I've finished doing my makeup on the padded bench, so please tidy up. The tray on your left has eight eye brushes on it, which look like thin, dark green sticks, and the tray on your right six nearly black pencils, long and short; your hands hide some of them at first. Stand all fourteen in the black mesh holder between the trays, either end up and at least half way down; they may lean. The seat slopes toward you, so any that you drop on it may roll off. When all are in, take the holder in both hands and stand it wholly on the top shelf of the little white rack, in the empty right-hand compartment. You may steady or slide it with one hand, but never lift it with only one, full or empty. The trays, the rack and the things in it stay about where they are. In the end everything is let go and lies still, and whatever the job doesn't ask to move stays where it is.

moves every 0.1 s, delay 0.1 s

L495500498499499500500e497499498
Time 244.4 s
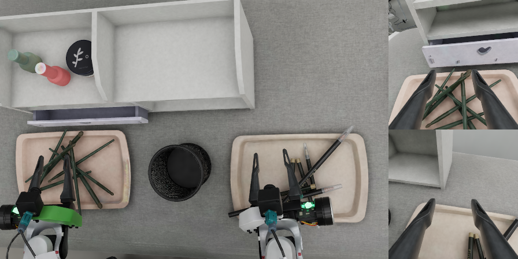C578 R492698257489528595599495513042e494671177 L401696257495526597599511502042e403671176

L481500491495498499500e488497491
L467498482490498498500e476494483
L462492475487501497500e467489477
L468486472485505497500e462483476
L480482472483510498500e461477477
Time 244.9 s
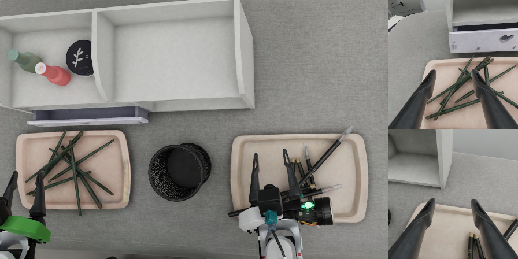C578 R492698257489528595599495513042e494671177 L388694249497541591600506501042e392667169

L495480472483515498500e464474481
L506482474484517499500e469474485
L511487477486515500500e477478491
L509492485491510501500e486486495
L504497494496504501500e495494498
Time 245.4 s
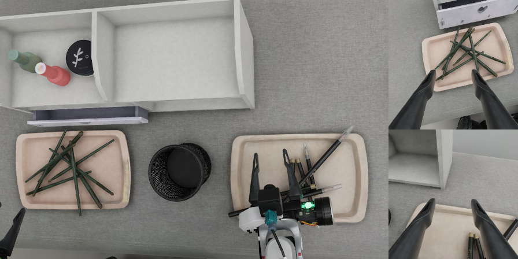C578 R492698257489528595599495513042e494671177 L388686236518564574597500476042e377656161

hold
hold
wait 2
R502500498499501500500e501500498
R509500493497502501500e503499493
R517500486494504501500e505498486
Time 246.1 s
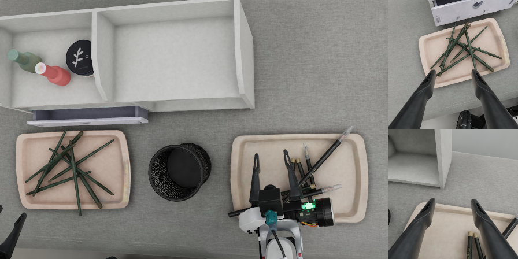C578 R492698257490529595599495512042e495671175 L389685235520566572596500474042e376655161

R524498479491506501500e507496479
R526495472489506502500e509494474
R524492468488505501500e510491471
R521489466487503500500e510488471
R517486466487501500500e510486472
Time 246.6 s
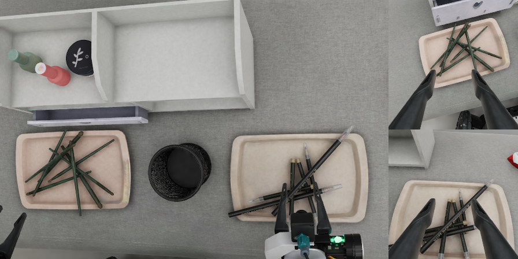C578 R504695244497547588600500504042e498668164 L389685235520566572596500474042e376655161

R511485467488499500500e509485473
R505484469489497499500e508484476
R501486474490496499500e507486480
R500489481492497499500e505489486
R499493488496498499500e503493492
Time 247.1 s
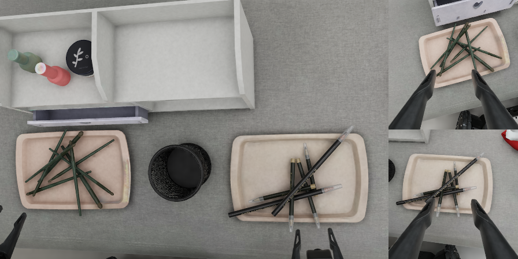C578 R507688228494564577600500507042e502661152 L389685235520566572596500474042e376655161

R500497495e502497496
hold
hold
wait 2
L500502502500501500500e500501502
L502508506500503503500e501505507
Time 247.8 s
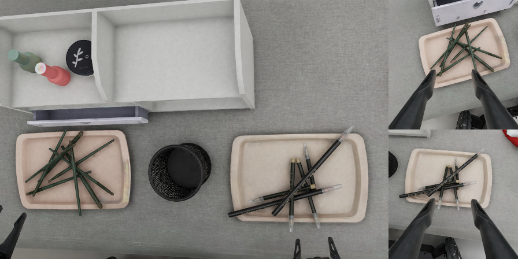C578 R507686226494566575600500508042e503659150 L389685235520566572596500474042e376655162

L506516512500506507500e502509514
L511522517500509509500e502511521
L514525520500512512500e503512527
L516526523500515516500e504511531
L516524524500518518500e504509534
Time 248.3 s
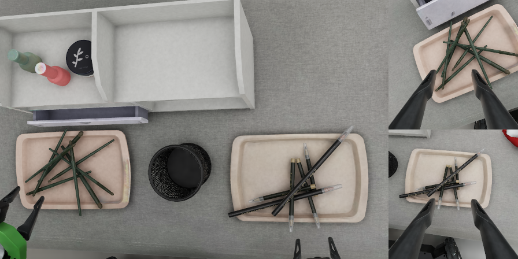C578 R507686226494565575600500508042e503659150 L393696243518570569589518459042e377659171

L515521523500519520500e504506533
L512518522500517520500e504503531
L509513519501515518500e504501527
L505508515501512515500e503500520
L503505508500508509500e502500512
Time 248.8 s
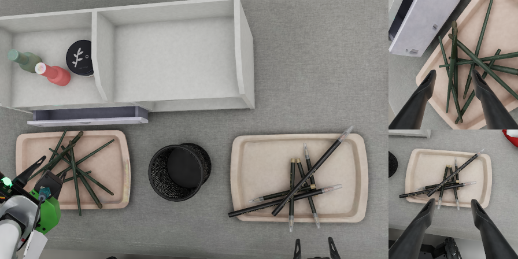C578 R507686226494565575600500508042e503659150 L398705254512575565562546436042e378662186

L503502503500503503500e501500505
L502501500
hold
hold
hold
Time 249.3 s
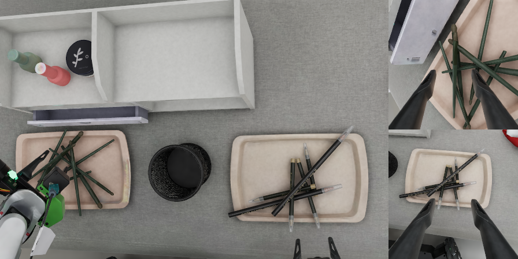C578 R507686226494565575600500508042e503659150 L398706255511575565557549434042e379661189

L501503500499501500476
L500504501499501500476
L501504502500501499487
L501504502
L501504502
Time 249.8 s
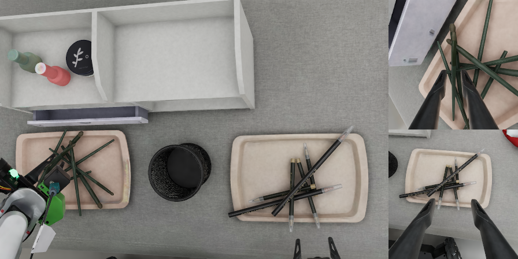C578 R507686226494565575600500508042e503659150 L398707256512576564556548433018e379662190

L501504502
L501507504
L501509507
L501507506
L501505504
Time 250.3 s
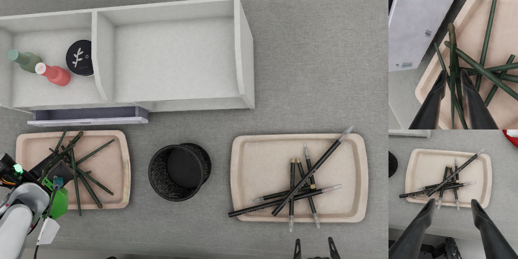C578 R507686226494565575600500508042e503659150 L398710258512576564556548433018e381662192

L501504503
L501502502
L501501501500501500482
L500501500500501500482
L500500500500500500495
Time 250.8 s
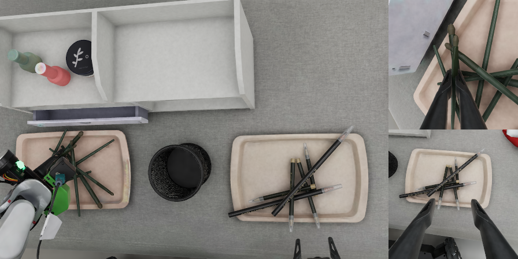C578 R507686226494565575600500508042e503659150 L398712259513576564556548432006e382662193

hold
hold
hold
L500498498
L500496497
L499493494
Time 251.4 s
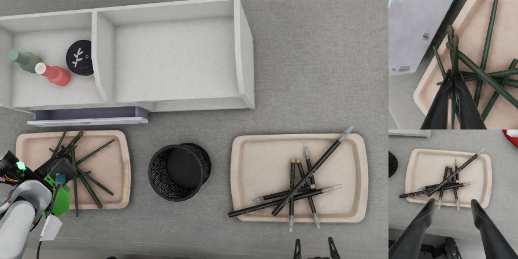C578 R507686226494565575600500508042e503659150 L399711259513576564556548432005e382662193

L499490492
L499489492
L499489492
L499488493501500496496
L499487495502499492496
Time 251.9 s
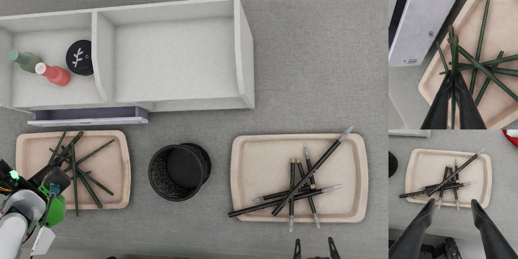C578 R507686226494565575600500508042e503659150 L399706255514575564557547433005e379661188

L499487496502499492496
L499487497503499492496
L499486498503499492496
L499486498502498492496
L500486498502499491496
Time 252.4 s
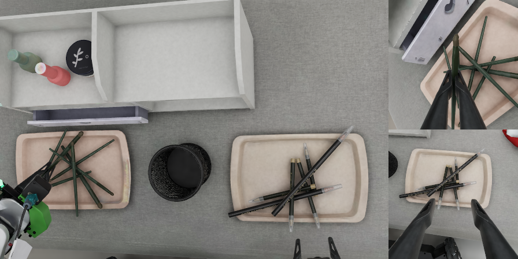C578 R507686226494565575600500508042e503659150 L399699253524569568565541436005e375659184

L500486498503499491496
L499486498503499492496
L499486499503498492496
L499492500502499496496
L499498500
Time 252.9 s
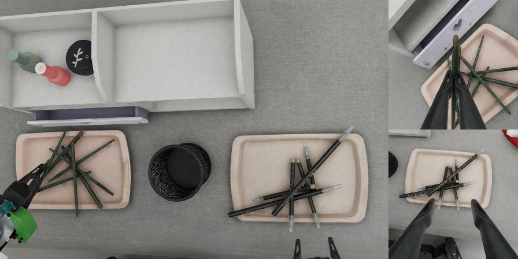C578 R507686226494565575600500508042e503659150 L399692252533562572572533439005e373658181

hold
hold
R501503502499502501500e500502503
R506509507497507503500e500507509
R511517513495512505500e500512518
R514524519492516508500e500516526
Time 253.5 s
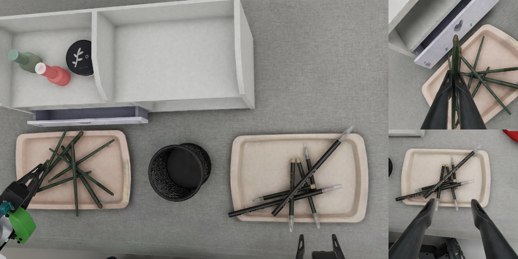C578 R509689228498568574600503500042e503661154 L399691252533561572572533439005e373658181

R513528523490520511500e500518534
R510528526489522513500e499517539
R505527527487521515500e499514543
R499522528487520516500e498510545
R494517528487518515500e498506544
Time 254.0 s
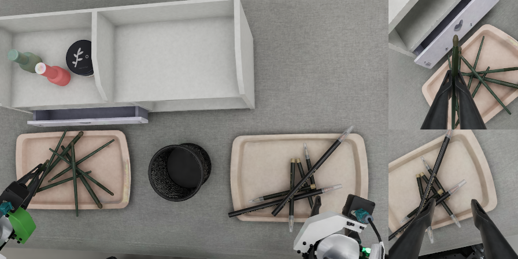C578 R515704240506583556590521461042e503669171 L399691252533561572572533439005e373658181

R490512526488515515500e498502541
R489506522490512513500e498499534
R490503517492509510500e498498526
R493501510495505506500e499498515
R497500504498502502500e500499506
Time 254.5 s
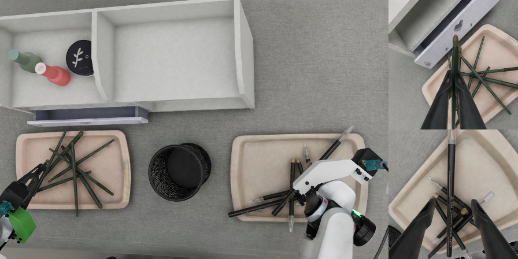C578 R511708250497592539571529437042e502669188 L399691252533561572572533439005e373658181

hold
hold
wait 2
L505500501500499498496e502502500
L517498503503498495496e507507501
L534494505506496490496e515513502
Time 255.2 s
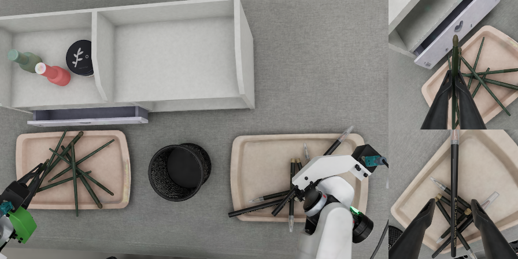C578 R511709251497592538571529435042e502669190 L400691253533560573573533440005e374659181

L548488507508495485496e522517504
L557481507509494482496e529519505
L561473506509492479496e533519506
L561465504509492476496e536516508
L557459502509493476496e537513508
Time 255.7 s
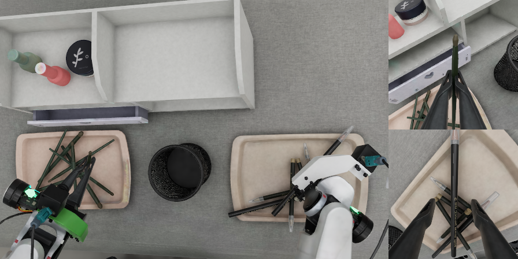C578 R511709251497592538571529435042e502669190 L427681256537537585588516455005e387667183

L550457499508493477496e535510508
L540459497506494479496e531506507
L529467496504496483496e524503505
L516480497502498489496e514501503
L507492499500500496496e506500501
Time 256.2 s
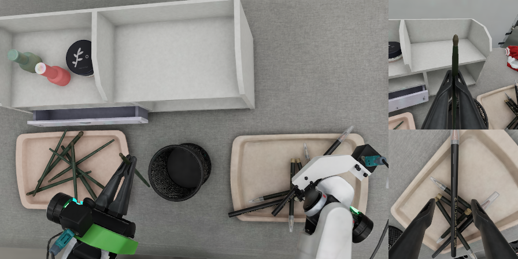C578 R511709251497592538571529435042e502669190 L446663255536515592593488465005e402671186

L503498500
hold
hold
hold
R500502500500500500479 L506501502
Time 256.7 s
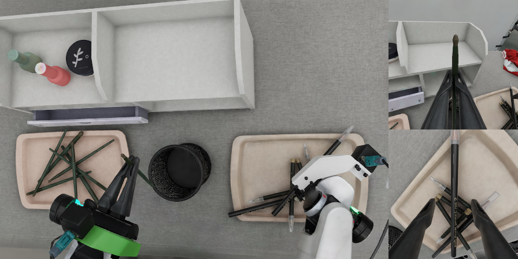C578 R511709251497592538571529435042e502669190 L448661255536513592593485466005e403671186

R499504500500500500479 L511503504
R498505500500499501488 L512505503
R498505501 L511507503
R498505501e491501503 L509510502
R498505500e491501502 L507512501
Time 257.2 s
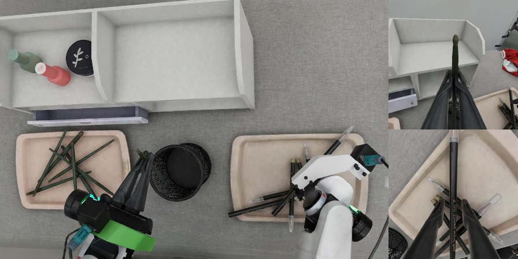C578 R510711251496592538571529436021e502669190 L452664256536513592593485465005e407671188

R497508500 L505513500
R498510502 L505514500
R498508502 L504514499
R498506502 L503514498
R498504501 L502514498e496500501
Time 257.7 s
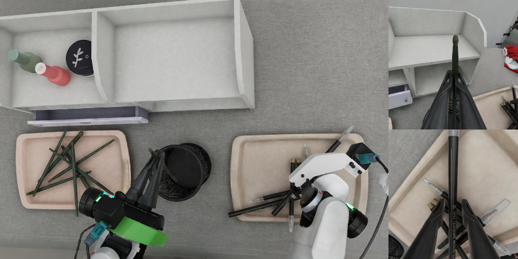C578 R510714252496592538571529436021e499669192 L454670257536513592593485466005e408671187

R499502500 L501515498e496500502
R500501500500500500480 L500515499
R500501500500500500480 L501514498
R500500500500500500492 L501514498
R499500500500500500494 L501514498
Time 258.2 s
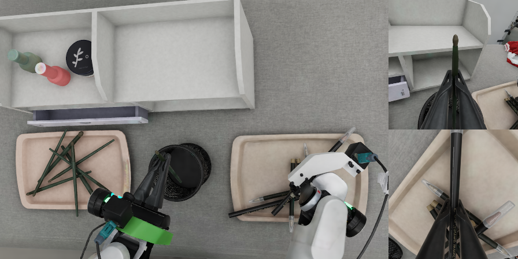C578 R509716252496592538571529436007e499669193 L455678256536513592593485466005e408671187

R500500500500500500494 L501514498
R500500500500500500494 L501514499
R501497499 L501515499e499499504
R501495499 L501514498e498499505
R503492498 L500512499
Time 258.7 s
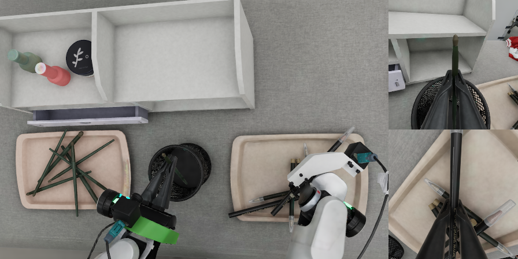C578 R509715252496592538571530436007e499669192 L455685255537513592593485466005e409671187

R504488497 L500510499
R504487497 L501504499501501500516
R504487497 L500500500501500499516
R502487498507496498494 L500499499500500500512
R500487498514492497494 L500499498
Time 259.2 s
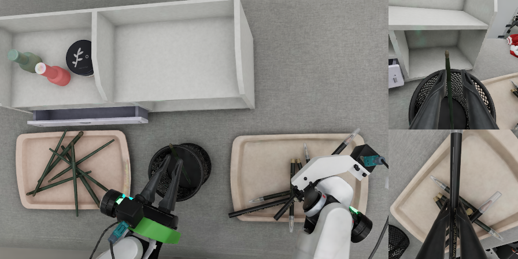C578 R510709251495592538571530436007e500670190 L455688255537512592592485465018e409671188

R496488497515491497494 L496495496497500502500
R494489498515491496494 L493493494494499504500e486500499
R492489498516491496494 L492492494493499504500
R492488497516491497494 L491492495493500504500
R492489497513492497494 L489494496494499505500
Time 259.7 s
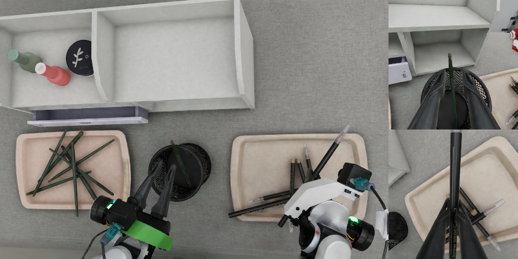C578 R508701250493577564583540462007e500671180 L453684253535522591594487467020e404671187

R493489497511493497494 L488496497493499505500
R492489498511493498494 L487496498493499504500e497501491
R492489498510494499494 L486496499494499504500e500501490
R491488498510494498494 L487499498493499504500
R491489498510494498494e506497490 L487499499493499504500
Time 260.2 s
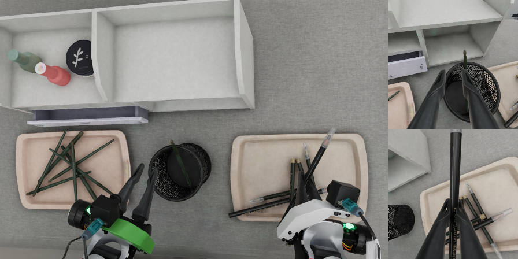C578 R504695250488562578589541481007e499670173 L446682252531536588595491470020e401671185

R495494499505497499494e507497494 L491499500496499502500
R496495499504497499494 L492498500497499502500e502501495
R494492499507496499494 L491498500495499503500e503501494
R494492498506496499494 L492498499496499502500
R493491498508495498494 L491496499495499503500
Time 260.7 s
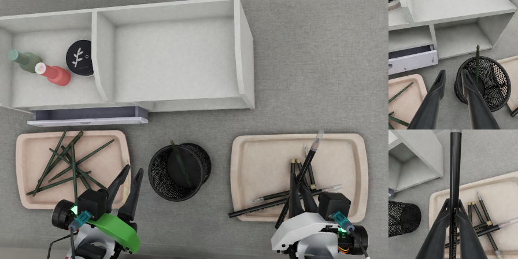C578 R502691249484553584591541492007e501669170 L441682252528545585596493472020e399670184

R492489498511493497494 L489495499493499505500
R492489498511493497494 L489491501494499505500
R492489498511493498494 L489490501494499504500e501500504
R492488498511493497494 L489490501494499504500e502500504
R492488498511493497494 L491491500493499504500
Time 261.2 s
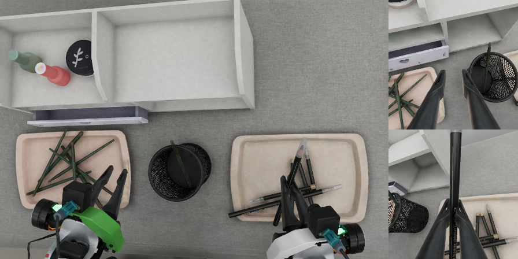C578 R498685248476537590593536509007e501668167 L436678251523556580596498474020e398670186

R495494499506496499494 L495494500497500502500
R498499499 L498498501
hold
hold
hold
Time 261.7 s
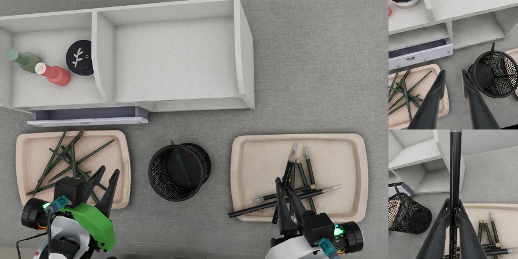C578 R496682248472529591593533518007e502668166 L434676251521561576597499474020e398670188

L497504501498499501500e499500500
L488515505495498504500e498499502
L477527510490496506500e497499503
L467536511486494506500e496498504
L460541509483493505500e495498504
L456542506483492503500e494498505
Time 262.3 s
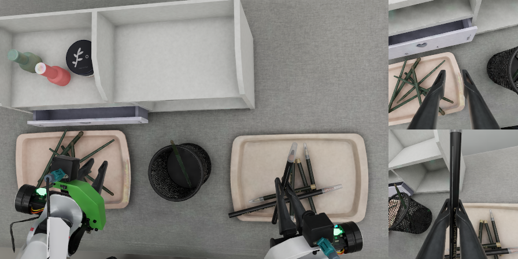C578 R496682248472529591593533518007e502668166 L423689255511575565598503480020e396669189

L457538501484491500500e494498504
L461533497485492499500e495498504
L471524496489493498500e496498503
L483513497494495498500e497499502
L493505499e499499501
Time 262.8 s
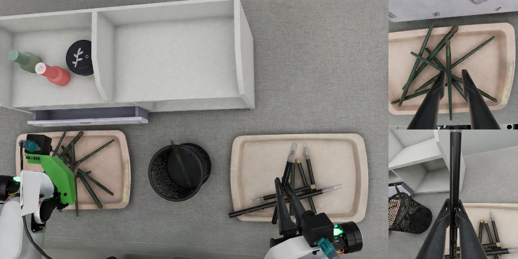C578 R496682248472529591593533518007e502668166 L404706255504589545600499493020e394668191

hold
hold
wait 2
R494499502501499499494e499501501
R480495506504496498494e496502505
R462488510507493497494e492504509
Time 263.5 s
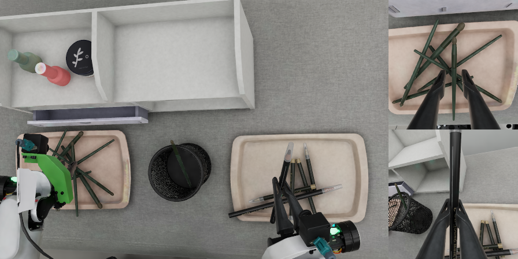C578 R494682248471528591593531520007e501668166 L403707255503590544600499494020e394668191

R449480511511491496494e489505512
R442472509514491496494e488505514
R442466505516491497494e488505515
R447464501517491498494e488504514
R459469498514493499494e490503511
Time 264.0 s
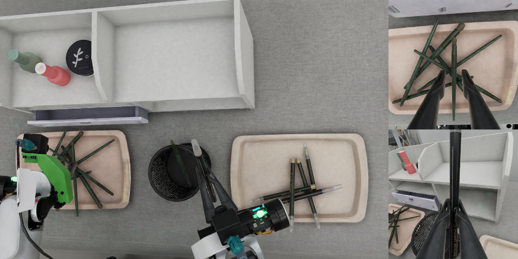C578 R467669253459510590590517540007e496670172 L403707255503590544600499494020e394668191

R475480498509496500494e494501507
R490492499504499500494e498500503
R498498500
hold
hold
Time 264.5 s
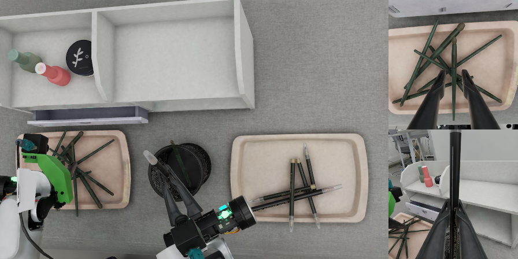C578 R458662252454500589588512545007e494671175 L403707255503590544600499494020e394668192

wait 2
R496502503 L501505501499501500500
R492504507 L501510502499502500500
R490506508 L502511502
R491507507e504500512 L502511503
R493510505e507500510 L502509503
R495512503 L502507502
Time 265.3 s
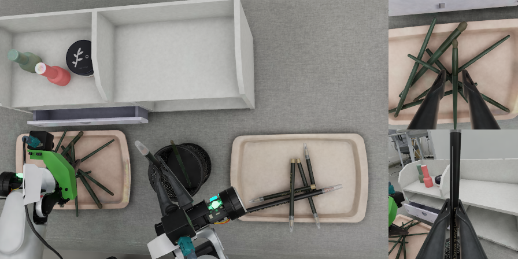C578 R454664255455500589589512545007e493671179 L403711256504590544600499493020e395668193

R496513502 L501504501
R497513501 L501502500
R498513500 L501501500500500500480
R498514500e506500504 L501501500499500500480
R499514499e507500505 L501501500499500500493
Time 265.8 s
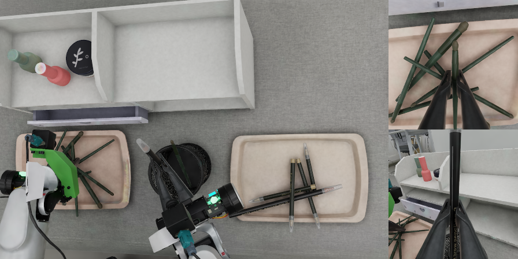C578 R453671256455500589589512545007e493671180 L403713257504590543600499493007e395668194

R500514499 L502500500500500500495
R500514499 L501500500500500500495
R500514499 L500500500500500500495
R500514498 L500498499
R499513498 L500495498
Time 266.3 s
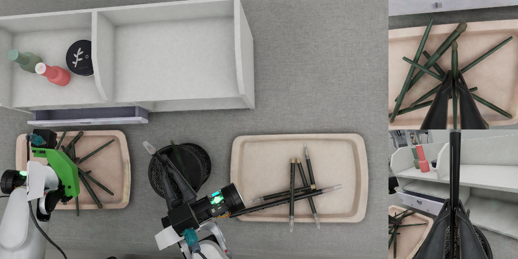C578 R453679255455500589589511545007e495671182 L404713257504590543600499493006e395668194

R499514499 L499491497
R500514499e503500505 L498488496
R500513499e504500506 L498487496
R500514499 L498487496
R500512499 L500487497508501498495
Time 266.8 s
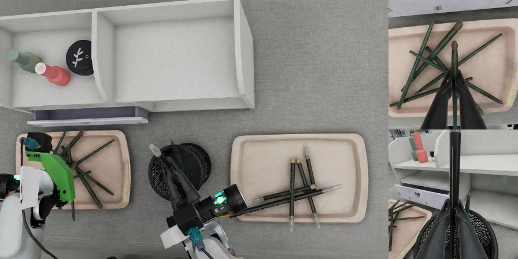C578 R453685255454500589588512545007e495671183 L404708255504590543600499492006e394668192

R499509499 L502487497515503495495
R500504499499499501514 L504488496514503495495
R500500500499499501514 L505488496511501496495
R500499499500500500510 L506489496510501496495
R500499498 L506489496509502496495
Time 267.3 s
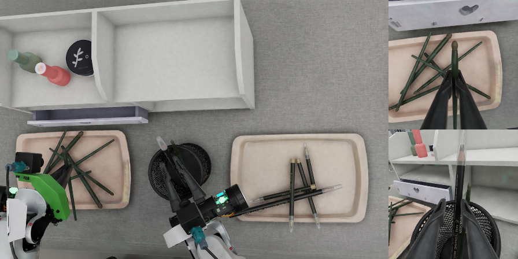C578 R453688255454500589588512546019e495671184 L406700254513578562599493488006e392669183

R503495496496501497500 L506489497509502496495
R506492494492501495500 L506488497510501497495
R509491494492501495500 L507488497509501497495
R510492495492502495500 L507488497509502496495
R511494496492502495500 L507488497509502496495
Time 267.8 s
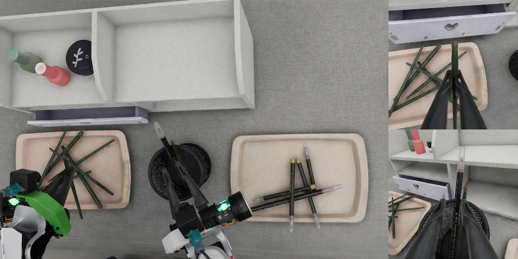C578 R455685252456513589590511543019e498671180 L410694252520565574598489483006e393669177

R513494497492502495500e514497499 L507489497509501496495
R514496498492502494500e515497500 L507488497511501496495
R513497498492501494500 L507488497511502496495
R514497499492502495500 L507488497511502496495
R514498499493502495500 L506488498510502496495
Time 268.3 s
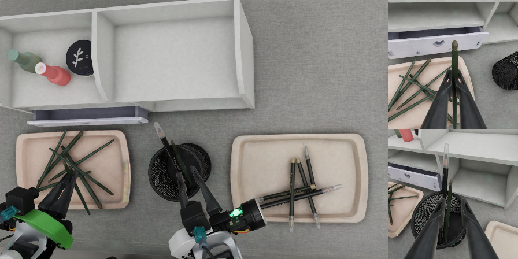C578 R462682251461531587592508539019e504670179 L414688251527547584596485477006e393669172

R508499499496501497500 L504494498506501498495
R508499500495501497500 L504494498506501498495
R510498500494502497500 L505492498508501497495
R509497500496502497500 L505492498507501497495
R508497500495501497500 L505493498507502497495
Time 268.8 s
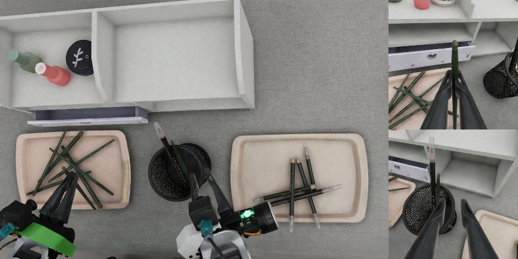C578 R467682250466542584593506535019e507669180 L416683250531533589595484473006e394668169

R508496500495501497500 L504493499508502497495
R507496500496501497500 L504495498506501498495
R506497500497501498500 L504495498505501498495
R508494501495502497500 L505492498508502497495
R510492500492502495500 L507489498511502496495
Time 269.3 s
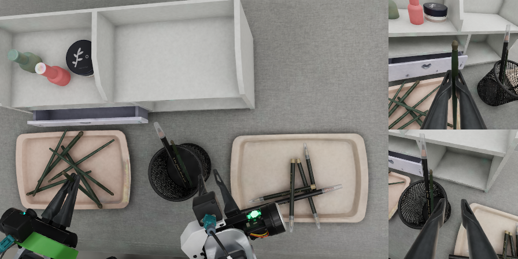C578 R470680250470551580594504533019e510668181 L418679249535519592593483468006e395668168

R510490501493502495500 L507489497506501497495
R510490501493502495500 L507489497
R506493501496501497500 L504493498
R502497501 L501499499
L500501500
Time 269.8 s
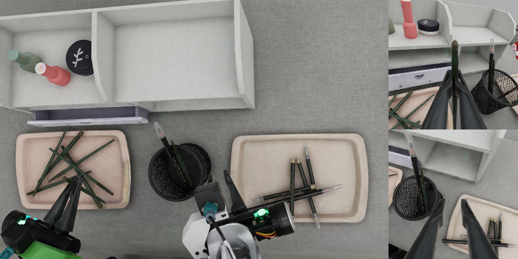C578 R474676250476562575595500531019e511667185 L421675248537511592592482465006e396668167

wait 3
R500503500498500500500e500500501
R500511501494500499500e501499504
R501521502489499498500e501498509
R503530501484499497500e502497512
R506535501480500495500e502496515
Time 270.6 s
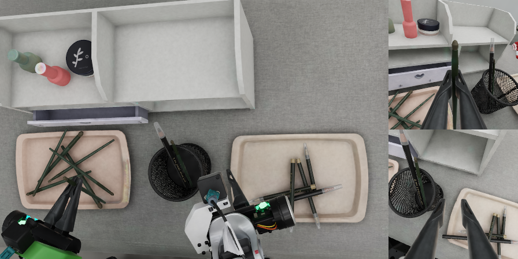C578 R475683250476571567595503531019e512666188 L421675248537512592592482465006e396668167

R511538500477502494500e502495518
R515538498476504494500e502493519
R520535497475505494500e503492520
R525530496475507494500e502491520
R528525496476510493500e502490519
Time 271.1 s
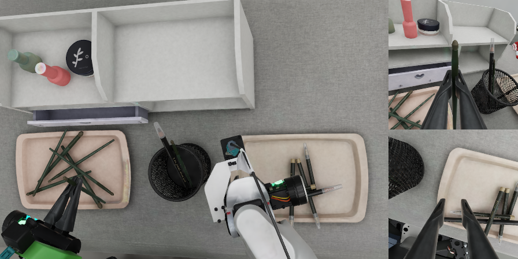C578 R482702249487595530597506522019e513663197 L421675248537512592592482465006e396668167

R528519495478511494500e502490519
R527513496481511495500e502490516
R526508496484512495500e502490514
R522504497487511497500e501491512
R516501498490508498500e501494508
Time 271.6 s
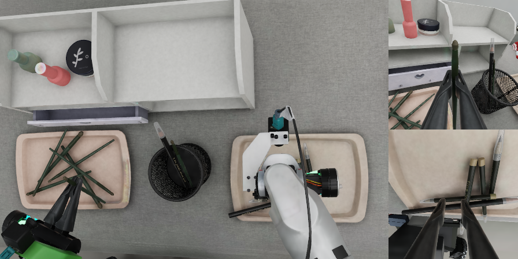C578 R496710246497600495600503500019e514658205 L421675248537512592592482465006e396668167

R509500499494504498500e500496505
R503500500e500498502
hold
hold
hold
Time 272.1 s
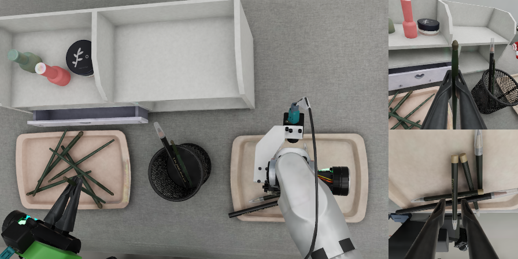C578 R500710246499599488600501494019e514657208 L421675248537512592592482465006e396668167

hold
L504499502e501501503
L515495507500500501495e504503510
L528491512499501503495e507506518
L538484514499501503495e509506525
L543478512500501502495e510505529
L543475508501501502495e511503530
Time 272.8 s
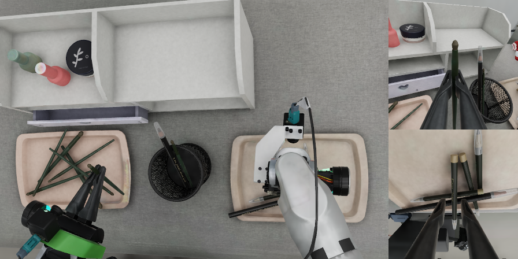C578 R500710246499599488600500494019e514656208 L431672252536515592593485466006e399670174

L538475503e510501528
L530478500502501501495e508500522
L519486499e505499514
L507494499e502500505
hold
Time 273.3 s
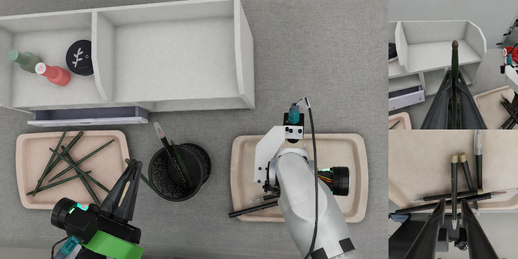C578 R500710246499599488600500494019e514657208 L449661253536514592593488465006e403671186

hold
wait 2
R501503499501500501500 L504502503
R501506498 L509503506
R502508498 L511505506
R501507499501499500500 L510507506500501499495
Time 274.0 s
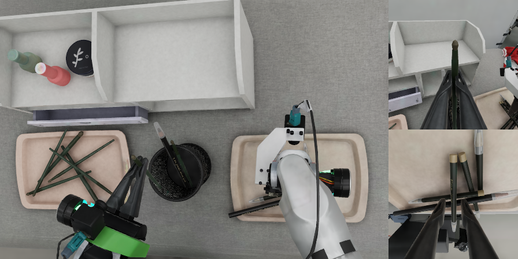C578 R500712245498599488600501494019e514657207 L451662255536514592593488465006e405671187

R500509499 L508510504
R500511499 L506511503
R500510498 L505512501
R500507499 L504513501
R500505499e501497502 L503514500
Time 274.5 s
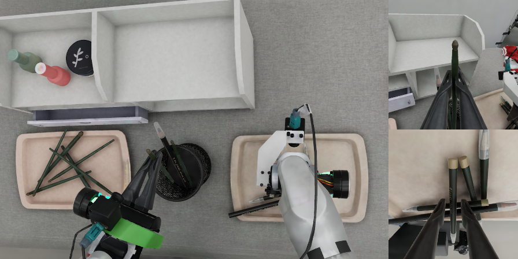C578 R500716245498599489600501495019e512658207 L454667257537514592593487465006e408671188

R500503500e503497503 L502514499
R503501501501500500481 L501514498
R501500501501500500481 L501514498e496500502
R501500500500500500493 L501514498e496500503
R500500500500500500495 L500514499
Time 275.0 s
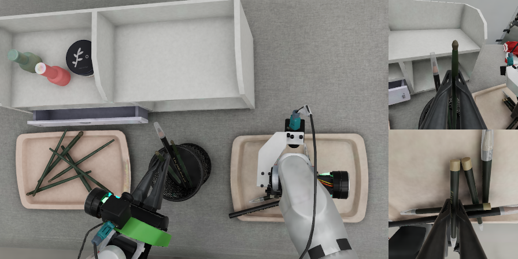C578 R500718244498599489600502495007e513658208 L455674256537514592593487465006e408671187

R500500501501500500495 L500514499
R500500501501500500495 L501514498
R500497501 L501514498
R501494501 L500514499
R501490501 L500514499
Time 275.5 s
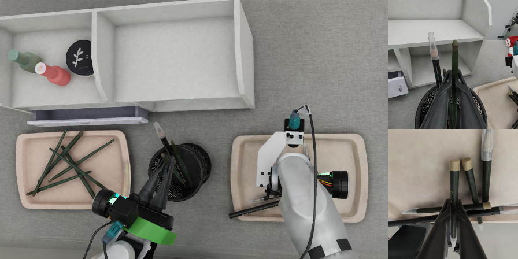C578 R500717245498599490600502495007e513657208 L455681255537514592593488464006e408671187

R501488501 L500514499
R500486502 L500512499e498499505
R500486502 L500509499e497499505
R498486503508499502495 L499504500501500501515
R497486503516498504495e520494487 L499501500500500500515
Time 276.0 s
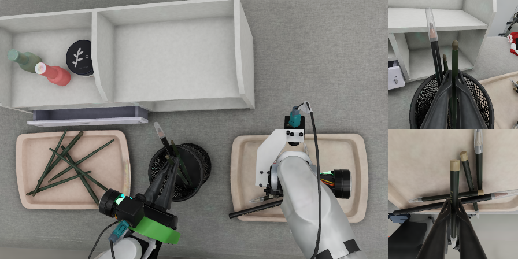C578 R500711245498599490600501495007e516656207 L455687255537514592593487464006e409671188

R496488501518498504495e519496483 L499499499500500500511
R495489500517498503495 L499499498
R493489501516498504495 L496497496497500503500
R493489501515498504495 L493494494494499504500
R493489501515499503495 L490493494493499504500
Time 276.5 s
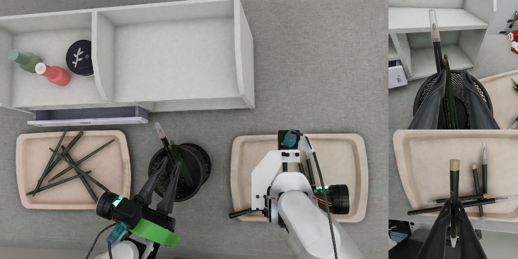C578 R497704247491597521600509501006e524654199 L455686254537516592593488465019e407671187

R493489500514499503495 L489494495493499504500
R493488500513498503495 L488495496494499504500
R493488501513498503495e500506484 L488496497494499504500
R493488501514498503495e498508482 L486497498493499505500
R492489500515499504495 L485498499493499504500e497500493
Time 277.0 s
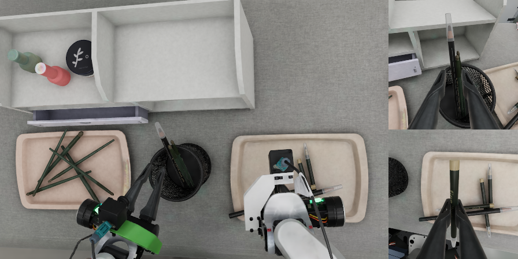C578 R493697248484586548599514508006e526655192 L449683252533532589594490468019e401671186

R492488501516498504495 L486497500494499504500e500501492
R492489500515498504495 L487499499494498503500
R495494500508499502494 L492499500497499502500
R496494500508499502494 L492499500496499503500
R494491501513498503495e494507485 L490497500495499503500
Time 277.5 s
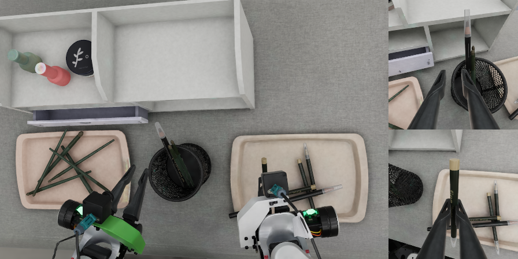C578 R489692248479573565598517513007e526657186 L443682252530542586595493470019e399670184

R495493500512498503494e492508485 L491497500497499503500e502501496
R494491500513499504494 L490496500496499503500e503501496
R493488501517498504494 L490495499493499503500
R492488500518498505494 L489492500493499504500
R492488500517498505494 L489491501494498504500
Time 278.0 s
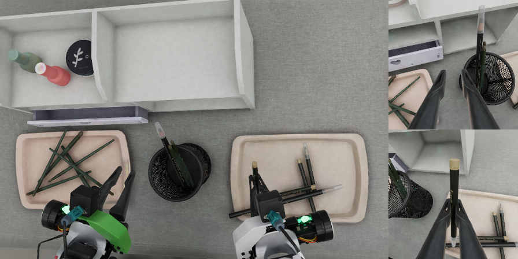C578 R486686249472549582596518523007e523660179 L438680251525553581596496473019e399670185

R493489500511499503494 L489490501494498504500
R493489500506499501494 L489490501494499504500
R495493499503499501494 L494494502497499503500
R498498500 L498498501e504501499
Le504501497
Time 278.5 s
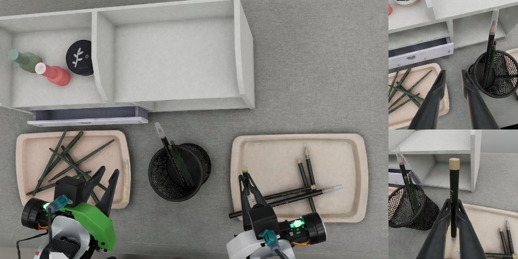C578 R483681249468535588595517527007e522661177 L434676251520562576597500475019e397669189

hold
hold
hold
L497503502499499499500e500500500
L488511507495494496500e500500501
L475521512489487493500e500500502
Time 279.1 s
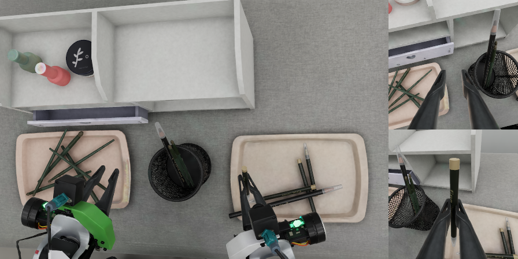C578 R483681249468535588595517527007e522661177 L433677252519563575597498477019e398670188

L465529514484481489500e501500503
L458534513481477484500e502500503
L454537509480473479500e502500503
L454538502481470476500e502500503
L458536496483470475500e501500502
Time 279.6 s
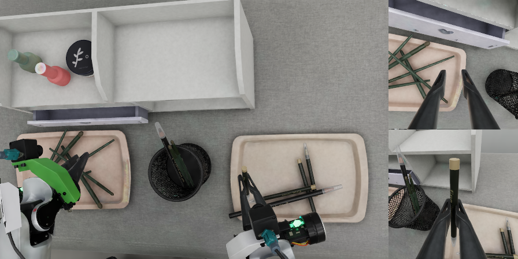C578 R483681249468535588595518527007e522661177 L412695258514581557592469522019e398670189

L465533491485471475500e501500502
L474527489488474477500e501500501
L482520490491479481500e501500501
L490512494495487489500e501500501
L497504498498495496500e501500501
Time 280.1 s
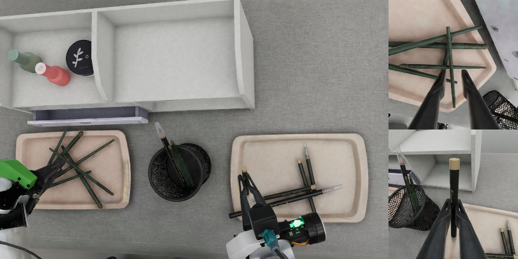C578 R483681249468535588595518527007e522661177 L397709254524585546555449566019e399669190

hold
hold
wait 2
R494498500e497503501
R481494501502499499494e489509505
R465486503504499498494e479514510
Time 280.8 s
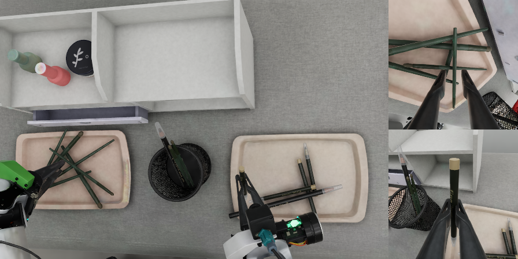C578 R482681249468535588595518527007e521661177 L397709253525585546552448568019e399670190

R456477504505499499494e473517514
R456470503506499502494e471515516
R464470501506500503494e474511514
R477479500504501502494e483506510
R491491500e493502505
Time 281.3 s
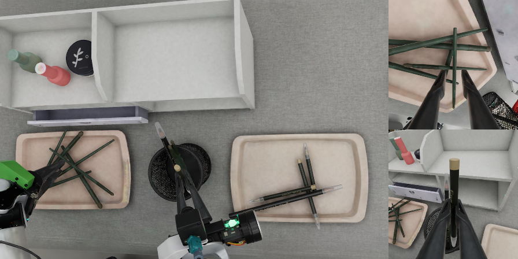C578 R461669250468527591594514530007e508668184 L397709253525585546552448568019e399670190

R498497500
hold
hold
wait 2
R496502503 L501504503494500505500
R491504506 L503508506488500510500
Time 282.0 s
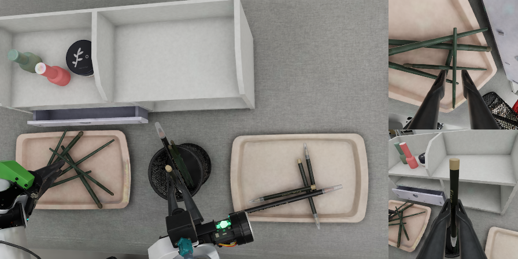C578 R460668250468526591594515529007e507669185 L397709253525585546552448568019e399670190

R490506507 L504509507493501507500
R491508506e481505493 L502510506
R493511504e480505488 L502508503
R496514502 L501505503
R497514502 L501504502e507499504
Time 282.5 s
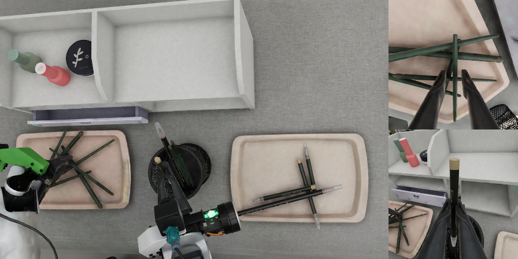C578 R455672253468526591594515529007e499671184 L398714256516592536556461573019e400668196

R498514501 L501502501e507500503
R498514499 L502501501500500499481
R499515499e494501493 L500500501500500499481
R499515499e494501493 L500500500500500500493
R501515499
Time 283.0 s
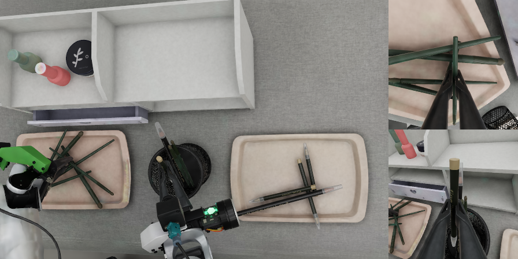C578 R454679254467526591594515530007e497671183 L399715256517592536556461573005e402668198

R501515499
R501515499
R500515499 L499498499
R500515499 L499495498
R500514499 L498491496
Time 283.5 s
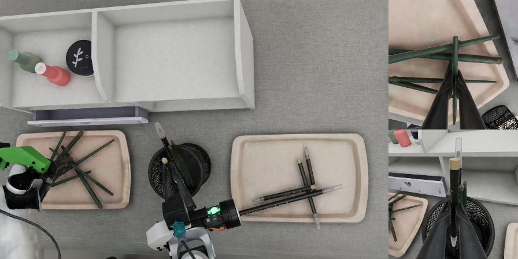C578 R454687253468526591594514529007e495671181 L399714256517591537556460573005e402668197

R501514499 L497489495
R501512499 L496488495
R501510499 L496488495
R501505499500500501514 L498488496506504504496e506504489
R501501500500500501514 L501487496512509507496e508505484
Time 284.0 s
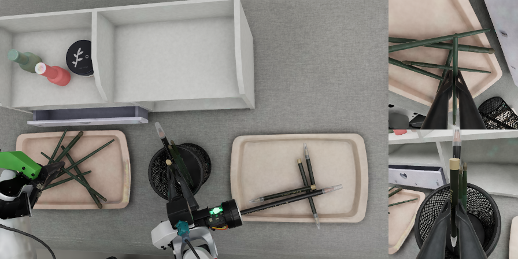C578 R454692253467526591594515530008e494671181 L397708254516591538558460571005e401669193

R501500499500500500511e506499503 L505488496513510506496
R501499498e507499503 L506489496513511507496
R503493497498500499500 L507489497514511508496
R504489497496501498500 L508489497514510508496
R505489496496501497500 L508489496513510507496
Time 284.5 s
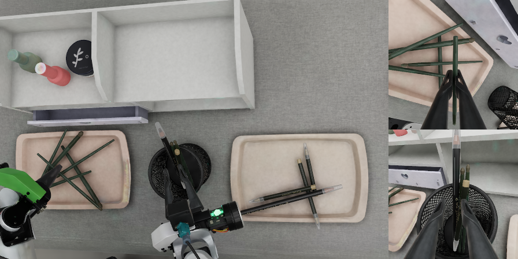C578 R454690252468528591595515529019e497671182 L400701253513581558575454547005e402671184

R506490496496501496500 L507489496513511507496e491499483
R508490496495501496500 L507489497513511508496e488498484
R508490496495501497500 L506489497513511508496
R510491497496501497500e501500492 L507488497512509507496
R512493497496501496500e500500491 L507488497510508506496
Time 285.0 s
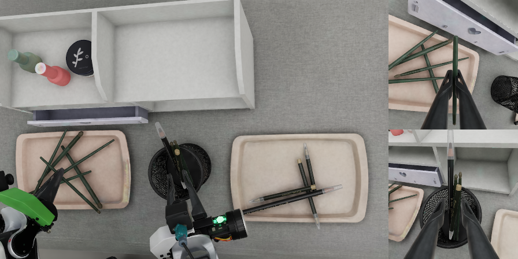C578 R458685250471538588596511526019e500671181 L404695251516566573588456520005e400671176

R513495497495501497500 L507489497509508506496
R514496499496501497500 L506489497510508506496
R514497499496501497500 L507488497511508506496
R514498499495501497500 L507489498510508506496
R509499500497501498500e499500496 L504494498506505504496e492498496
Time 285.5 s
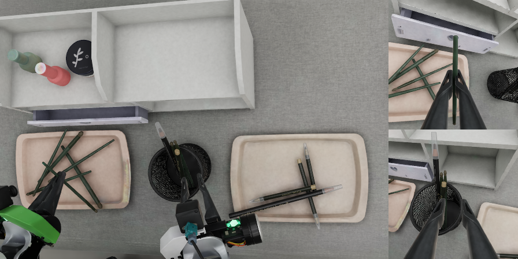C578 R463682249475545585597508524019e503670179 L407689250521554582593463501005e398670172

R508498500498501498500e497501495 L503494498506505504496
R509498499497501498500 L504492498507506505496
R509498500497501498500 L504493498506506504496
R510496500496501497500 L506491498508507505496
R512494500496501497500 L507489498511509507496
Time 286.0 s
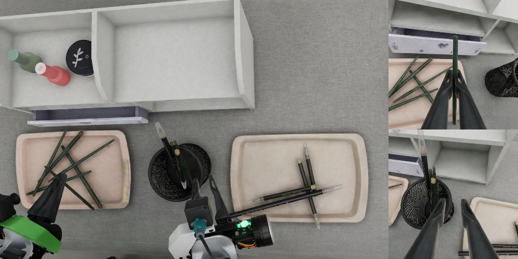C578 R468681248478553582597505522019e504670178 L410684249527543586595472485005e395669169

R513492500497501497500 L507489497513510507496
R511491500496501496500 L507488497514510508496
R511490501496501496500 L507489497509508506496
R511489501496501497500 L507489497506505504496
R506494501e499500502 L504493498503503502496
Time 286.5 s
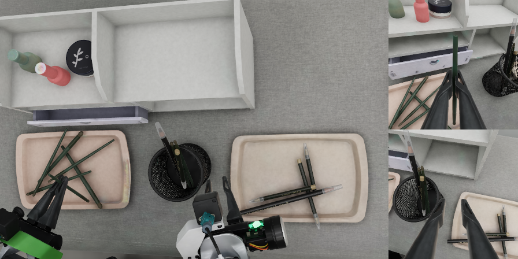C578 R473678248482560578598501521019e507669181 L414679248536529589593487467005e392667168

R502498501e497501499 L502498499
L500500500
hold
hold
R502501501501499497500e502499500
R502504503504494490500e506498501
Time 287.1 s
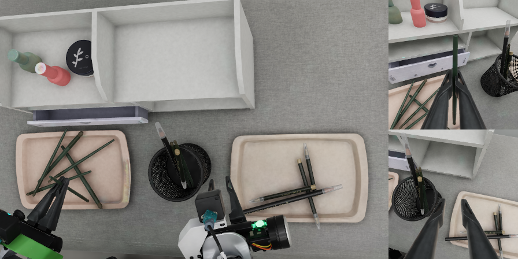C578 R475676248484561577598500521019e507669182 L415677248538528588593489464005e392667168

R501509504509486481500e512495503
R500515504511479473500e518493504
R500521501510473467500e521490506
R501528496508467464500e524487507
R504536489504463464500e525485506
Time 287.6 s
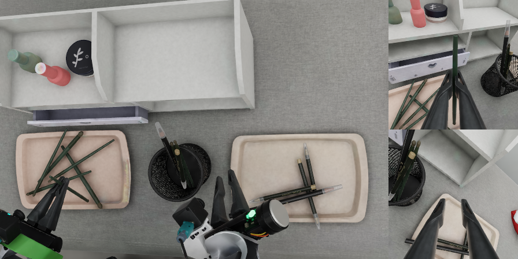C578 R475684249481556580574454550019e515665183 L415677248538528588593489464005e392667168

R511543482499462464500e524483506
R520546475494464466500e522482505
R528544472490468470500e520483504
R532538473488474474500e516485503
R530528477489481480500e511488502
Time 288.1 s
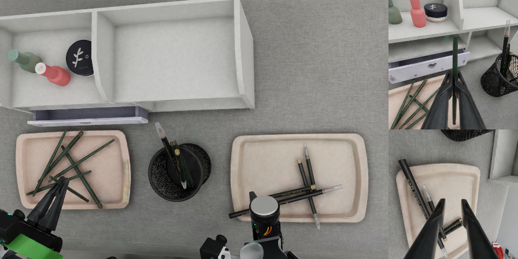C578 R483704239473574561500437577019e525658186 L415677248538528588593489464005e392667168

R520515485493489488500e507492501
R508505494497496496500e503497501
R501501499
hold
hold
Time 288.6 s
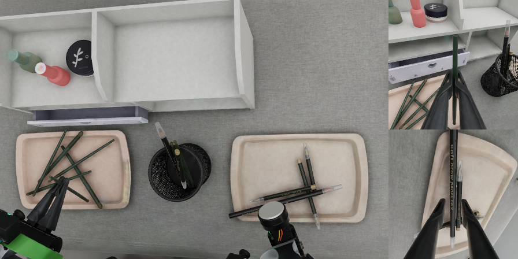C578 R491711232478585547474448581019e529654186 L415677248538528588593489464005e392667168

hold
L505500502e502501503
L517498508499499501496e507505510
L533492513498499500496e513508520
L546484515499499499496e516509527
L553476514e519507532
L554470509e520504533
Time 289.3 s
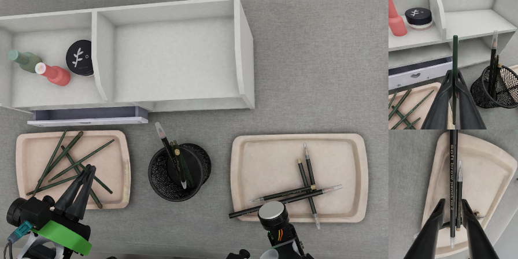C578 R491711232478585547474448581019e529654186 L429674253535531588594490466005e397670176

L549469503503502498496e519502530
L540473498503502497496e515499523
L525482497e510499515
L510491498e504499506
L502497499
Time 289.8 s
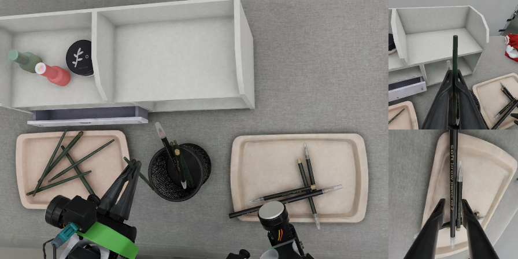C578 R491711232478585547474448581019e528654186 L448662253537528588593488465005e404671188

hold
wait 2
R500503501 L505501502
R500506503 L510503505
R500506504 L512504506
R500505504 L511506505
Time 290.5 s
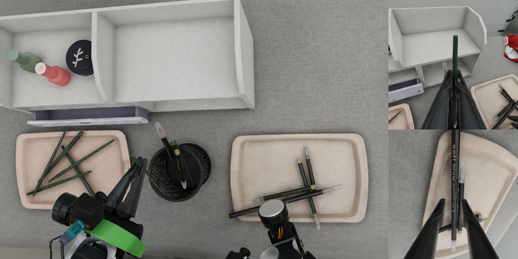C578 R491713233478586547474449582019e528655187 L451663255537528588593488465005e406670189

R499507505 L508508503
R499509507 L507510502501500500496
R499507506 L506512501
R499505504 L505513500
R499503503 L503513500e497500500
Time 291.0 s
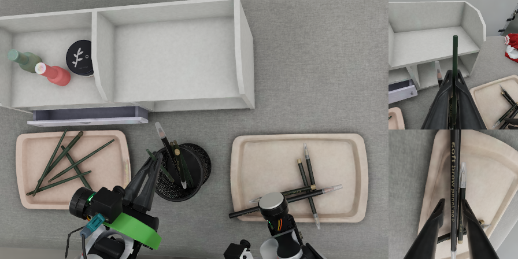C578 R491717235478586547474449582019e525657188 L454668256537527589593489465005e408670190

R500502502 L502513499e496500501
R500501501501500500481 L501513499
R500500501501500500481 L501514499
R500500501501500500492 L501514499
R500500501501500500494 L501513498
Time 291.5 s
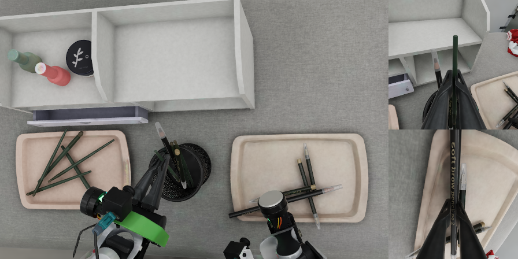C578 R490718236478585547474448581007e525658189 L455675256537527589593489465005e408671189

R500500500500500499494 L501513498
R500500500500500499494 L501514498
R500497499 L501514498
R501495498 L501513499
R502492495 L501513499
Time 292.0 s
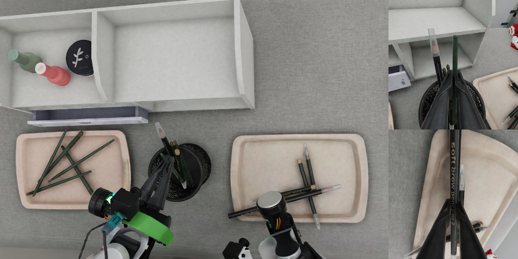C578 R490717236478585548474448581007e525657188 L455682255537527589593489465005e408671187

R502489493 L501513499
R502489493 L501511499e497500503
R503489493e510489500 L500509499e496499504
R501487496501504507494e510489498 L500504500500501500516
R499486499501508514494 L500500500500500500516
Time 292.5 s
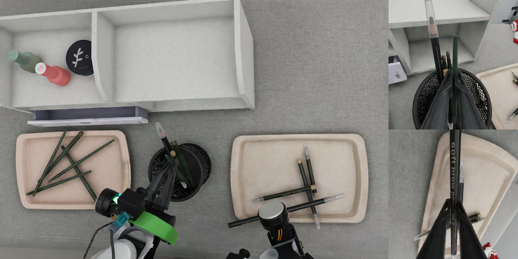C578 R491712232477585548476447581007e529654187 L455687255537527589593488465007e408671188

R497486501501510516494 L500498499500500500512
R496487504501510515494 L500498497
R495488505501510515494 L496496495498500502500
R495487505501511516494 L493494494496499503500
R496487504501510514494 L491493494496499503500
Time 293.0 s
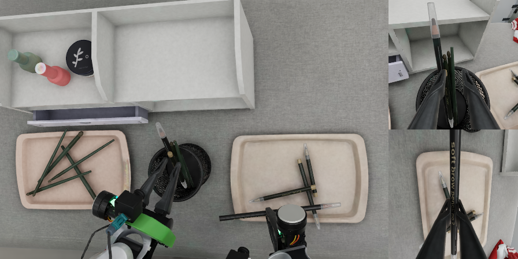C578 R488705234463574556507443582007e531651184 L454686254537530588593489465020e406671187

R496488505501508512494 L490494495495499503500
R495488505501506511494 L488495496495498503500
R495487505501505509494 L487496497496498503500
R495487505500505508494 L487497499496499504500
R496487506500505507494 L487498499495499504500e499501494
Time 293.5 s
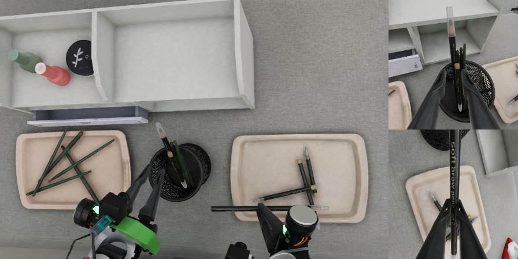C578 R486698236456565562529445578007e531651182 L449683251533540586594492468020e402671186

R496488506501505507494 L486497500495498503500e501501492
R496488505501505507494 L488498499495498502500
R497493503500503505494 L493498500
R498493503500503504494 L493498500498499502500
R497492504500504506494 L491497500497499502500
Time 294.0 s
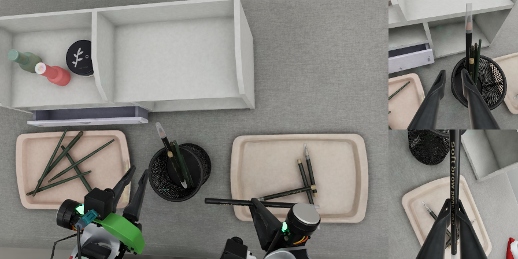C578 R484693239453559566541448575007e531651182 L443682251529548583595494471020e400671185

R497492504500504505494 L491497501498499502500
R496490504501504506494 L490496500497499503500e502501497
R496488505501505508494 L489494500495499503500e502501498
R495488505501505509494 L490492500495498502500
R495488505501505508494 L491490501496499503500
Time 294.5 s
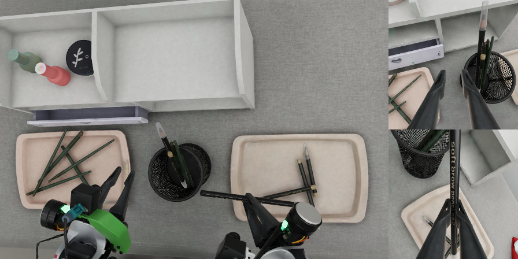C578 R482688241452553570553453571007e531652181 L438680251524555580596497473020e399670185

R495487506500506508494 L490490501496499504500
R495487506500506508494 L490490501496498504500
R497492503501503505494 L494494501
R500498501 L498497501
hold
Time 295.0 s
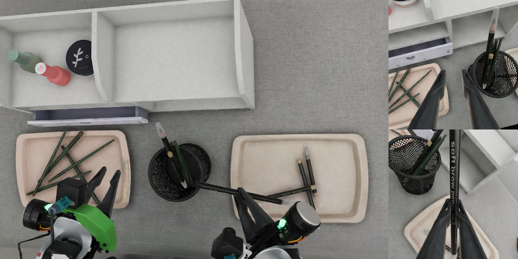C578 R480683243452546574563459566007e530653181 L434676251520561576597500475020e398670188

hold
hold
L499503501500501501500e499500501
L500511503498505506500e498499504
L499521506495510513500e496498509
L496529508493515519500e495496513
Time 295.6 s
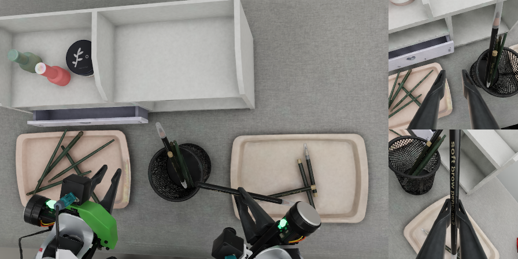C578 R480683243452546575563459566007e530653181 L434679252520564574595506470020e397669189

L491536508491517522500e493495515
L485540507489518523500e492494516
L478540506487518524500e492492517
L472538505486517523500e493492517
L467533504485515521500e493491516
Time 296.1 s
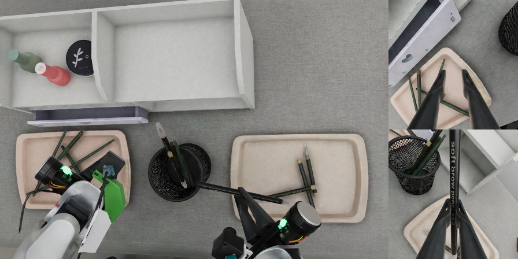C578 R480683243452546575563459566007e530653181 L426699256509584554571532438020e394666197

L465527501485512518500e493491514
L468520500487509514500e494492512
L474514499490506510500e496494508
L484508499494504506500e497496505
L494503499498502502500e499498502
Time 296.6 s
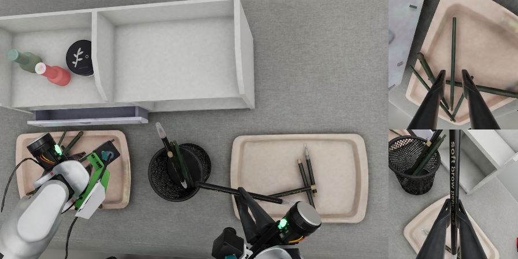C578 R480683243452546575563459566007e530653181 L410711256493594533549532419020e391663203

hold
hold
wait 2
R496497502500502502494e497503501
R488489508503507508494e490511502
R477477514506512517494e481520504
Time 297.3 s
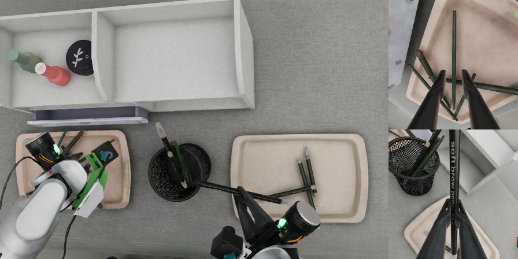C578 R479682244453544576567461563007e528655182 L409711256492594532548532418020e391662204

R470469516506516524494e472525507
R468462516504518528494e465526509
R469460513502517529494e462523511
R472462509501514528494e464518511
R478469504500509523494e469512509
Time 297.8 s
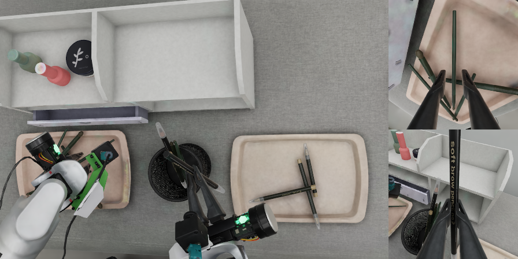C578 R465665252465520592593495536007e514666185 L409711256493594532548532418020e391662204

R486480501500505514494e481506506
R494491500500502506494e492502503
R498497500
hold
hold
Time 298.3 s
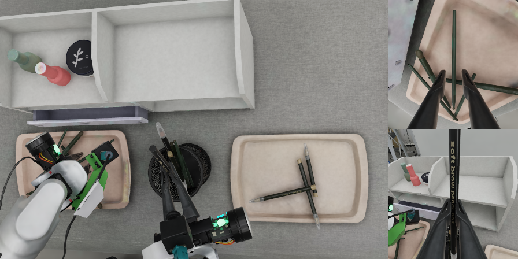C578 R460658253469514594595511530007e505669188 L409711256493594532548532418020e391662204

hold
R495501502 L498505501
R491502505 L497510502499501499500
R489505505 L498512502
R490507504e481505492 L499511503
R492509503e480506488 L500509502
R495512502 L500506502
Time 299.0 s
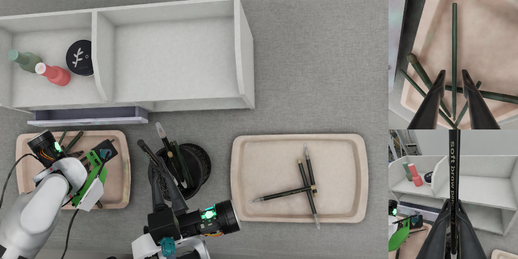C578 R456660255468514594595511531007e501670188 L408716257493595532548531418020e392662205

R496512501 L501503502
R496513500 L501502501
R497514499 L501501500500500500480
R498514499 L501501500500500500480
R499514499e495501492 L501501500500500500493
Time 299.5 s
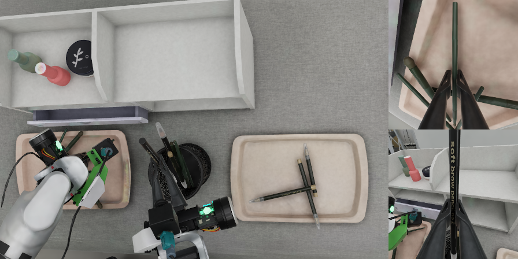C578 R454667256469514594595511530007e497671185 L407718257494595532548531418006e393662206

R499513498e495501492
R500513498
R500513499
R499514499 L502498499
R500514499 L502495499
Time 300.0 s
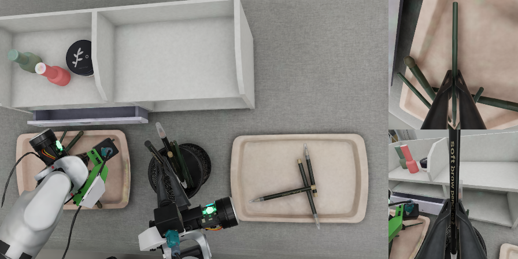C578 R454674255469514594595511530007e496671182 L408718257494595532548531418005e393662206

R500513498 L502491498
R500513498 L501488497
R499513499 L501487497
R499513499 L501487497
R500511499 L502487497504498493496e486498493
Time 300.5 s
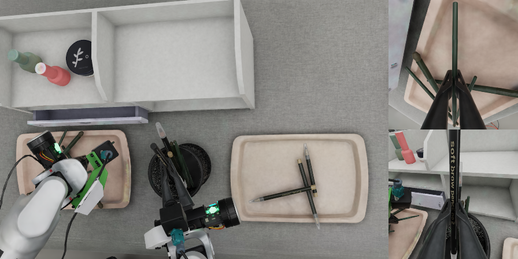C578 R454680255469514594595511530007e495671181 L409713256494595532548531418005e391662204

R500509499 L504487497508497486496e482498488
R500505499500500500515 L504488496509496485496
R500501499500500500515 L505489496508495484496
R500499499500500500511e506499503 L506489496508496484496
R501498498e506499502 L506489496509496485496
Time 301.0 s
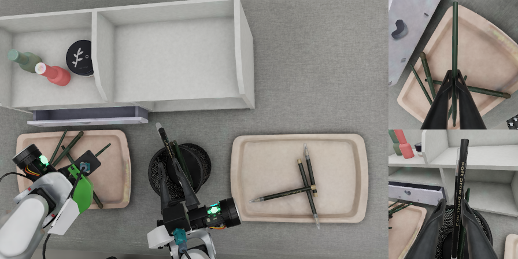C578 R454683254469514594595512530019e495671181 L413706254516588544560527425005e384662197

R503494496498500498500 L505489496509495485496
R506493493494500497500 L505488496509495484496
R509493493493500496500 L506488496509496484496
R511494494493501496500 L506489496508496484496
R512495496494502496500 L506489497508496484496
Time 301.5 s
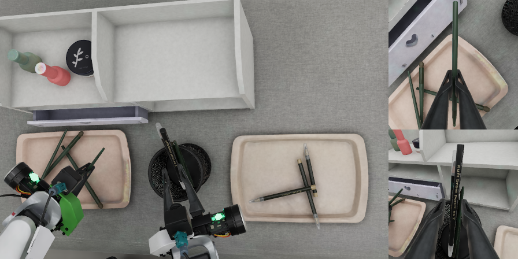C578 R457681252470524592595510529020e499671180 L417699252536571560573519434005e381663189

R512496497494501496500 L505488497509495484496
R513497498494501496500e503499494 L506488497509495484496
R514497499494502496500e501500494 L507488496509496484496
R513498499493502497500 L507487496509496484496
R513498499494501497500 L506488497508496485496
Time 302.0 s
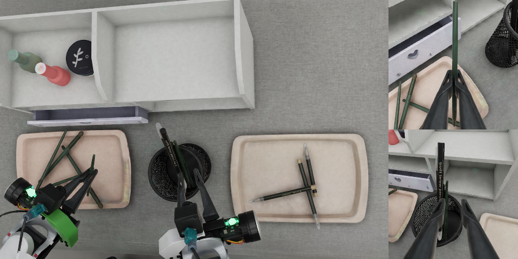C578 R463679250474536590596507525020e502670179 L420693251548550572581507441005e382664182

R508498500496500498500 L503493498504497491496
R507497500497500498500 L502494498504497491496
R508497499496501497500 L504491498507497489496
R508497500496501497500e499500499 L504493498505497490496
R510495500495501497500e499500500 L504491498506497488496
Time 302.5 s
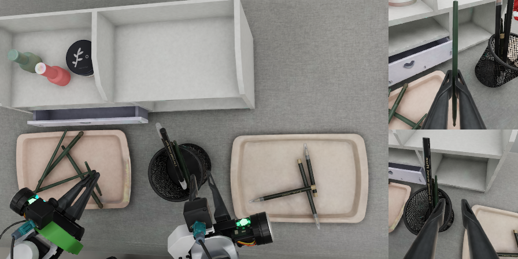C578 R468678250477546586597505524020e505669180 L423688250553528580584494446005e384666177

R511494499494501497500 L505489497508496485496
R511491500494501496500 L506489496506497489496
R510490500494501496500 L507489496503499495496
R510490501494501497500 L506488497
R510490501494502497500 L506488497
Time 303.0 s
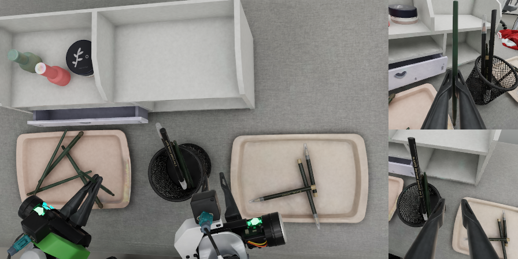C578 R473675249481558579598502522020e506669182 L426682248553511584585485449005e387667174

R505493501497501498500 L504493498
R502497501 L501498499
hold
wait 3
R501501501499502502500e498501499
R505506505497507508500e494502497
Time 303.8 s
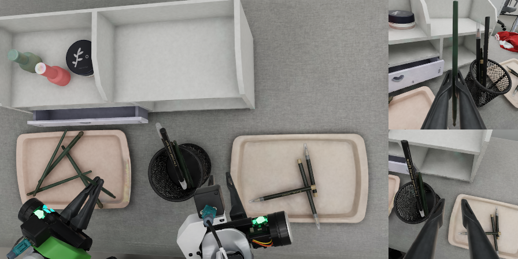C578 R475673250484562577598501520020e506669184 L428680247553511584584484449005e387667174

R511514509494514516500e489504494
R519523510492521522500e485504491
R526531508489528526500e482505489
R532539502487533528500e479504488
R535546493486537529500e478503486
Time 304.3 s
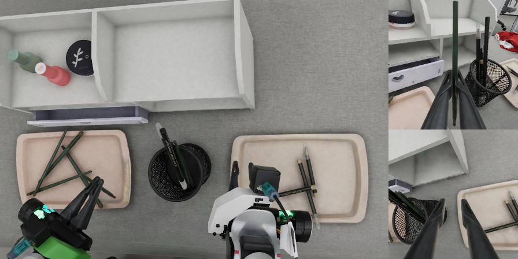C578 R485683254487566574591537482020e500670181 L428680247553511584584484449005e387667174

R535551482484539527500e478501486
R531552473483538524500e479500488
R523547468484533520500e482499490
R515537470486525514500e486499492
R507523480491515508500e492499495
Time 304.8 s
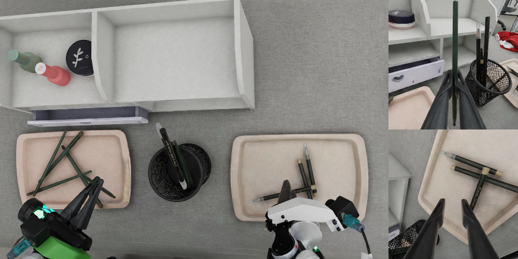C578 R500708242499581558538554425020e490671175 L428680247553511584584484449005e387667174

R502509492497506503500e497500498
R500502498
hold
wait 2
L507498502e504502502
L524490506499500501496e513506508
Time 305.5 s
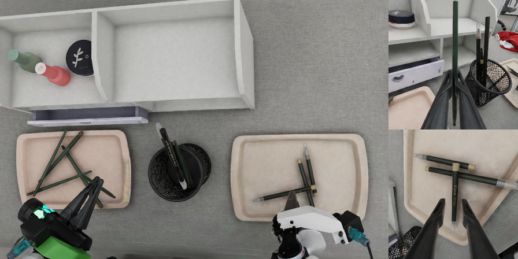C578 R502712239500584554528552419020e488671174 L428680247553511584585485449005e388667174

L543478509e523510515
L549467509500499499496e528510519
L544465506e527507519
L529473502501500497496e518504513
L512487500e507501505
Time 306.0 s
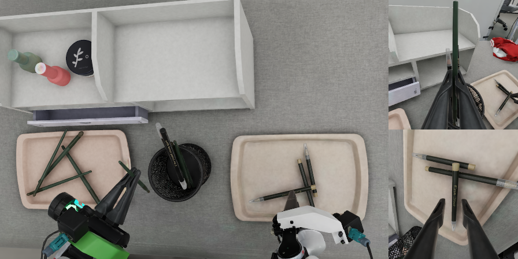C578 R502712239501584554528552419020e488671174 L446669251551514585586485451005e398670181

L504497500
hold
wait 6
R500503501504499501500 L505501503
R501505501507498502500 L510502506
R501506501508499503500 L511505506
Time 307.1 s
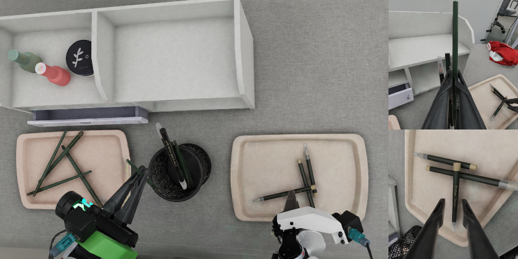C578 R501713239499582557528555422020e488671173 L450666251551512585585483451005e401671183

R501506501509499503500 L510507505
R501508503505499502500e510500500 L508510504
R501509506e513501505 L506511503501501500496
R500506507 L505512501
R499504506 L504513500
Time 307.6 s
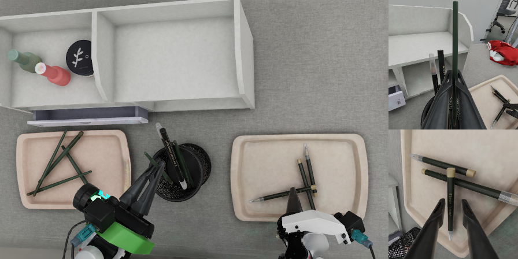C578 R502717241496577564527562427020e490671173 L454671254552511585585484450005e404671185

R500502504 L502514500e497499504
R500501503 L501514499e495499505
R500500502501500500480e509500499 L500514499
R500499502500500500480e511500498 L500514499
R501500500499499499492 L500514499
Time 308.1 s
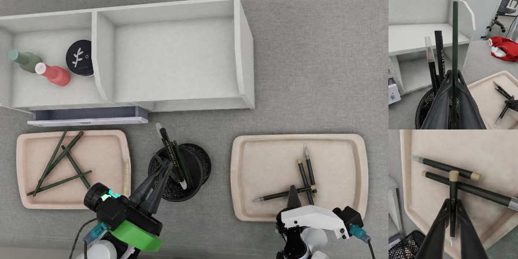C578 R501718242496576564527563427007e492671175 L455678253552511585585484450005e404671186

R500500501501500499495 L501514498
R500500501501500500495 L501515498
R500500500500500500495 L500515498
R500498498 L500514498
R500496496e508499494 L501514498
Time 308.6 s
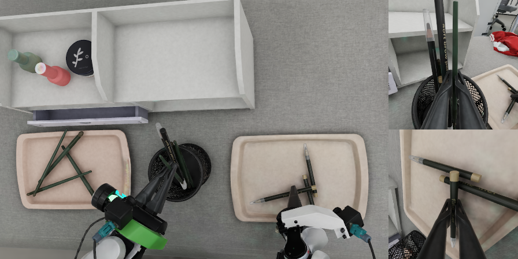C578 R502718242496576564528563427006e493671175 L455685253552511585585484450005e405671186

R500493493e509498490 L501511499e499499506
R501491491 L501509499e498499506
R501490491 L499505500500500501516
R500490491 L499501500500500501516
R499488493504495495495 L499499499500500500512
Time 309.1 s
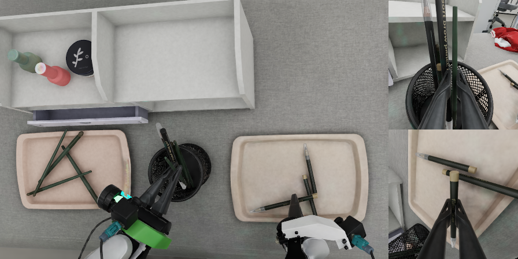C578 R502714239496576565528563427006e495670170 L456690252552511585585484450008e406671188

R497487495508490490495 L499498498
R494488497509488489495 L497495497497499502500
R492489498509488489495 L495492496495498505500
R492489499509488488495 L493491495494498505500
R492489500509488488495 L492491495494499505500e486498499
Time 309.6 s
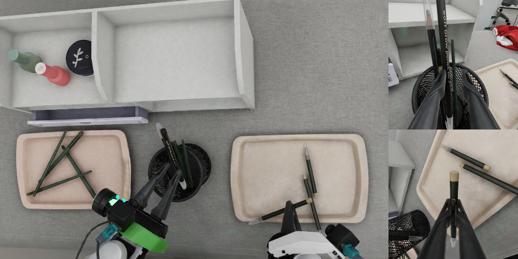C578 R500707237497568573549565442006e497668164 L455687251550516585586485452020e404671186

R491488500510488489495 L491492496494499505500e485498501
R491488500510488489495 L490492497495499505500
R492489500509489488495 L489493497495499505500
R491488500509488488495 L488495497495498505500
R491488500510488489495 L486497499494498505500
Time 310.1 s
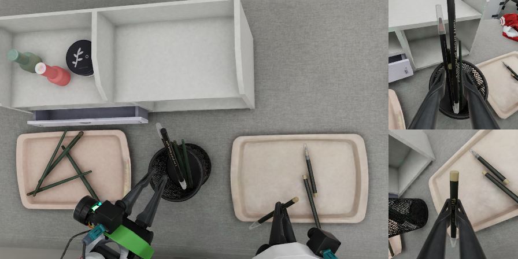C578 R496701237494556583573559466006e501666160 L450683249546529584589488455020e397670186

R491488500510488489495 L486498500494499505500
R491488500509488489495 L486497500495498505500
R492489500509488489495 L486497500495498505500
R495494500506493494495 L491498500497499503500e500500496
R494494500505494495495 L492498500497499503500e501501495
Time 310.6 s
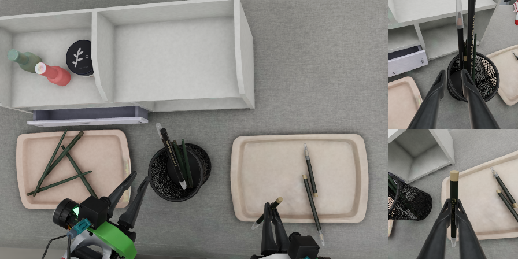C578 R492695238486543589589544493006e506664159 L444682249540542581591492459020e393669187

R493492500506492493495 L492498499496499503500
R494492499506492493495 L491497500497499503500
R493491499507491492495 L490496501496498504500
R491489500509488490495 L488494501495498505500
R491488501510487489495 L488491501495499505500
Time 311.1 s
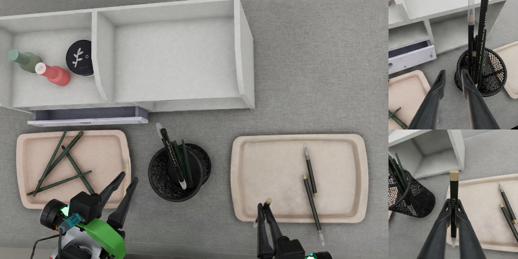C578 R489690238478535591595530511006e509663160 L439680249535551578592495462020e392668186

R491487501510488489495 L489490501495498505500e500500503
R490488500507491492495 L490490501495498505500e503501503
R490488500504494495495 L491491499495499504500
R494493500502497498495 L494494500498499503500
R498498500 L497498501
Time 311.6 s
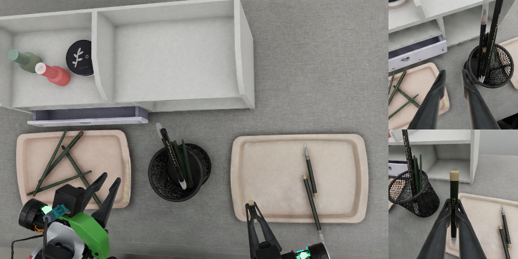C578 R485684239469528591595512529006e513662161 L434676249529561574593500464020e391668189

hold
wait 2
L498502502e500500501
L494506507499501504500e500499503
L487512514499501508500e499499505
L480517520499501510500e499498506
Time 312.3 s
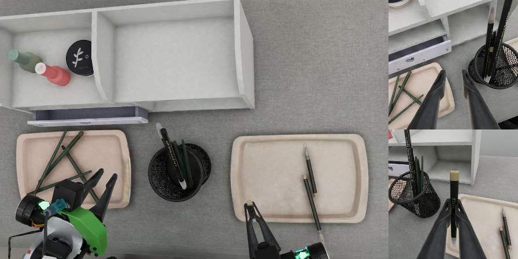C578 R484684239468527591595512530006e513662161 L433677250527562574593502464020e391667190

L474522523497501512500e499498508
L469525523496501512500e499497509
L466526522494502510500e499497510
L463528519492502509500e498496511
L462527515491502506500e498496511
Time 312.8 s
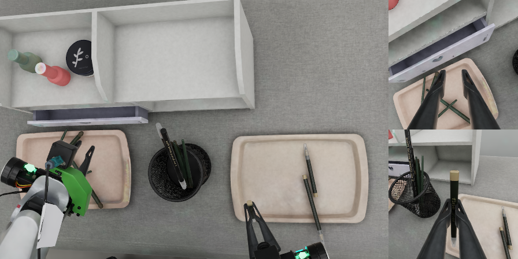C578 R484684239468527591595512530006e513662161 L417691262515572567589520459020e390666194

L464526510490502503500e499496510
L467525505490502500500e499496510
L473522500490502497500e499496509
L478518497491501496500e499496508
L484514497493501495500e499497506
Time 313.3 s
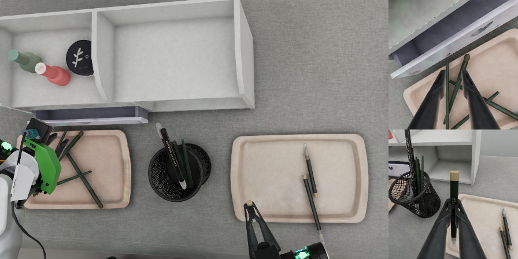C578 R484684239468527591595512530006e513662161 L400704265516584552586513452020e389664199

L489510497495501495500e499497505
L494505498497500497500e499499502
L498501499e500500500
hold
hold
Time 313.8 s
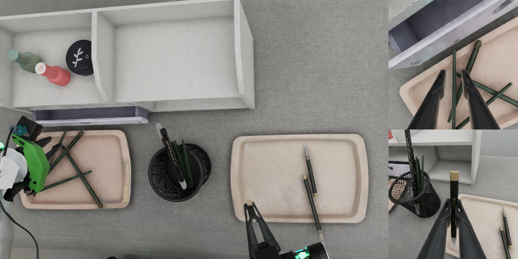C578 R484684239468527591595512530006e513662162 L396708264521586546587506450020e389663201

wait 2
R496499502e499502502
R486496508499500498495e496507510
R474490515499500497495e491512519
R465481520500499498495e487515527
R460474520501499498495e485514532
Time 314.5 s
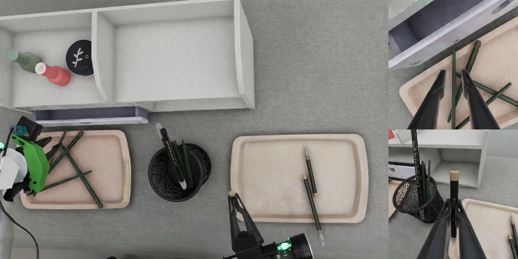C578 R477682243469530590595510530006e511665167 L396708264521586546587506450020e389663201

R460468516e484512534
R464468511502500501495e485508531
R472473506502500502495e488505526
R483482503e493502516
R494492501e497501506
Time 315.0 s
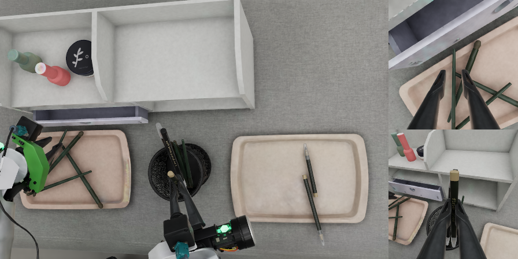C578 R460669249469529590595509530006e504670181 L396708264521586546587506450020e389663201

R499497500
hold
hold
hold
R496501503 L499503500500500500493
R492502507500500501495 L499506500500501500493
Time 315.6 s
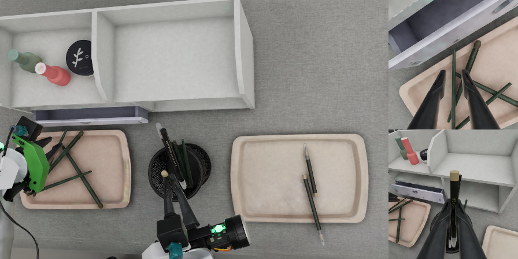C578 R459667249468529590595509530006e504670183 L396708264521586546587506450020e389663201

R492504508 L500507501
R492506507e484503497 L501507501
R493509505e484503494 L501509501
R496511505 L500511502
R497512504 L500509502
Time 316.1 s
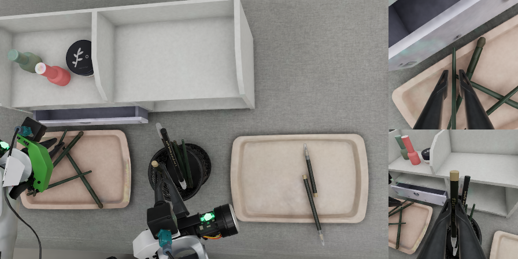C578 R454670253468528590595510531006e497671183 L396712264521586546586506450013e390662203

R498512502 L501506501
R498513501 L501503501e496496504
R498514500 L500502501e495496503
R499513499 L496501500500501501487
R500513498 L498500500500500500487
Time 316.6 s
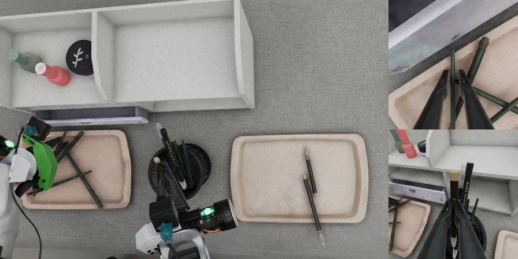C578 R453677254468528591595510530006e496671183 L397715265522586546586505449009e390661205

R500514498
R500514498
R500513499
R499513499
R500514498 L500497500
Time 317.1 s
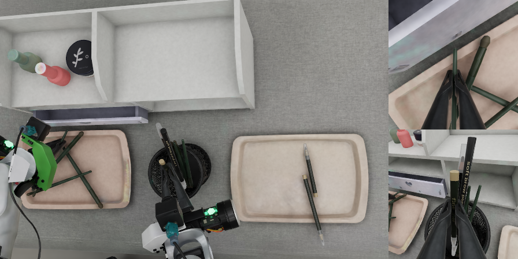C578 R453683253468528591595510530006e496671181 L396715265522586546586505449005e390661205

R500514498 L500495500
R500513499 L499491499
R500513499 L499488498
R500511499 L499487497
R501509499 L499487497
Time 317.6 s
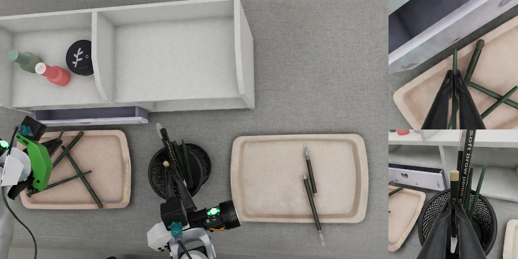C578 R453690252468528590595510531006e495671181 L396710264522586546586505449005e388661202

R501505500500500501515 L501487498507499495497e488499488
R501501500500500501515 L503487498513499490497e487500483
R501499499500500500511e505500503 L503489495510500492497
R501498498e506499502 L505489496508499494497
R502493497498501499500 L506489496507499494497
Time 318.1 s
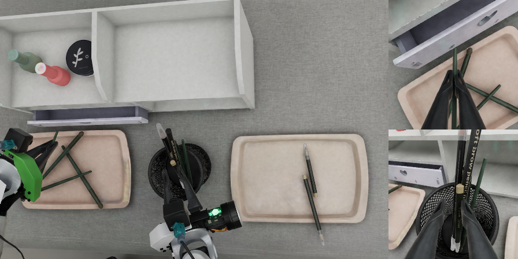C578 R453691252468528590595510531019e495671181 L398703263531576558587503450004e383662196

R504490496496501498500 L506489495507500494497
R506489496496501497500 L506489496507500495497
R507490496496501497500 L506489496507499494497
R507490496496501498500 L506489496508499493497
R509491496496501498500 L506489496508499494497
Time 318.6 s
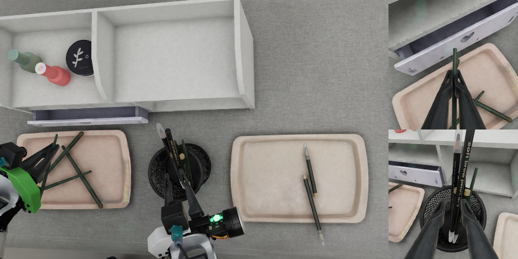C578 R456686250470535589595509529019e499671180 L402697262538563568587500451004e382663190

R511492497496502497500e501500493 L506489496508499494497
R512493498495502497500e500500493 L507488496508499493497
R512495498495502498500 L507489496507499493497
R514496499496501497500 L507489496508500493497
R515498499496501497500 L507488496509499493497
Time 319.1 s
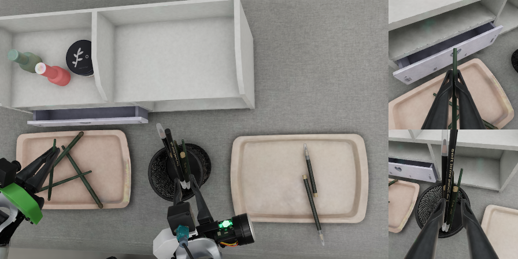C578 R461683248474544586596507526019e500670178 L405690260544547576588496452005e382664185

R514498500496501498500 L507489496508499493496
R508499500497501498500e499500496 L504494497505500495496
R507498500498501498500e498500496 L504494498505500495496
R509497499497501499500 L505492498507499494496
R510497500497501499500 L504493497506499495496
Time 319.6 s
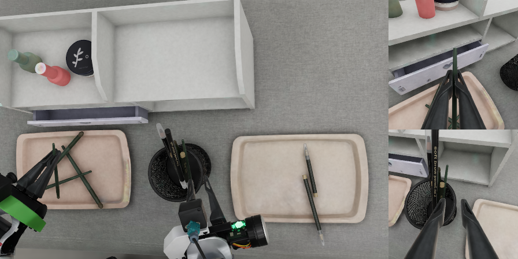C578 R466682248477550583597505524019e502670178 L408685258548532582587493452005e384665181

R510496500497501498500 L505492497508500494496
R511494500496501497500 L506489497511500492496
R511492500496502497500 L507489496511499490496
R511491500496502498500 L507489496512499489496
R511490501496501497500 L506489496513499489496
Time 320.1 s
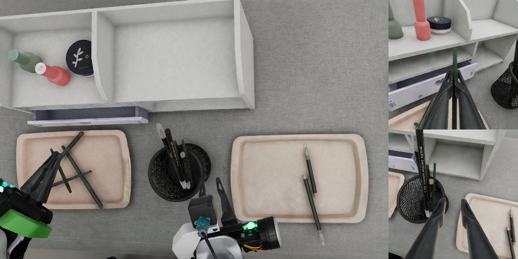C578 R471679247481558579598503522019e505669179 L411679257550508586587489451005e386667179

R511490501496501497500 L506489496514499489496
R506493501 L504494497508499493496
R502497501 L502500499
hold
hold
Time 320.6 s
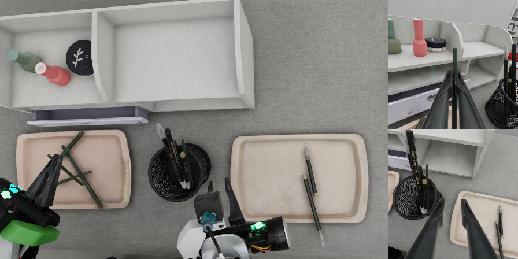C578 R475676248483562577598501521019e507669182 L413676256549490587586486450005e389668178

R501504500499500499500e501500500
R501515499493497497500e504499503
R503530498486494495500e508497508
R509541496480493492500e511495512
R517546493476494489500e513493514
R526547491473495489500e515491516
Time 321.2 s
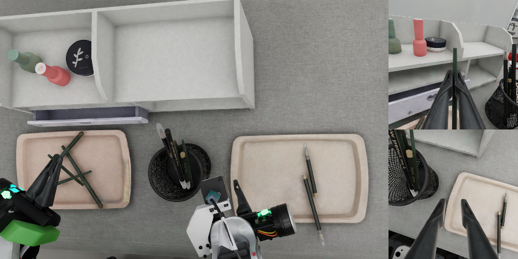C578 R477690246484579559596498529019e510667185 L413676256548490587586486451005e389668178

R534545489472497489500e515490516
R542538487472501489500e515489516
R545530486474504490500e514488515
R544521488478506492500e513488513
R539513489482506494500e510489510
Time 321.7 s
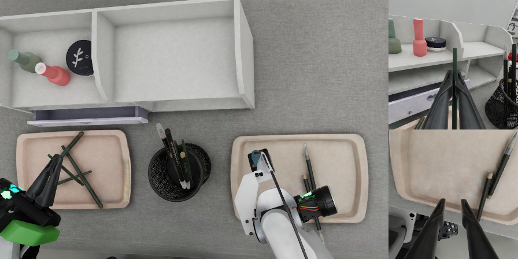C578 R497710239499599512595497530019e518662192 L413676256548490587586486451005e389668178

R531507492486506496500e508492507
R519503495492504498500e504495504
R508501498497501499500e502498501
R502500499
hold
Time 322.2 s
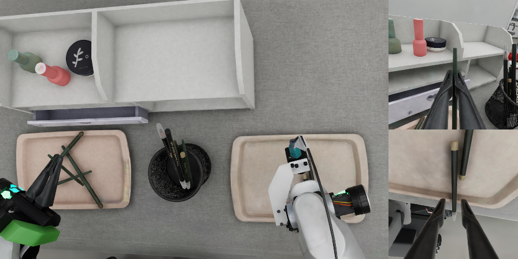C578 R507713236504600495597497524019e521659195 L413676256548490587586486451005e389668178

hold
hold
L506499500e501500500
L521495501501501501496e505502502
L538489501503502501496e510504504
L551482500505502500496e514505506
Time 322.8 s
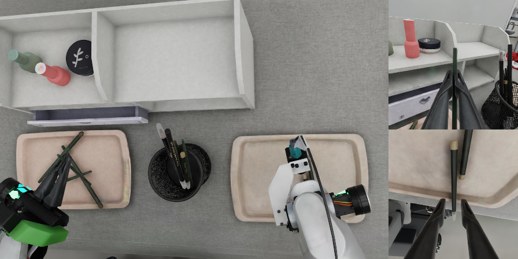C578 R508713236504600494597497524019e521659195 L419675256549489586585487450005e391668178

L555475496506501499496e516505507
L553468492507501497496e517504506
L546467489507500495496e515503506
L534472489506500495496e512502505
L520482492503500497496e507501503
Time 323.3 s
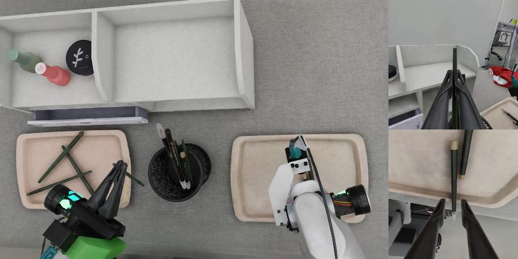C578 R508713236504600494597497524019e521659195 L445661252549478584585489448005e399670181

L507492497e503500501
L501498499
hold
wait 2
R500503499501500500500 L505501503
R501506498 L510503505
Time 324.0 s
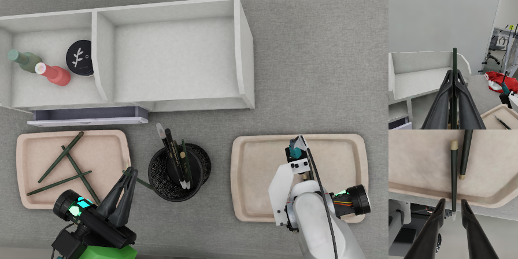C578 R508713236504600495597497524019e521659195 L448658251549475584584488448005e401671182

R502509497501500500500 L511506504
R502509497502500501500 L510508504
R501510498 L508510503
R501512500e498500505 L506511502
R500510501e498499506 L504513501
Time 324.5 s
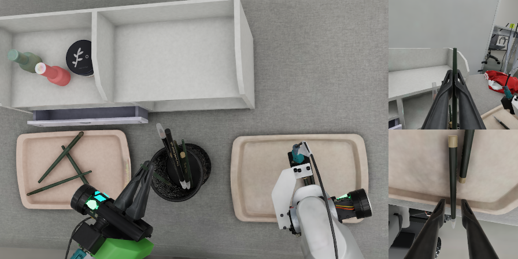C578 R508718235503600497597498524019e520660194 L453662252548475584585488448005e405671184

R501506501 L504513500e499499506
R500504501 L503513499e497499506
R500503500 L501514499
R500502500500500500481 L500515499
R500501500500500499481 L501514499
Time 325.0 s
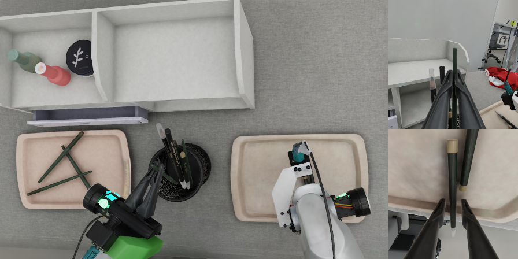C578 R508720235503600497597498524013e520660196 L454669252548475584585489448005e405671186

R500501500500500499493 L501514499
R500501500500500500494 L500513499
R500500500500500500494 L500513499
R500500500500500500494 L501514499
R500498500 L501514499e501499508
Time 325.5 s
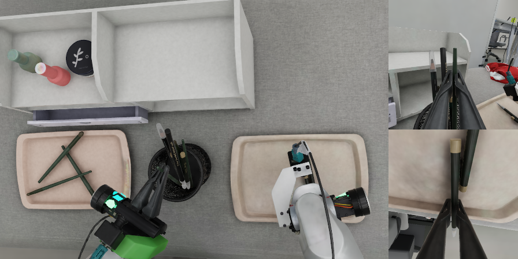C578 R508720235504600497597497524007e520660196 L454676251548475584585489448004e407671186

R500495500 L501513499e500499509
R500490499 L500512500
R500487499 L500509500
R501486499 L500504500500500499517
R501486499e511490501 L500501500500500499517
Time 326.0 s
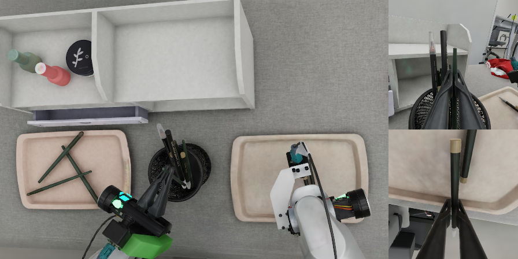C578 R508717235504600497597497524007e521659195 L455682251548475584585489448004e408671189

R499486501508501502494e514489494 L500499500500500500511
R498486503516501504494 L499498499
R496488502518502505494 L495496496495499504500
R494488503518502505494 L492494494490498507500
R494488503518502505494 L490494494489498507500e476499492
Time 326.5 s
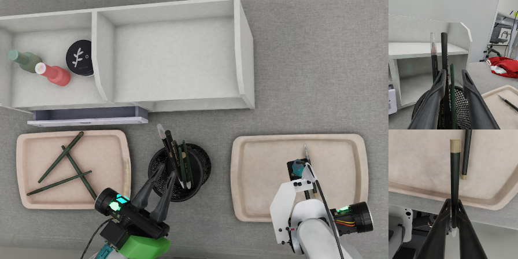C578 R506709236498598519598498521007e527654189 L454680250548481586585488449019e405671187

R494488503518502505494 L489495494489499507500e477497496
R494488503517502505494 L488496496489499507500
R494488503517502505494 L488497497489498507500
R494488503518502504494 L487497498489498508500
R494488502518502504494 L486498499489498508500
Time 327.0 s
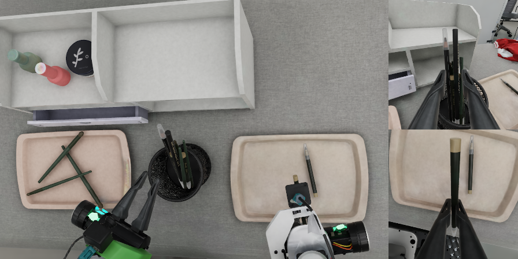C578 R502703238491587548598501518007e530653181 L449678248547504588588489454019e396670184

R493488503518501505494 L485498500489498507500
R493488503517501505494 L486498500490498507500
R496493501510501503494 L491498500494499504500
R497494501509501503494e493506488 L493497500495499504500e500500495
R495491503513501504494e491507487 L491498500493498505500e501501495
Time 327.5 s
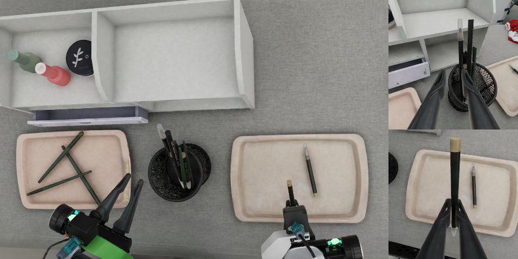C578 R499697239486568572599503516007e528654174 L442678248542527587591493458019e389668185

R495492502511502504494 L492498500493498504500
R495490502511502503494 L490496500492498505500
R494488503513501503494 L488493500490498507500
R494488503507501502494 L489491501489498507500
R494489503 L490490501490498507500e504501507
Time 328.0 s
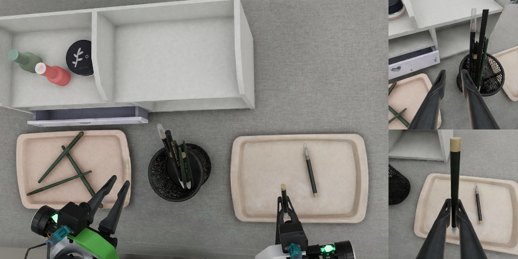C578 R496692241485550585599506514007e525657170 L437676247535546581593496462019e388667186

R493487504 L489490501490498507500e507502506
R493487503 L490491500489498506500
R496492502e496503498 L495493501495499504500
R499498501e496503497 L499496501
hold
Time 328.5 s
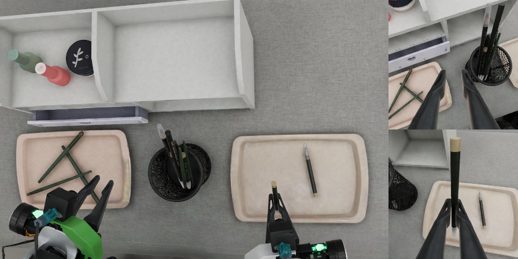C578 R493687242485550585599506514007e524657170 L433672248527561574594501465019e389667190

hold
hold
L498504501500501503500e498499500
L491517504501505512500e493497500
L481534507501510524500e486494500
L470548505499514532500e482491500
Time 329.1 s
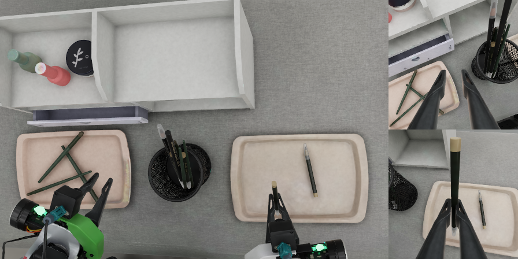C578 R493687242485549586599506514007e524658170 L431678249523564573591513460019e387666190

L460555501497518536500e479488500
L451558495493520537500e478487500
L444556488489520536500e480486500
L443547484486517531500e482487499
L450534484487513523500e486489499
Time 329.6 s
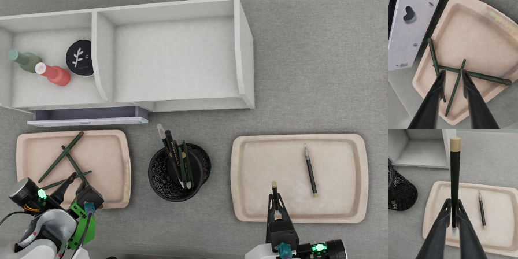C578 R493687242485549586599506514007e524658170 L410704248503578563553552433019e378660190

L467519489491508513500e491493499
L486507495496503505500e496497499
L496501499
hold
hold
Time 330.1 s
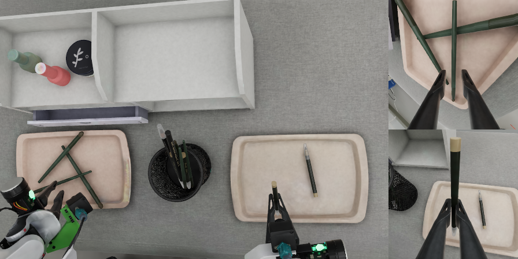C578 R493687242485549586599506514007e524658170 L396713243493585553532552421019e374657190

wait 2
R497500500e498502500
R490500502499499500494e493507502
R479500504499498499494e484514505
R469497507499498499494e477519508
R462493510e470521511
R459487512500499500494e465520514
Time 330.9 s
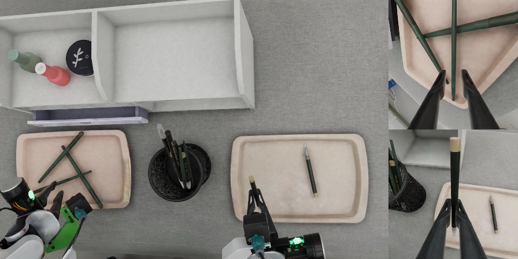C578 R484687244484552584599504516007e516663172 L396713243493585553532552421019e374657190

R457482512e463518517
R458477511e462514518
R462474509501501502494e464509518
R468474507e468505516
R476478505502501502494e475502512
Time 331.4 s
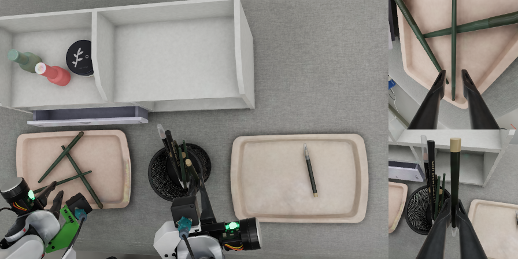C578 R466678249485552584599503516007e499671180 L396713243493585553532552421019e374657190

R485485502e485501508
R493494500e494500504
R498498500
hold
hold
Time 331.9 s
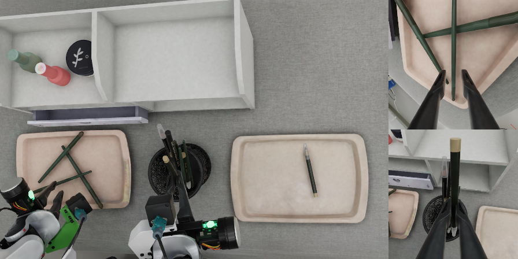C578 R460672250485550585599504515007e492671184 L396713243493585553532552421019e374657190

hold
R494500503 L499505502
R490502506 L499509505500501500500
R489505507 L501510507
R490507506 L501509507
R492510504 L501507505
R493512502 L501505504
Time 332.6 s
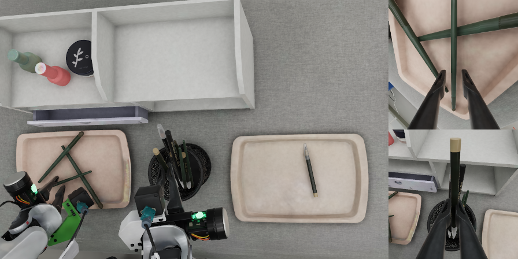C578 R455675253485550585599504515007e490671186 L395717245493585552531552420019e376659192

R495513501 L502504503
R496513500 L502502502
R498514499 L502501501501501499481
R499514499 L502500500501501499481
R500514499 L501500500500500500493
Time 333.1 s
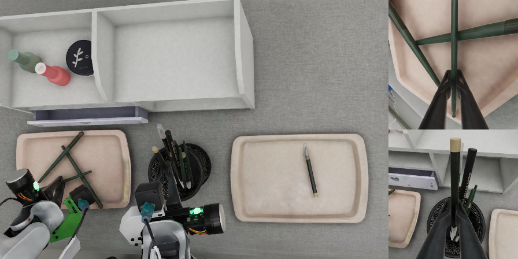C578 R453682254485550585599504515007e489671185 L395719246494585553531552420006e377659193

R500514498
R501515498
R501515499
R501515499 L501498498
R500514498 L501496497
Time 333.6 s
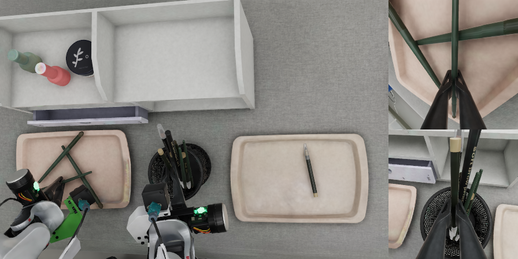C578 R453689253485550585599504515007e489671183 L395719246494585553531552420005e377659192

R500514498 L499492495
R500514499 L499489494
R501512499 L500488493
R500509499 L500488493
R500505499499500500514 L501488495503497493496
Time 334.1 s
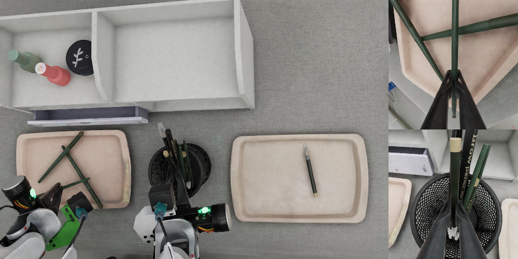C578 R454695253485550585599504515007e488671183 L396714243494585553531552420005e374657190

R500501499499500501514 L503487496505494486496
R500499499499500501511 L505488497505493484496
R501498498 L507489498505494483496
R502494497 L507489499506494483496
R503490497499500499500 L506488499506493484496
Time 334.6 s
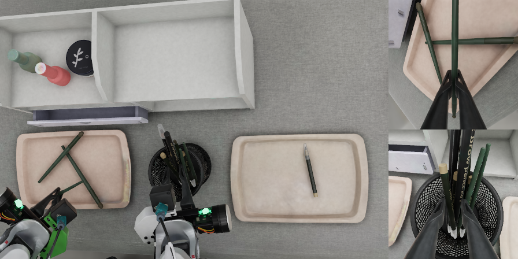C578 R454695252485551585599505515019e488671182 L399708242511579560552547429005e371655185

R503488497498500499500 L507488499505493484496
R504487497499501499500 L507488499505494484496
R505487496499501499500 L507488499506494484496
R505488496 L507488500506493483496
R506489497498500499500 L507489500505493483496
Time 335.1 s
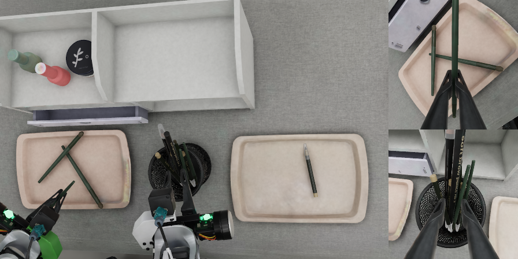C578 R456689251486553584599504514019e490671181 L404701242526567570573534440005e370654180

R507489497 L508488500505493483496
R508490498499501499500 L508488500505493483496
R510491498e500500495 L507488500506494483496
R512493498499501499500e501500494 L507488500506494483496
R513495498498501499500 L507488500505493484496
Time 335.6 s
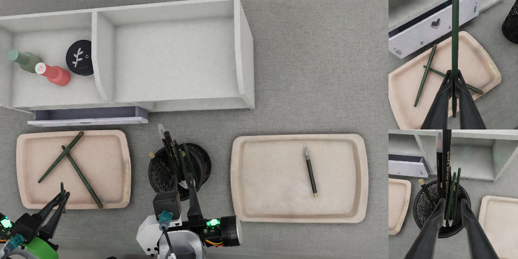C578 R459684249488555582599503513019e492671180 L407695242536551578586515451005e371655176

R513497499 L508488500505493484496
R513498499498501500500 L507488500505494484496
R508499499 L504493500503496490496
R507498500 L504494500503496491496
R509497499499500499500 L505491500504495488496
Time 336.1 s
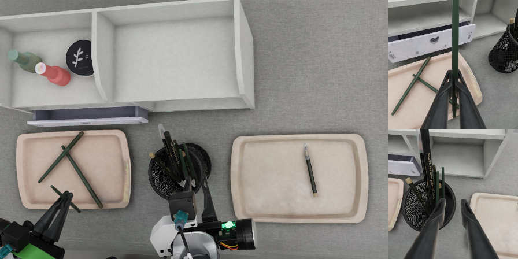C578 R465682249489558581599502511019e495671179 L411690242539534586592495461005e374658172

R509498499 L505492500504496489496
R509496499499500499500 L505491500502498493496
R511494499498500499500 L506490500501499497496
R511492500 L507488500
R510491500498501500500 L508488500
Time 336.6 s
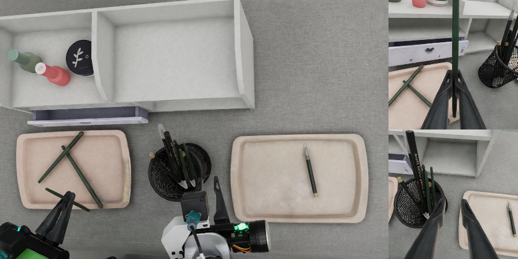C578 R471680248490560580599501511019e498671179 L414684242538524589592483465005e376659170

R510490500 L508488500
R510489501499500499500 L508489500
R506494501e498500500 L505493500
R502498500e496501498 L501498500
hold
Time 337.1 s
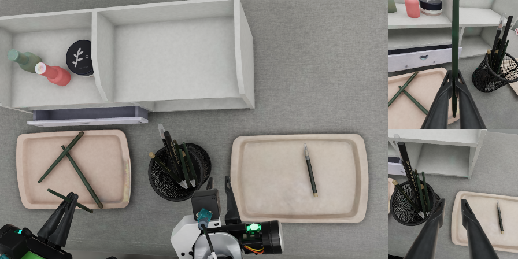C578 R475676248491562578599500511019e500671180 L417680242538524589592483465005e376659170

hold
hold
R500501501e500500501
R500506503498499498500e500500503
R501514505494498496500e501500507
R501520506491496495500e503499510
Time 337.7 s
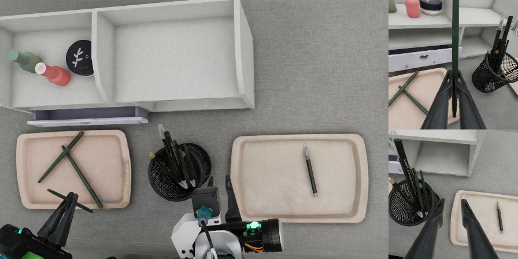C578 R475678249492564577599499511019e499671181 L417680242538524589592483465005e376659170

R504524507489495494500e504499513
R507527509487495493500e504498515
R510529509486496493500e505497518
R513530509485497493500e505496519
R517530509484497493500e505495520
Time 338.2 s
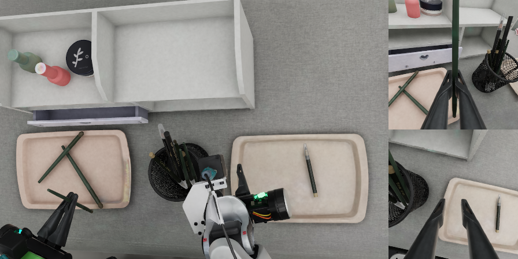C578 R478692253495580559597491521019e501670188 L417680242538524589592483465005e376659170

R521528508483498493500e505494521
R524525507482499494500e505493521
R526521505483501496500e505492521
R527517504484502497500e506491519
R527513503485503497500e505490519
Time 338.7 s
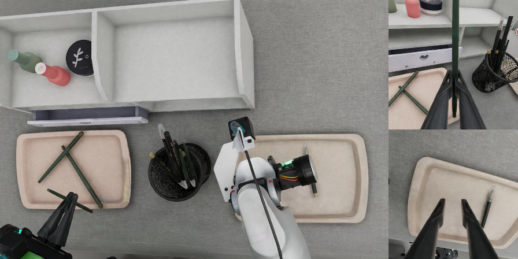C578 R489705256501594534596489526019e504667198 L417680242538524589592483465005e376659170

R526510502486504499500e505490518
R524507500487504500500e504490516
R521504499489505500500e504490514
R517502499491505501500e503491511
R514501499492503501500e502493509
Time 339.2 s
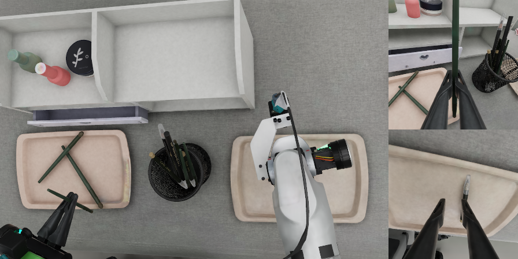C578 R501710256504600509598494521019e506661206 L417680242538524589592483465005e376659170

R510500499495503501500e502495507
R506499499497502501500e502497503
R503500499e500499501
hold
hold
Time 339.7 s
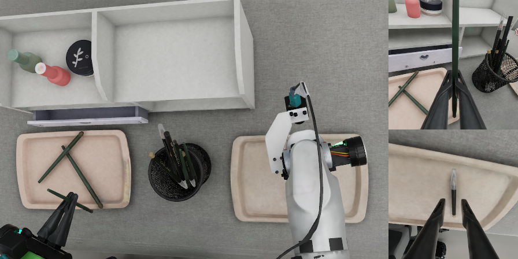C578 R506710255503600500598497518019e507659209 L417680242538524589592483465005e377660170

hold
hold
L506500502e505504502
L522501509498499501496e516514509
L542498516498498501496e530523520
L557487520e540524529
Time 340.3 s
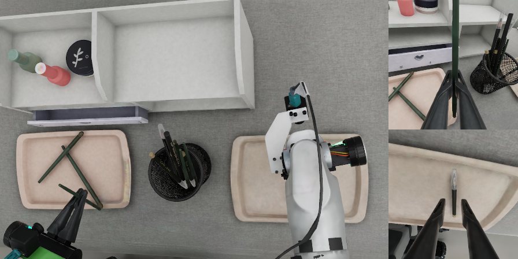C578 R506710255502600500598498518019e507659209 L421680243537526589593484466005e379662172

L563477519e544520533
L556472514501502498496e539512531
L537477507501502498496e526505521
L516489503e511501509
L504497500
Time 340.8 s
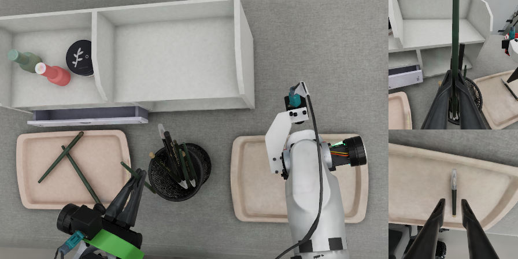C578 R506710255502600500598498518019e507659209 L447671250537526589593483466005e398670185

hold
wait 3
R500503501501499500500 L505501503
R500506501 L510502506
R500507501502499501500 L511503506
R500507501 L510505505e516502497
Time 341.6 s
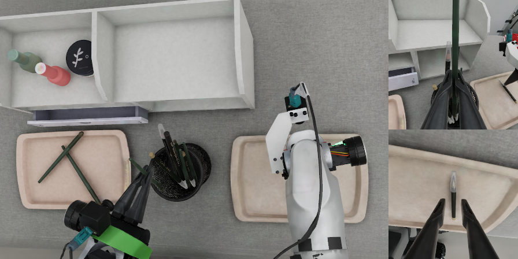C578 R506712256502600501598498518019e506659210 L450671252537526589593483466005e401670187

R500509500 L509508504501500499496e515502495
R499511502 L507510503
R499509502 L505512502
R499506501 L504512501
R500504501 L503512500
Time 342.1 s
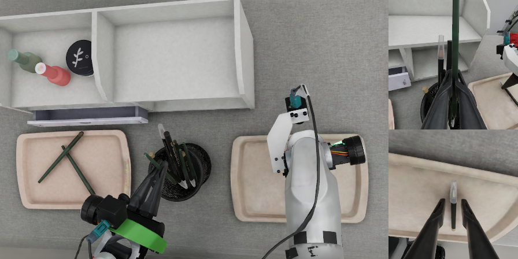C578 R506716256501600502598498519019e504658212 L454676254537525590593483466005e406671186

R500502501 L502513499
R500501501501499500481 L502513499
R500501500501499500481 L501513499
R500501499500500500492 L501513499
R500501500500500499495 L501513499
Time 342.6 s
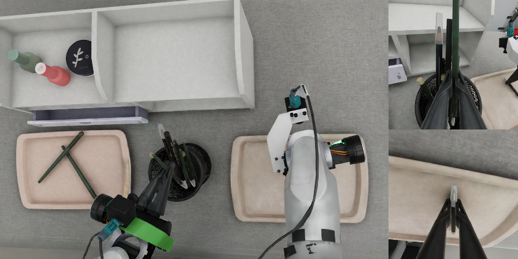C578 R506717256501600503598498519007e504658213 L455683253538525589592483466005e407671185

R500500500500500499495 L501513499
R500500500500500500495 L500513499
R500498499 L500512499
R500495499 L501512499
R500490499 L501511499e498499506
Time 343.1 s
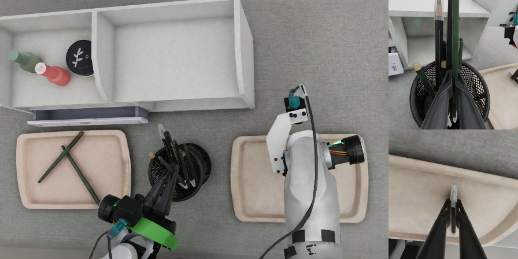C578 R506717256502600502598498520006e504658212 L455690252538525589592483466005e409671185

R500487498 L501509500e497499507
R501487498 L500504501500501501516
R501487498 L500500500500501500516
R499486499508501502495 L500498499500500500511
R497487499516501504495e521505476 L499498498
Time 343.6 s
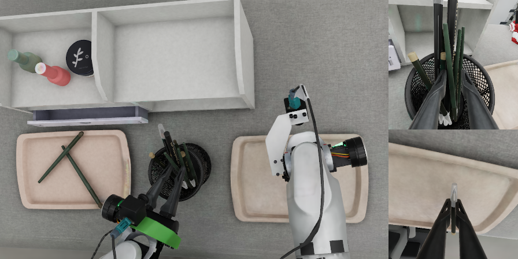C578 R506710255501600505598498519006e508660207 L455692252538525589592482466019e408671187

R495489497518501505495e521504473 L497494497498500501500
R495489496518500504495 L496490496496500503500
R494489496518501504495 L495488496496499504500
R494489497518501504495 L494489496496499504500
R494488497518501504495 L493489497496499504500
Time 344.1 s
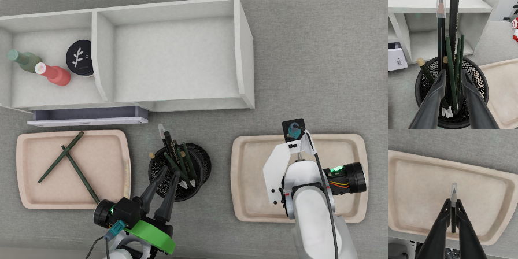C578 R503703255493592538598500518006e516663194 L454688251536532588593485468019e405671186

R494488497518502505495 L492490497496499504500
R494489497518501505495 L491491498496500503500
R493488497518501504495 L489492498496500504500e499501492
R493488497518502504495 L487493499497499504500e501501489
R493488497518501505495 L487496498495498503500
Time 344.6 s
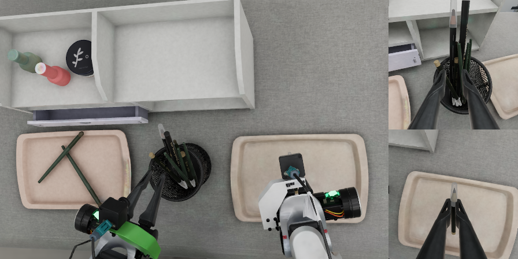C578 R499697254488573567599502516006e516665182 L449683249532541585595489470019e402671185

R493488497517501505495 L487497499495499504500
R494489497517501504495 L486497500496499503500
R496493498510501503495 L491497501e502501494
R497494497503501501495 L492498501498499502500e505501493
R496491498503500501495 L492498500497499502500
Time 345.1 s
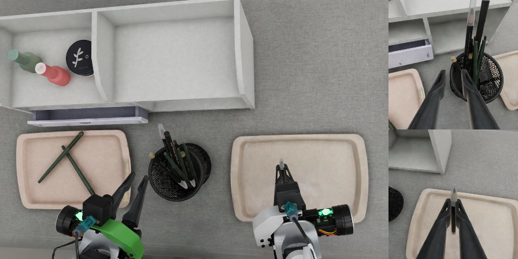C578 R496692252485552584599504515006e514665175 L443682249528549583596492472019e400671183

R496493498 L492497500498499502500
R495491498 L490496500497499503500
R494489498 L488494501496499504500
R493488497 L488491501496499504500
R492488497 L489490501496499504500e501500502
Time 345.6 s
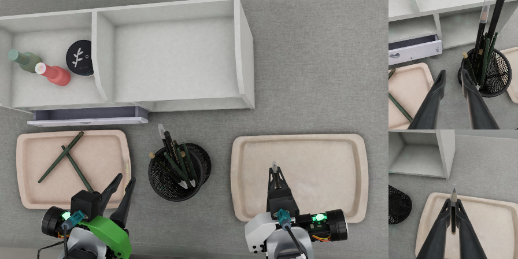C578 R493687251484551585599505516006e514665174 L438680248524556579596496474019e399670183

R492489497 L489489501497499504500e502500503
R493489497 L490490500496499503500
R496493498 L494494501
R498498499 L498497502
hold
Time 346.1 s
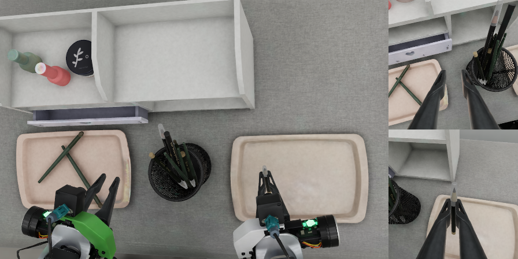C578 R490682250484550585599505516006e514665173 L434676249520562576597499475019e398670185

hold
hold
L499503502500501502500e499500501
L496510505500502506500e496499503
L491519508499504512500e493498505
L486528511498507517500e491497507
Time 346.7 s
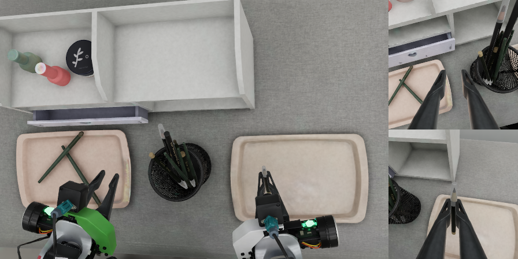C578 R490682250484550585599505516007e514665173 L433679250518563576596506473019e397670186

L479534513497509520500e489496509
L473538513495509522500e487494511
L467539512494509522500e486493512
L462537510493509521500e487493511
L459533507491507519500e488493510
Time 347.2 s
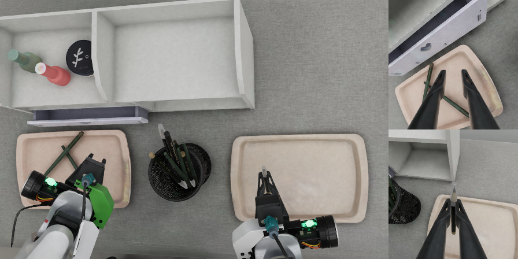C578 R490682250484550585599505516007e514665173 L419698257504573568582537456019e391667191

L459529505491506516500e489493510
L462523503492505513500e490493508
L470516500494503509500e492495506
L482508500496501505500e495497503
L493503500e498499502
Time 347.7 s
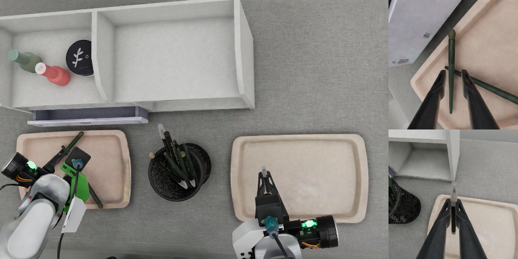C578 R490682250484550585599505516007e514665173 L402710258491581558567548444019e386664195

hold
hold
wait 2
R496500500e497502501
R485501501499500499494e490506504
R472499502498500499494e481510510
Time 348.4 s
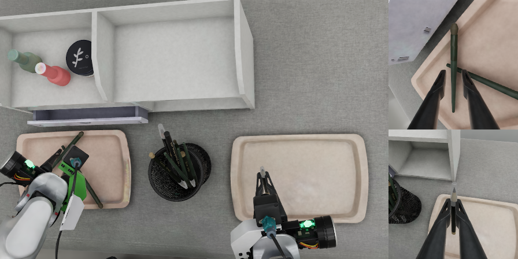C578 R490682250484551585599505515007e513666173 L400711258490582557566548443019e386664196

R460493503e473512514
R453486504500500500494e468511517
R452480503e467509518
R456476501502500503494e469505516
R465476500503500503494e475502513
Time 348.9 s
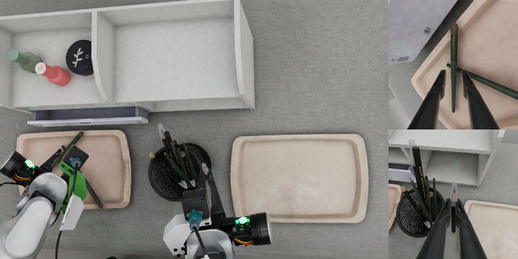C578 R467677251486553584599503514007e499671181 L400711258490582557566548443019e386664196

R479483500503500502494e485501508
R492493500e495500503
R498499500
hold
hold
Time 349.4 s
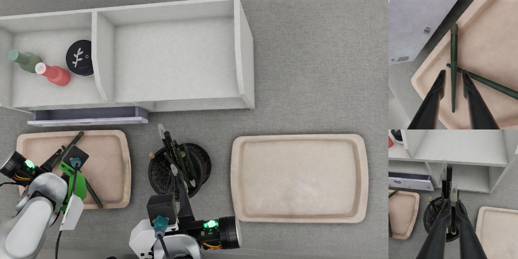C578 R460671251485550585599505514007e492671184 L400711258490582557566548443019e386664196

hold
R495501503 L499504502500501500500
R490504505 L498509504
R489506505 L499510505
R491508504 L499510506
R493511503 L500508505
R494512502 L501506503
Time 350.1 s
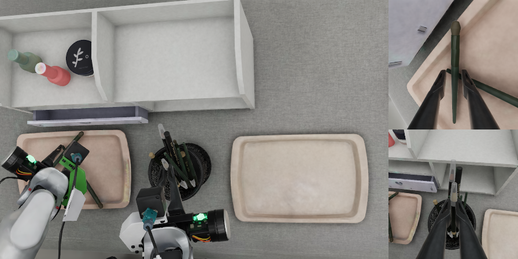C578 R456674253485550585599505514007e490671185 L398715261490582557566548442019e388664198

R495513500 L501503502
R497514499 L501502501
R498515499 L501501500500501499481
R499515499 L502501500500501499481
R500515499 L501500500500501500493
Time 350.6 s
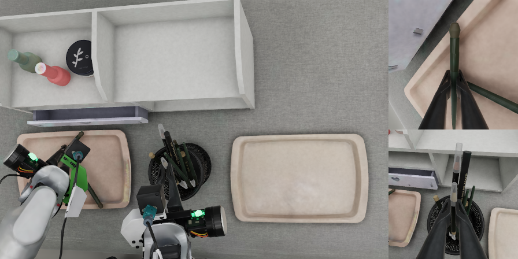C578 R454681253485550586599505514007e489671184 L398717261491582557566548442007e389664199

R500515498 L500500500500500500495
R501515498 L501500500500500500495
R501515499 L501500500500500500495
R501515499 L501498499
R501514499 L502496497
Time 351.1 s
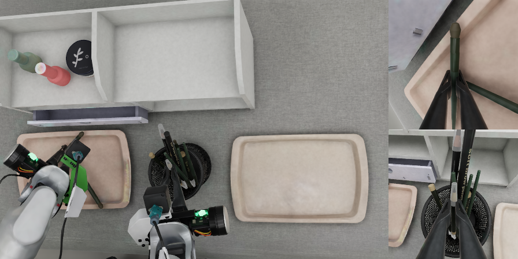C578 R454688253485550585599505514007e489671183 L398717261491581557566548442006e389664199

R501514499 L501492495
R501515499 L501489494
R501513498 L501489493
R501510499 L502489493
R500505500499500500514 L503488494504500493495
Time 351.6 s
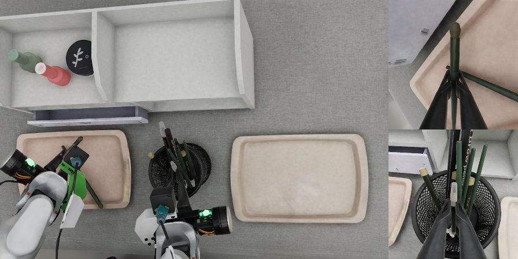C578 R454695252485550585599505515007e488671182 L400712259491581557566548442006e386664196

R500501500499500500514 L504488495507500485495
R501499499500500500511 L505489495508500483495
R501498498 L507489495508500484495
R502494497 L507490495508500484495
R503489497500498500500 L506489495508500483495
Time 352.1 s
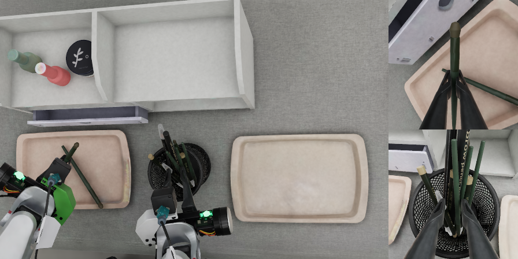C578 R454696252485550585599505514019e488671181 L403706257511574566576537446007e382663189

R504488497 L506489495508500483495
R504488497500498499500 L507489496508500484495
R504488497500497499500 L507489496508500483494
R505488497500497499500 L507489495508500483494
R507489497500498499500 L507489495508500483494
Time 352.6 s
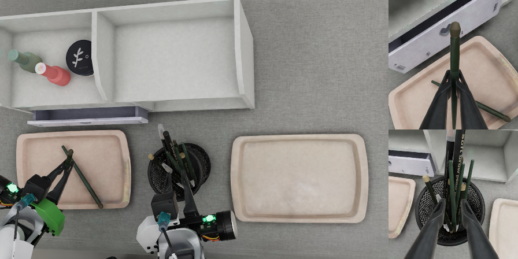C578 R456689250482550585598504518019e492671180 L407699254534554577585517450007e381663182

R507490497500498499500 L508488496508500483494
R509491497500498499500 L507489496508500483494
R511491498501497499500 L507489496508500483494
R513494498 L507489496507500483494
R513496499500498500500 L507489496508500483494
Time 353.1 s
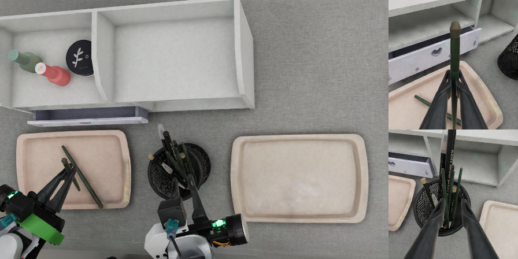C578 R460683248479550584597503523019e497671179 L411692252548528583587497451007e382664178

R513497499500498499500 L507489496507500486494
R514498499500498499500e508498495 L507489496504500489494
R509499499 L504493498502500494494
R508498500 L503494498
R508497500500498500500 L504492498
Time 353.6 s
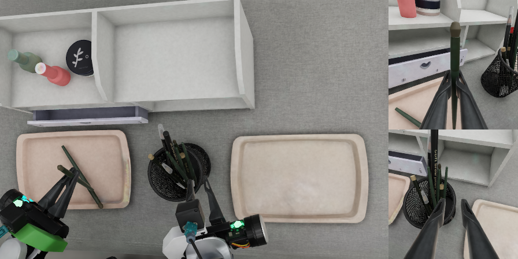C578 R466682248477550584597502525019e501670177 L414688251552511585585485450007e384665177

R508498499 L504493498
R510496499500498499500 L504492497
R511494500 L505490496
R511492500500498499500 L506489496
R511491500 L506489496
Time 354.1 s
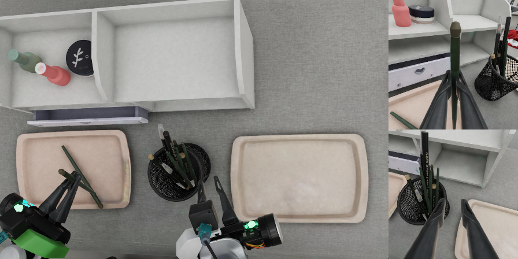C578 R470680248474550583596501529019e506669177 L417683249552511585585484450007e384665174

R511491500500498499500 L506489496
R510491500500497499500 L506489497
R506495500 L503494498
R502498500
hold
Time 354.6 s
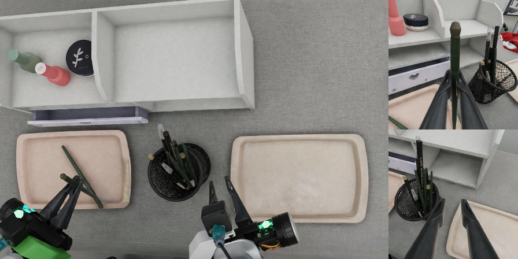C578 R475676248472550582595500532019e510667177 L420678247552511585585484450007e384665172

hold
hold
R506502497500502500500e504498495
R519505490500505501500e515491485
R532507482500508501500e526483477
R537507478500509499500e530476475
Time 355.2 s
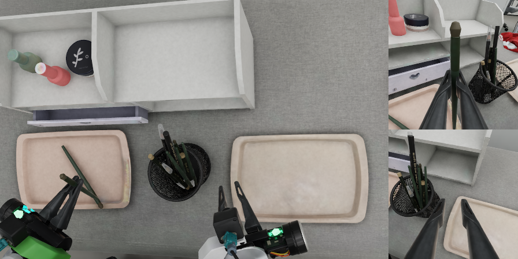C578 R478677246474550583596501529019e512666174 L420678247552511585585484450007e384665172

R532504479499507498500e527475479
R520501486499504499500e518482487
R508500494e507492495
R502500499
hold
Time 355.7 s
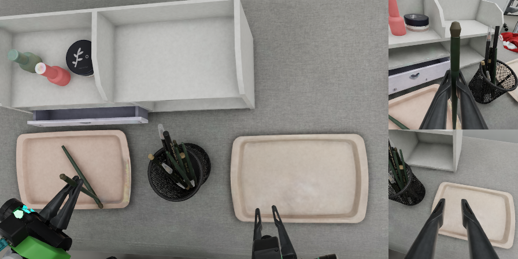C578 R491678238484550585598500519019e523657166 L420678247552511585585484450007e384665172

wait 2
L509498501e505503502
L532493504502501501494e516509508
L557483506504502501494e528514515
L566470506506502499494e534514520
L559464503507501497494e533510519
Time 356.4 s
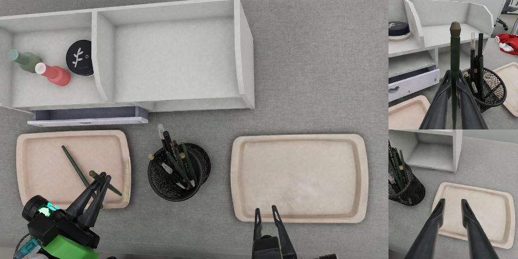C578 R491678238484550585598501519019e523657166 L436674249552509585585488449007e391668176

L539471500506501497494e523506513
L517487499503501498494e510502506
L504497500
hold
hold
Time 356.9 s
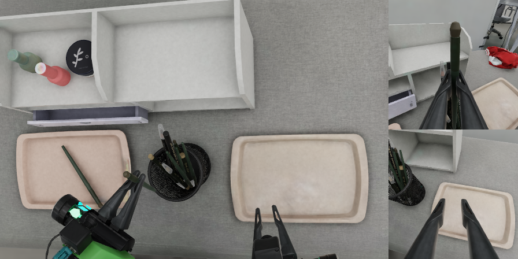C578 R491678238484550585598501519019e523657166 L449665249553502585584489448007e399671181

hold
L506501502
L510503505
L511504505
L510506505
L508508504
L507509503
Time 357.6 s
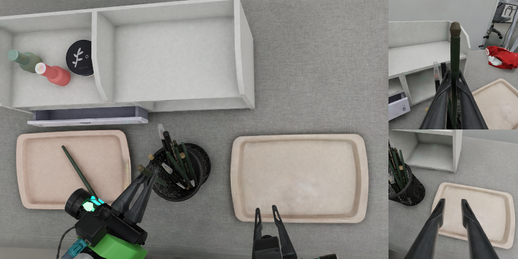C578 R491678238484550585598501519019e523657166 L453667251553502585584489448007e402671183

L506510501
L505511500
L504512500
L504512500e498499505
L503512499e497499505
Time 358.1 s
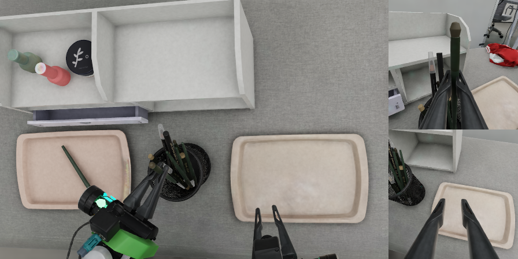C578 R491678238484550585598501519019e523657166 L455673252553502585585488448007e404671184

L500513499
L500513499
L501513499
L502512498
L501512498
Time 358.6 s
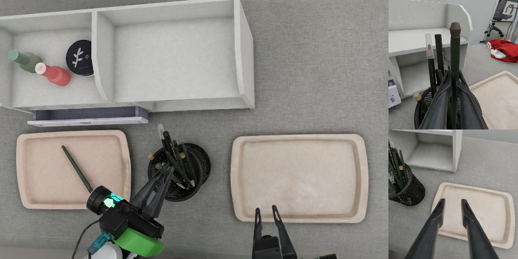C578 R491678238484550585598501519019e523657166 L455680252553502585585489448007e404671185

L501513499
L502513499
L502512499
L501512498e499499506
L501510498e498499506
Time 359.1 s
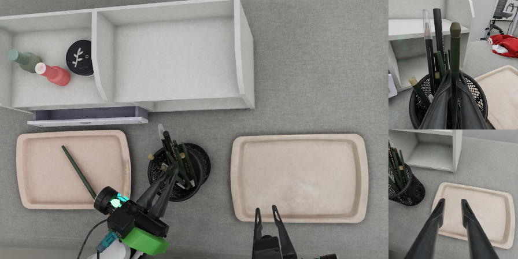C578 R491678238484550585598501519019e523657166 L456686251553502585585488448007e406671185

L500508499
L500504500499500500514
L501500500499500500514
L501498499500500500511
L500497498
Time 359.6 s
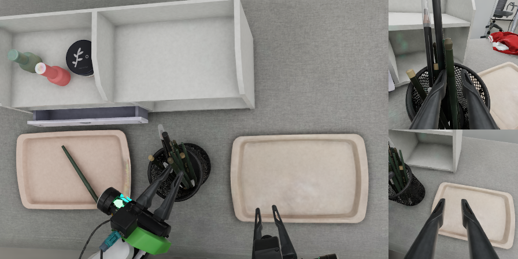C578 R491678238484550585598501519019e523657166 L456689251553503585585488448019e405671186

L498495496497499502500
L495493495494499504500
L494492495493499505500e485499497
L493492495493498505500e485498498
L491492496494498505500
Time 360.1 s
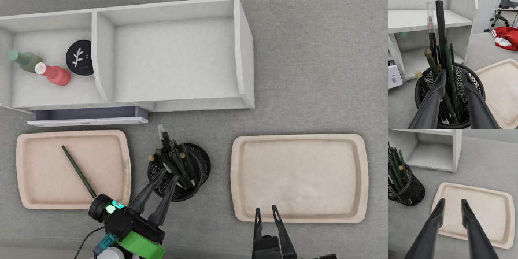C578 R491678238484550585598501519019e523657166 L454686249550513586587489451020e401671185

L490493496494498505500
L489495497493499505500
L488496498493498505500
L487497499494498505500
L487498499494498505500
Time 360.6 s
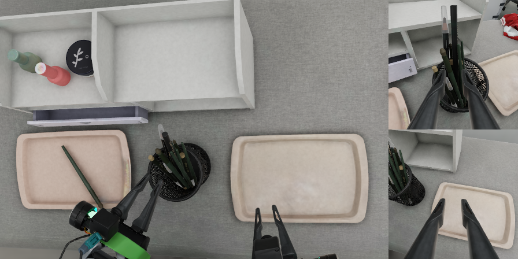C578 R491678238484550585598501519019e523657166 L448683247545529584589491455020e396670184

L487498500493498505500
L488497500493498505500
L492498501497499503500
L493498501498499503500e501501496
L491497500495498504500e501501496
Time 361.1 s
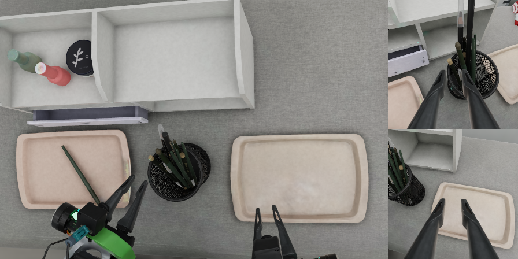C578 R491678238484550585598501519020e523657166 L443682247540541582591494459020e392669185

L493497499495498503500
L492496500495499503500
L489494501494498505500
L489491501494498505500
L490490501494498505500
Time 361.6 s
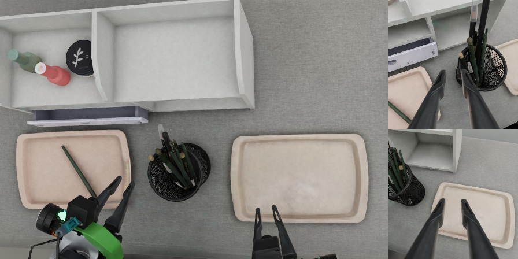C578 R491678238484550585598501519020e523657166 L438680247534553578592496462020e391668185

L490491501494498505500e503501504
L491491501494498505500e505501503
L496495500497498502500
L499497501
hold
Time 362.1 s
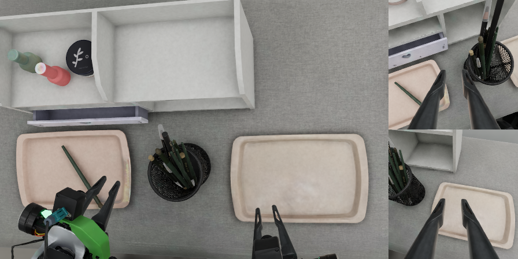C578 R491678238484550585598501519020e523657166 L434676247527562574594500465020e391668188

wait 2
L498501502499499500500e500500501
L491506508497495501500e502500503
L482512515494489501500e505501505
L474518520491484501500e507501506
L467523521489480500500e508501508
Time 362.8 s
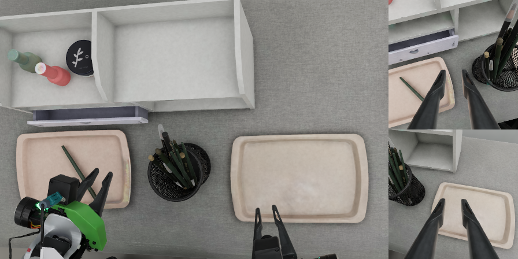C578 R491678238484550585598501519020e523657166 L429680252518567572597499476020e393668189

L462526519486477499500e509501509
L461530514484476497500e510500510
L463532507483476495500e511500510
L468534500481476493500e511500509
L474534494481477491500e511499510
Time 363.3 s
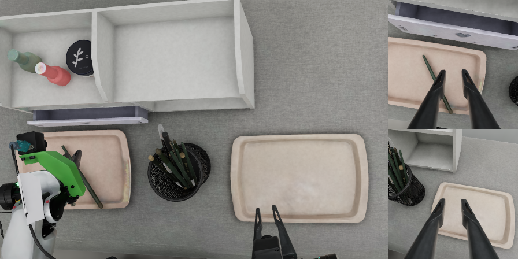C578 R491678238484550585598501519020e523657166 L409696259494585552598495520020e398668193

L482531489482479490500e510499508
L489528486483482489500e509499507
L495524486485486490500e507499507
L499518489489490492500e505499505
L501510493494494495500e504499503
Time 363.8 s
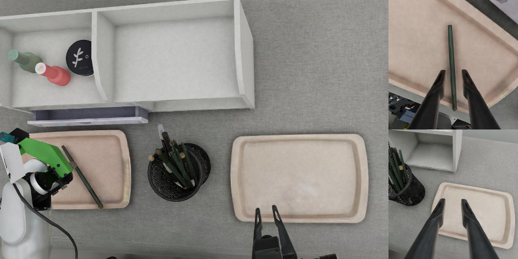C578 R491678238484550585598501519020e523657166 L401711253497598522584491553020e402668197

L501503497498498498500e502500501
hold
hold
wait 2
L502505501500501501500
L503511501
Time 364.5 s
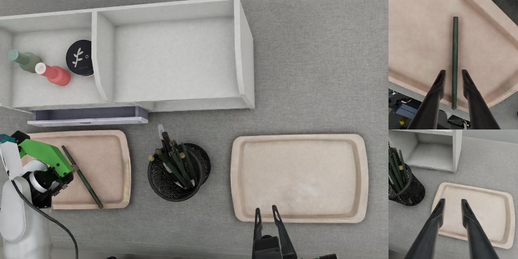C578 R491678238484550585598501519020e523657166 L401713251499598518582490556020e403668198

L503512501
L502511501
L501508502
L501506501
L501504501
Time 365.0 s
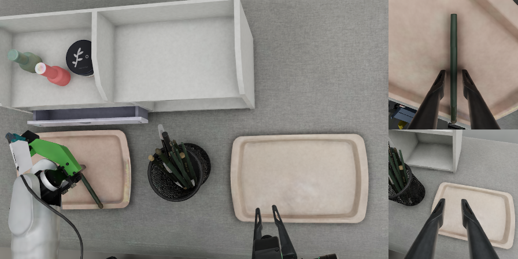C578 R491678238484550585598501519020e523657166 L402718252498598518582491556020e405667199

L500502501
L500501501500501500480
L500501500500501500480
L501501500500500500492
L501501499500500500494
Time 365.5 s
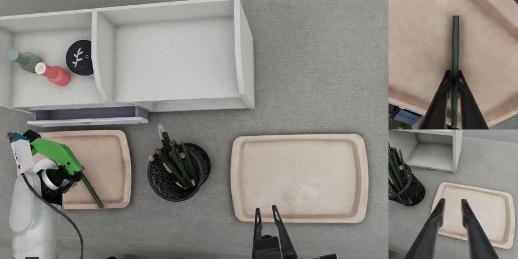C578 R491678238484550585598501519020e523657166 L402719252498598518583491555007e405667200

L500501499500500500494
L500501499499500500494
L500498499
L500495499
L499490500
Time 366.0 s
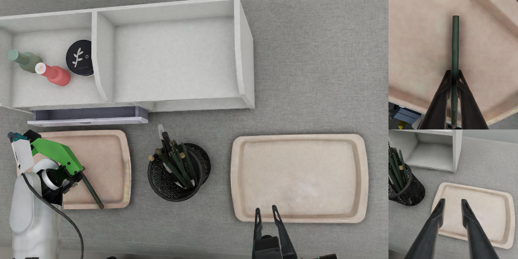C578 R491678238484550585598501519020e523657166 L403719252499598518583491555007e405667200

L498487499
L497486499
L497487499
L500487500508503501494
L502486500515507502494
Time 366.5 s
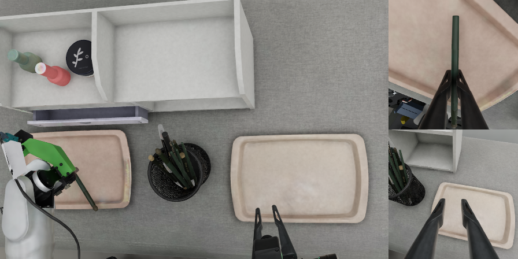C578 R491678238484550585598501519020e523657166 L402713251499598518583491555007e403668198

L505488499517509502494
L506489499517509502494
L507489498516508501494
L508488499516508501494
L509488499517508501494
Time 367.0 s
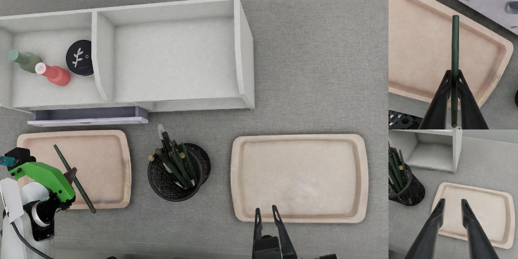C578 R491678238484550585598501519020e523657166 L405705252501587549591478536007e403671185

L509488499517508501494
L508489498516508501494e491499483
L508488498515508501494e488498486
L503494499508505502494
hold
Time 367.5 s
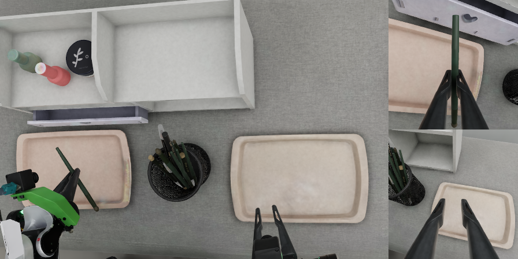C578 R491678238484550585598501519020e523657166 L409699251509570571595472516007e401671177

hold
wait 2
L504496502502501500494e500500501
L516488507506504502494e501500504
L531477512512508503494e502501507
L544467514517511503494e502501510
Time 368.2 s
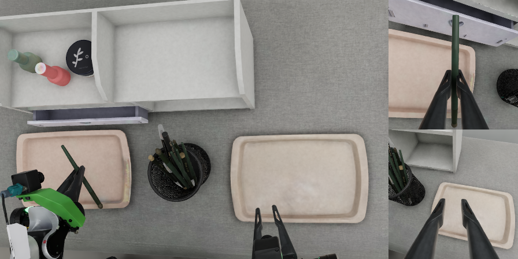C578 R491678238484550585598501519020e523657166 L414695253511564576596473509007e401671178

L551460510520512503494e502500511
L554456504522513502494e503500511
L552457497522513500494e503500510
L545461492520512499494e502500509
L534470490515509499494e501500507
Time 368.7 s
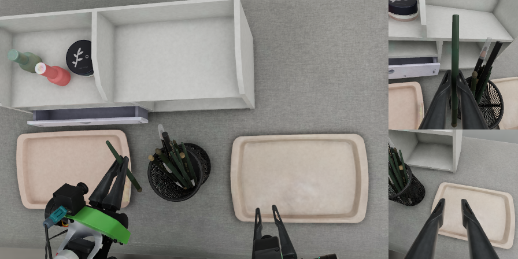C578 R491678238484550585598501519020e523657166 L441674255529533590595478478007e402671183

L520482492509505499494e501500505
L507492497504502499494e500500502
L501498500
hold
hold
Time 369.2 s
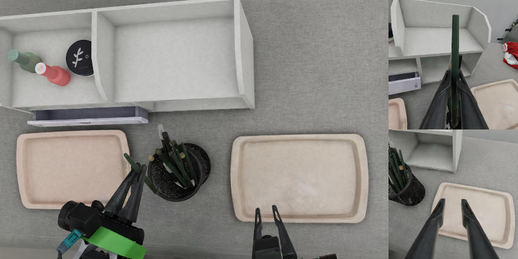C578 R491678238484550585598501519020e523657166 L448668252535522591593480469007e403671185

hold
L504501504
L508503507
L510505507
L510507506
L509509504
L507511503499500500494
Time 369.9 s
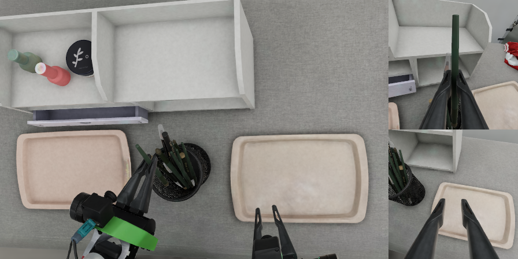C578 R491678238484550585598501519020e523657166 L452670255535521591593480469007e406671187

L505512502
L504512501
L503513500
L503514499
L502514498
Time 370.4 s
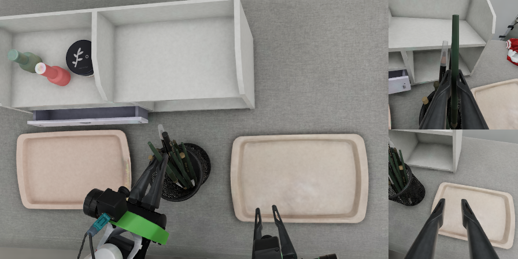C578 R491678238484550585598501519020e523657166 L454677256535522591593481469007e408671187

L501514498
L501514499
L501514499
L500514498
L500514498
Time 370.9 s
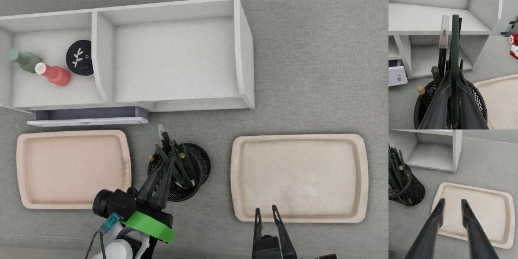C578 R491678238484550585598501519020e523657166 L454684256535522591593481469007e409671186

L501513499e498499505
L501513499e498499506
L500511500
L500510499
L501504499500500500514
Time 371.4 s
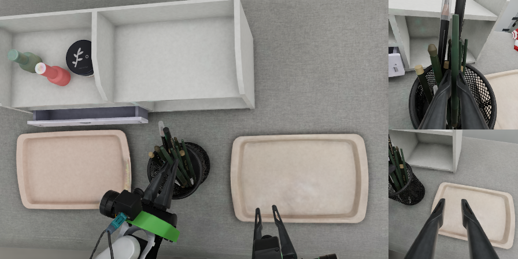C578 R491678238484550585598501519020e523657166 L454691255535522591593480469007e409671187

L500501500500500500514
L500499499500500500510
L500498498
L498497493498500502500e490500499
L497496489497501504500e487501497
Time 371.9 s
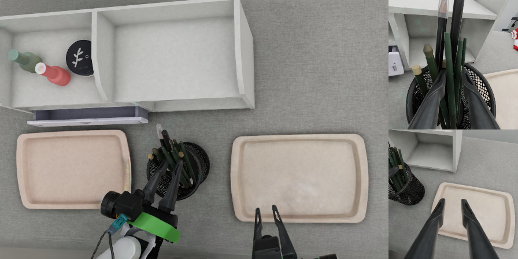C578 R491678238484550585598501519020e523657166 L454691254535523591593481469020e409671187

L497494488497502505500
L496495487496501505500
L496495487496501505500
L496495488496501505500
L495495488496502505500e497501487
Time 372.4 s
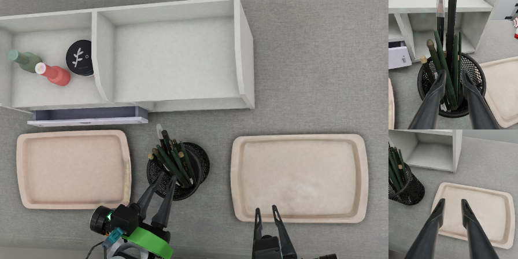C578 R491678238484550585598501519020e523657166 L452688248534532588594487468020e403671184

L495495489497502504500e500501484
L497498493
L495497495497500502500
L491494494496501505500
L490492496497501505500
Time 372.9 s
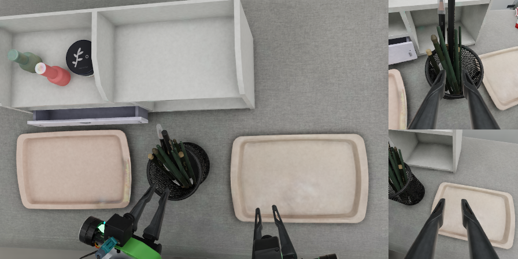C578 R491678238484550585598501519020e523657166 L450685244534539586594492466020e401671180

L490492497497501505500e499500492
L490491499497501505500e502500492
L490491499496501504500
L490490500496501504500
L489490501497501505500
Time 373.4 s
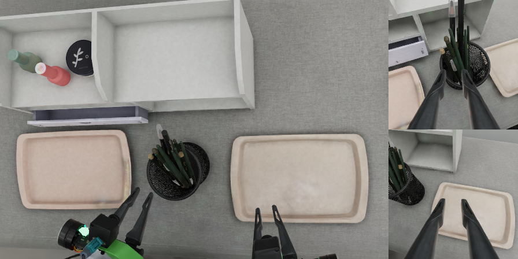C578 R491678238484550585598501519020e523657166 L445681243532548582593498464020e399671179

L494494501
L498498501
hold
hold
R495503500499500500500e496505502
R482511502496500500500e485515507
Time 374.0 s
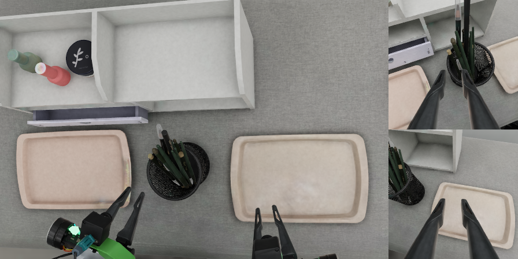C578 R490678238484550585598500519020e522658166 L443679243531550581593500464020e397670180

R463517505492499501500e472525516
R449514507492497502500e464528523
R447505507495494502500e466522524
R462500505498495501500e476513517
R484499502e490505508
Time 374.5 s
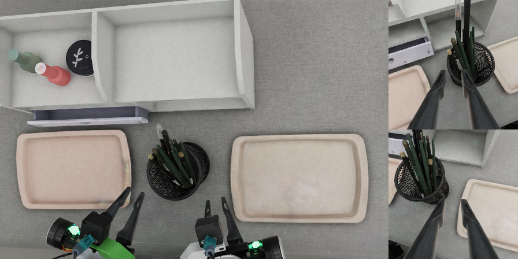C578 R470684240479559578597503523020e510667174 L443679243531550581593500464020e397670180

R496500500
hold
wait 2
R498503503 L499505499497497497500
R496506506 L498511499495494495500
R495507508 L499514499493493494500
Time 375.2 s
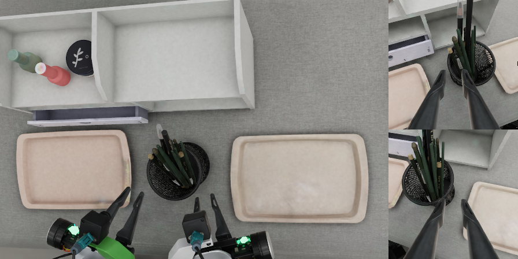C578 R468685241479559578597503524020e507669176 L442680243531551580594499465020e397670180

R496507508499499500500 L500514499493494493500
R496507508e487504501 L500513501494494493500e514501492
R496507508e486504500 L500513502494493494500e515501493
R497508508 L501512503493493494500
R497507509 L501511504494494494500
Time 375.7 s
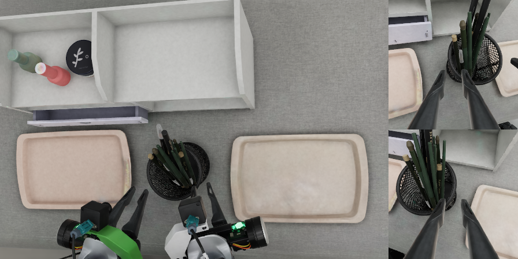C578 R466689246478560577597503525020e502670178 L442687244527558577596484478020e403671177

R498504506 L501507503497496496500
R499503505 L502506503497496497500
R498504505 L502507504495495496500
R498504505 L502506504496496496500
R498504505 L502506504498498497500
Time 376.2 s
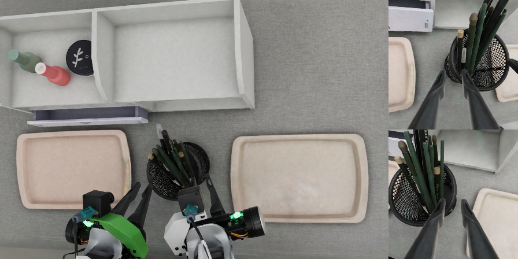C578 R465692249479560577597503525020e501670180 L442691246525562575596476488020e406671177

R498504505 L502505504
R499503505 L502504504
R499503504 L502504504
R499501503 L501502503
R499501503 L502502502
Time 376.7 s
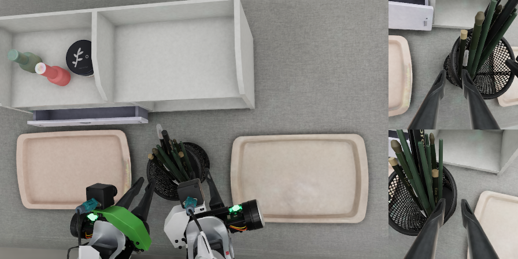C578 R464694251478560577597503525020e499671182 L443694248525562574596474489020e408671179

R499502503 L502503502
R499502503 L502503503
R499502503 L502502503
R499502503 L502502502
R499501502 L502502502
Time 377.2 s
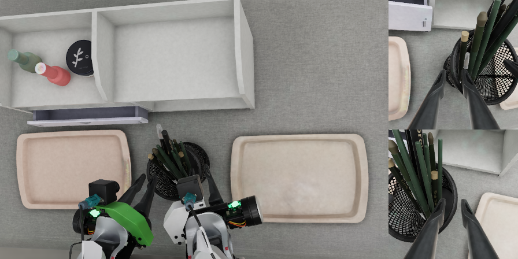C578 R464695252478560577597503525020e499671183 L443695249525562574596474489020e408671180

R500501502 L501502502e497500505
R500501503 L501502502e496500505
R499501503 L501503502
R499502503 L502502502
R499502502 L502502502
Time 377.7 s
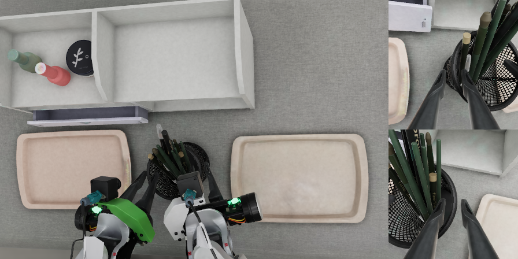C578 R464696253478560577597503525020e498671184 L443696250525562574596474490020e408671182

R499501502 L502502502
R499501502 L502501501
R499501502 L502501501
R500501502 L501502501
R500500502500500500480 L501501501500500500480
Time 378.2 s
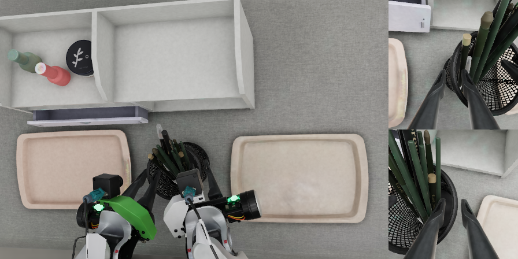C578 R463697254478560577597503525020e498671185 L444697251525562574596474489020e408671183

R500500501500500500480 L501500501500500500480
R500500500500500500493 L501500500500500500493
L500501500500499500495
L500501500500499500495
L500500499499500500495
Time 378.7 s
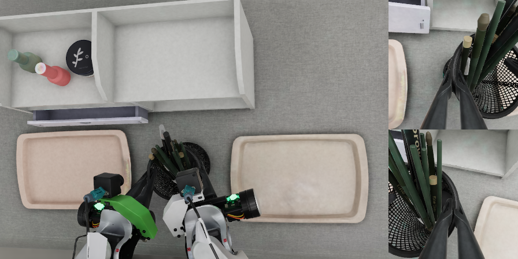C578 R463697254478560577597503525004e497671185 L444697251525562575596474489006e409671183

L500500499
hold
hold
hold
R500498501 L500499500
R500496501 L500497500
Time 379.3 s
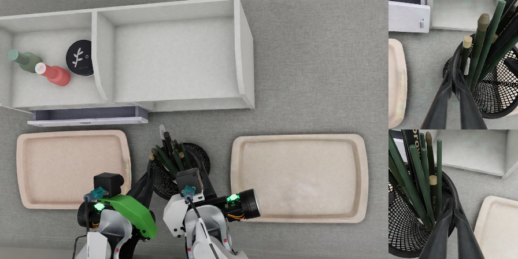C578 R463697254478560577597503525004e497671185 L444697251525562574596474490006e409671183

R500493501 L500493501
R500491502 L500491501
R500488502 L500489501
R500486502 L500487501502500500495
R500486502502500500497 L500487502
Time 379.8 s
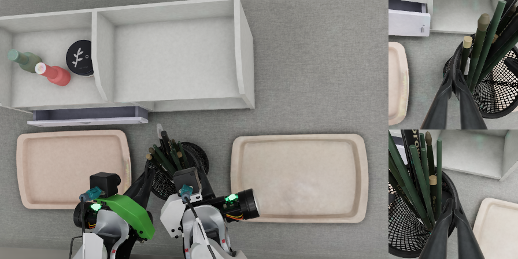C578 R463694254478561576597503525004e498671186 L444694251525563574596474490006e408671183

R500486502 L500487502
R500486503 L500487502501500500495
R499486503502500501497 L499486502
R499486503 L499486502502500501495
R500486503 L500487503
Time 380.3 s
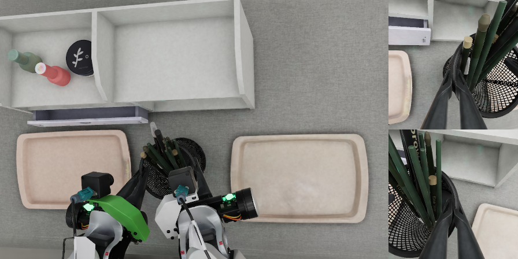C578 R463686255478559578597503525004e498670187 L444686252525561575596474489006e407671185

R500486503 L500487503
R499486504502500500497 L499487503501500500495
R499486504 L499487503
R499486504502500501497 L499487504502500500495e506500502
R499486504 L499486504e506500502
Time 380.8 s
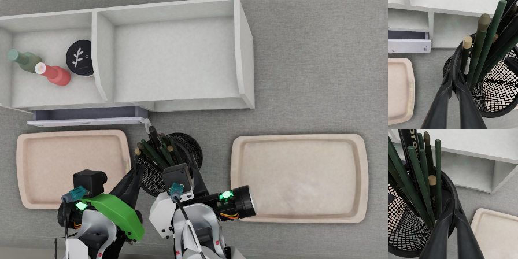C578 R463680257478558578597502525004e498670190 L444680253524560576596475488006e407671187

R499486503 L499487503
R499485504502500500497 L499486504
R499485504 L499486504502500500496
R499486504502500501497 L499486504
R498486505 L499487504
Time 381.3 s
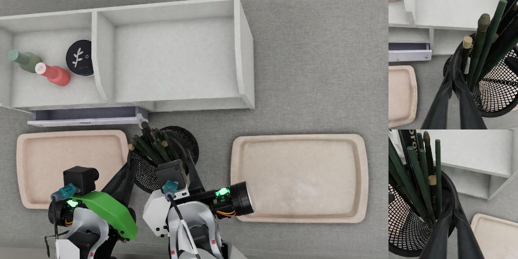C578 R462673258477556579597502526004e498669193 L443674255525558577596476488005e409670190

R498486505502501501498 L499486505502499500496
R499485504 L499486505
R499491502 L500492502
R499496501 L500496501
hold
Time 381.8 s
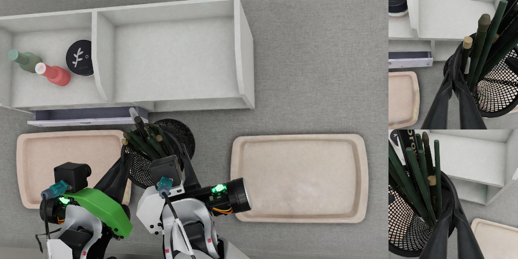C578 R462668260478555581597502525003e497669196 L443669256524557579596476488005e409670193

hold
R499494503 L500494503
R499489505499499500498 L500489505499500500496
R499488506 L500487506
R499488507499500501498 L499487507499500500496
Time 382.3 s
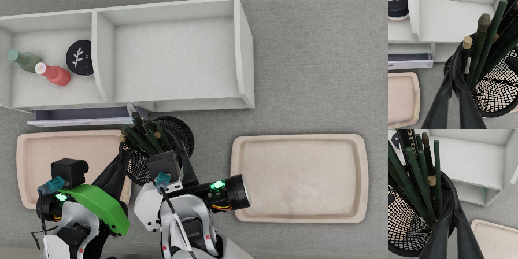C578 R462666261478556580597503525003e497668198 L443667257524558578596477488005e410669195

R498490508 L499489508
R499490509499500500498 L499489509499500500496
R499492509 L499490510
R499492510499500501498 L499491511499500500496
R498494511 L499493511
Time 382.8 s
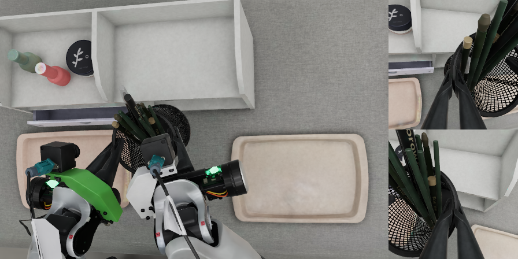C578 R462660266477557579597504525003e495665204 L442661262524560576597476489005e411666202

R498494512 L499493512
R498496513e503491513 L499495513
R498497513e504491513 L499496513
R498498513500499499498 L499497513
R498499513 L499497513499500500496e495492512
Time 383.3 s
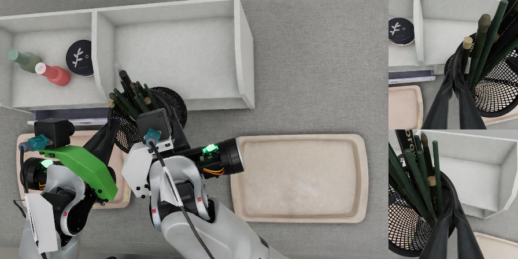C578 R461658272477557579597505525003e494662210 L442659269523560576597476489005e412663207

R498500513497500500498 L498498513497500500496e494491514
R498501512496500500498 L498499513497501500496
R498500512496499499498 L498499513497500500496
R497500513496499500498 L498499513497500500496
R497501513497500500498 L498499513497500500496
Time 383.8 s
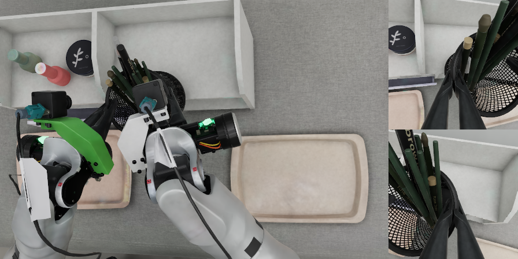C578 R460658279477562575597506525003e492657215 L441659275524565573597476490005e411659213

R498501513497500500498e502487512 L498499513497500500496
R498501513496500500498e503486513 L498499513497500500496e496488512
R498501513497500499498 L499499513497500499497e495487512
R498501513497500499498 L498499513497500500497
R498501512496499500498 L498499513497500500497
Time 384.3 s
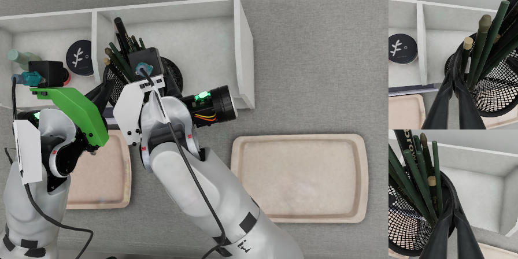C578 R459659286477567571597507524003e491651221 L440659282524569568596475492004e410653218

R498500507 L499498508
R499501507498500500498 L499499507498500500497
R499502509 L499500509
R499500508498500500498 L499499508498500500497
R499501507e500488507 L500499507e497489507
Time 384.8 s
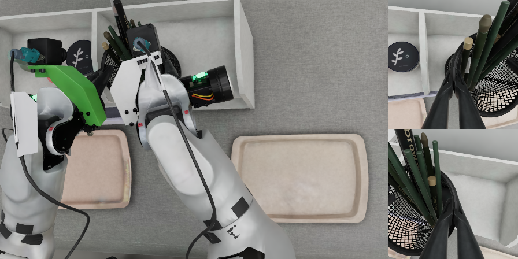C578 R458659290477570568597508524003e488647224 L439659287523572565597475493004e412649222

R499501507498500500498e501488506 L500499508498500500497e496489507
R500501507 L500500507
R500501505498500499498 L500500506499501500497
R500502504 L500500505
R499502505 L500500505499500500497
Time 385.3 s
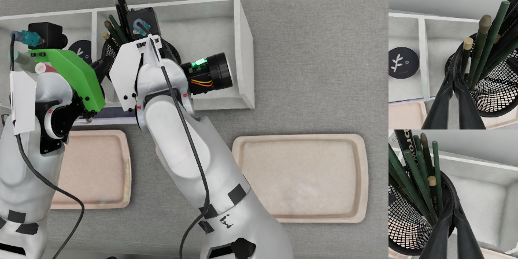C578 R458660294478572566597509523003e487642226 L439660290524574563596474494004e412644224

R500503505499499500498 L500500505
R500502504498499500498 L500500504499500500497
R500502503 L500500504
R500502503 L500500504499500499497
R500501502 L500499502
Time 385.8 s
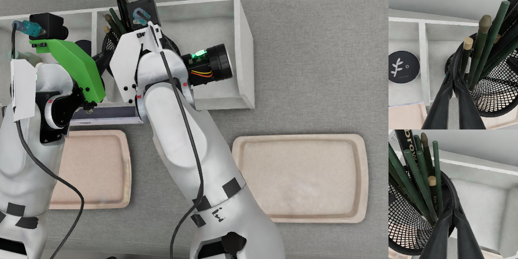C578 R458661296477573564597509524003e485639227 L439660292524575561597475494004e413642226

R500501501 L500499502
R500503502499500500498 L500501502e496495503
R500504502 L500502502e496494503
R500503501 L500501502
R500503501 L500501502
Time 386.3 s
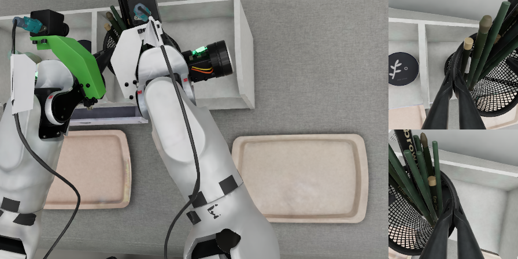C578 R458662297477574564597509524003e484637228 L439661293524576561596474495004e412640226

R500503502e501493502 L500501502499500501497
R500503501e501493502 L500501502
R501502501 L501501501
R501503500 L501502500
R500504500 L501502500
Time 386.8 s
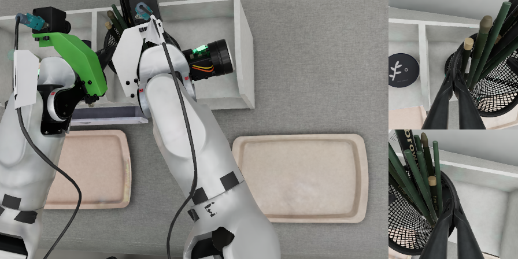C578 R458662297477574564597510524003e484635228 L439662294523577560597475495004e413638227

R500504500 L500502500
R500502500
R501502499
R500502499
R500502499
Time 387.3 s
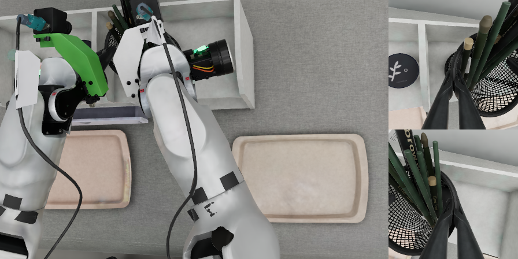C578 R458663297477573564597510524003e484635228 L439663294523576560597475495004e413639227

R500502499
R500502499
hold
hold
hold
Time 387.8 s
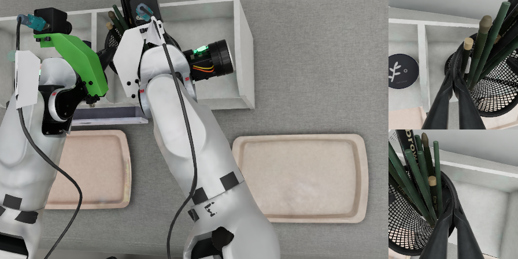C578 R458663297477573564597509524003e484635228 L439663294523576560597474495004e413639227

R500501500499500500518 L500500500500500499517
R500501500499500500518 L500500500500500500517
R499498500500500500513 L500499501501500500512
R499498500
R501498499 L500497499
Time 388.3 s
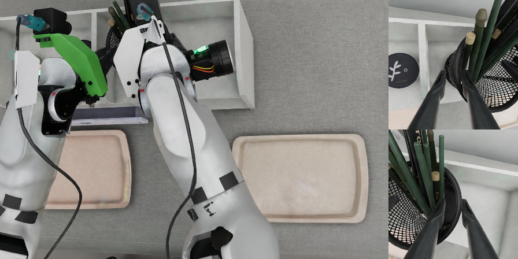C578 R458664297477574563597509523020e484636228 L439663294524576560596474495020e413639227

R501497498 L500496497
R502493495501500501500 L497495495501500500500
R503490493502500501500 L497492493503500499500
R505490493504500501500 L496490492506499498500
R504490493506500502500 L496491492507500498500
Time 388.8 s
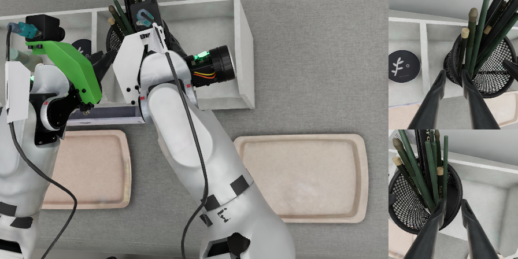C578 R459660295476572565597510524020e489639227 L438659292525573563596473494020e410642225

R504491492506501502500 L496491493508500498500
R505490493506501502500 L496491493508499497500
R506490494506500502500e516505496 L495490493508499497500
R506490494506500502500 L494490494508500497500
R506489494506500502500 L493490495508500497500
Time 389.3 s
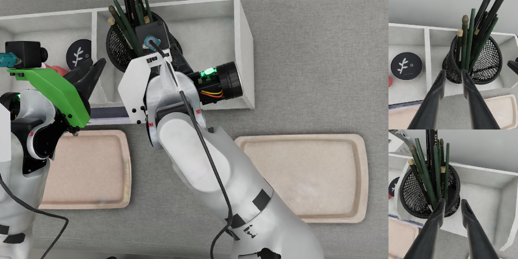C578 R461655291474564572596511525020e496644225 L436654288529562573594469489020e404649222

R506489495506501502500 L493490495508499497500
R507489495506501502500 L493490495508499497500
R507489495506500503500 L493490495508500497500
R508489496507501503500 L493490495508500497500
R507489496507501502500 L493490495509499497500e503511491
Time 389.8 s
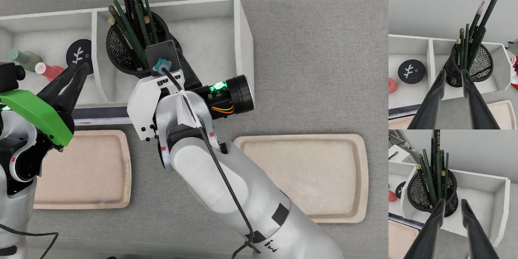C578 R464649288471554579596512527020e501646223 L433648285532549581593466485020e400653218

R505493498504500501500e500506496 L496494497505500498500e505508494
R502497500e496505498
hold
hold
hold
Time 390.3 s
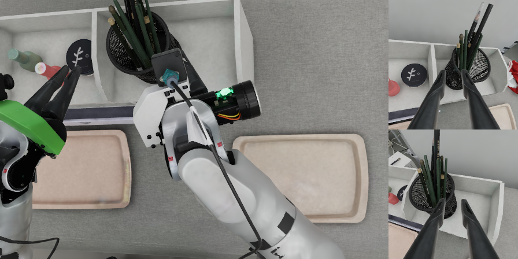C578 R465647287470550582595512527020e502648221 L432646284532544584592465483020e401655216

hold
hold
hold
hold
hold
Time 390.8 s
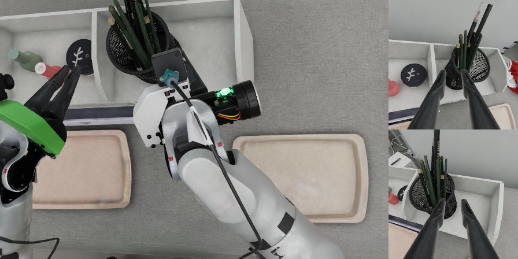C578 R465647287471550582595512527020e502648221 L432646284533543584592464483020e401655216

hold
hold
hold
hold
hold
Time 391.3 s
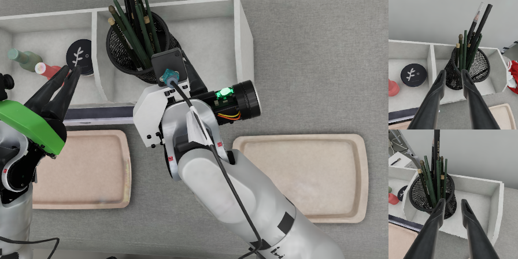C578 R465647287471550582595512527020e502648221 L432646284533543584592464483020e401655216

done
